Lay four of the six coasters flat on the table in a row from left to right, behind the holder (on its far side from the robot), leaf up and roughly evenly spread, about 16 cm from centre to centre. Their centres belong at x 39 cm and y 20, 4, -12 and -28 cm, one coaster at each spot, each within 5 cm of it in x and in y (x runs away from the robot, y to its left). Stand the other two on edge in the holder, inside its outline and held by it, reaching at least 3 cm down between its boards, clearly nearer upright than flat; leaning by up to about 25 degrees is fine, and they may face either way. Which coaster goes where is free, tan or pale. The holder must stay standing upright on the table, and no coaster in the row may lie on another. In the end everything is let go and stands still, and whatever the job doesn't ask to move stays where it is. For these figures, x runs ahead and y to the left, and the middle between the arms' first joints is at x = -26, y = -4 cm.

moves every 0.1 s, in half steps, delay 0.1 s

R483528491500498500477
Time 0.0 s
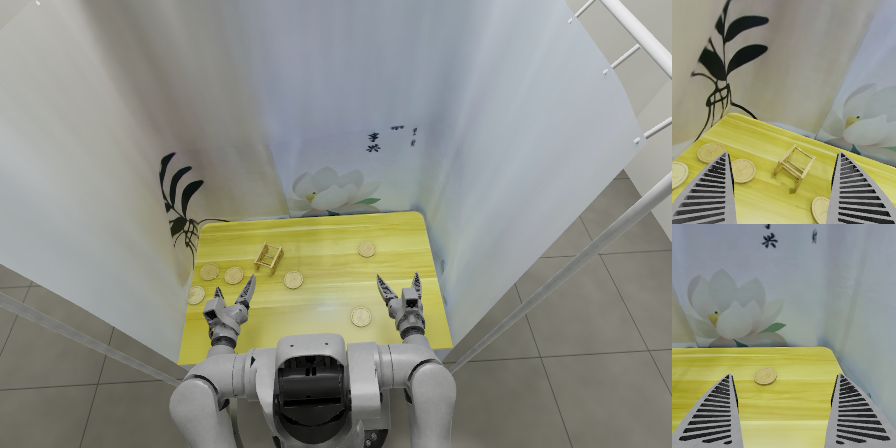C557 R546783380496540591600499505118e534735218 L413779372489538592593471523119e443735212

R463554484498496500477
R443584475494488500490
R432596472492480498500
R424600463492476498500
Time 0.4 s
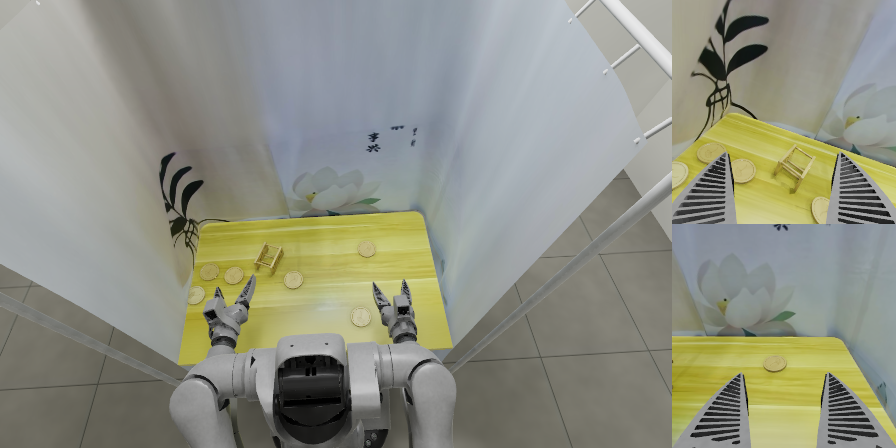C557 R536798375490544589599499512094e536734217 L413779372489538592593471523119e443735212

R422594459492474498500
R429594452492476498500
R433594448492480498500
R449584457494486500500
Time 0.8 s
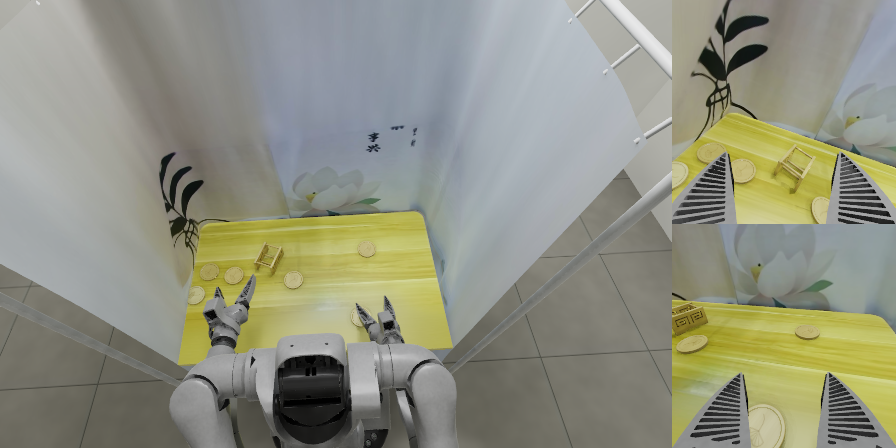C557 R521820363476550583596499528094e541736217 L413779372489538592593471523119e443735212

R464574470498492500500
R479540489
R492510500
R498496504
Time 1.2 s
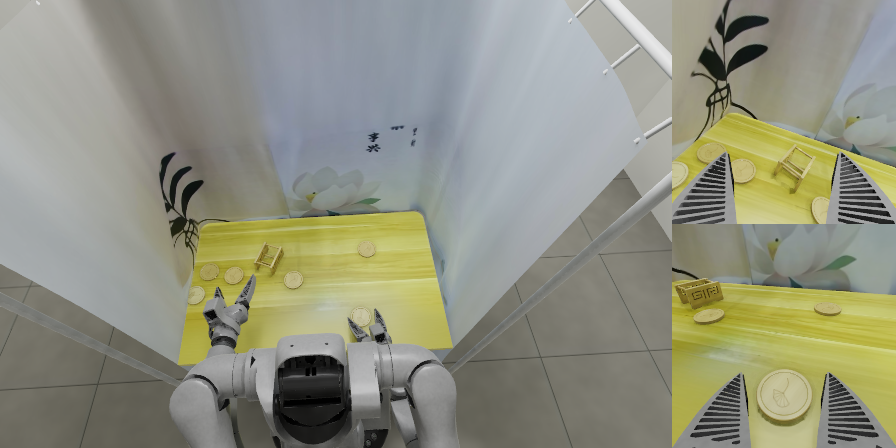C557 R517828360474551582595499531094e542737218 L413779372489538592593471523119e443735212

R498496504
R498496504
R498496504
R498498502
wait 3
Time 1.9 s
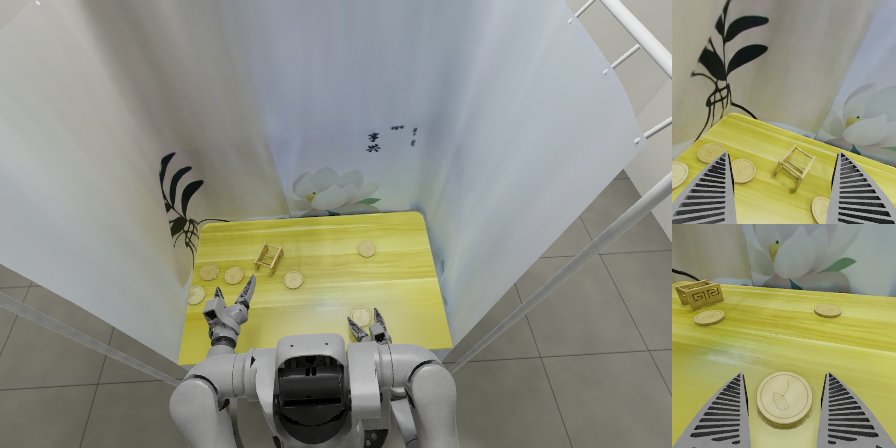C557 R517828361474550582595499531094e542738219 L413779372489538592593471523119e443735212

hold
R500518500
R498536498
R498536500
R500526502
R502512502
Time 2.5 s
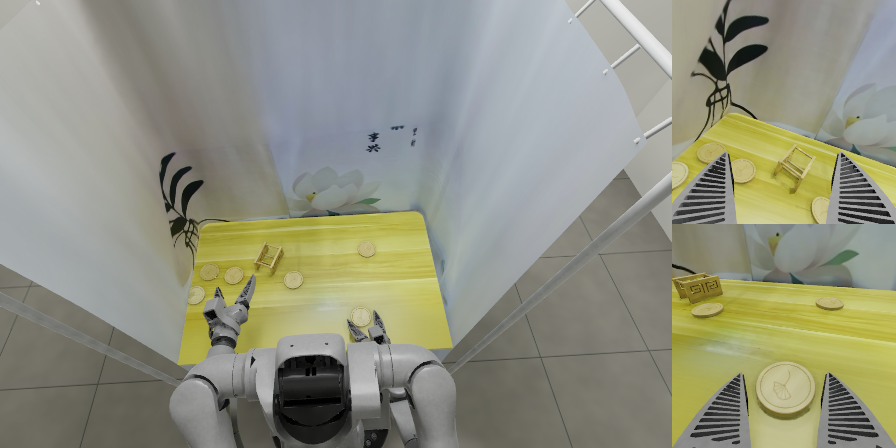C557 R517834360474551582595499531094e542740220 L413779372489538592593471523119e443735212

hold
hold
hold
R500500500500500500460
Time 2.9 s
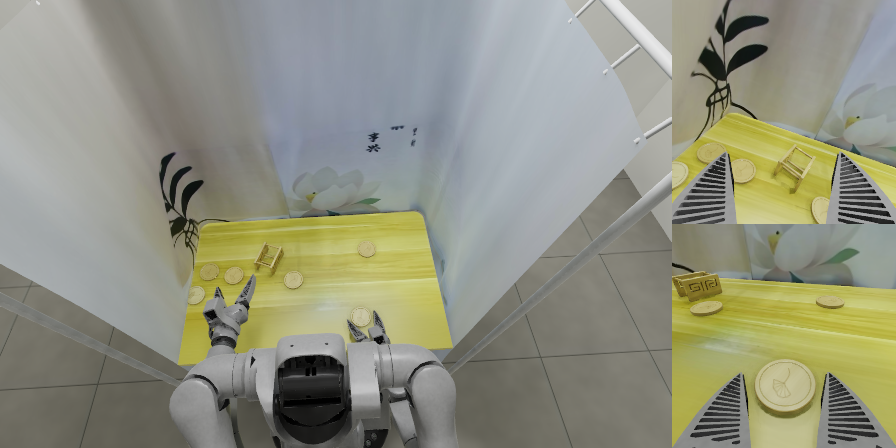C557 R517834361474550582595499531085e542741220 L413779372489538592593471523119e443735212

R500500500500500500460
R500500500500500500460
R500500500500500500460
R500490504500500500460
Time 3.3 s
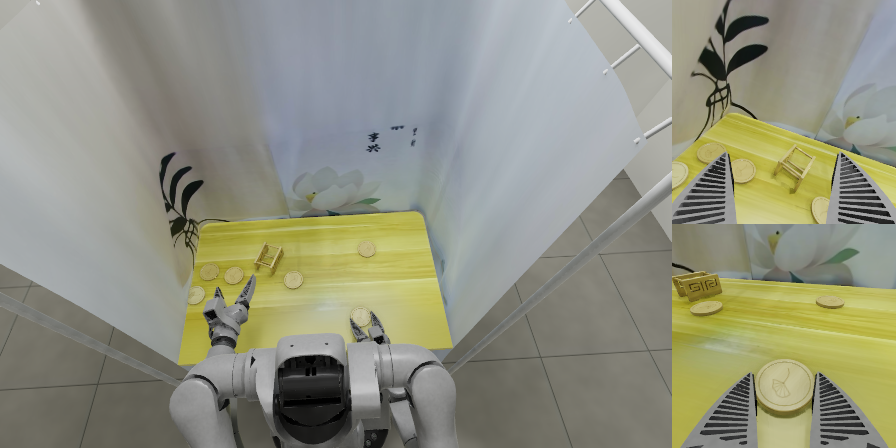C557 R517834361474550582595499531071e542741220 L413779372489538592593471523119e443735212

R498478508500500500460
R492468530504498502490
R485464549506496502490
R474460595510496505490
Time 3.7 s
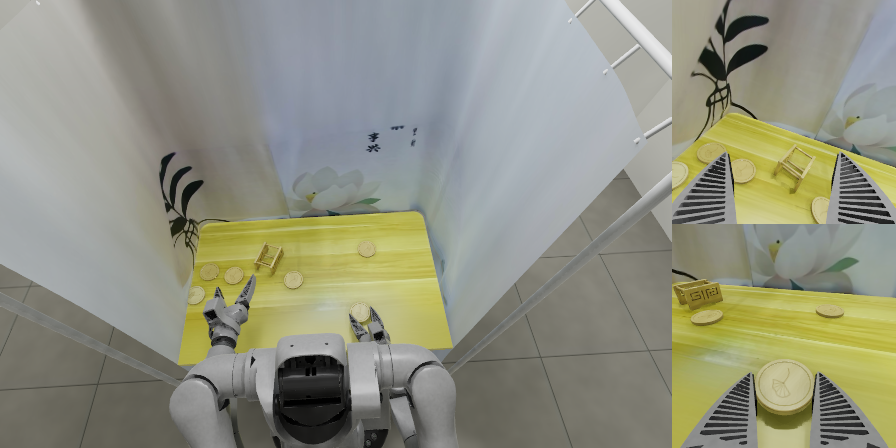C557 R515828369472547584595498533071e541747225 L413779372489538592593471523119e443735212

R466460626514496505490
R461464644512496505490
R461474648508498504490
R463482648
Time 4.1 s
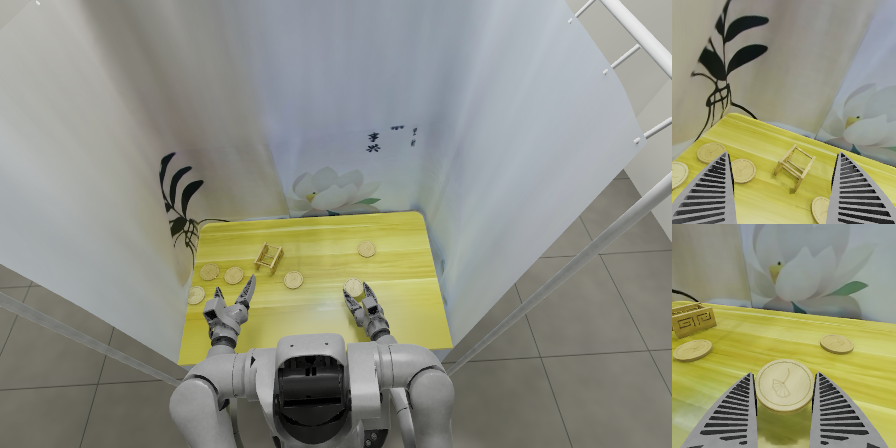C557 R509822393469541586594499534071e540759238 L413779372489538592593471523119e443735212

R463488646
R465496642498500500490
R465500640496500498490
R468508638494502498490
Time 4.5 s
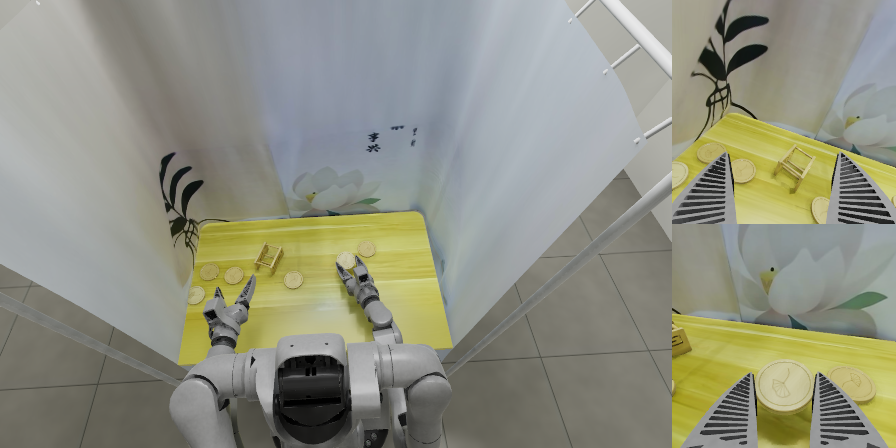C557 R502823420469542585594499534071e535773263 L413779372489538592593471523119e443735212

R470514636492504496490
R475524617490504495490
R478528599490504497490
R486532567492502498490
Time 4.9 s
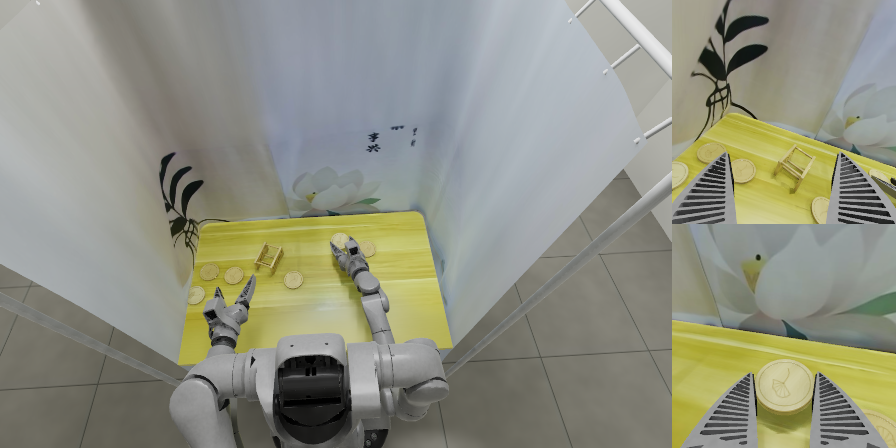C557 R497829443473549583595499531071e529777286 L413779372489538592593471523119e443735212

R487528541
R495526518
R495518510498502500490
R498510504
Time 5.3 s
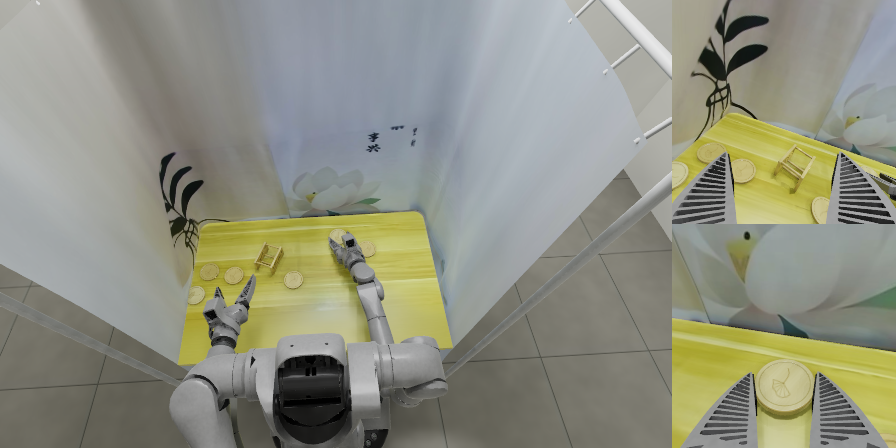C557 R496834448474551582595499531071e527777294 L413779372489538592593471523119e443735212

hold
hold
hold
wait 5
R500502500500498500525
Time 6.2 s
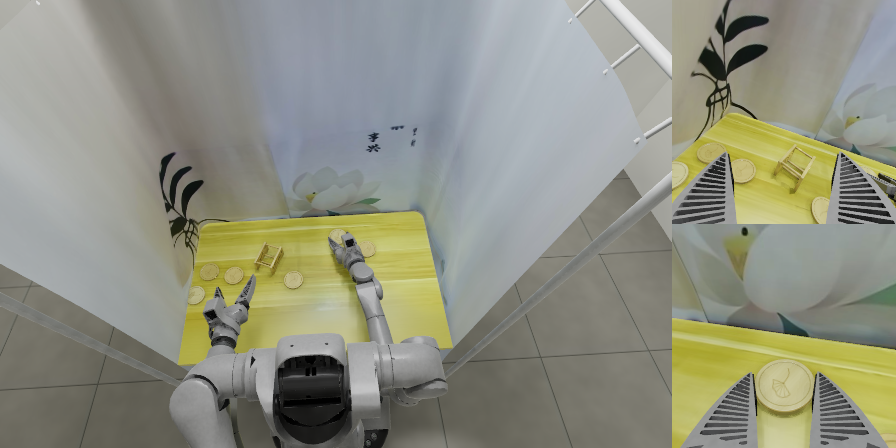C557 R496834449474551582595499531071e527777295 L413779372489538592593471523119e443735212

R500502500500498500525
R508478496502500500523
R514456495502500500505
R545458477502498500500
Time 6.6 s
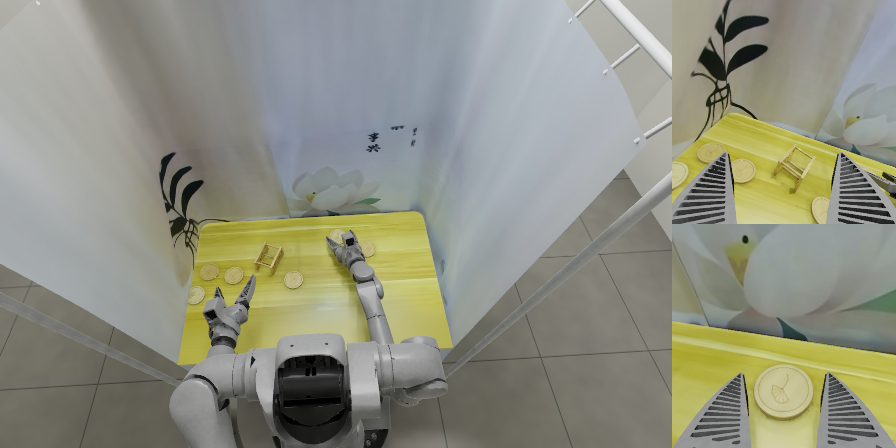C557 R496829449473550583595499531093e528777293 L413779372489538592593471523119e443735212

R574466464
R605490448496500498500
R616504437492498498500
R604520436486498495500
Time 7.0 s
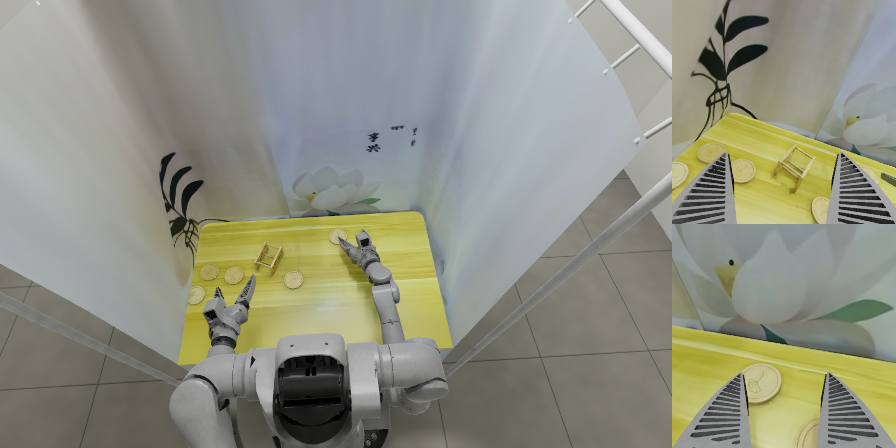C557 R515824441473551582595498532093e536778288 L413779372489538592593471523119e443735212

R582528443482500495500
R542520466488500497500
R515508487
R502504494
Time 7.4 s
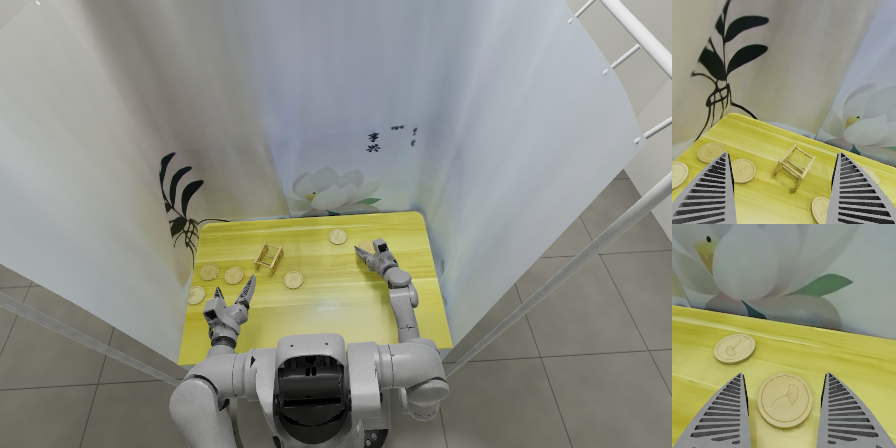C557 R525827434475557578595498532093e542779285 L413779372489538592593471523119e443735212

R500502494
R500502496
R500504496
R502504496
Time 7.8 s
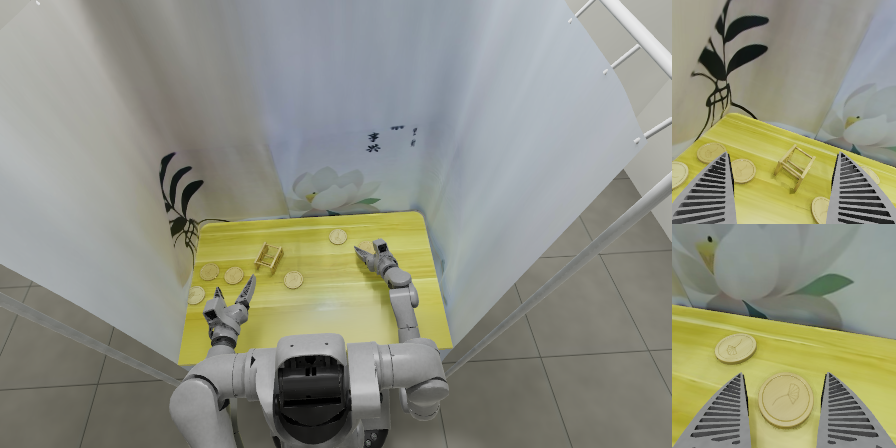C557 R525827434474557578595498532093e543779285 L413779372489538592593471523119e443735212

R502502496
hold
hold
hold
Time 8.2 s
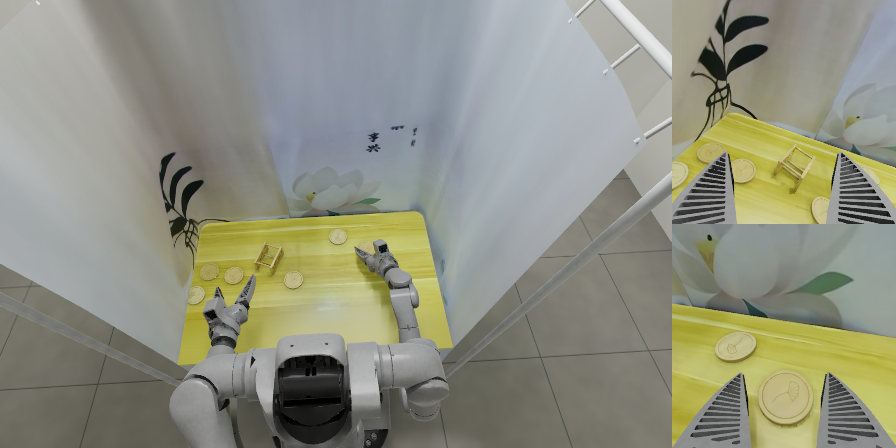C557 R525827434474558578595499532093e543779284 L413779372489538592593471523119e443735212

R502520500
R502540498
R502538498
R502526500
R500512502
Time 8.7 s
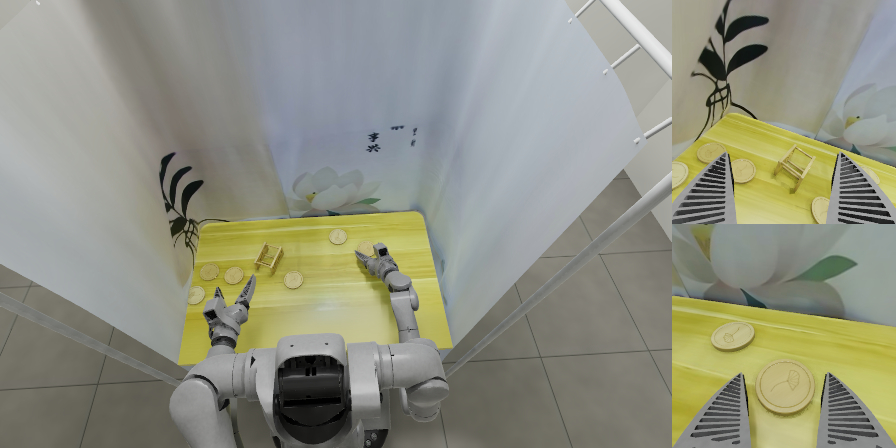C557 R526835433474558577595499532093e543779284 L413779372489538592593471523119e443735212

hold
R500498504
R500498504
R500496504
R498496502
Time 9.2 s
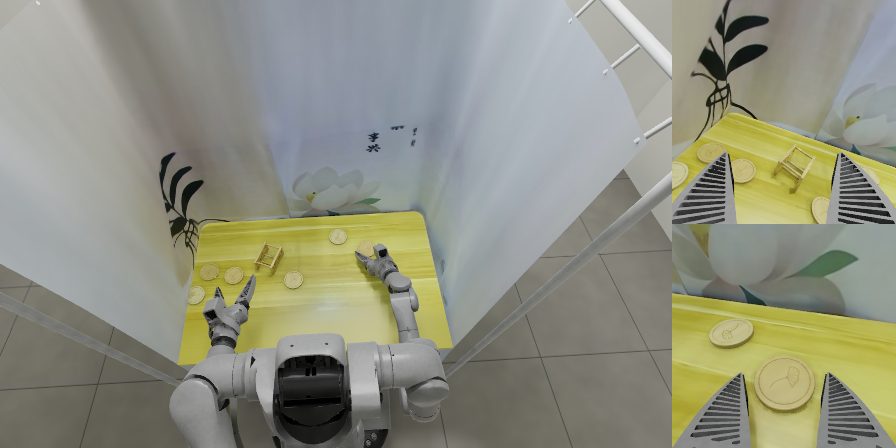C557 R526835433474558577595499532093e543779284 L413779372489538592593471523119e443735212

hold
hold
R498498502500500500460
R498498502500500500460
R498498500500500500460
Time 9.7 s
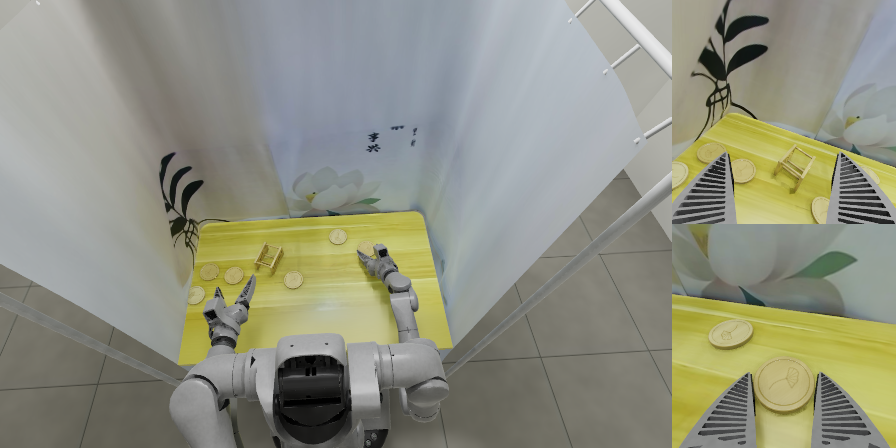C557 R526835433475558578595499532071e542779284 L413779372489538592593471523119e443735212

R500500500500500500460
R500488502500500500460
R502476504500500500460
R512468529504504502490
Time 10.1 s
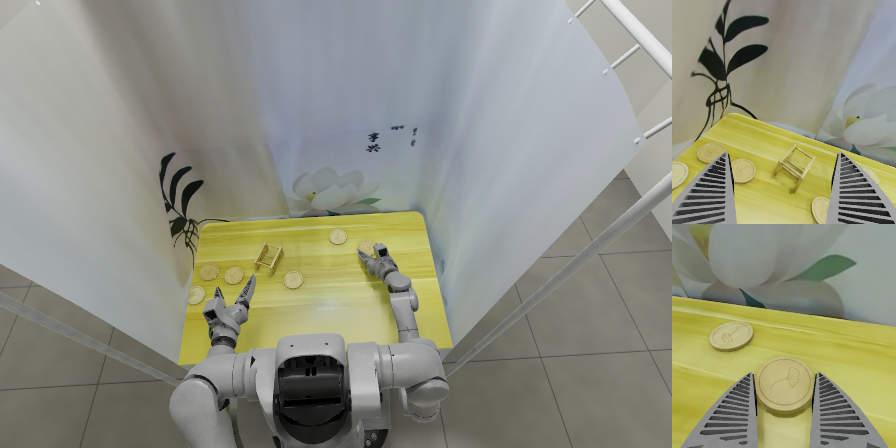C557 R526832434475557578595499532071e542779286 L413779372489538592593471523119e443735212

R523462553508508502490
R538482572504512500490
R545502583500514500490
R538514566498510500490
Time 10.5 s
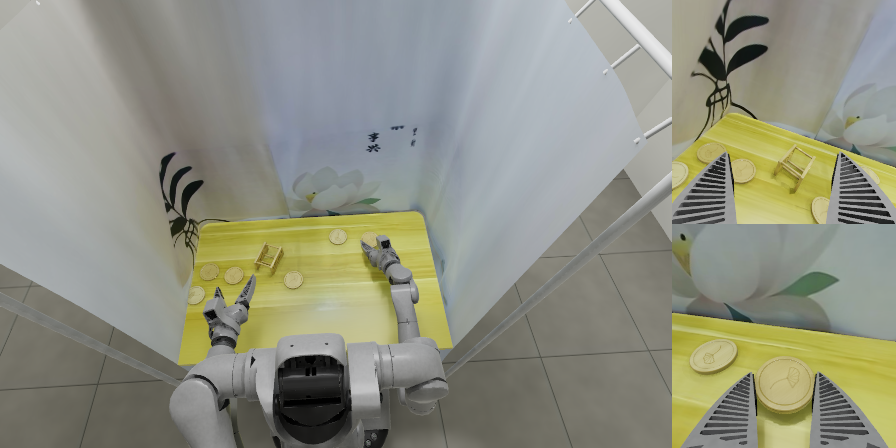C557 R532831445480556580597499525071e541779292 L413779372489538592593471523119e443735212

R525520544496506500490
R517518523
R513512515
R509506509
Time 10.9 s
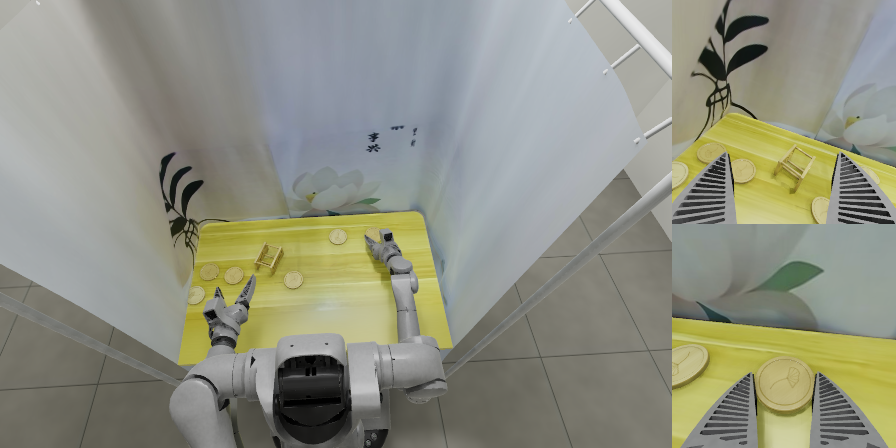C557 R534835450481558579597499523071e540778300 L413779372489538592593471523119e443735212

R508500504
R506500502
R506500502
R508500502
R508500502
R506500500
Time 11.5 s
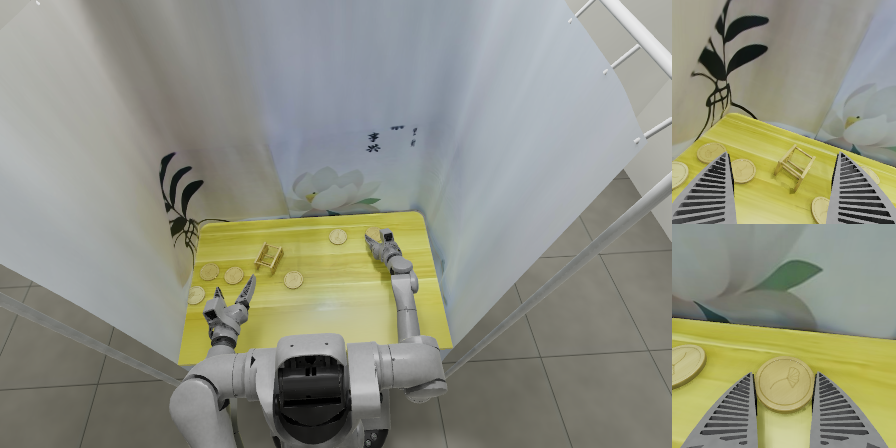C557 R535835451482558580597499523071e540778300 L413779372489538592593471523119e443735212

hold
hold
hold
hold
R500500500500500500525
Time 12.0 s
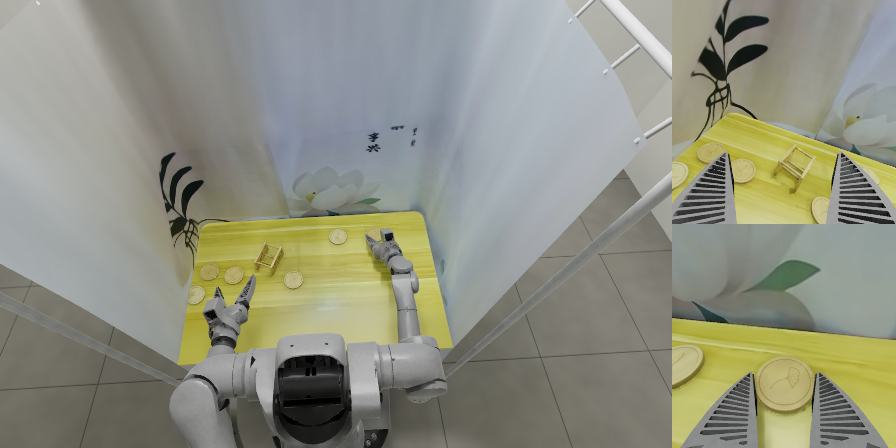C557 R535835451482558580597499523071e541778300 L413779372489538592593471523119e443735212

R500500500500500498525
R490474501500496498523
R478448501498492500506
R434422500498474500500
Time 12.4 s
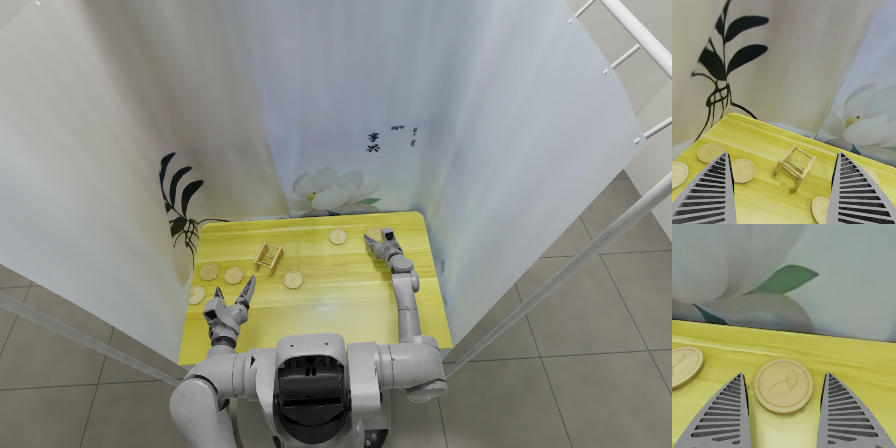C557 R532829451478558578596499527094e544777303 L413779372489538592593471523119e443735212

R400410500496460498500
R382414499496454496500
R374420498496452496500
R366432492496450496500
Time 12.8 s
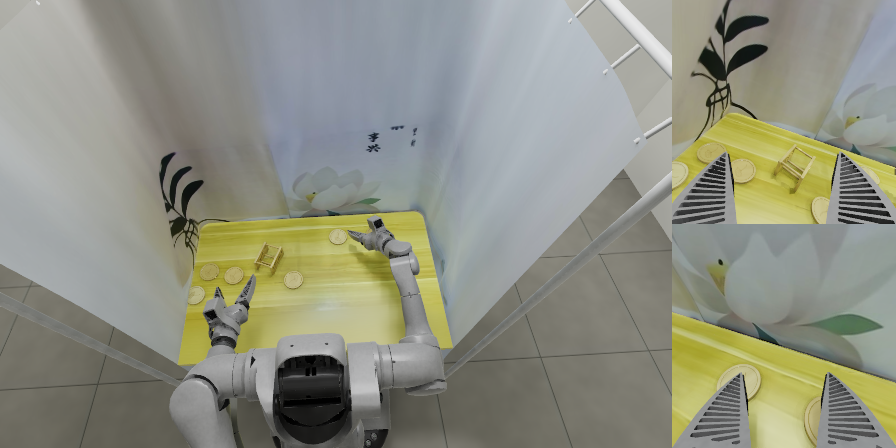C557 R510815449458561567584500554094e550775312 L413779372489538592593471523119e443735212

R368442488498452496500
R367454482498454496500
R365460478498454496500
R361464476498456496500
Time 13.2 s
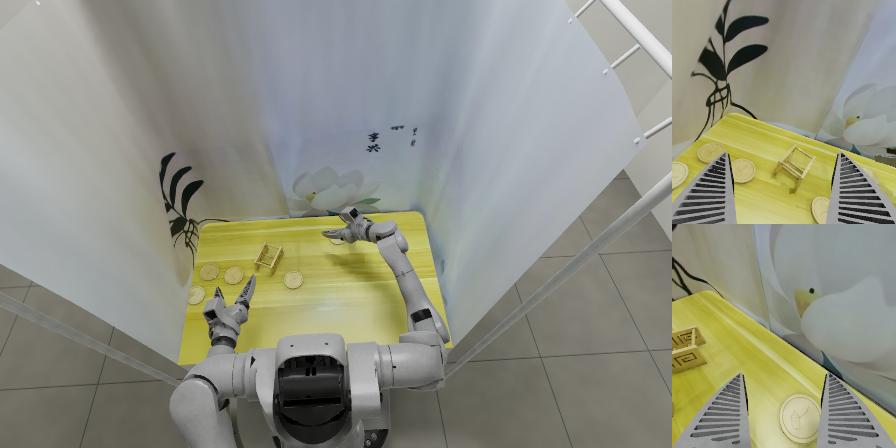C557 R482807443440564547561500579094e552769327 L413779372489538592593471523119e443735212

R359468473500458496500
R356478465500460496500
R356484461502462496500
R358494455502466496500
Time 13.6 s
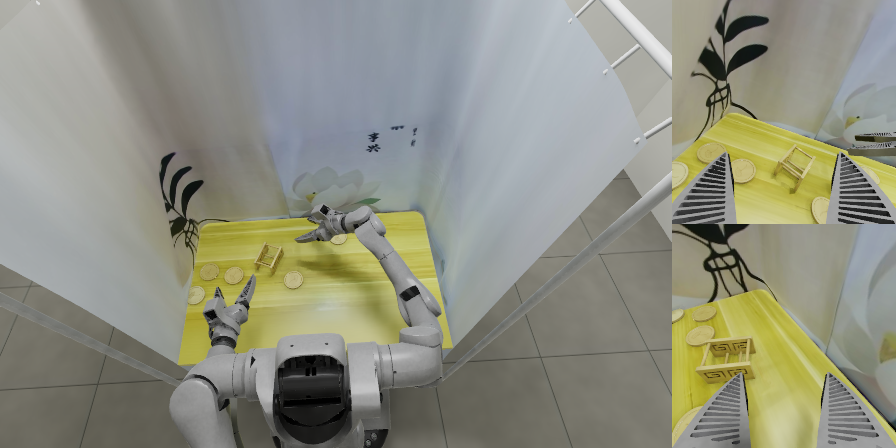C557 R451805434431567526534500594094e544762339 L413779372489538592593471523119e443735212

R359500449502468498500
R361512442500472498500
R364520438500474498500
R366530432502478498500
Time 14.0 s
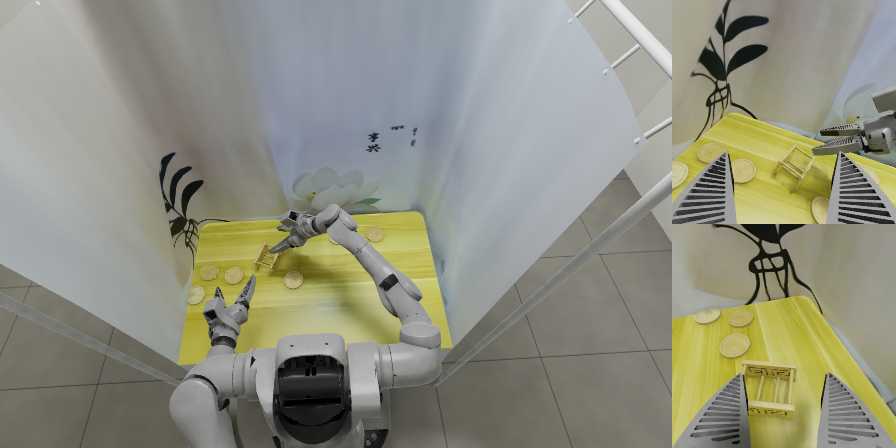C557 R424810421428568512516500599094e530757342 L413779372489538592593471523119e443735212

R368536430502480498500
R374552424502484500500
R382560425502488500500
R406570432500492500500
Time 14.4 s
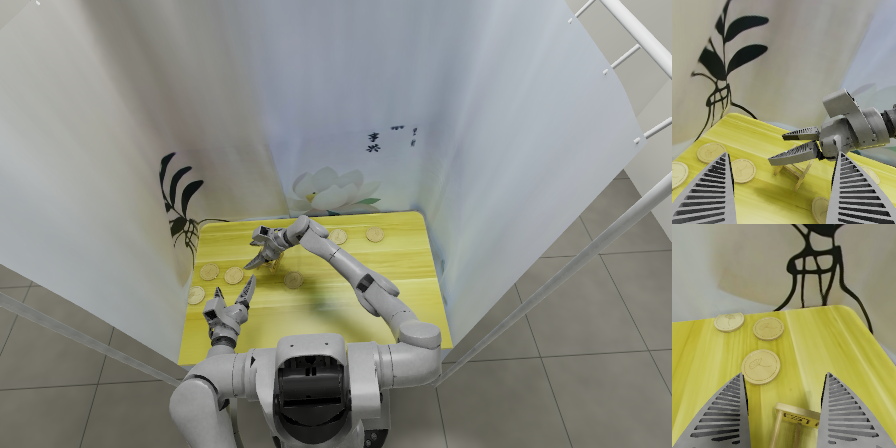C557 R403819410428569507508499600094e518755340 L413779372489538592593471523119e443735212

R423572443
R458546465
R483516479
R496504494
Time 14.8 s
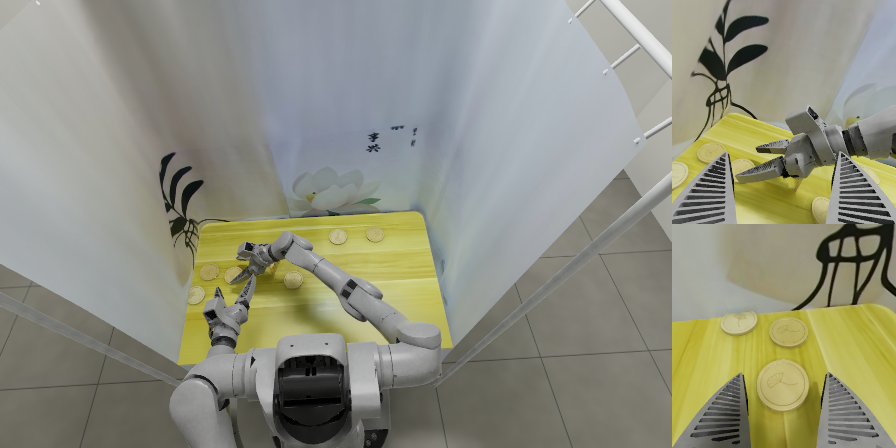C557 R394827404427568505506499600094e509753336 L413779372489538592593471523119e443735212

R498506494
R498506494
R498504494
R498502496
hold
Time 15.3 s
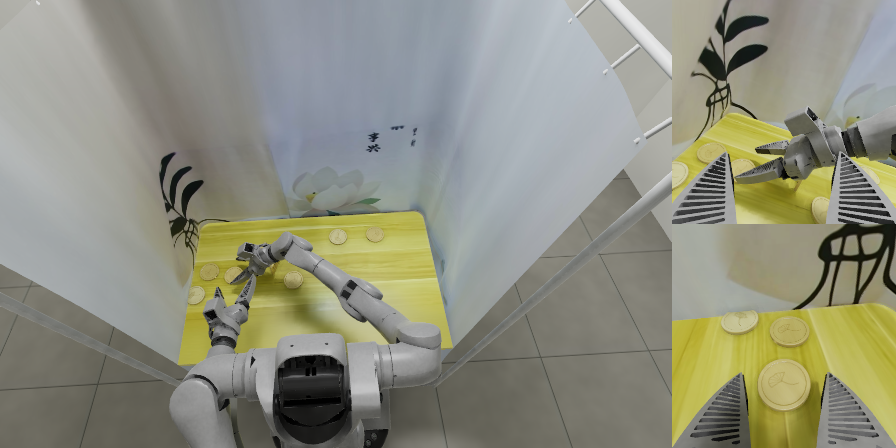C557 R394828403427569505506499600094e509753336 L413779372489538592593471523119e443735212

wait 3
R502520498
R502540498
R502538498
R500526498
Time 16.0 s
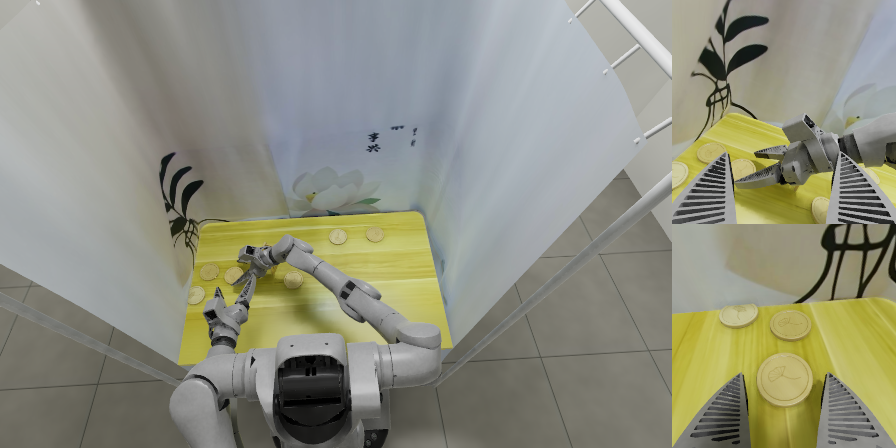C557 R394835402428569505506499600094e508753335 L413779372489538592593471523119e443735212

R500510502
R500500504
R500496504
R500496504
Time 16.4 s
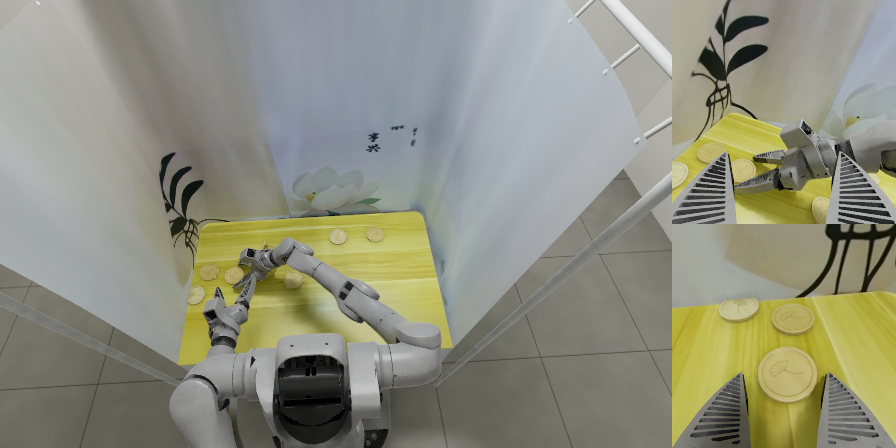C557 R394835402427569505506499600094e507753335 L413779372489538592593471523119e443735212

R500498504
hold
hold
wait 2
R500498500500500500460
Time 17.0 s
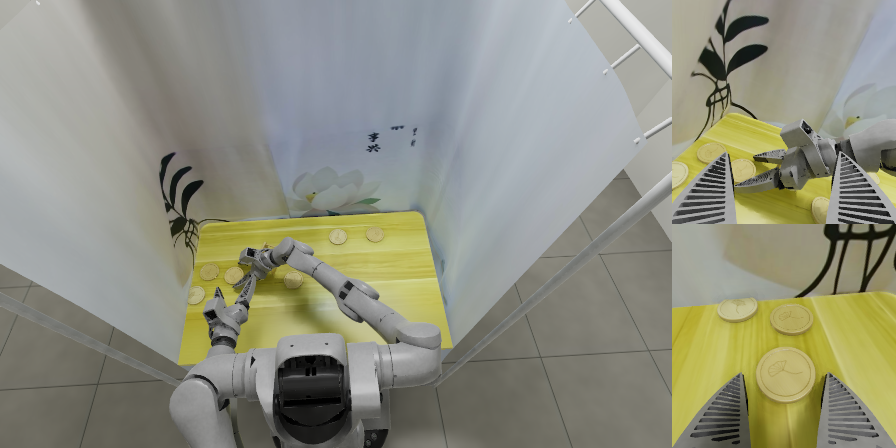C557 R394835403428569505506499600085e507752335 L413779372489538592593471523119e443735212

R500498500500500500460
R500500500500500500460
R502502500500500500460
R502490504500500500460
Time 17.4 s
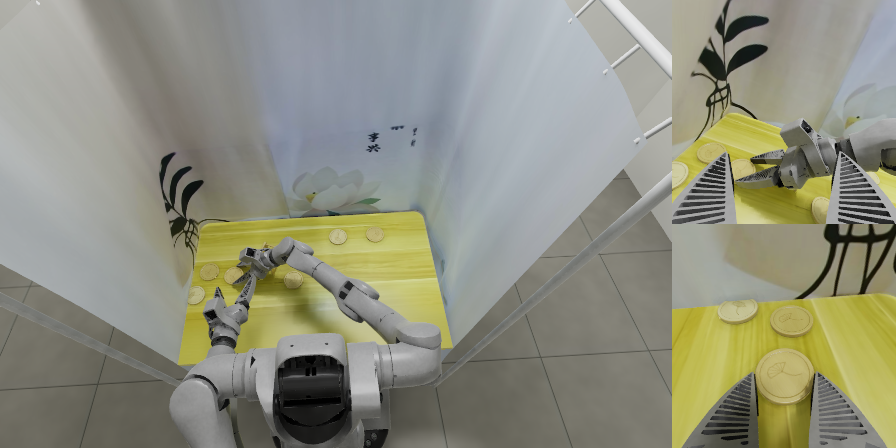C557 R394835403427569505506499600068e507752335 L413779372489538592593471523119e443735212

R500476508500500500460
R500456528506498502490
R501442548512498507490
R509428579534488506490e534492536
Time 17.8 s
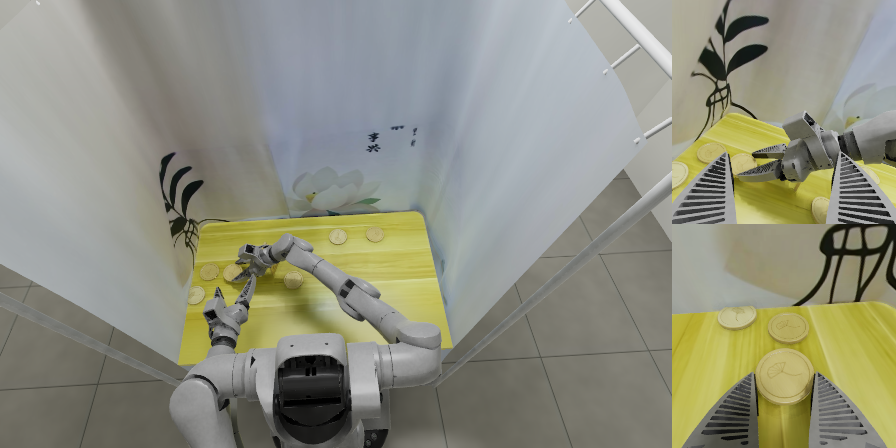C557 R394826409426567508503492600068e510751339 L413779372489538592593471523119e443735212

R512416597552474503490e539484546
R523422592562464496490
R527436576567458488490
R529450550565454484490
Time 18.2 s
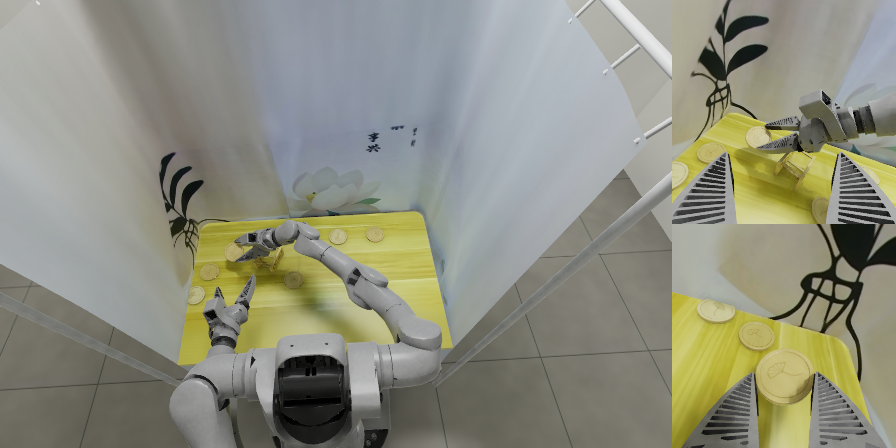C557 R398814424426565517477452584068e517748346 L413779372489538592593471523119e443735212

R528452540565452482490
R530460530563450480490
R531462524561450478490
R531466516558448475490
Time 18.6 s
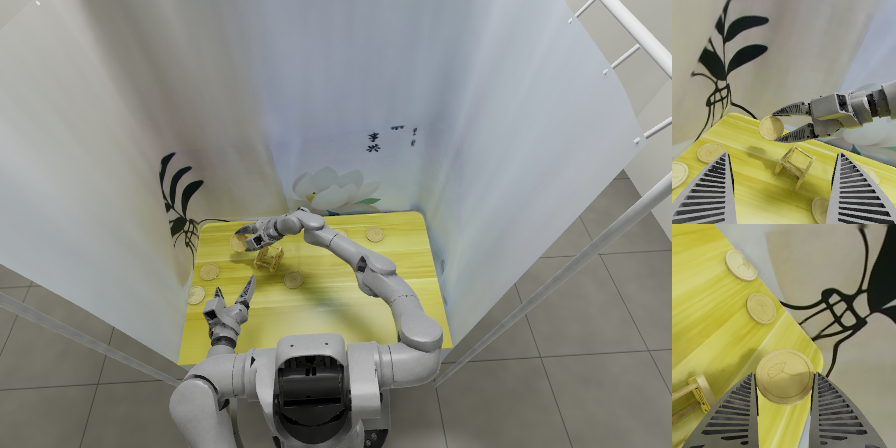C557 R404809429429568520447430548068e523743353 L413779372489538592593471523119e443735212

R529468510556446475490
R530470504556442473490
R530474500554442473490
R528474496550440473490
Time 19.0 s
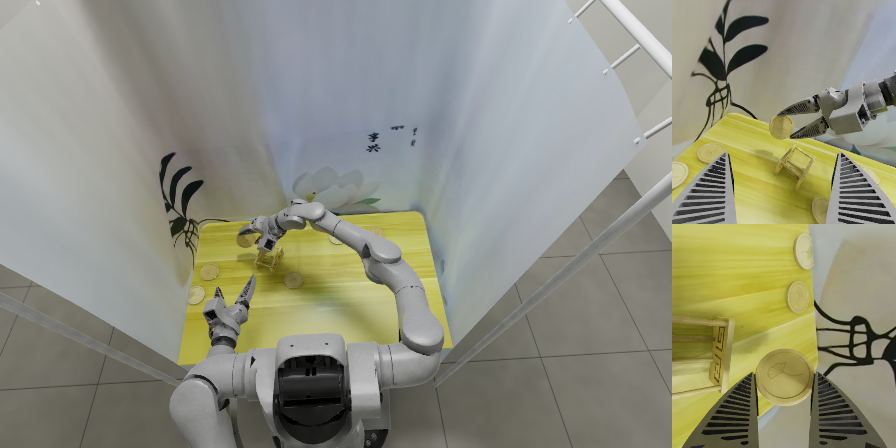C557 R411805430435574520424437487068e528733360 L413779372489538592593471523119e443735212

R531478492548440471490
R529480490544440473490
R525482485542440472490
R527486486538444474490
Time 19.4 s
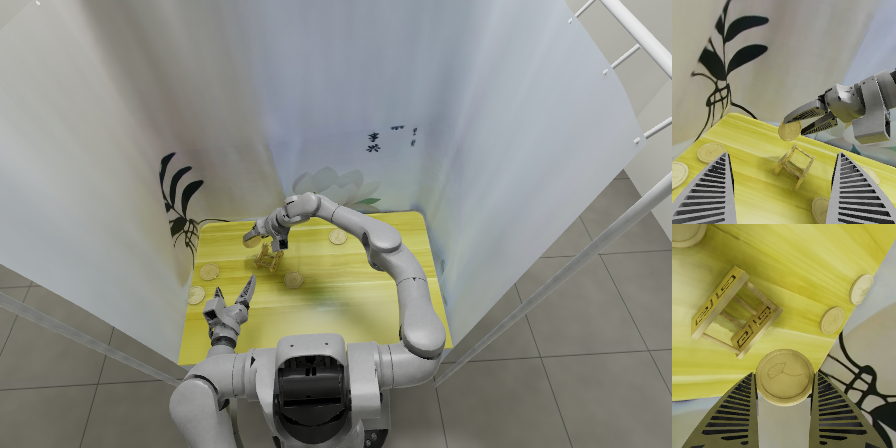C557 R417803428443580518430464439068e529723365 L413779372489538592593471523119e443735212

R523488481534446476490
R521494481527452480490e497466510
R517496481523456481490e498472506
R517504479519460483490
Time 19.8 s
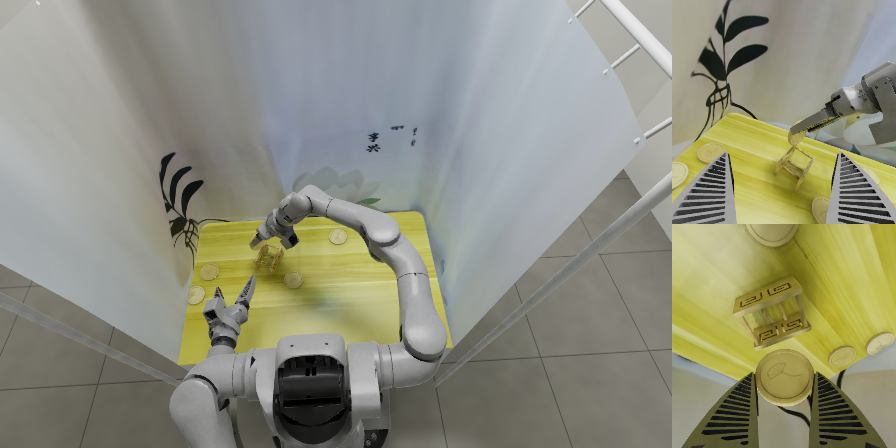C557 R421802426448584516449485415068e529716367 L413779372489538592593471523119e443735212

R515504483517464485490
R511508487515472487490
R507512490513478491490
R500508494506486496490
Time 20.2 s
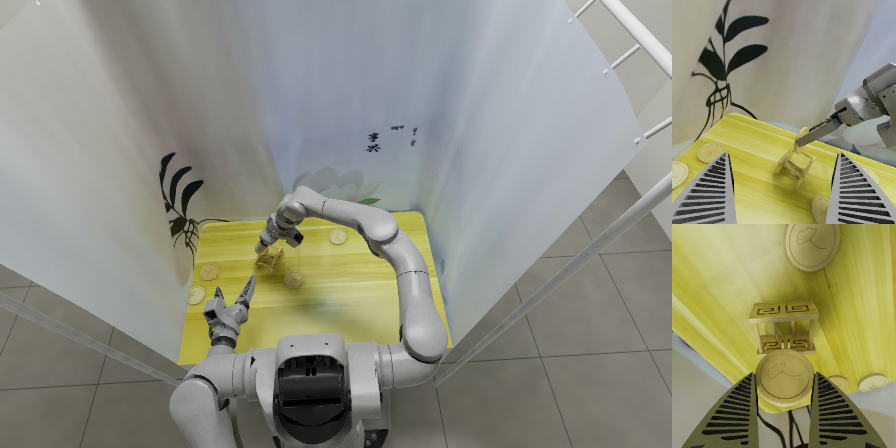C557 R424805423453587515467498406068e530712368 L413779372489538592593471523119e443735212

hold
R496498502
R498498504
hold
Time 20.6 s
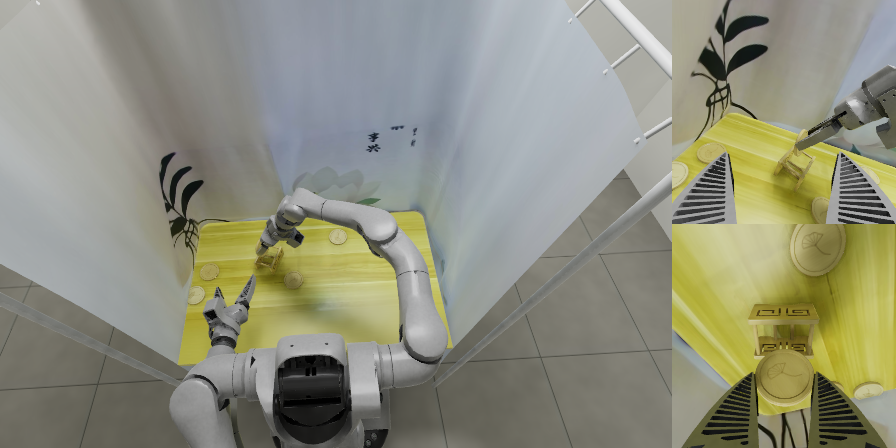C557 R424805422453587514469499405068e530712368 L413779372489538592593471523119e443735212

hold
hold
hold
R498520502
R494540504
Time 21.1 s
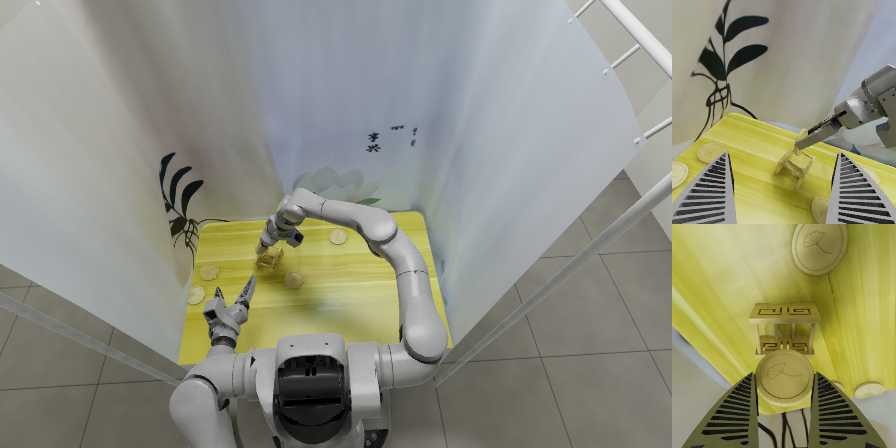C557 R424807424453587515469500405068e528713367 L413779372489538592593471523119e443735212

R490554497
R486556495
R488546493
R488538493
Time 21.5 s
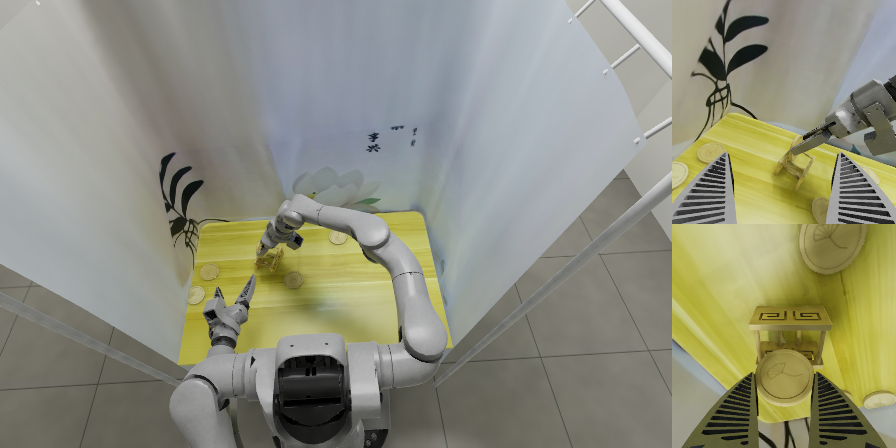C557 R422815425453587515469500405068e525717366 L413779372489538592593471523119e443735212

R492530494
R494524494
R496520494
R496520496
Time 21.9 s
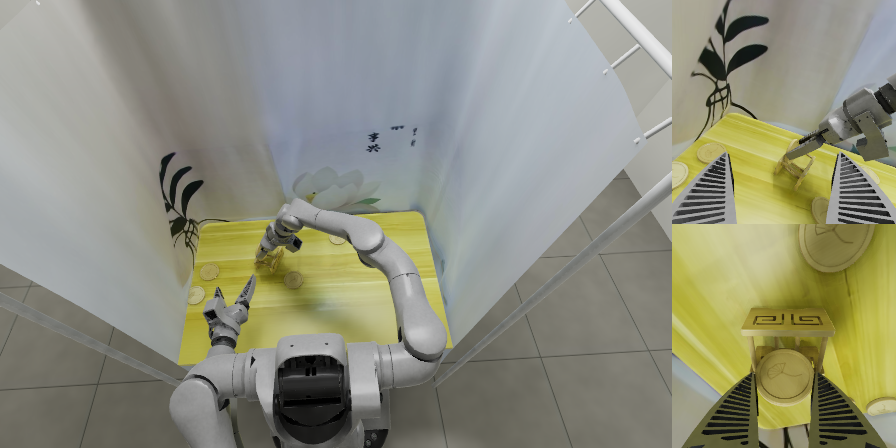C557 R421819425453587515469500405068e523720364 L413779372489538592593471523119e443735212

R496514494
R498508494
R500506494
R500506494
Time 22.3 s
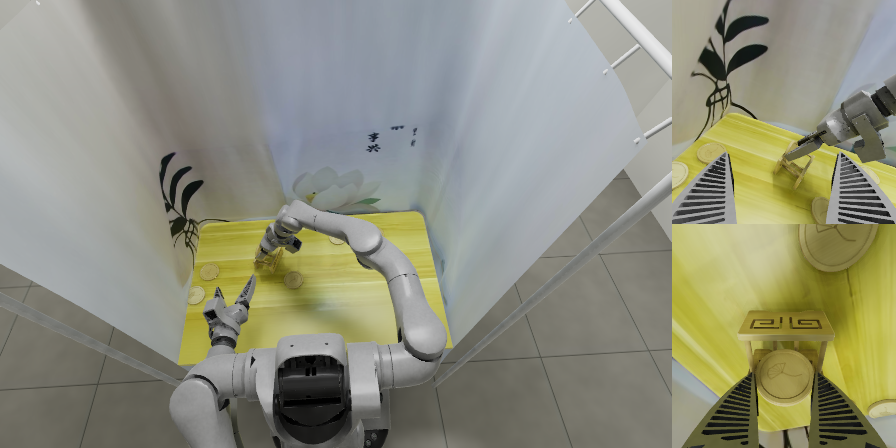C557 R420820425453587515469500405068e522721364 L413779372489538592593471523119e443735212

R500506494
R500506494
R500504496
hold
hold
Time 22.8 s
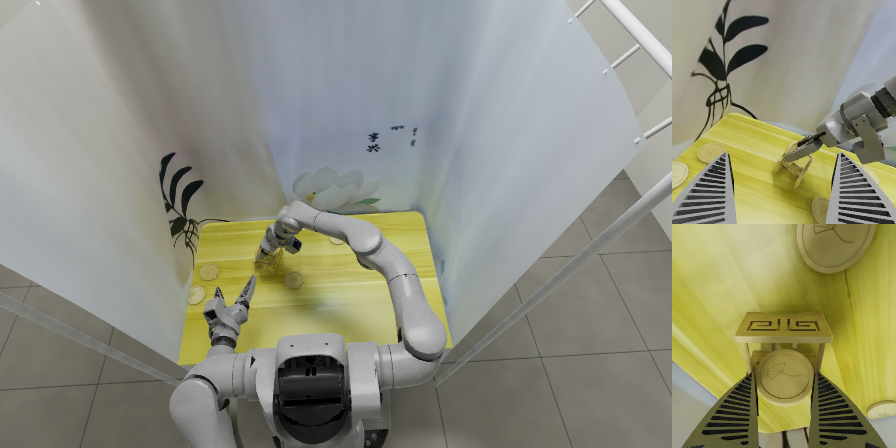C557 R421820424453587515469499405068e522721364 L413779372489538592593471523119e443735212

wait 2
R498500500500502500529
R498500500500502500529
R504478492492510504525
R511456491486518507506
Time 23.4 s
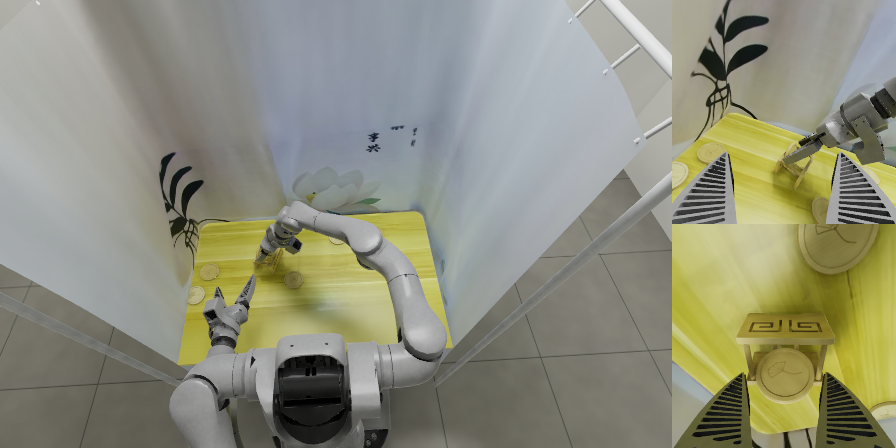C557 R420818422452587513465495406093e525721365 L413779372489538592593471523119e443735212

R524452495481530509500
R526456498477538511500
R528472494473538510500
R529484488471538508500
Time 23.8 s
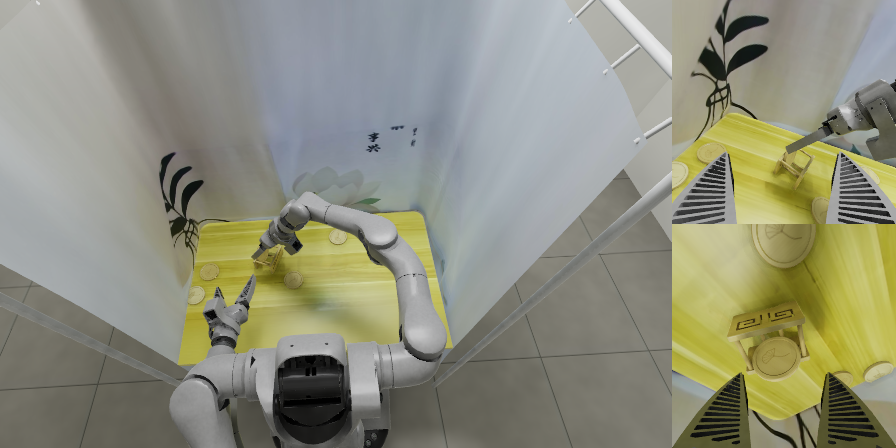C557 R423810421448585512446479418094e530721366 L413779372489538592593471523119e443735212

R527490488469536508500
R525494487469534508500
R525496489472534506500
R525498487472534506500
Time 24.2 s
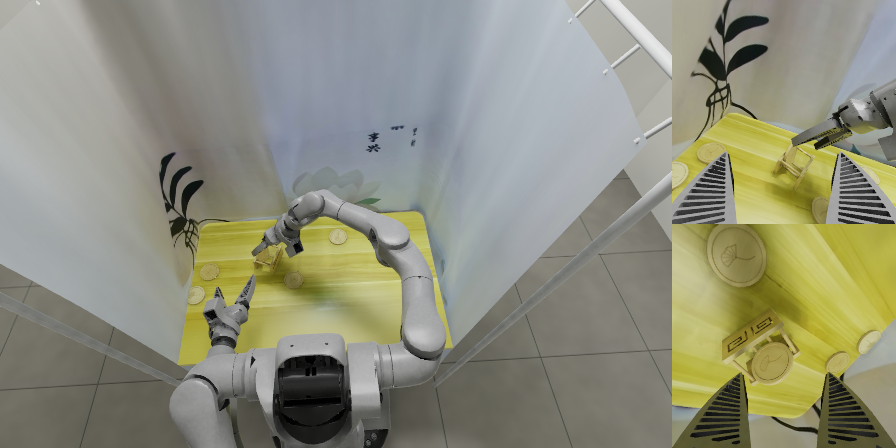C557 R428807418445583507429458444094e537725365 L413779372489538592593471523119e443735212

R523500487469534508500
R523502491469536508500
R523504491468538506500
R525506489466538506500
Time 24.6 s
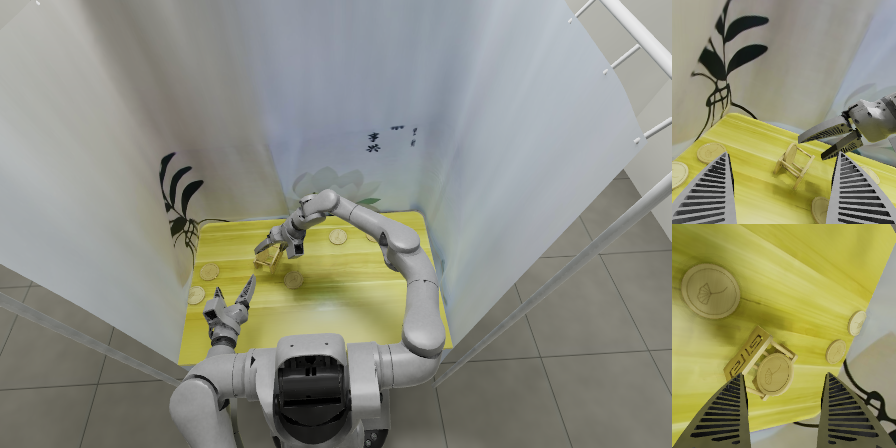C557 R432807415442581503421444475094e543731363 L413779372489538592593471523119e443735212

R527508490464538506500
R527512488462540504500e525542477
R529516486458544503500e526544475
R531526478452546503500
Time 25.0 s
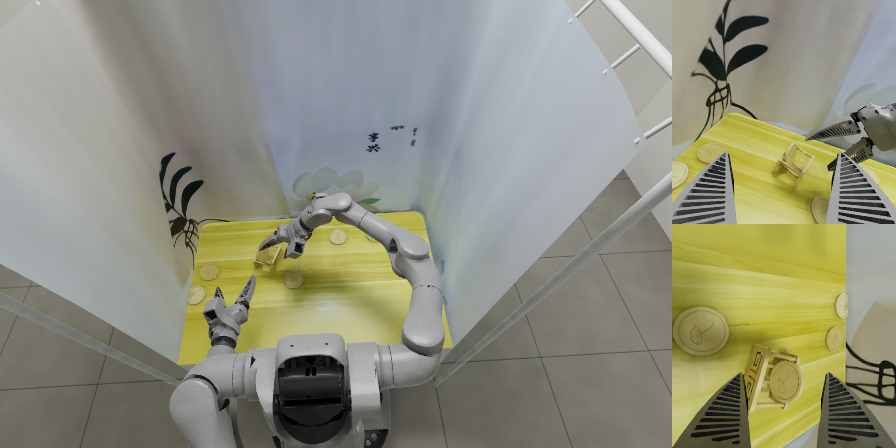C557 R436808412439579498421439510094e547737360 L413779372489538592593471523119e443735212

R537532480448548501500
R537534480446550499500
R539540476444550497500
R541544476442548495500
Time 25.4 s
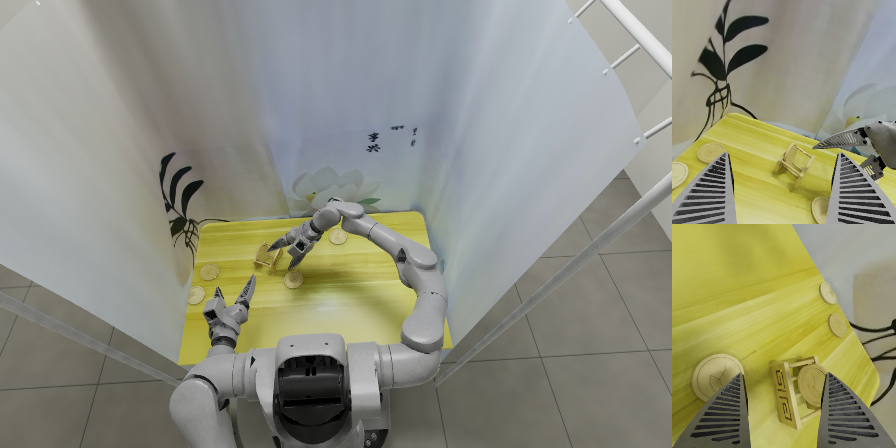C557 R443814406436576488436456563094e552744355 L413779372489538592593471523119e443735212

R546552475440548490500
R548556475441548488500
R548560473447542489500
R548560473453536489500
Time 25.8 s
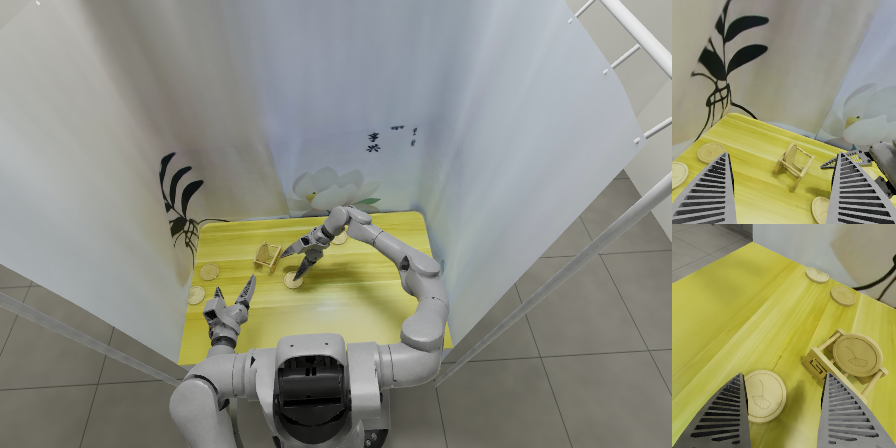C557 R451824401437575480456487589094e554748352 L413779372489538592593471523119e443735212

R529536484472520494500e508502496
R510512495492506498500e510496503
R504496508
R500492508
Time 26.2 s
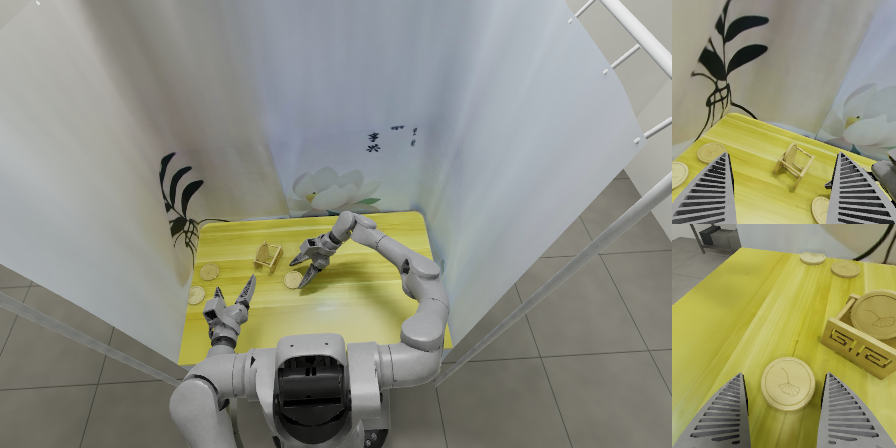C557 R454829398437574475463499593094e554749351 L413779372489538592593471523119e443735212

R500494508
R500494508
R500496506
R500498504
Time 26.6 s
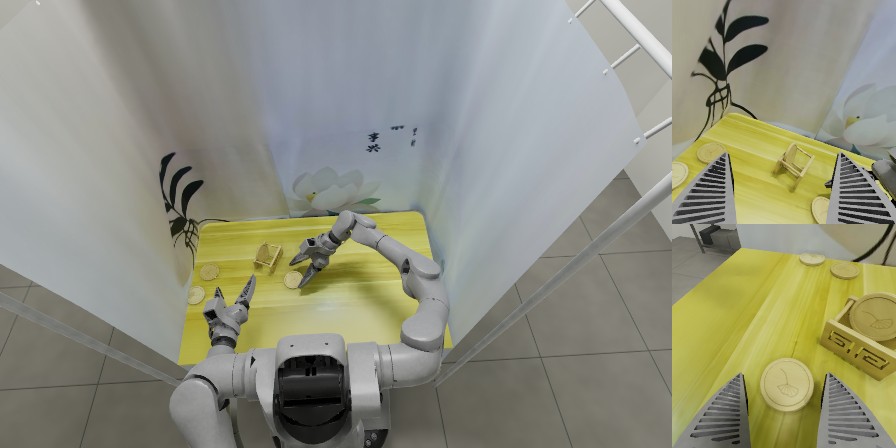C557 R454828398437574476463499593094e554749351 L413779372489538592593471523119e443735212

hold
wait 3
R502518502
R504536504
R502538498
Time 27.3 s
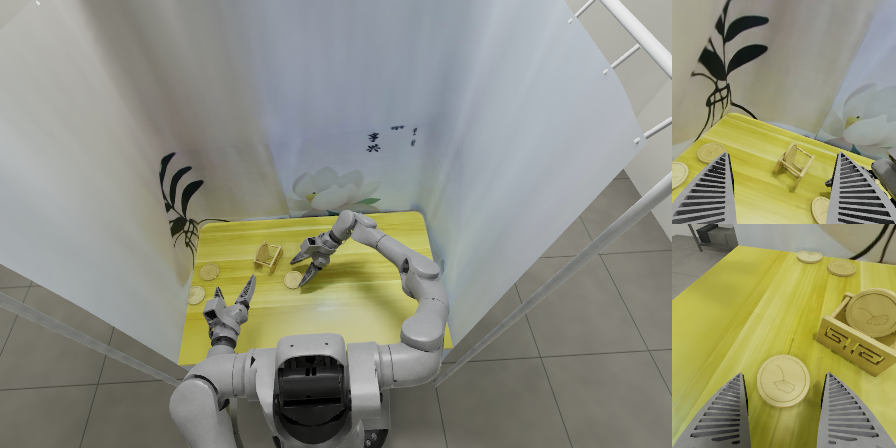C557 R455831401437574477464498593094e553750351 L413779372489538592593471523119e443735212

R499534490
R499522486
R499512486e506500500
R501510488
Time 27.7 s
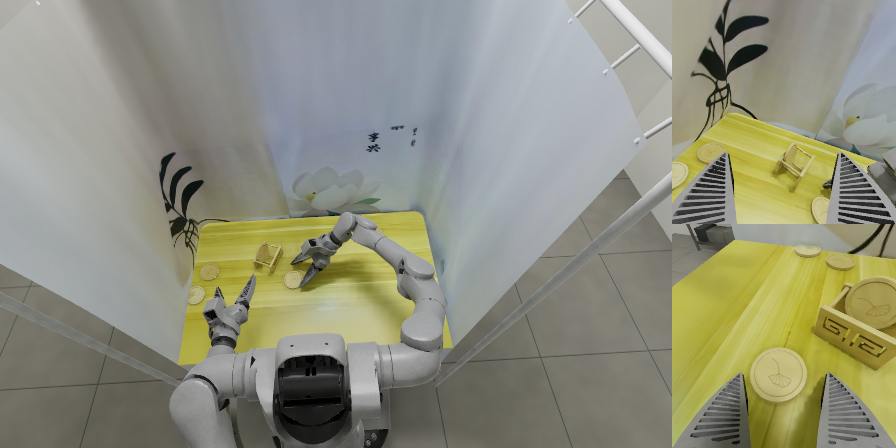C557 R455835400437574477464499593094e551750351 L413779372489538592593471523119e443735212

hold
R498500496
R498502494
R498502494
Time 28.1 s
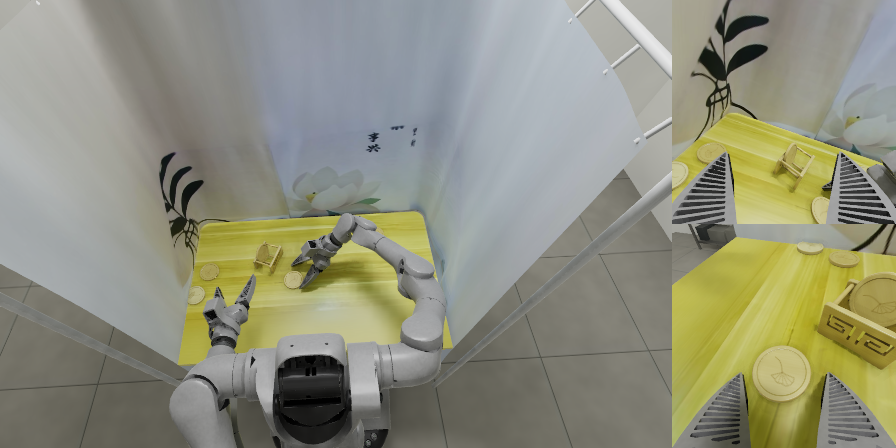C557 R455835400437574477464498593094e551750351 L413779372489538592593471523119e443735212

R500502496
hold
hold
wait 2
R500500498500500500460
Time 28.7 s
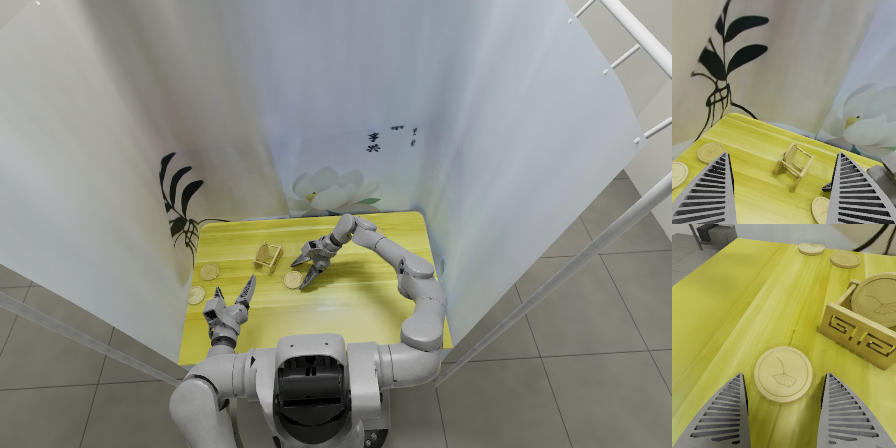C557 R455835400437574476464499593094e551750351 L413779372489538592593471523119e443735212

R500500498500500500460
R500500500500502500460
R500502500500502500460
R500492500502498500460
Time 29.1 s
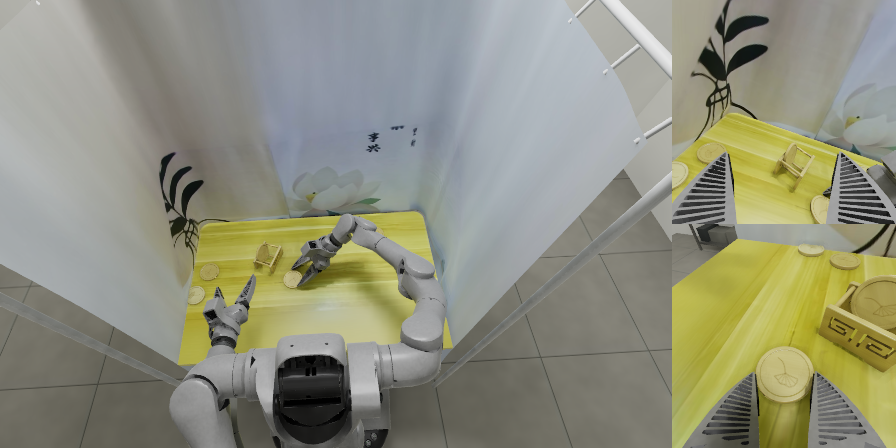C557 R455834400437574477464498593066e552750351 L413779372489538592593471523119e443735212

R498480502506494502460
R493460512522480505490
R489442521538468508490e529468520
R480434527547460511490e527462524
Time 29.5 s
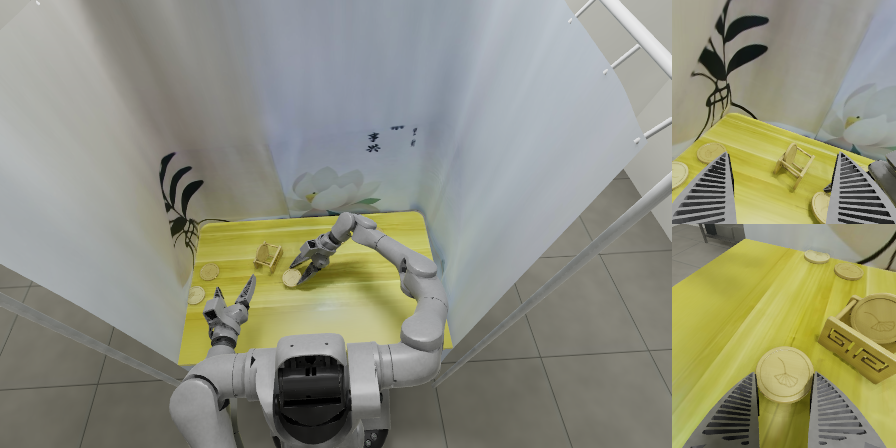C557 R453829400437574478453485587066e554747353 L413779372489538592593471523119e443735212

R480430535553456511490
R476434531556454509490
R476440527554452507490
R474442525554452507490
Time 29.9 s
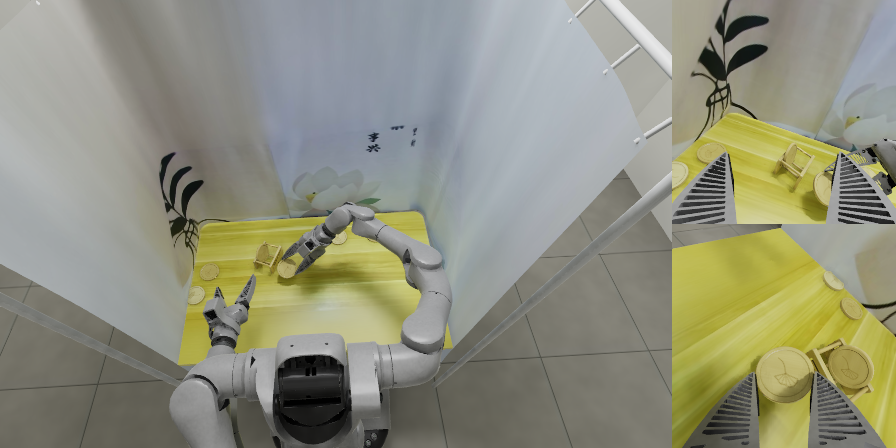C557 R450817407438577487431454556065e556740357 L413779372489538592593471523119e443735212

R470446524554450507490
R471452520550452505490
R471454518548454503490
R473460516546456501490
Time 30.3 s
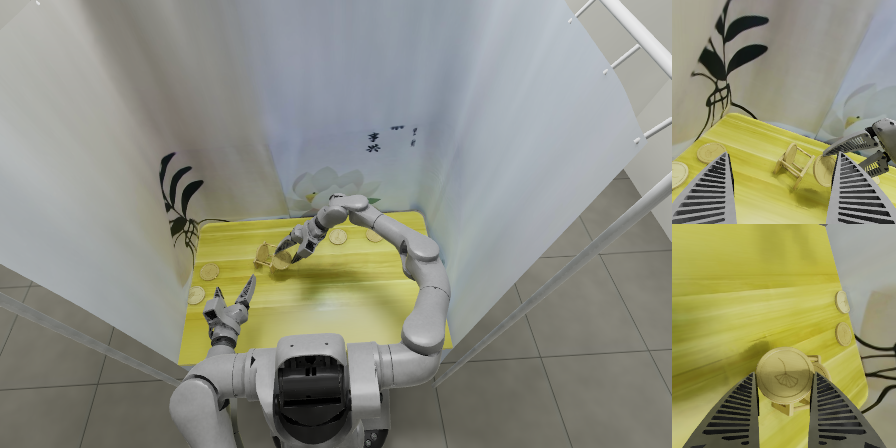C557 R444809412439579495421439511065e553734361 L413779372489538592593471523119e443735212

R475464515542460499490
R475468513538462498490
R475472511536462498490
R477476509534466498490e477484509
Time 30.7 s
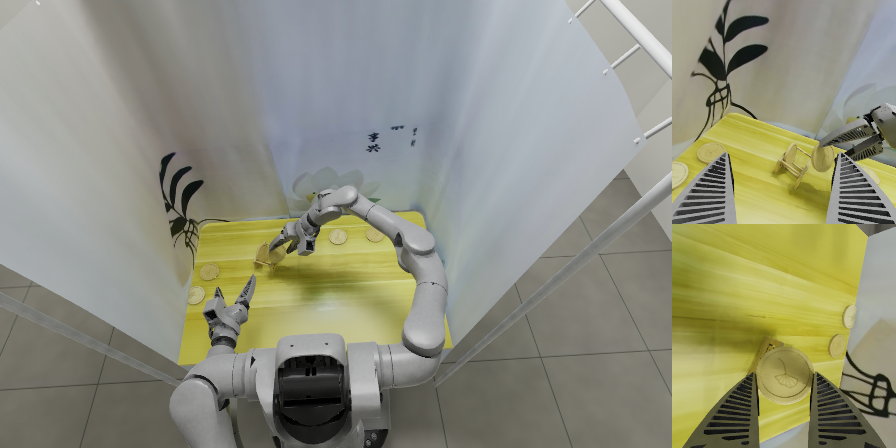C557 R440803416440580501423443472065e549729364 L413779372489538592593471523119e443735212

R479478509532468498490e480486507
R474476506530466498490
R476478507530466496490
R475478509532468494490
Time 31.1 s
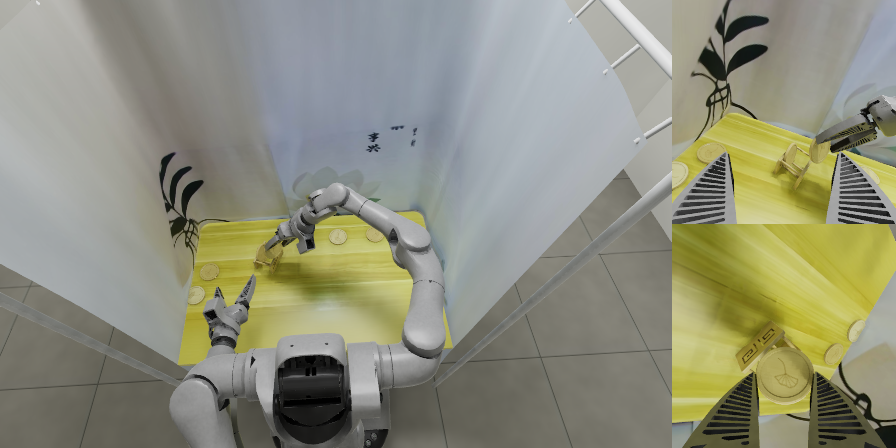C557 R436800419442581506431455443065e545725366 L413779372489538592593471523119e443735212

R478484507532468494490
R476484505530466494490
R476486507528466494490
R476488507529468492490
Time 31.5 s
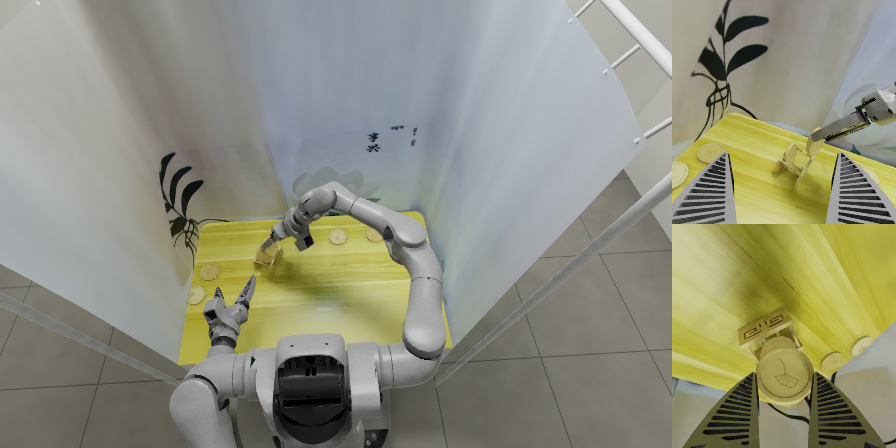C557 R432798421445583511447475419065e542721367 L413779372489538592593471523119e443735212

R478488507528472494490
R476488507526474496490
R476492507524474493490
R476498505520478493490
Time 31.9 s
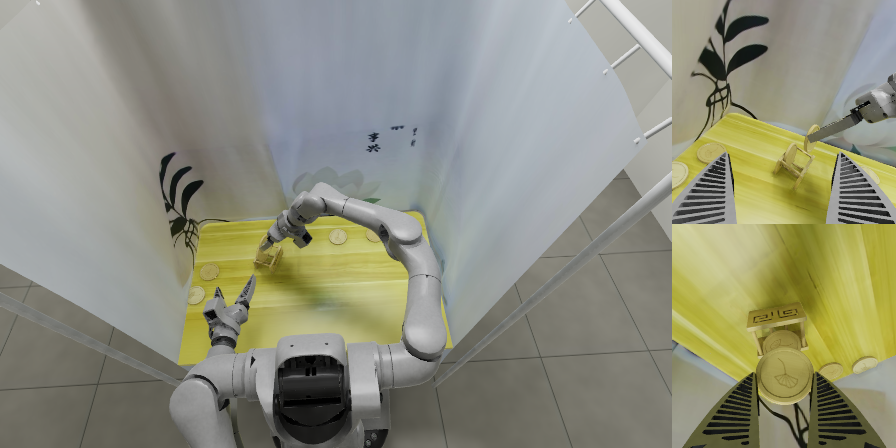C557 R429798422447584515460491409065e541718368 L413779372489538592593471523119e443735212

R476500505518480495490
R486500501510488499490
R490494499504496502490
R494494502
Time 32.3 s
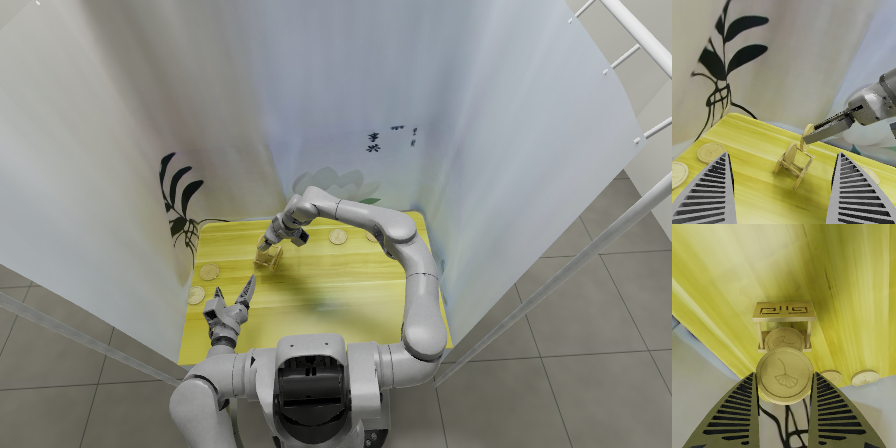C557 R426799422448584516468498405065e539716368 L413779372489538592593471523119e443735212

R496496504
R496496502
R496496502
R498496502
R498496504
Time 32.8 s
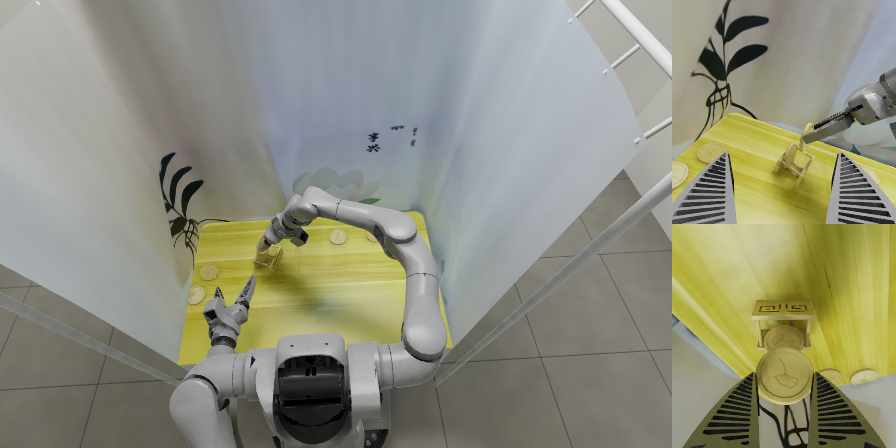C557 R426799422447583517468499405065e539716368 L413779372489538592593471523119e443735212

R500498502
hold
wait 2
R496524502
R494548502
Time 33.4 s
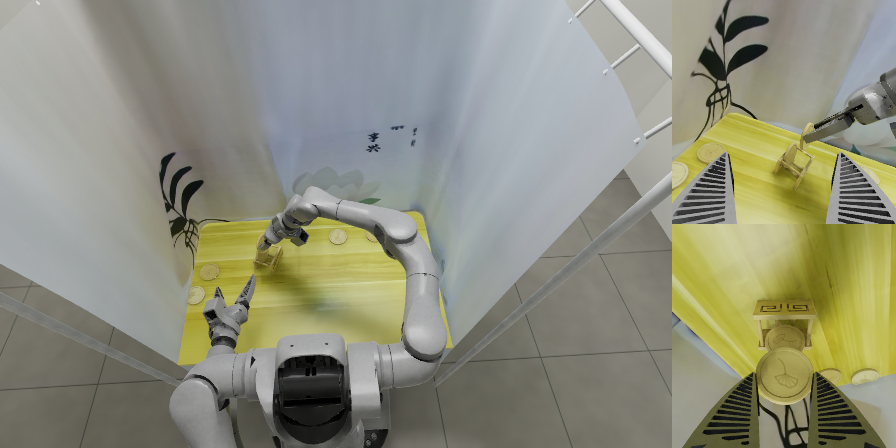C557 R426799424447583518468500405065e538717368 L413779372489538592593471523119e443735212

R494572496
R490576495
R490568495
R492560494
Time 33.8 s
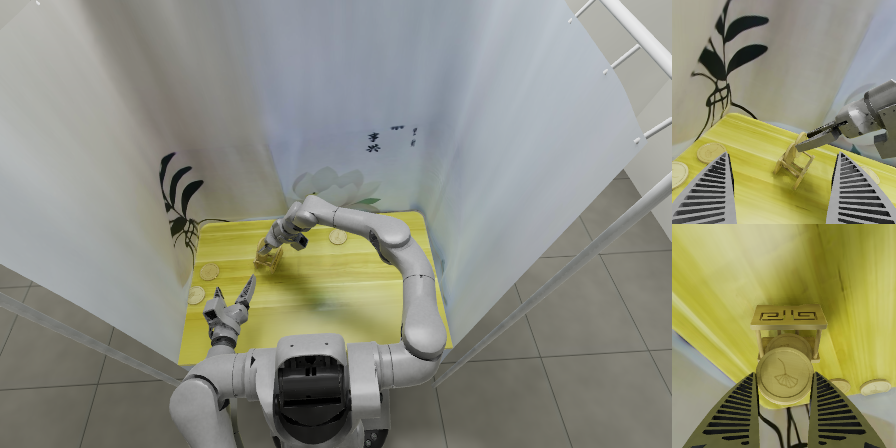C557 R424812424447583518468500405065e536722366 L413779372489538592593471523119e443735212

R494546494
R496536494
R498528494
R500526496
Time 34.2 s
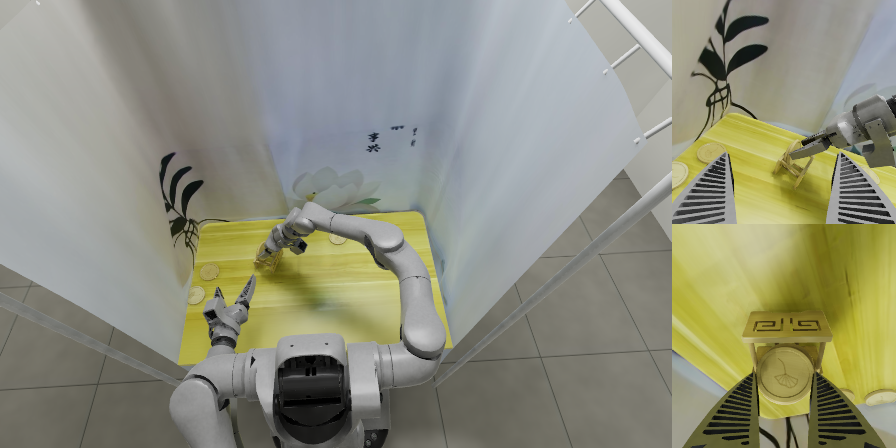C557 R423818425447583518468499405065e533726365 L413779372489538592593471523119e443735212

R500518496
R502512494
R502508494
R502508494
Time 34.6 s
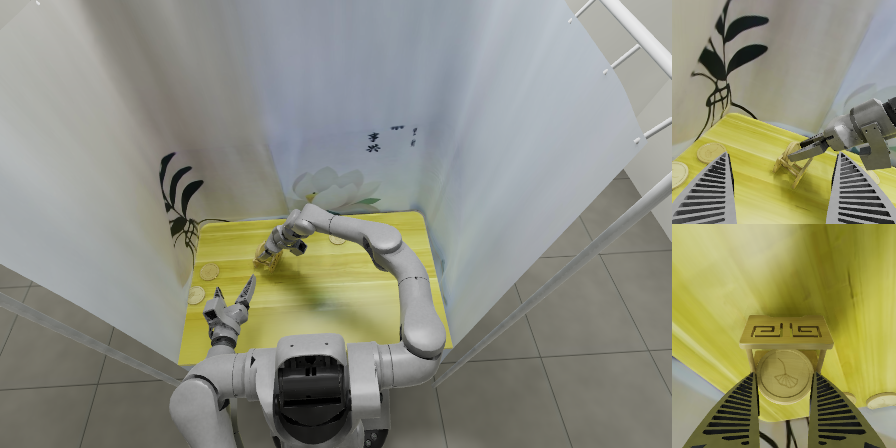C557 R423819424447583517468499405065e533727364 L413779372489538592593471523119e443735212

R502508496
R504508496
R502504496
hold
hold
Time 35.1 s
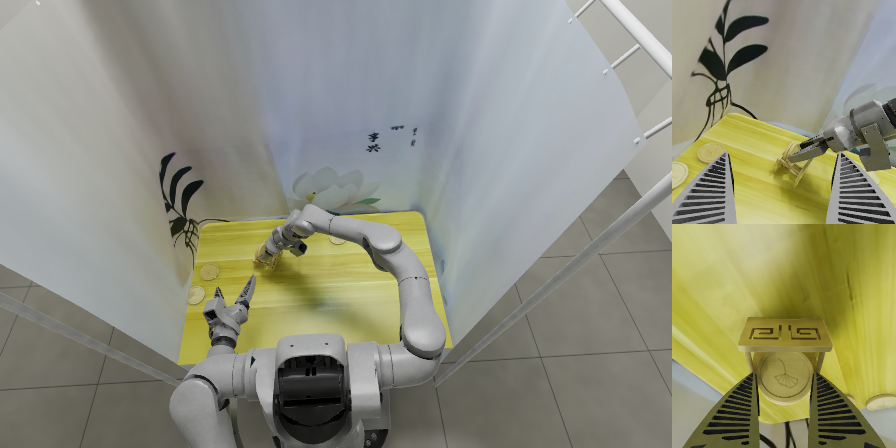C557 R423820424447583517468499405065e533727364 L413779372489538592593471523119e443735212

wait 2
R502502500500500498531 L500500500500500500477
R502502500500500498531 L500500500500500500477
R508484500498508500528 L487514511500500500492e456518501
R516468501494516504507 L475528521e437536512
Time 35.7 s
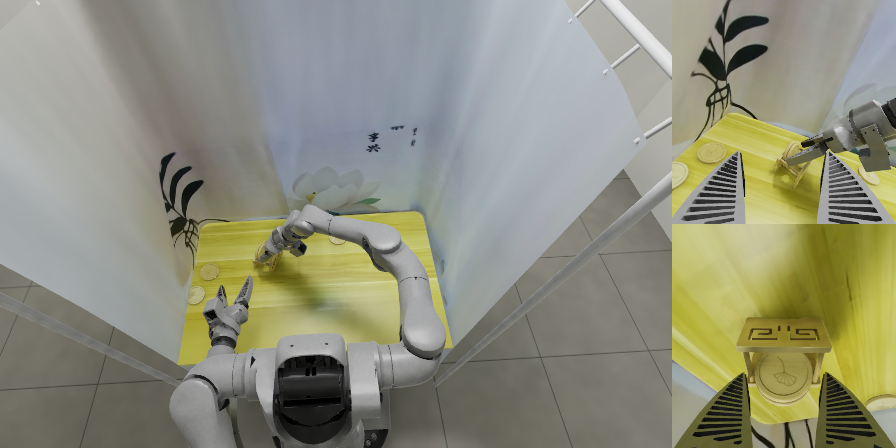C557 R424819424448583518465498406093e534727364 L411781373489538592593471523095e439738213

R516464505490526507500 L476530525500504502500
R520474507490534507500 L481526523500504502500
R518484503487536509500 L485524521498504502500e449526517
R518490501485536509500 L487522519e441520512
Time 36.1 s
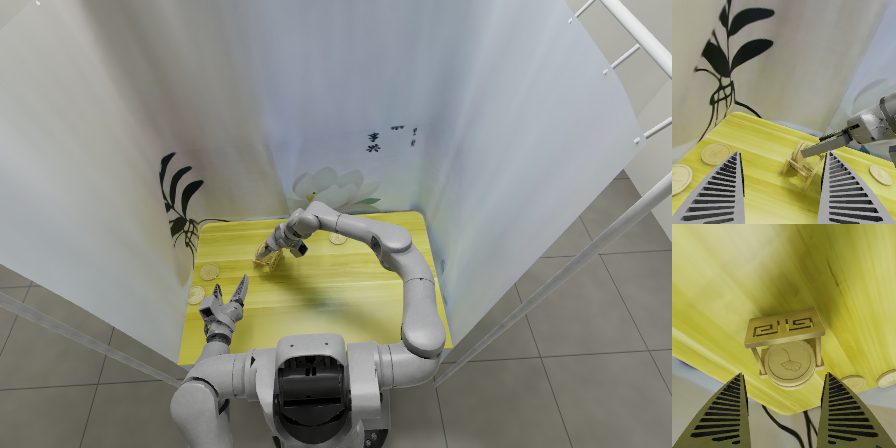C557 R427813425447582524444488418094e539730364 L406787377490539592593472522095e430743215

R520494503485538511500 L487522517498504504500
R518492503487538513500 L485520517498504504500
R520492507487542515500 L485522517
R521492509485546517500 L485524517498504502500
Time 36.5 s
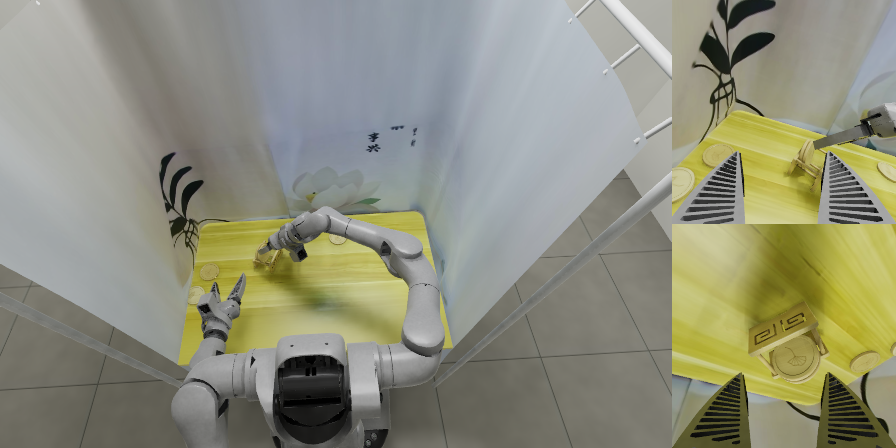C557 R431811427448579532425476439094e545738360 L403791380491540591595475521095e423747218

R525496510485550519500 L483526519498504502500e465518520
R529496510485552521500 L483526519498504504500e465520522
R532498508485552521500 L481524519496504504500
R534498508485550521500e519562449 L481522519496504504500
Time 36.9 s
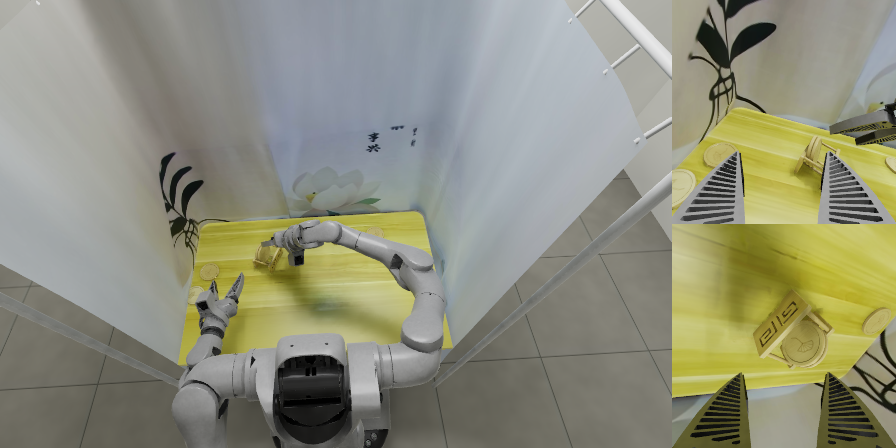C557 R438809429451576543413460472094e551748352 L399796383492542590596477519095e418751222

R534500506487548523500e515560445 L485522519496504504500
R534508502487548523500 L483522519
R540504506489548521500 L481522519496502504500
R541500511491548521500 L481524517496502504500
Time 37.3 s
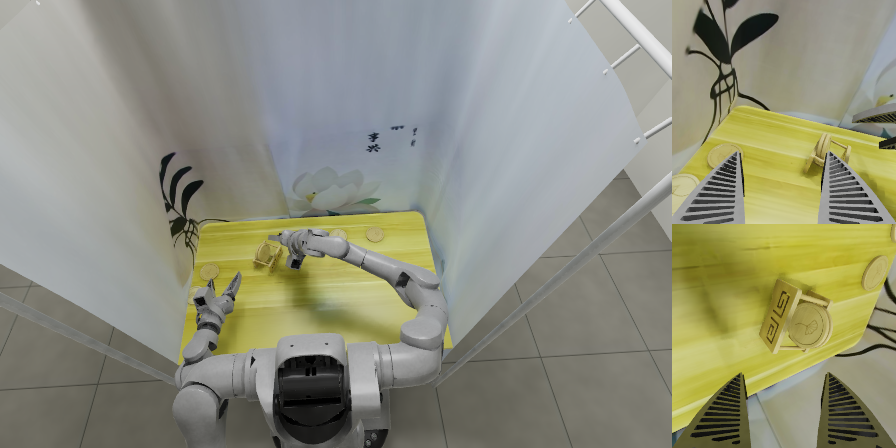C557 R445809431455572553417445505094e554758342 L395801387493544589596480518095e414755227

R545500511493546524500 L481524519496502506500
R548502509492546526500 L477524519494502506500
R556504509494548526500 L475524519494502506500
R560504510494548526500 L475526519494500506500
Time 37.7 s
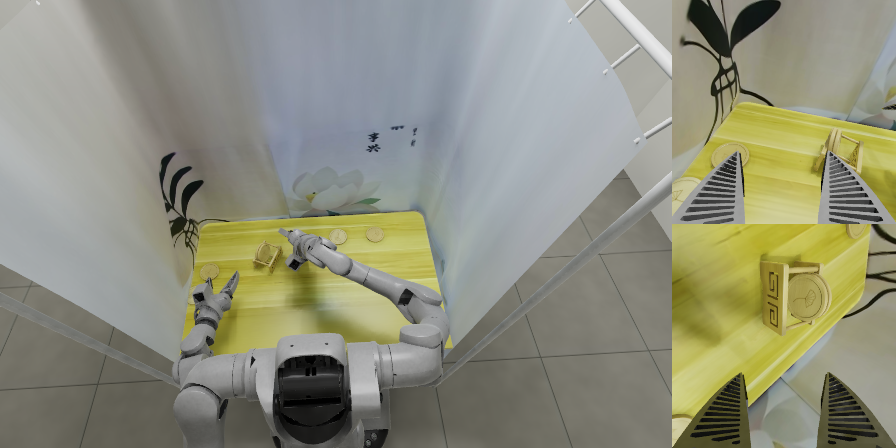C557 R454808433462567563431434529094e555765332 L392805390493547588597483517095e410757231

R568506508496548526500 L473528520494500506500
R574504508498548528500 L470528524492500506500
R590506509502550530500e506528434 L464532526490500505500
R603506512504552528500 L460532528490498507500
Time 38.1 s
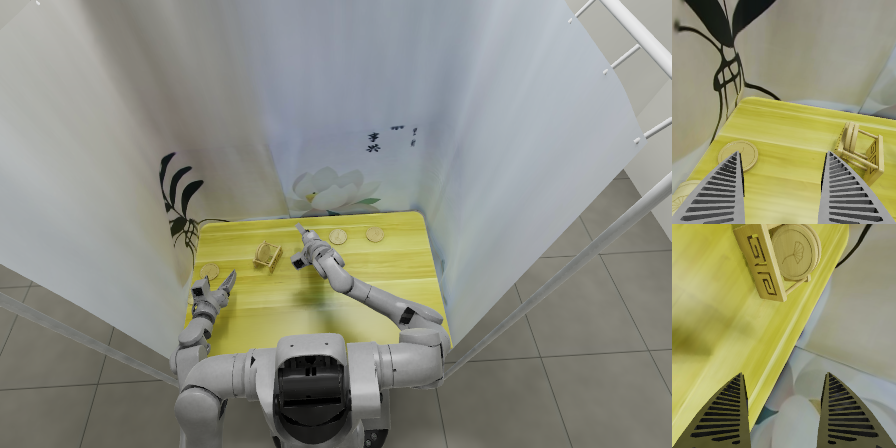C557 R468808435472561574458423548094e555772319 L386811394491552585598488518095e405761239

R627506514506552526500 L456534531490496507500
R638506512511550525500 L456536535488498507500
R646512509513542517500 L454534535488496507500
R648512507511536511500 L454532533488496507500
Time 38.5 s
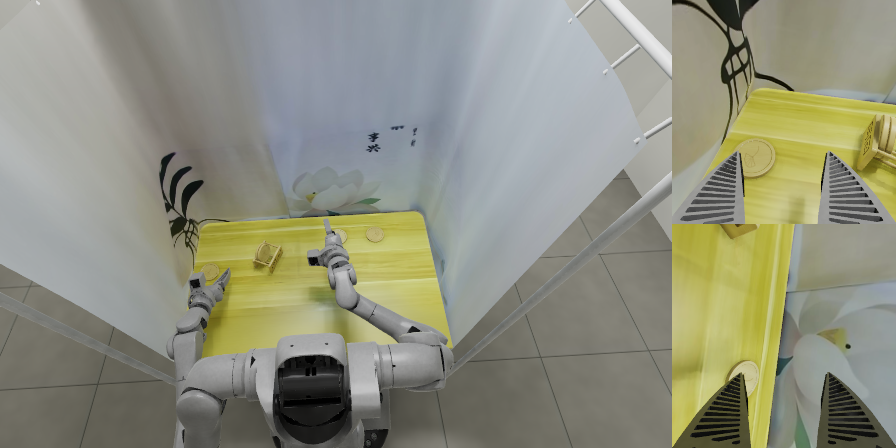C557 R495808439490551586489414550094e559775306 L377819400486558580598494521095e399764249

R650512505510528505500 L458528530488494505500
R648510503512522501500e540496440 L458526530488494503500
R650508503510516495500e550490443 L464522528490494503500
R644514499506510492500 L464518526492494504500
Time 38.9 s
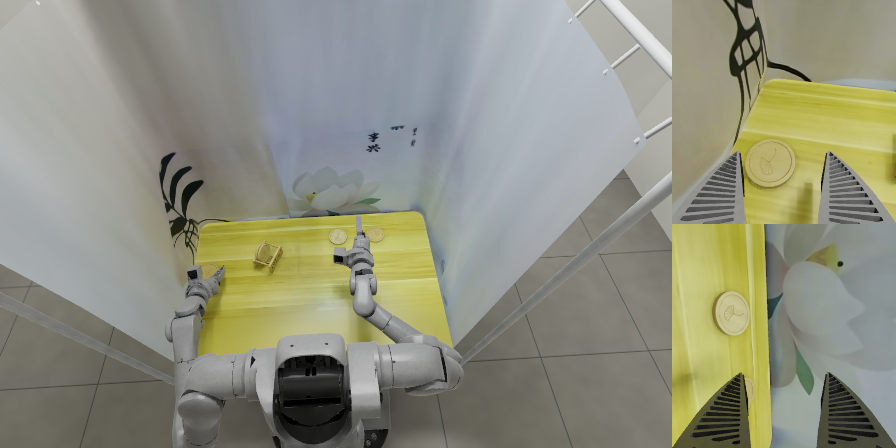C557 R529808441505542591498409542094e568774295 L369825406481565574597499526096e395767261

R624506503504504492500 L475514519494496502500
R604502504502500492500 L479510513
R556502501 L488506505
R516504499 L496502502
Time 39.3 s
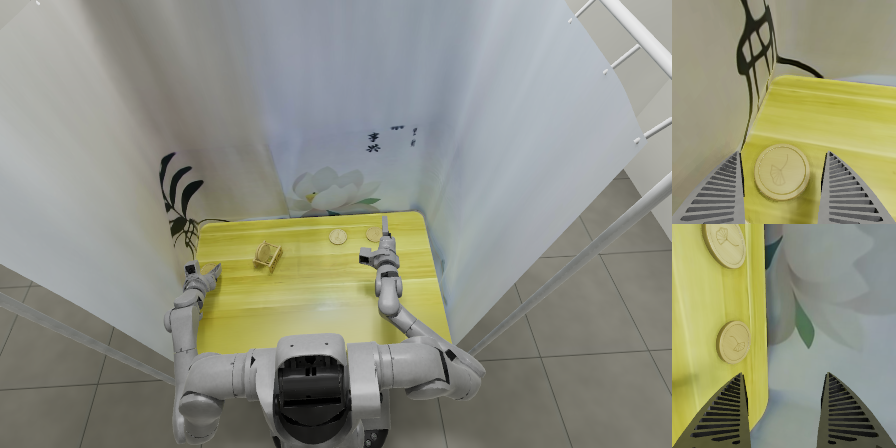C557 R546809442508540591494409540094e576771290 L366827408480566572596499527095e394768265

L496500502
L496500502
L496500502
L496498500
L496498500
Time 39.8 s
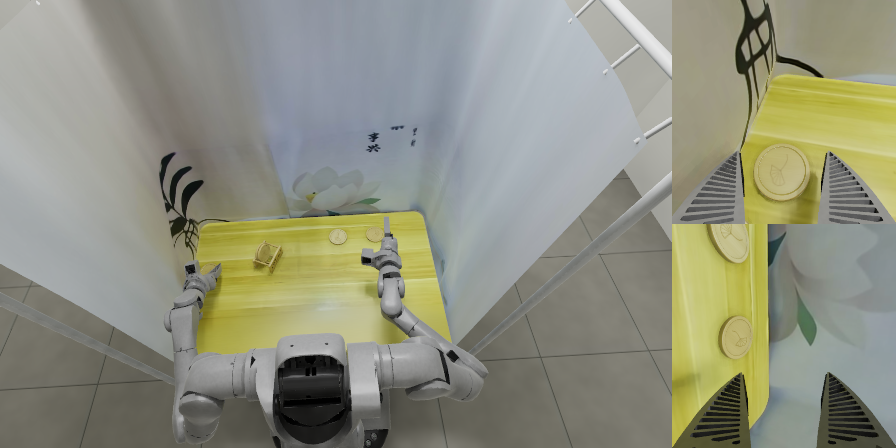C557 R545809442508540591494409541094e577771290 L366827408480566572596499527095e394768266

R502498502
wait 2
L496518500
L496538500498498502500
L494540496
L496528496
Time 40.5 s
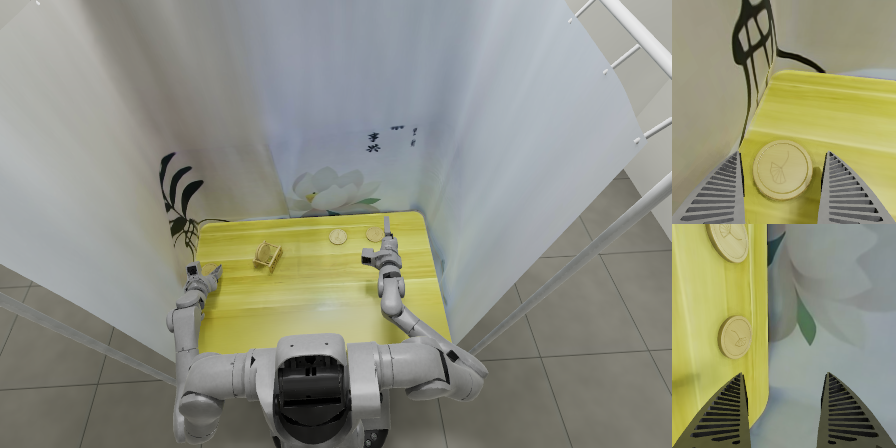C557 R545809442508540591494409541094e577771290 L366832408479567571596501527095e394768266

L500514500
L502508498
hold
hold
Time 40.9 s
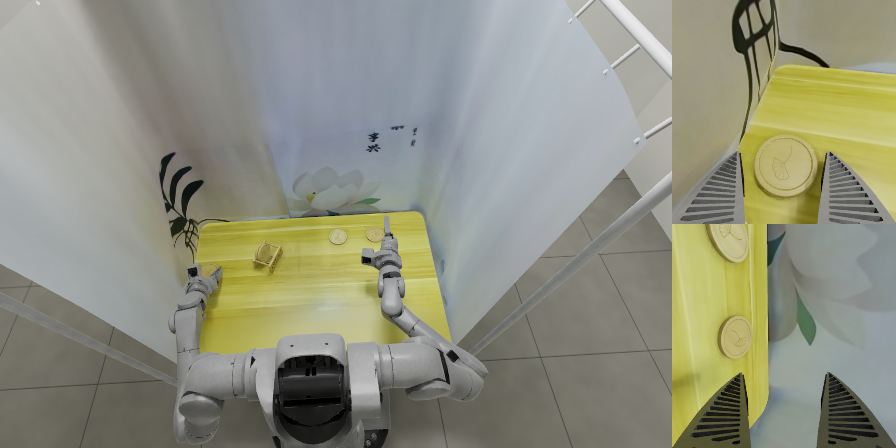C557 R545809442508540591494409541094e577771290 L365834408479567571596501528095e394768266

hold
L502502500500502500460
L502502500500502500460
L502500498500500500460
L502500498500500500460
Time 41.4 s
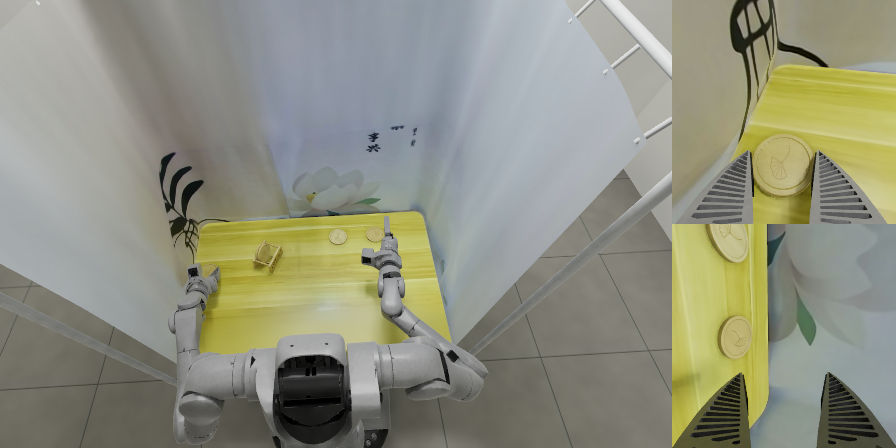C557 R545809442508540591494409541094e577771290 L366834408479567572596501527072e394768266

L502490502500502500460
L504478508500502500460
L516462531500508498490
L529452556500514498490
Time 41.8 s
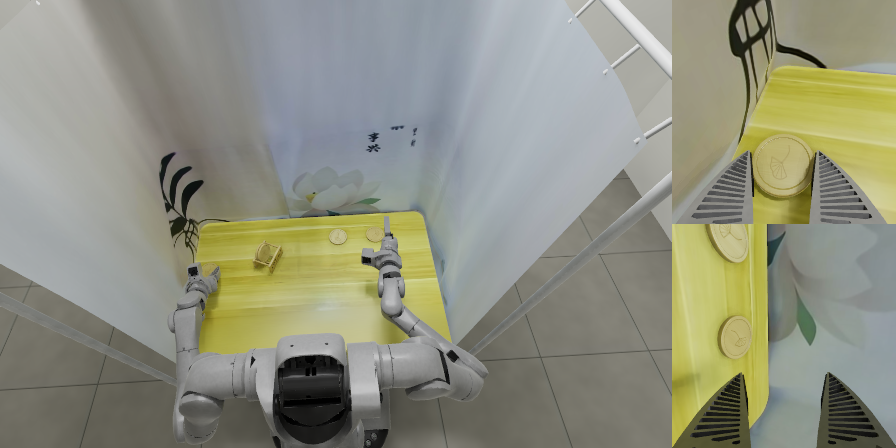C557 R545809442508540591494409541094e577771290 L367831410481567572597501525072e392767269

L549448591502526500490
L567452616502534500490
L575462625502540500490
L577470623502542500490
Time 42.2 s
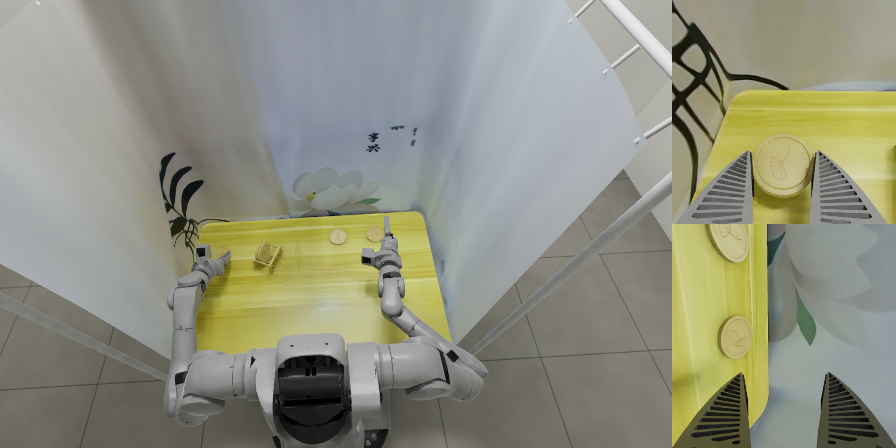C557 R545809442508540591494409541094e577771290 L382825429499568574600500502072e384762285

L577482613504544502490
L576490605504544502490
L567506580504536502490
L554512563506530502490
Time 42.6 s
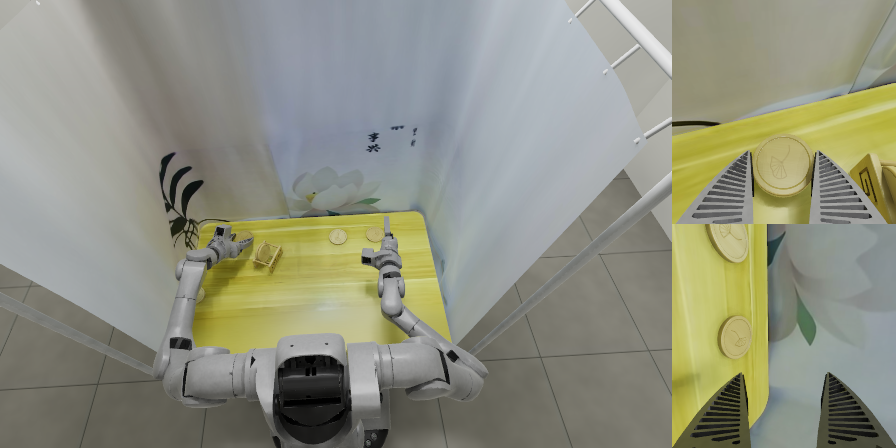C557 R545809442508540591494409541094e577771290 L401828447522568570596500471072e378753304

L542520537504520500490
L521516523502512500490
L511516513502506500490
L506512508
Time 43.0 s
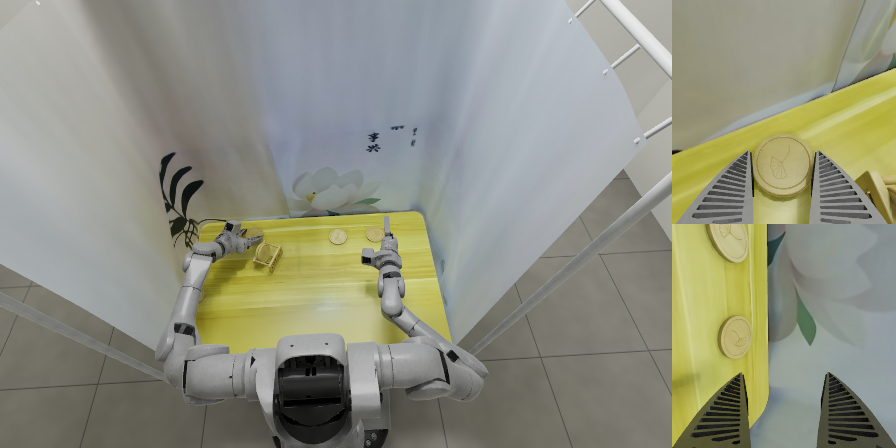C557 R545809442508540591494409541094e577771290 L407833452529567568592501460072e379751313

L504506504
hold
hold
hold
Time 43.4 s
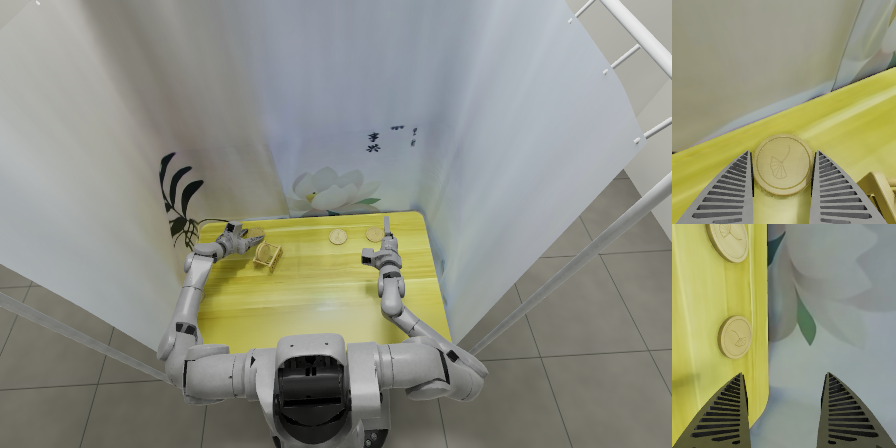C557 R545809442508540591494409541094e577771290 L408834452529567569592501460072e380751313

hold
L500498502500500500516
L500498502500500500516
L486476499504494498515
L472456494506488496500
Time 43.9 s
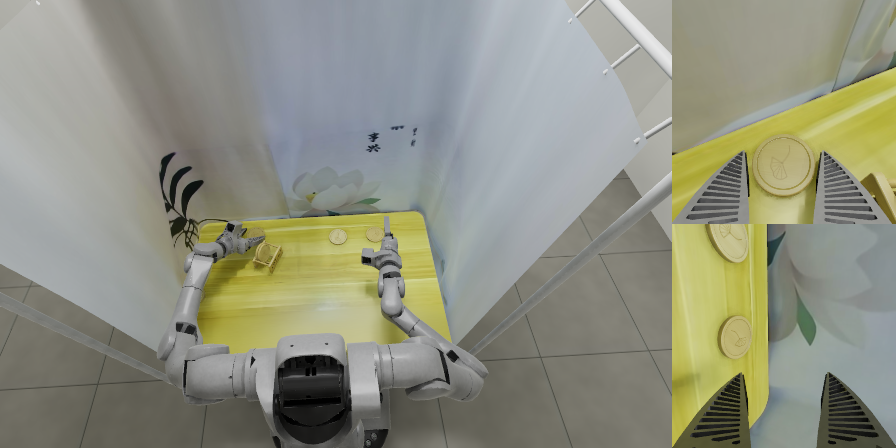C557 R545809442508540591494409541094e577771290 L406831453528565570592501462086e380752310

L451460475510474493500
L432470462516462493500
L435494444514458495500
L444504436510456495500
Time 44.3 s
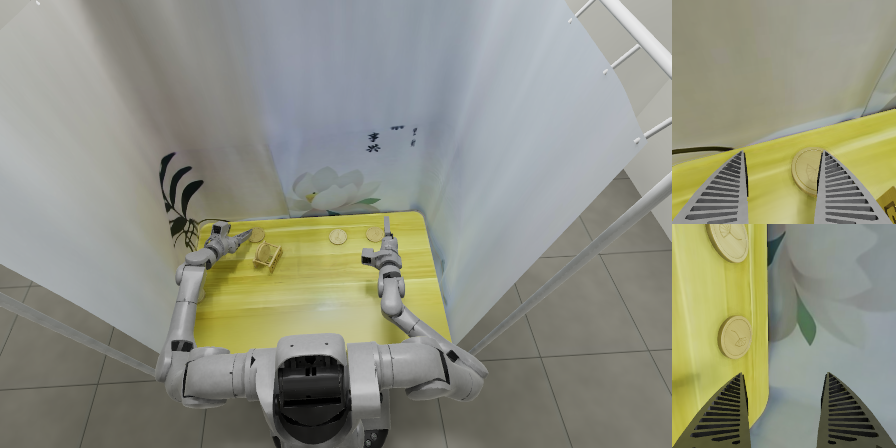C557 R545809442508540591494409541094e577771290 L389821448507554584600502491086e383760294

L450506433506456494500
L454508431504456496500
L456508429502454496500
L458508427500454496500
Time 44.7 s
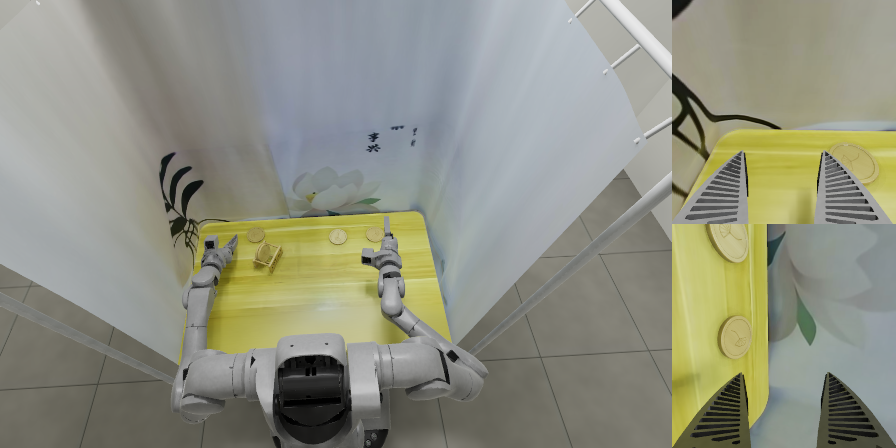C557 R545809442508540591494409541094e577771290 L378820437482551584598501520086e393768281

L463508424498454498500
L465506422496454498500
L469506416492454494500
L471508412491454491500
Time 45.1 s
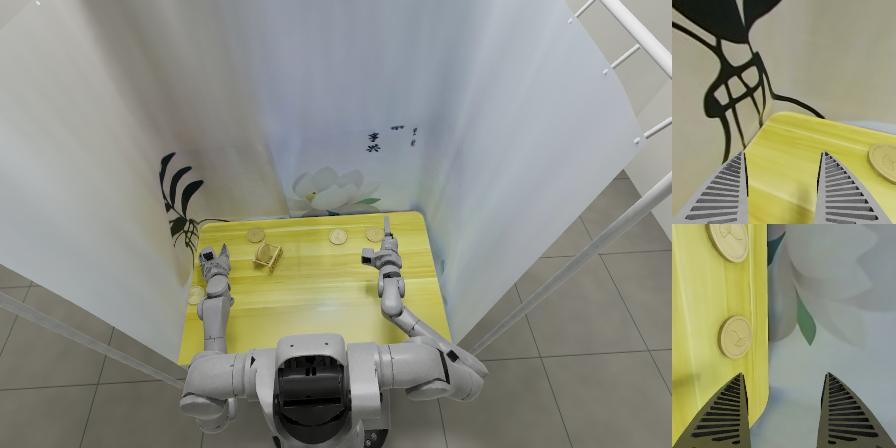C557 R545809442508540591494409541094e577771290 L367821419453554570583501555086e411776276

L476508404489454489500
L480508401489452487500
L487510391487450481500
L491516379485448477500
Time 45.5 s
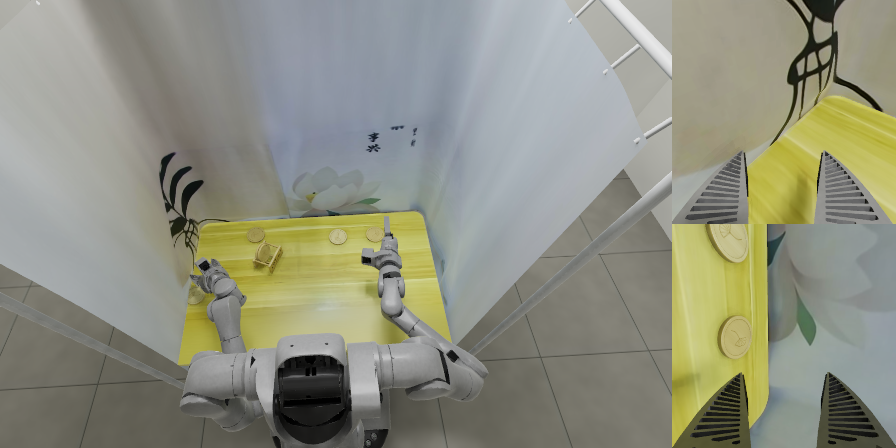C557 R545809442508540591494409541094e577771290 L362823399439563548562501578086e427778277

L495522391487458477500
L494528405489470479500
L505518454495486488500
L508504492
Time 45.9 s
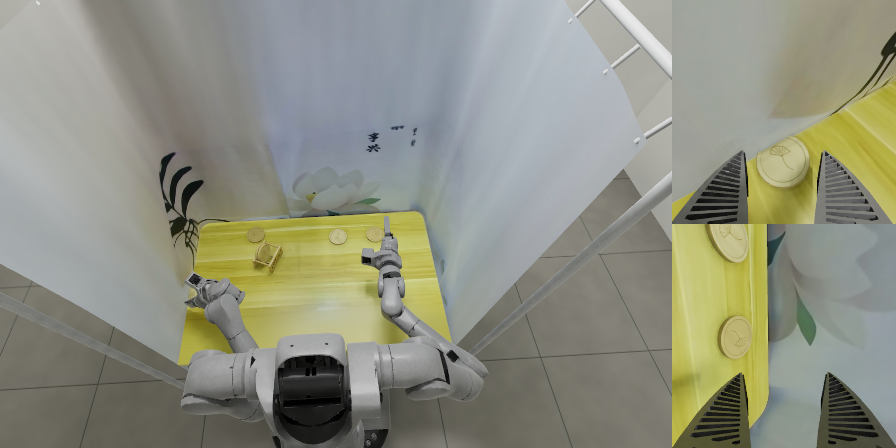C557 R545809442508540591494409541094e577771290 L360827380438573528543501590086e440778280

L506500504
hold
hold
L494518508
L485536511
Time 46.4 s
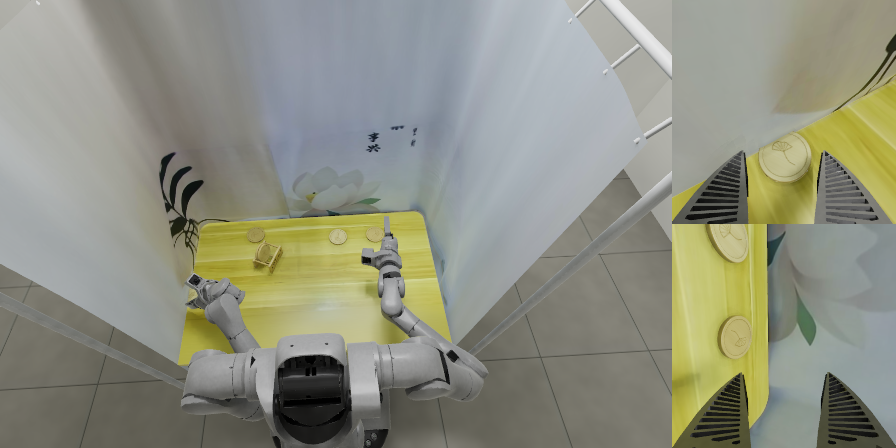C557 R545809442508540591494409541094e577771290 L360829381439574528543501590086e440778281

L485536509
L492526504
L494512500
L496506498
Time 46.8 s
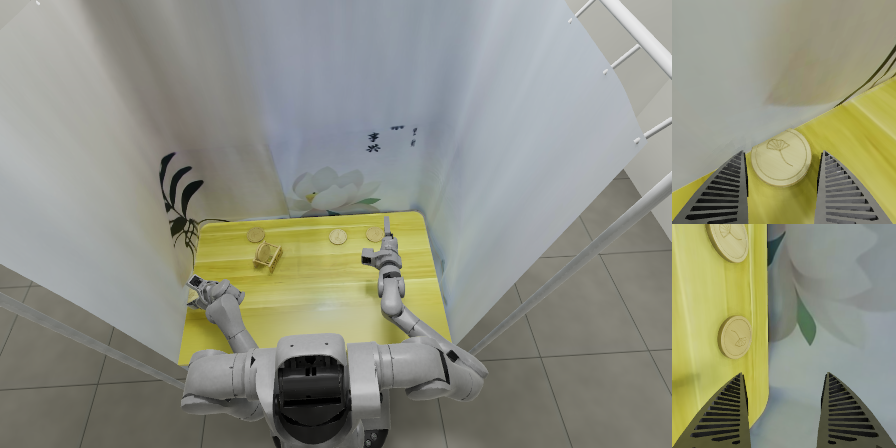C557 R545809442508540591494409541094e577771290 L359834382439574529543501590086e438778281

hold
hold
hold
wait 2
L496500498502500500460
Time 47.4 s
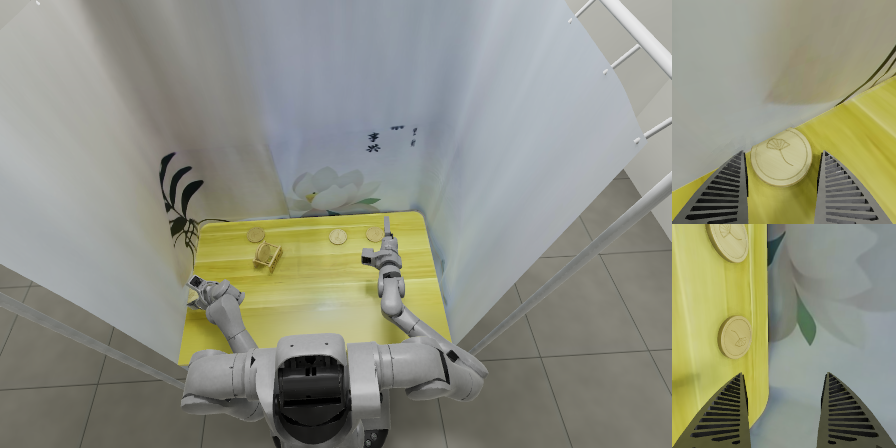C557 R545809442508540591494409541094e577771290 L359834382439574529543500590078e438778280

L496500498502500500460
L500500500500500500460
L502498500500500500460
L508490506500502500460
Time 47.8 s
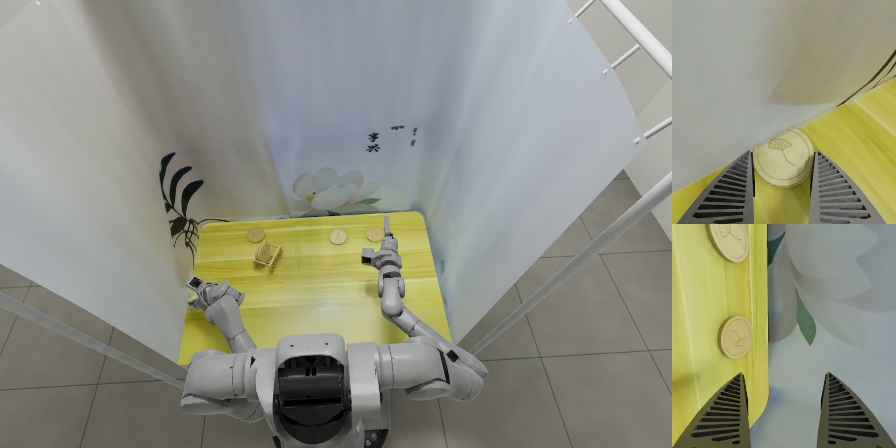C557 R545809442508540591494409541094e577771290 L358834382439574529543500590069e438778280

L513482513502504502490
L528468534504512506490
L533458544506518508490
L548444569507528512490
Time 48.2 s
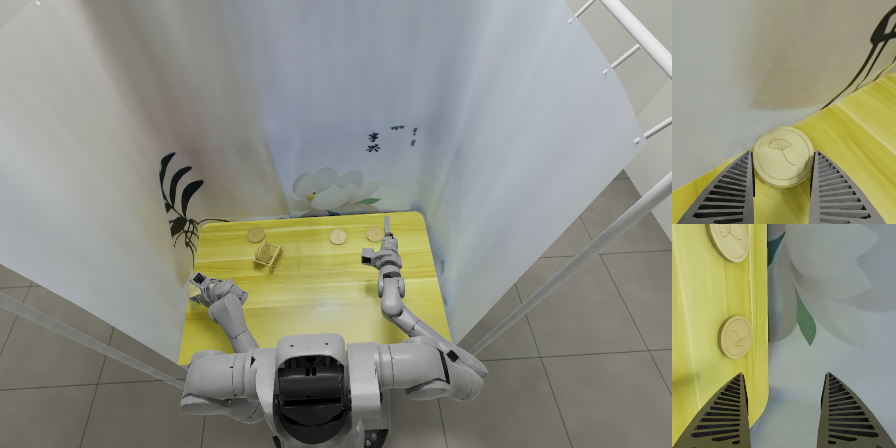C557 R545809442508540591494409541094e577771290 L363828388439571535549499587069e437778280

L561434590509536517490
L572432599511540515490
L572436597511540515490
L580440597509540513490
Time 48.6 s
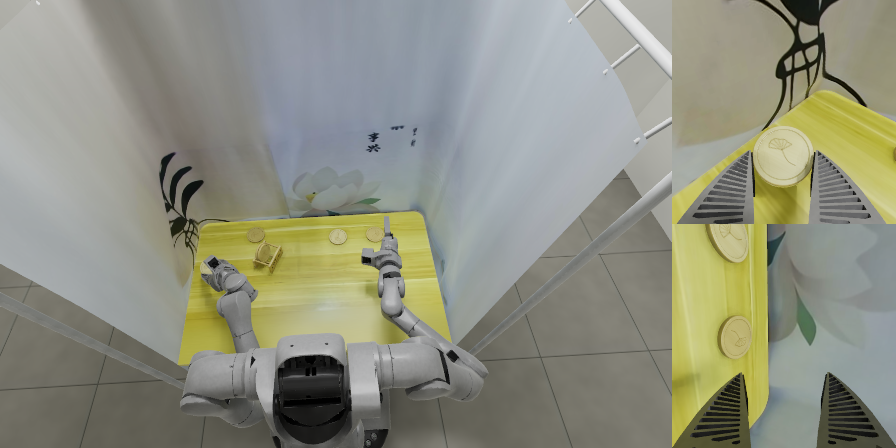C557 R545809442508540591494409541094e577771290 L380814411446560559573500568069e429779281

L586444595509538511490
L596448596510538507490
L601458592506538504490
L613470587502536502490
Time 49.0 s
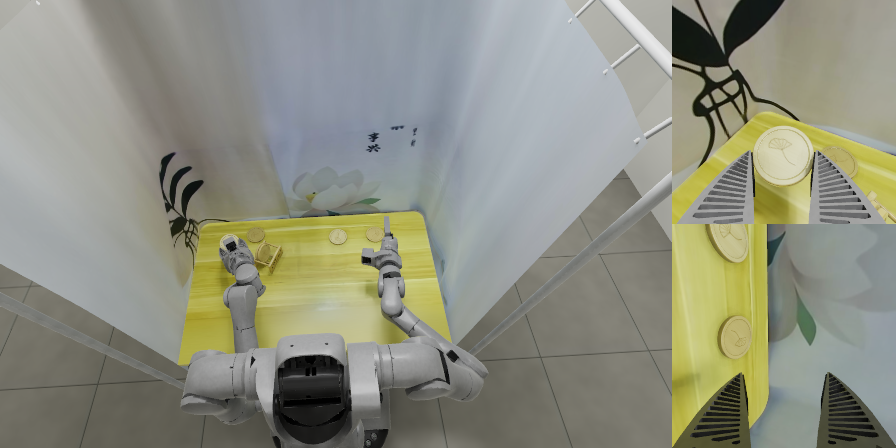C557 R545809442508540591494409541094e577771290 L398805427459555573587500549069e424778287

L621478581500534500490
L630494570496530498490
L633506560492526498490
L637528546486522495490
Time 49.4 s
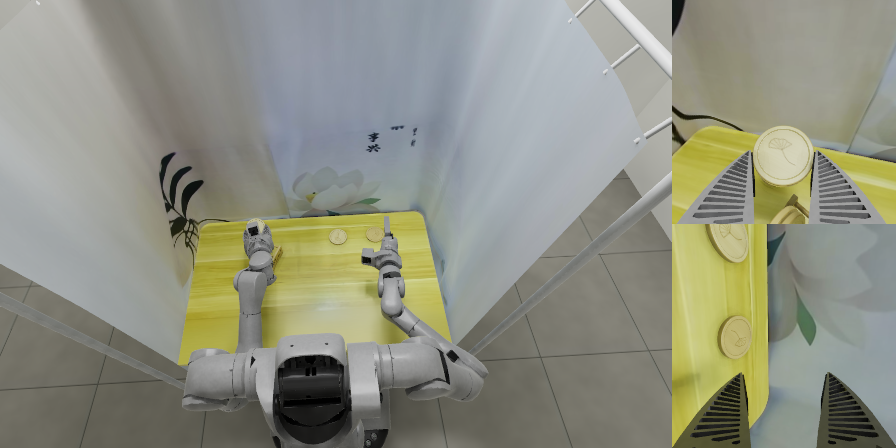C557 R545809442508540591494409541094e577771290 L427805442477558578596501528069e425776301

L638544534482518493490
L627566518478512495490
L618582507478506495490
L586584499482502495490e526486534
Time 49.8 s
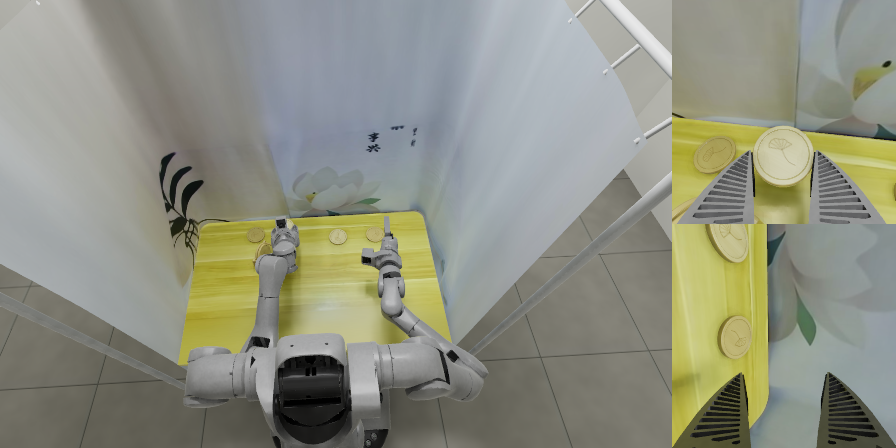C557 R545809442508540591494409541094e577771290 L451820445485570570598500520069e431774310

L560576498488500495490e509490523
L526558500494500500490
L518546499496500500490
L510532501
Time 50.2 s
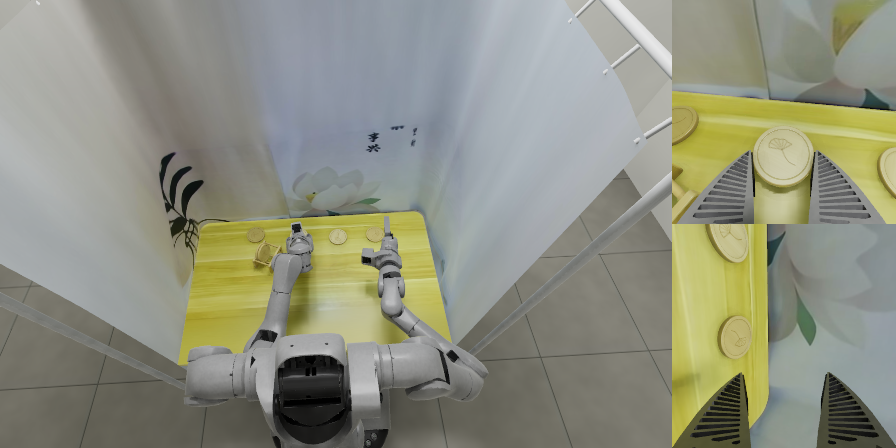C557 R545809442508540591494409541094e577771290 L456831444485573567598501521069e434772313

L506526500
L504512502
L502506500
hold
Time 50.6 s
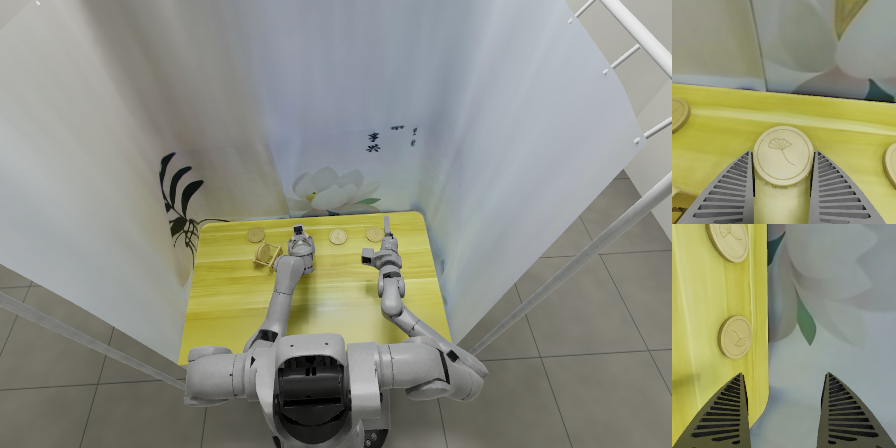C557 R545809442508540591494409541094e577771290 L457834444485573566598501521069e434772314

hold
L502500500500500500528
L504500500500500500528
L504472496502504502525
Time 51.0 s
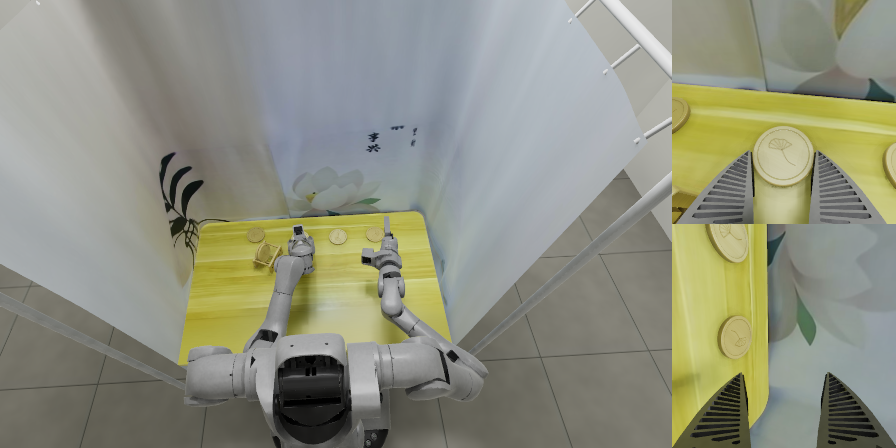C557 R545809442508540591494409541094e577771290 L457833445486573567598501520093e434773313

L504442492504506502500
L501424480508508508500
L506420472509510511500
L501454478506506506500
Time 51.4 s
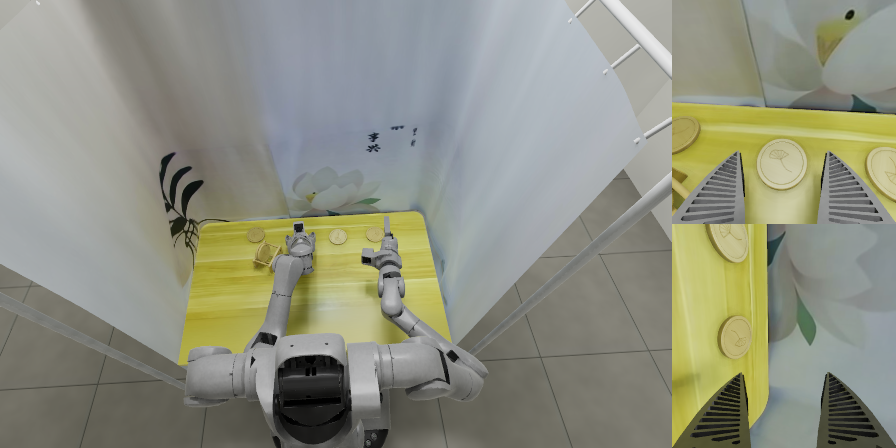C557 R545809442508540591494409541094e577771290 L458818442486568572599504515095e434773311

L495490490
L496504496
hold
hold
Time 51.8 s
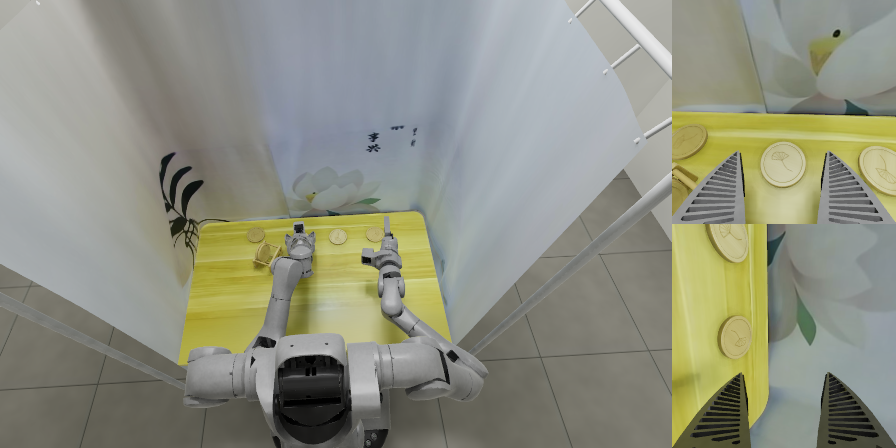C557 R545809442508540591494409541094e577771290 L458818441486568572599505515095e433774310

hold
hold
hold
hold
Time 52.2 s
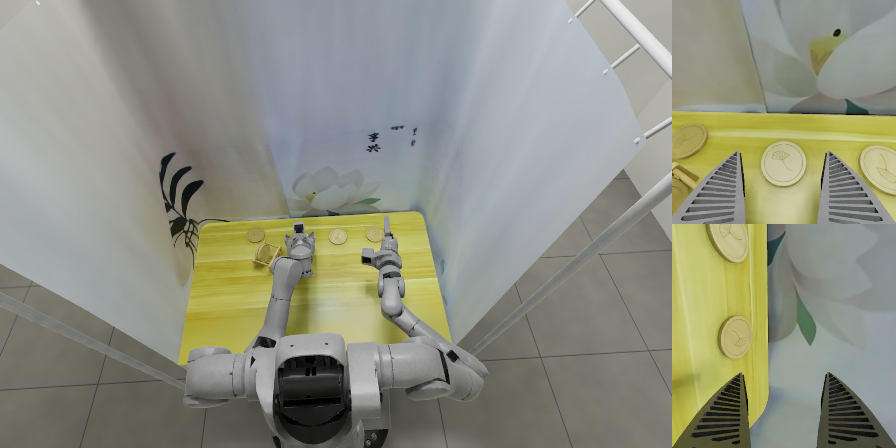C557 R545809442508540591494409541094e577771290 L458818441486568572599505515095e433774310

hold
hold
hold
hold
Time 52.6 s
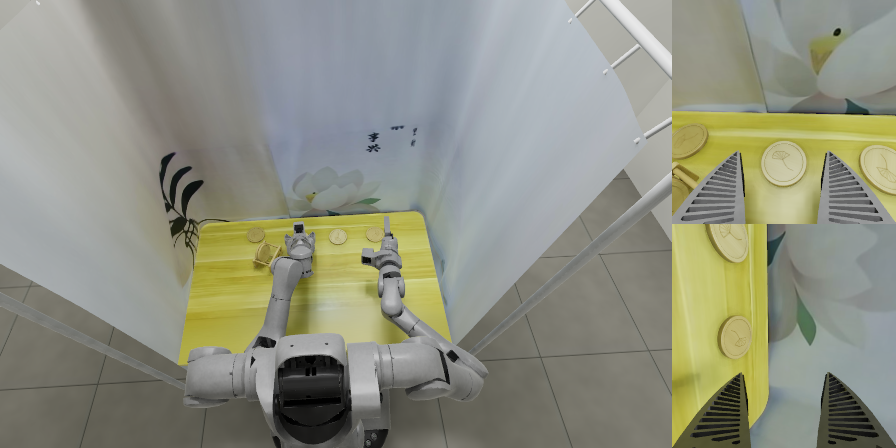C557 R545809442508540591494409541094e577771290 L458818441486568572599505515095e433774310

hold
hold
hold
hold
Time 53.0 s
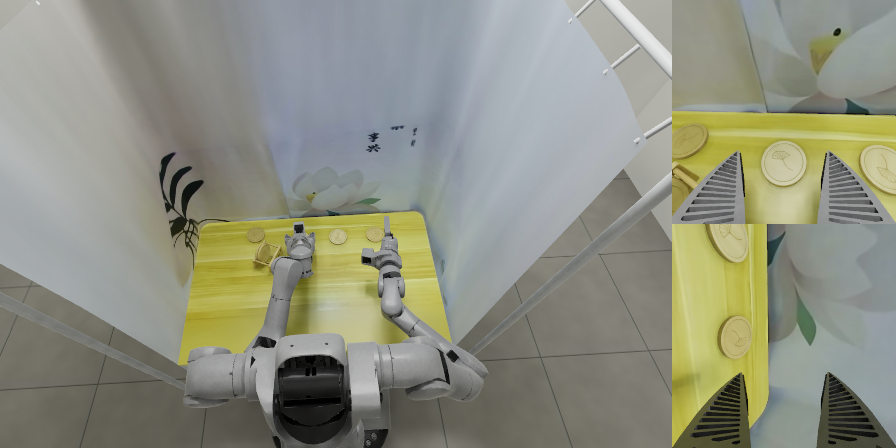C557 R545809442508540591494409541094e577771290 L458818441486568572599505515095e433774310

done
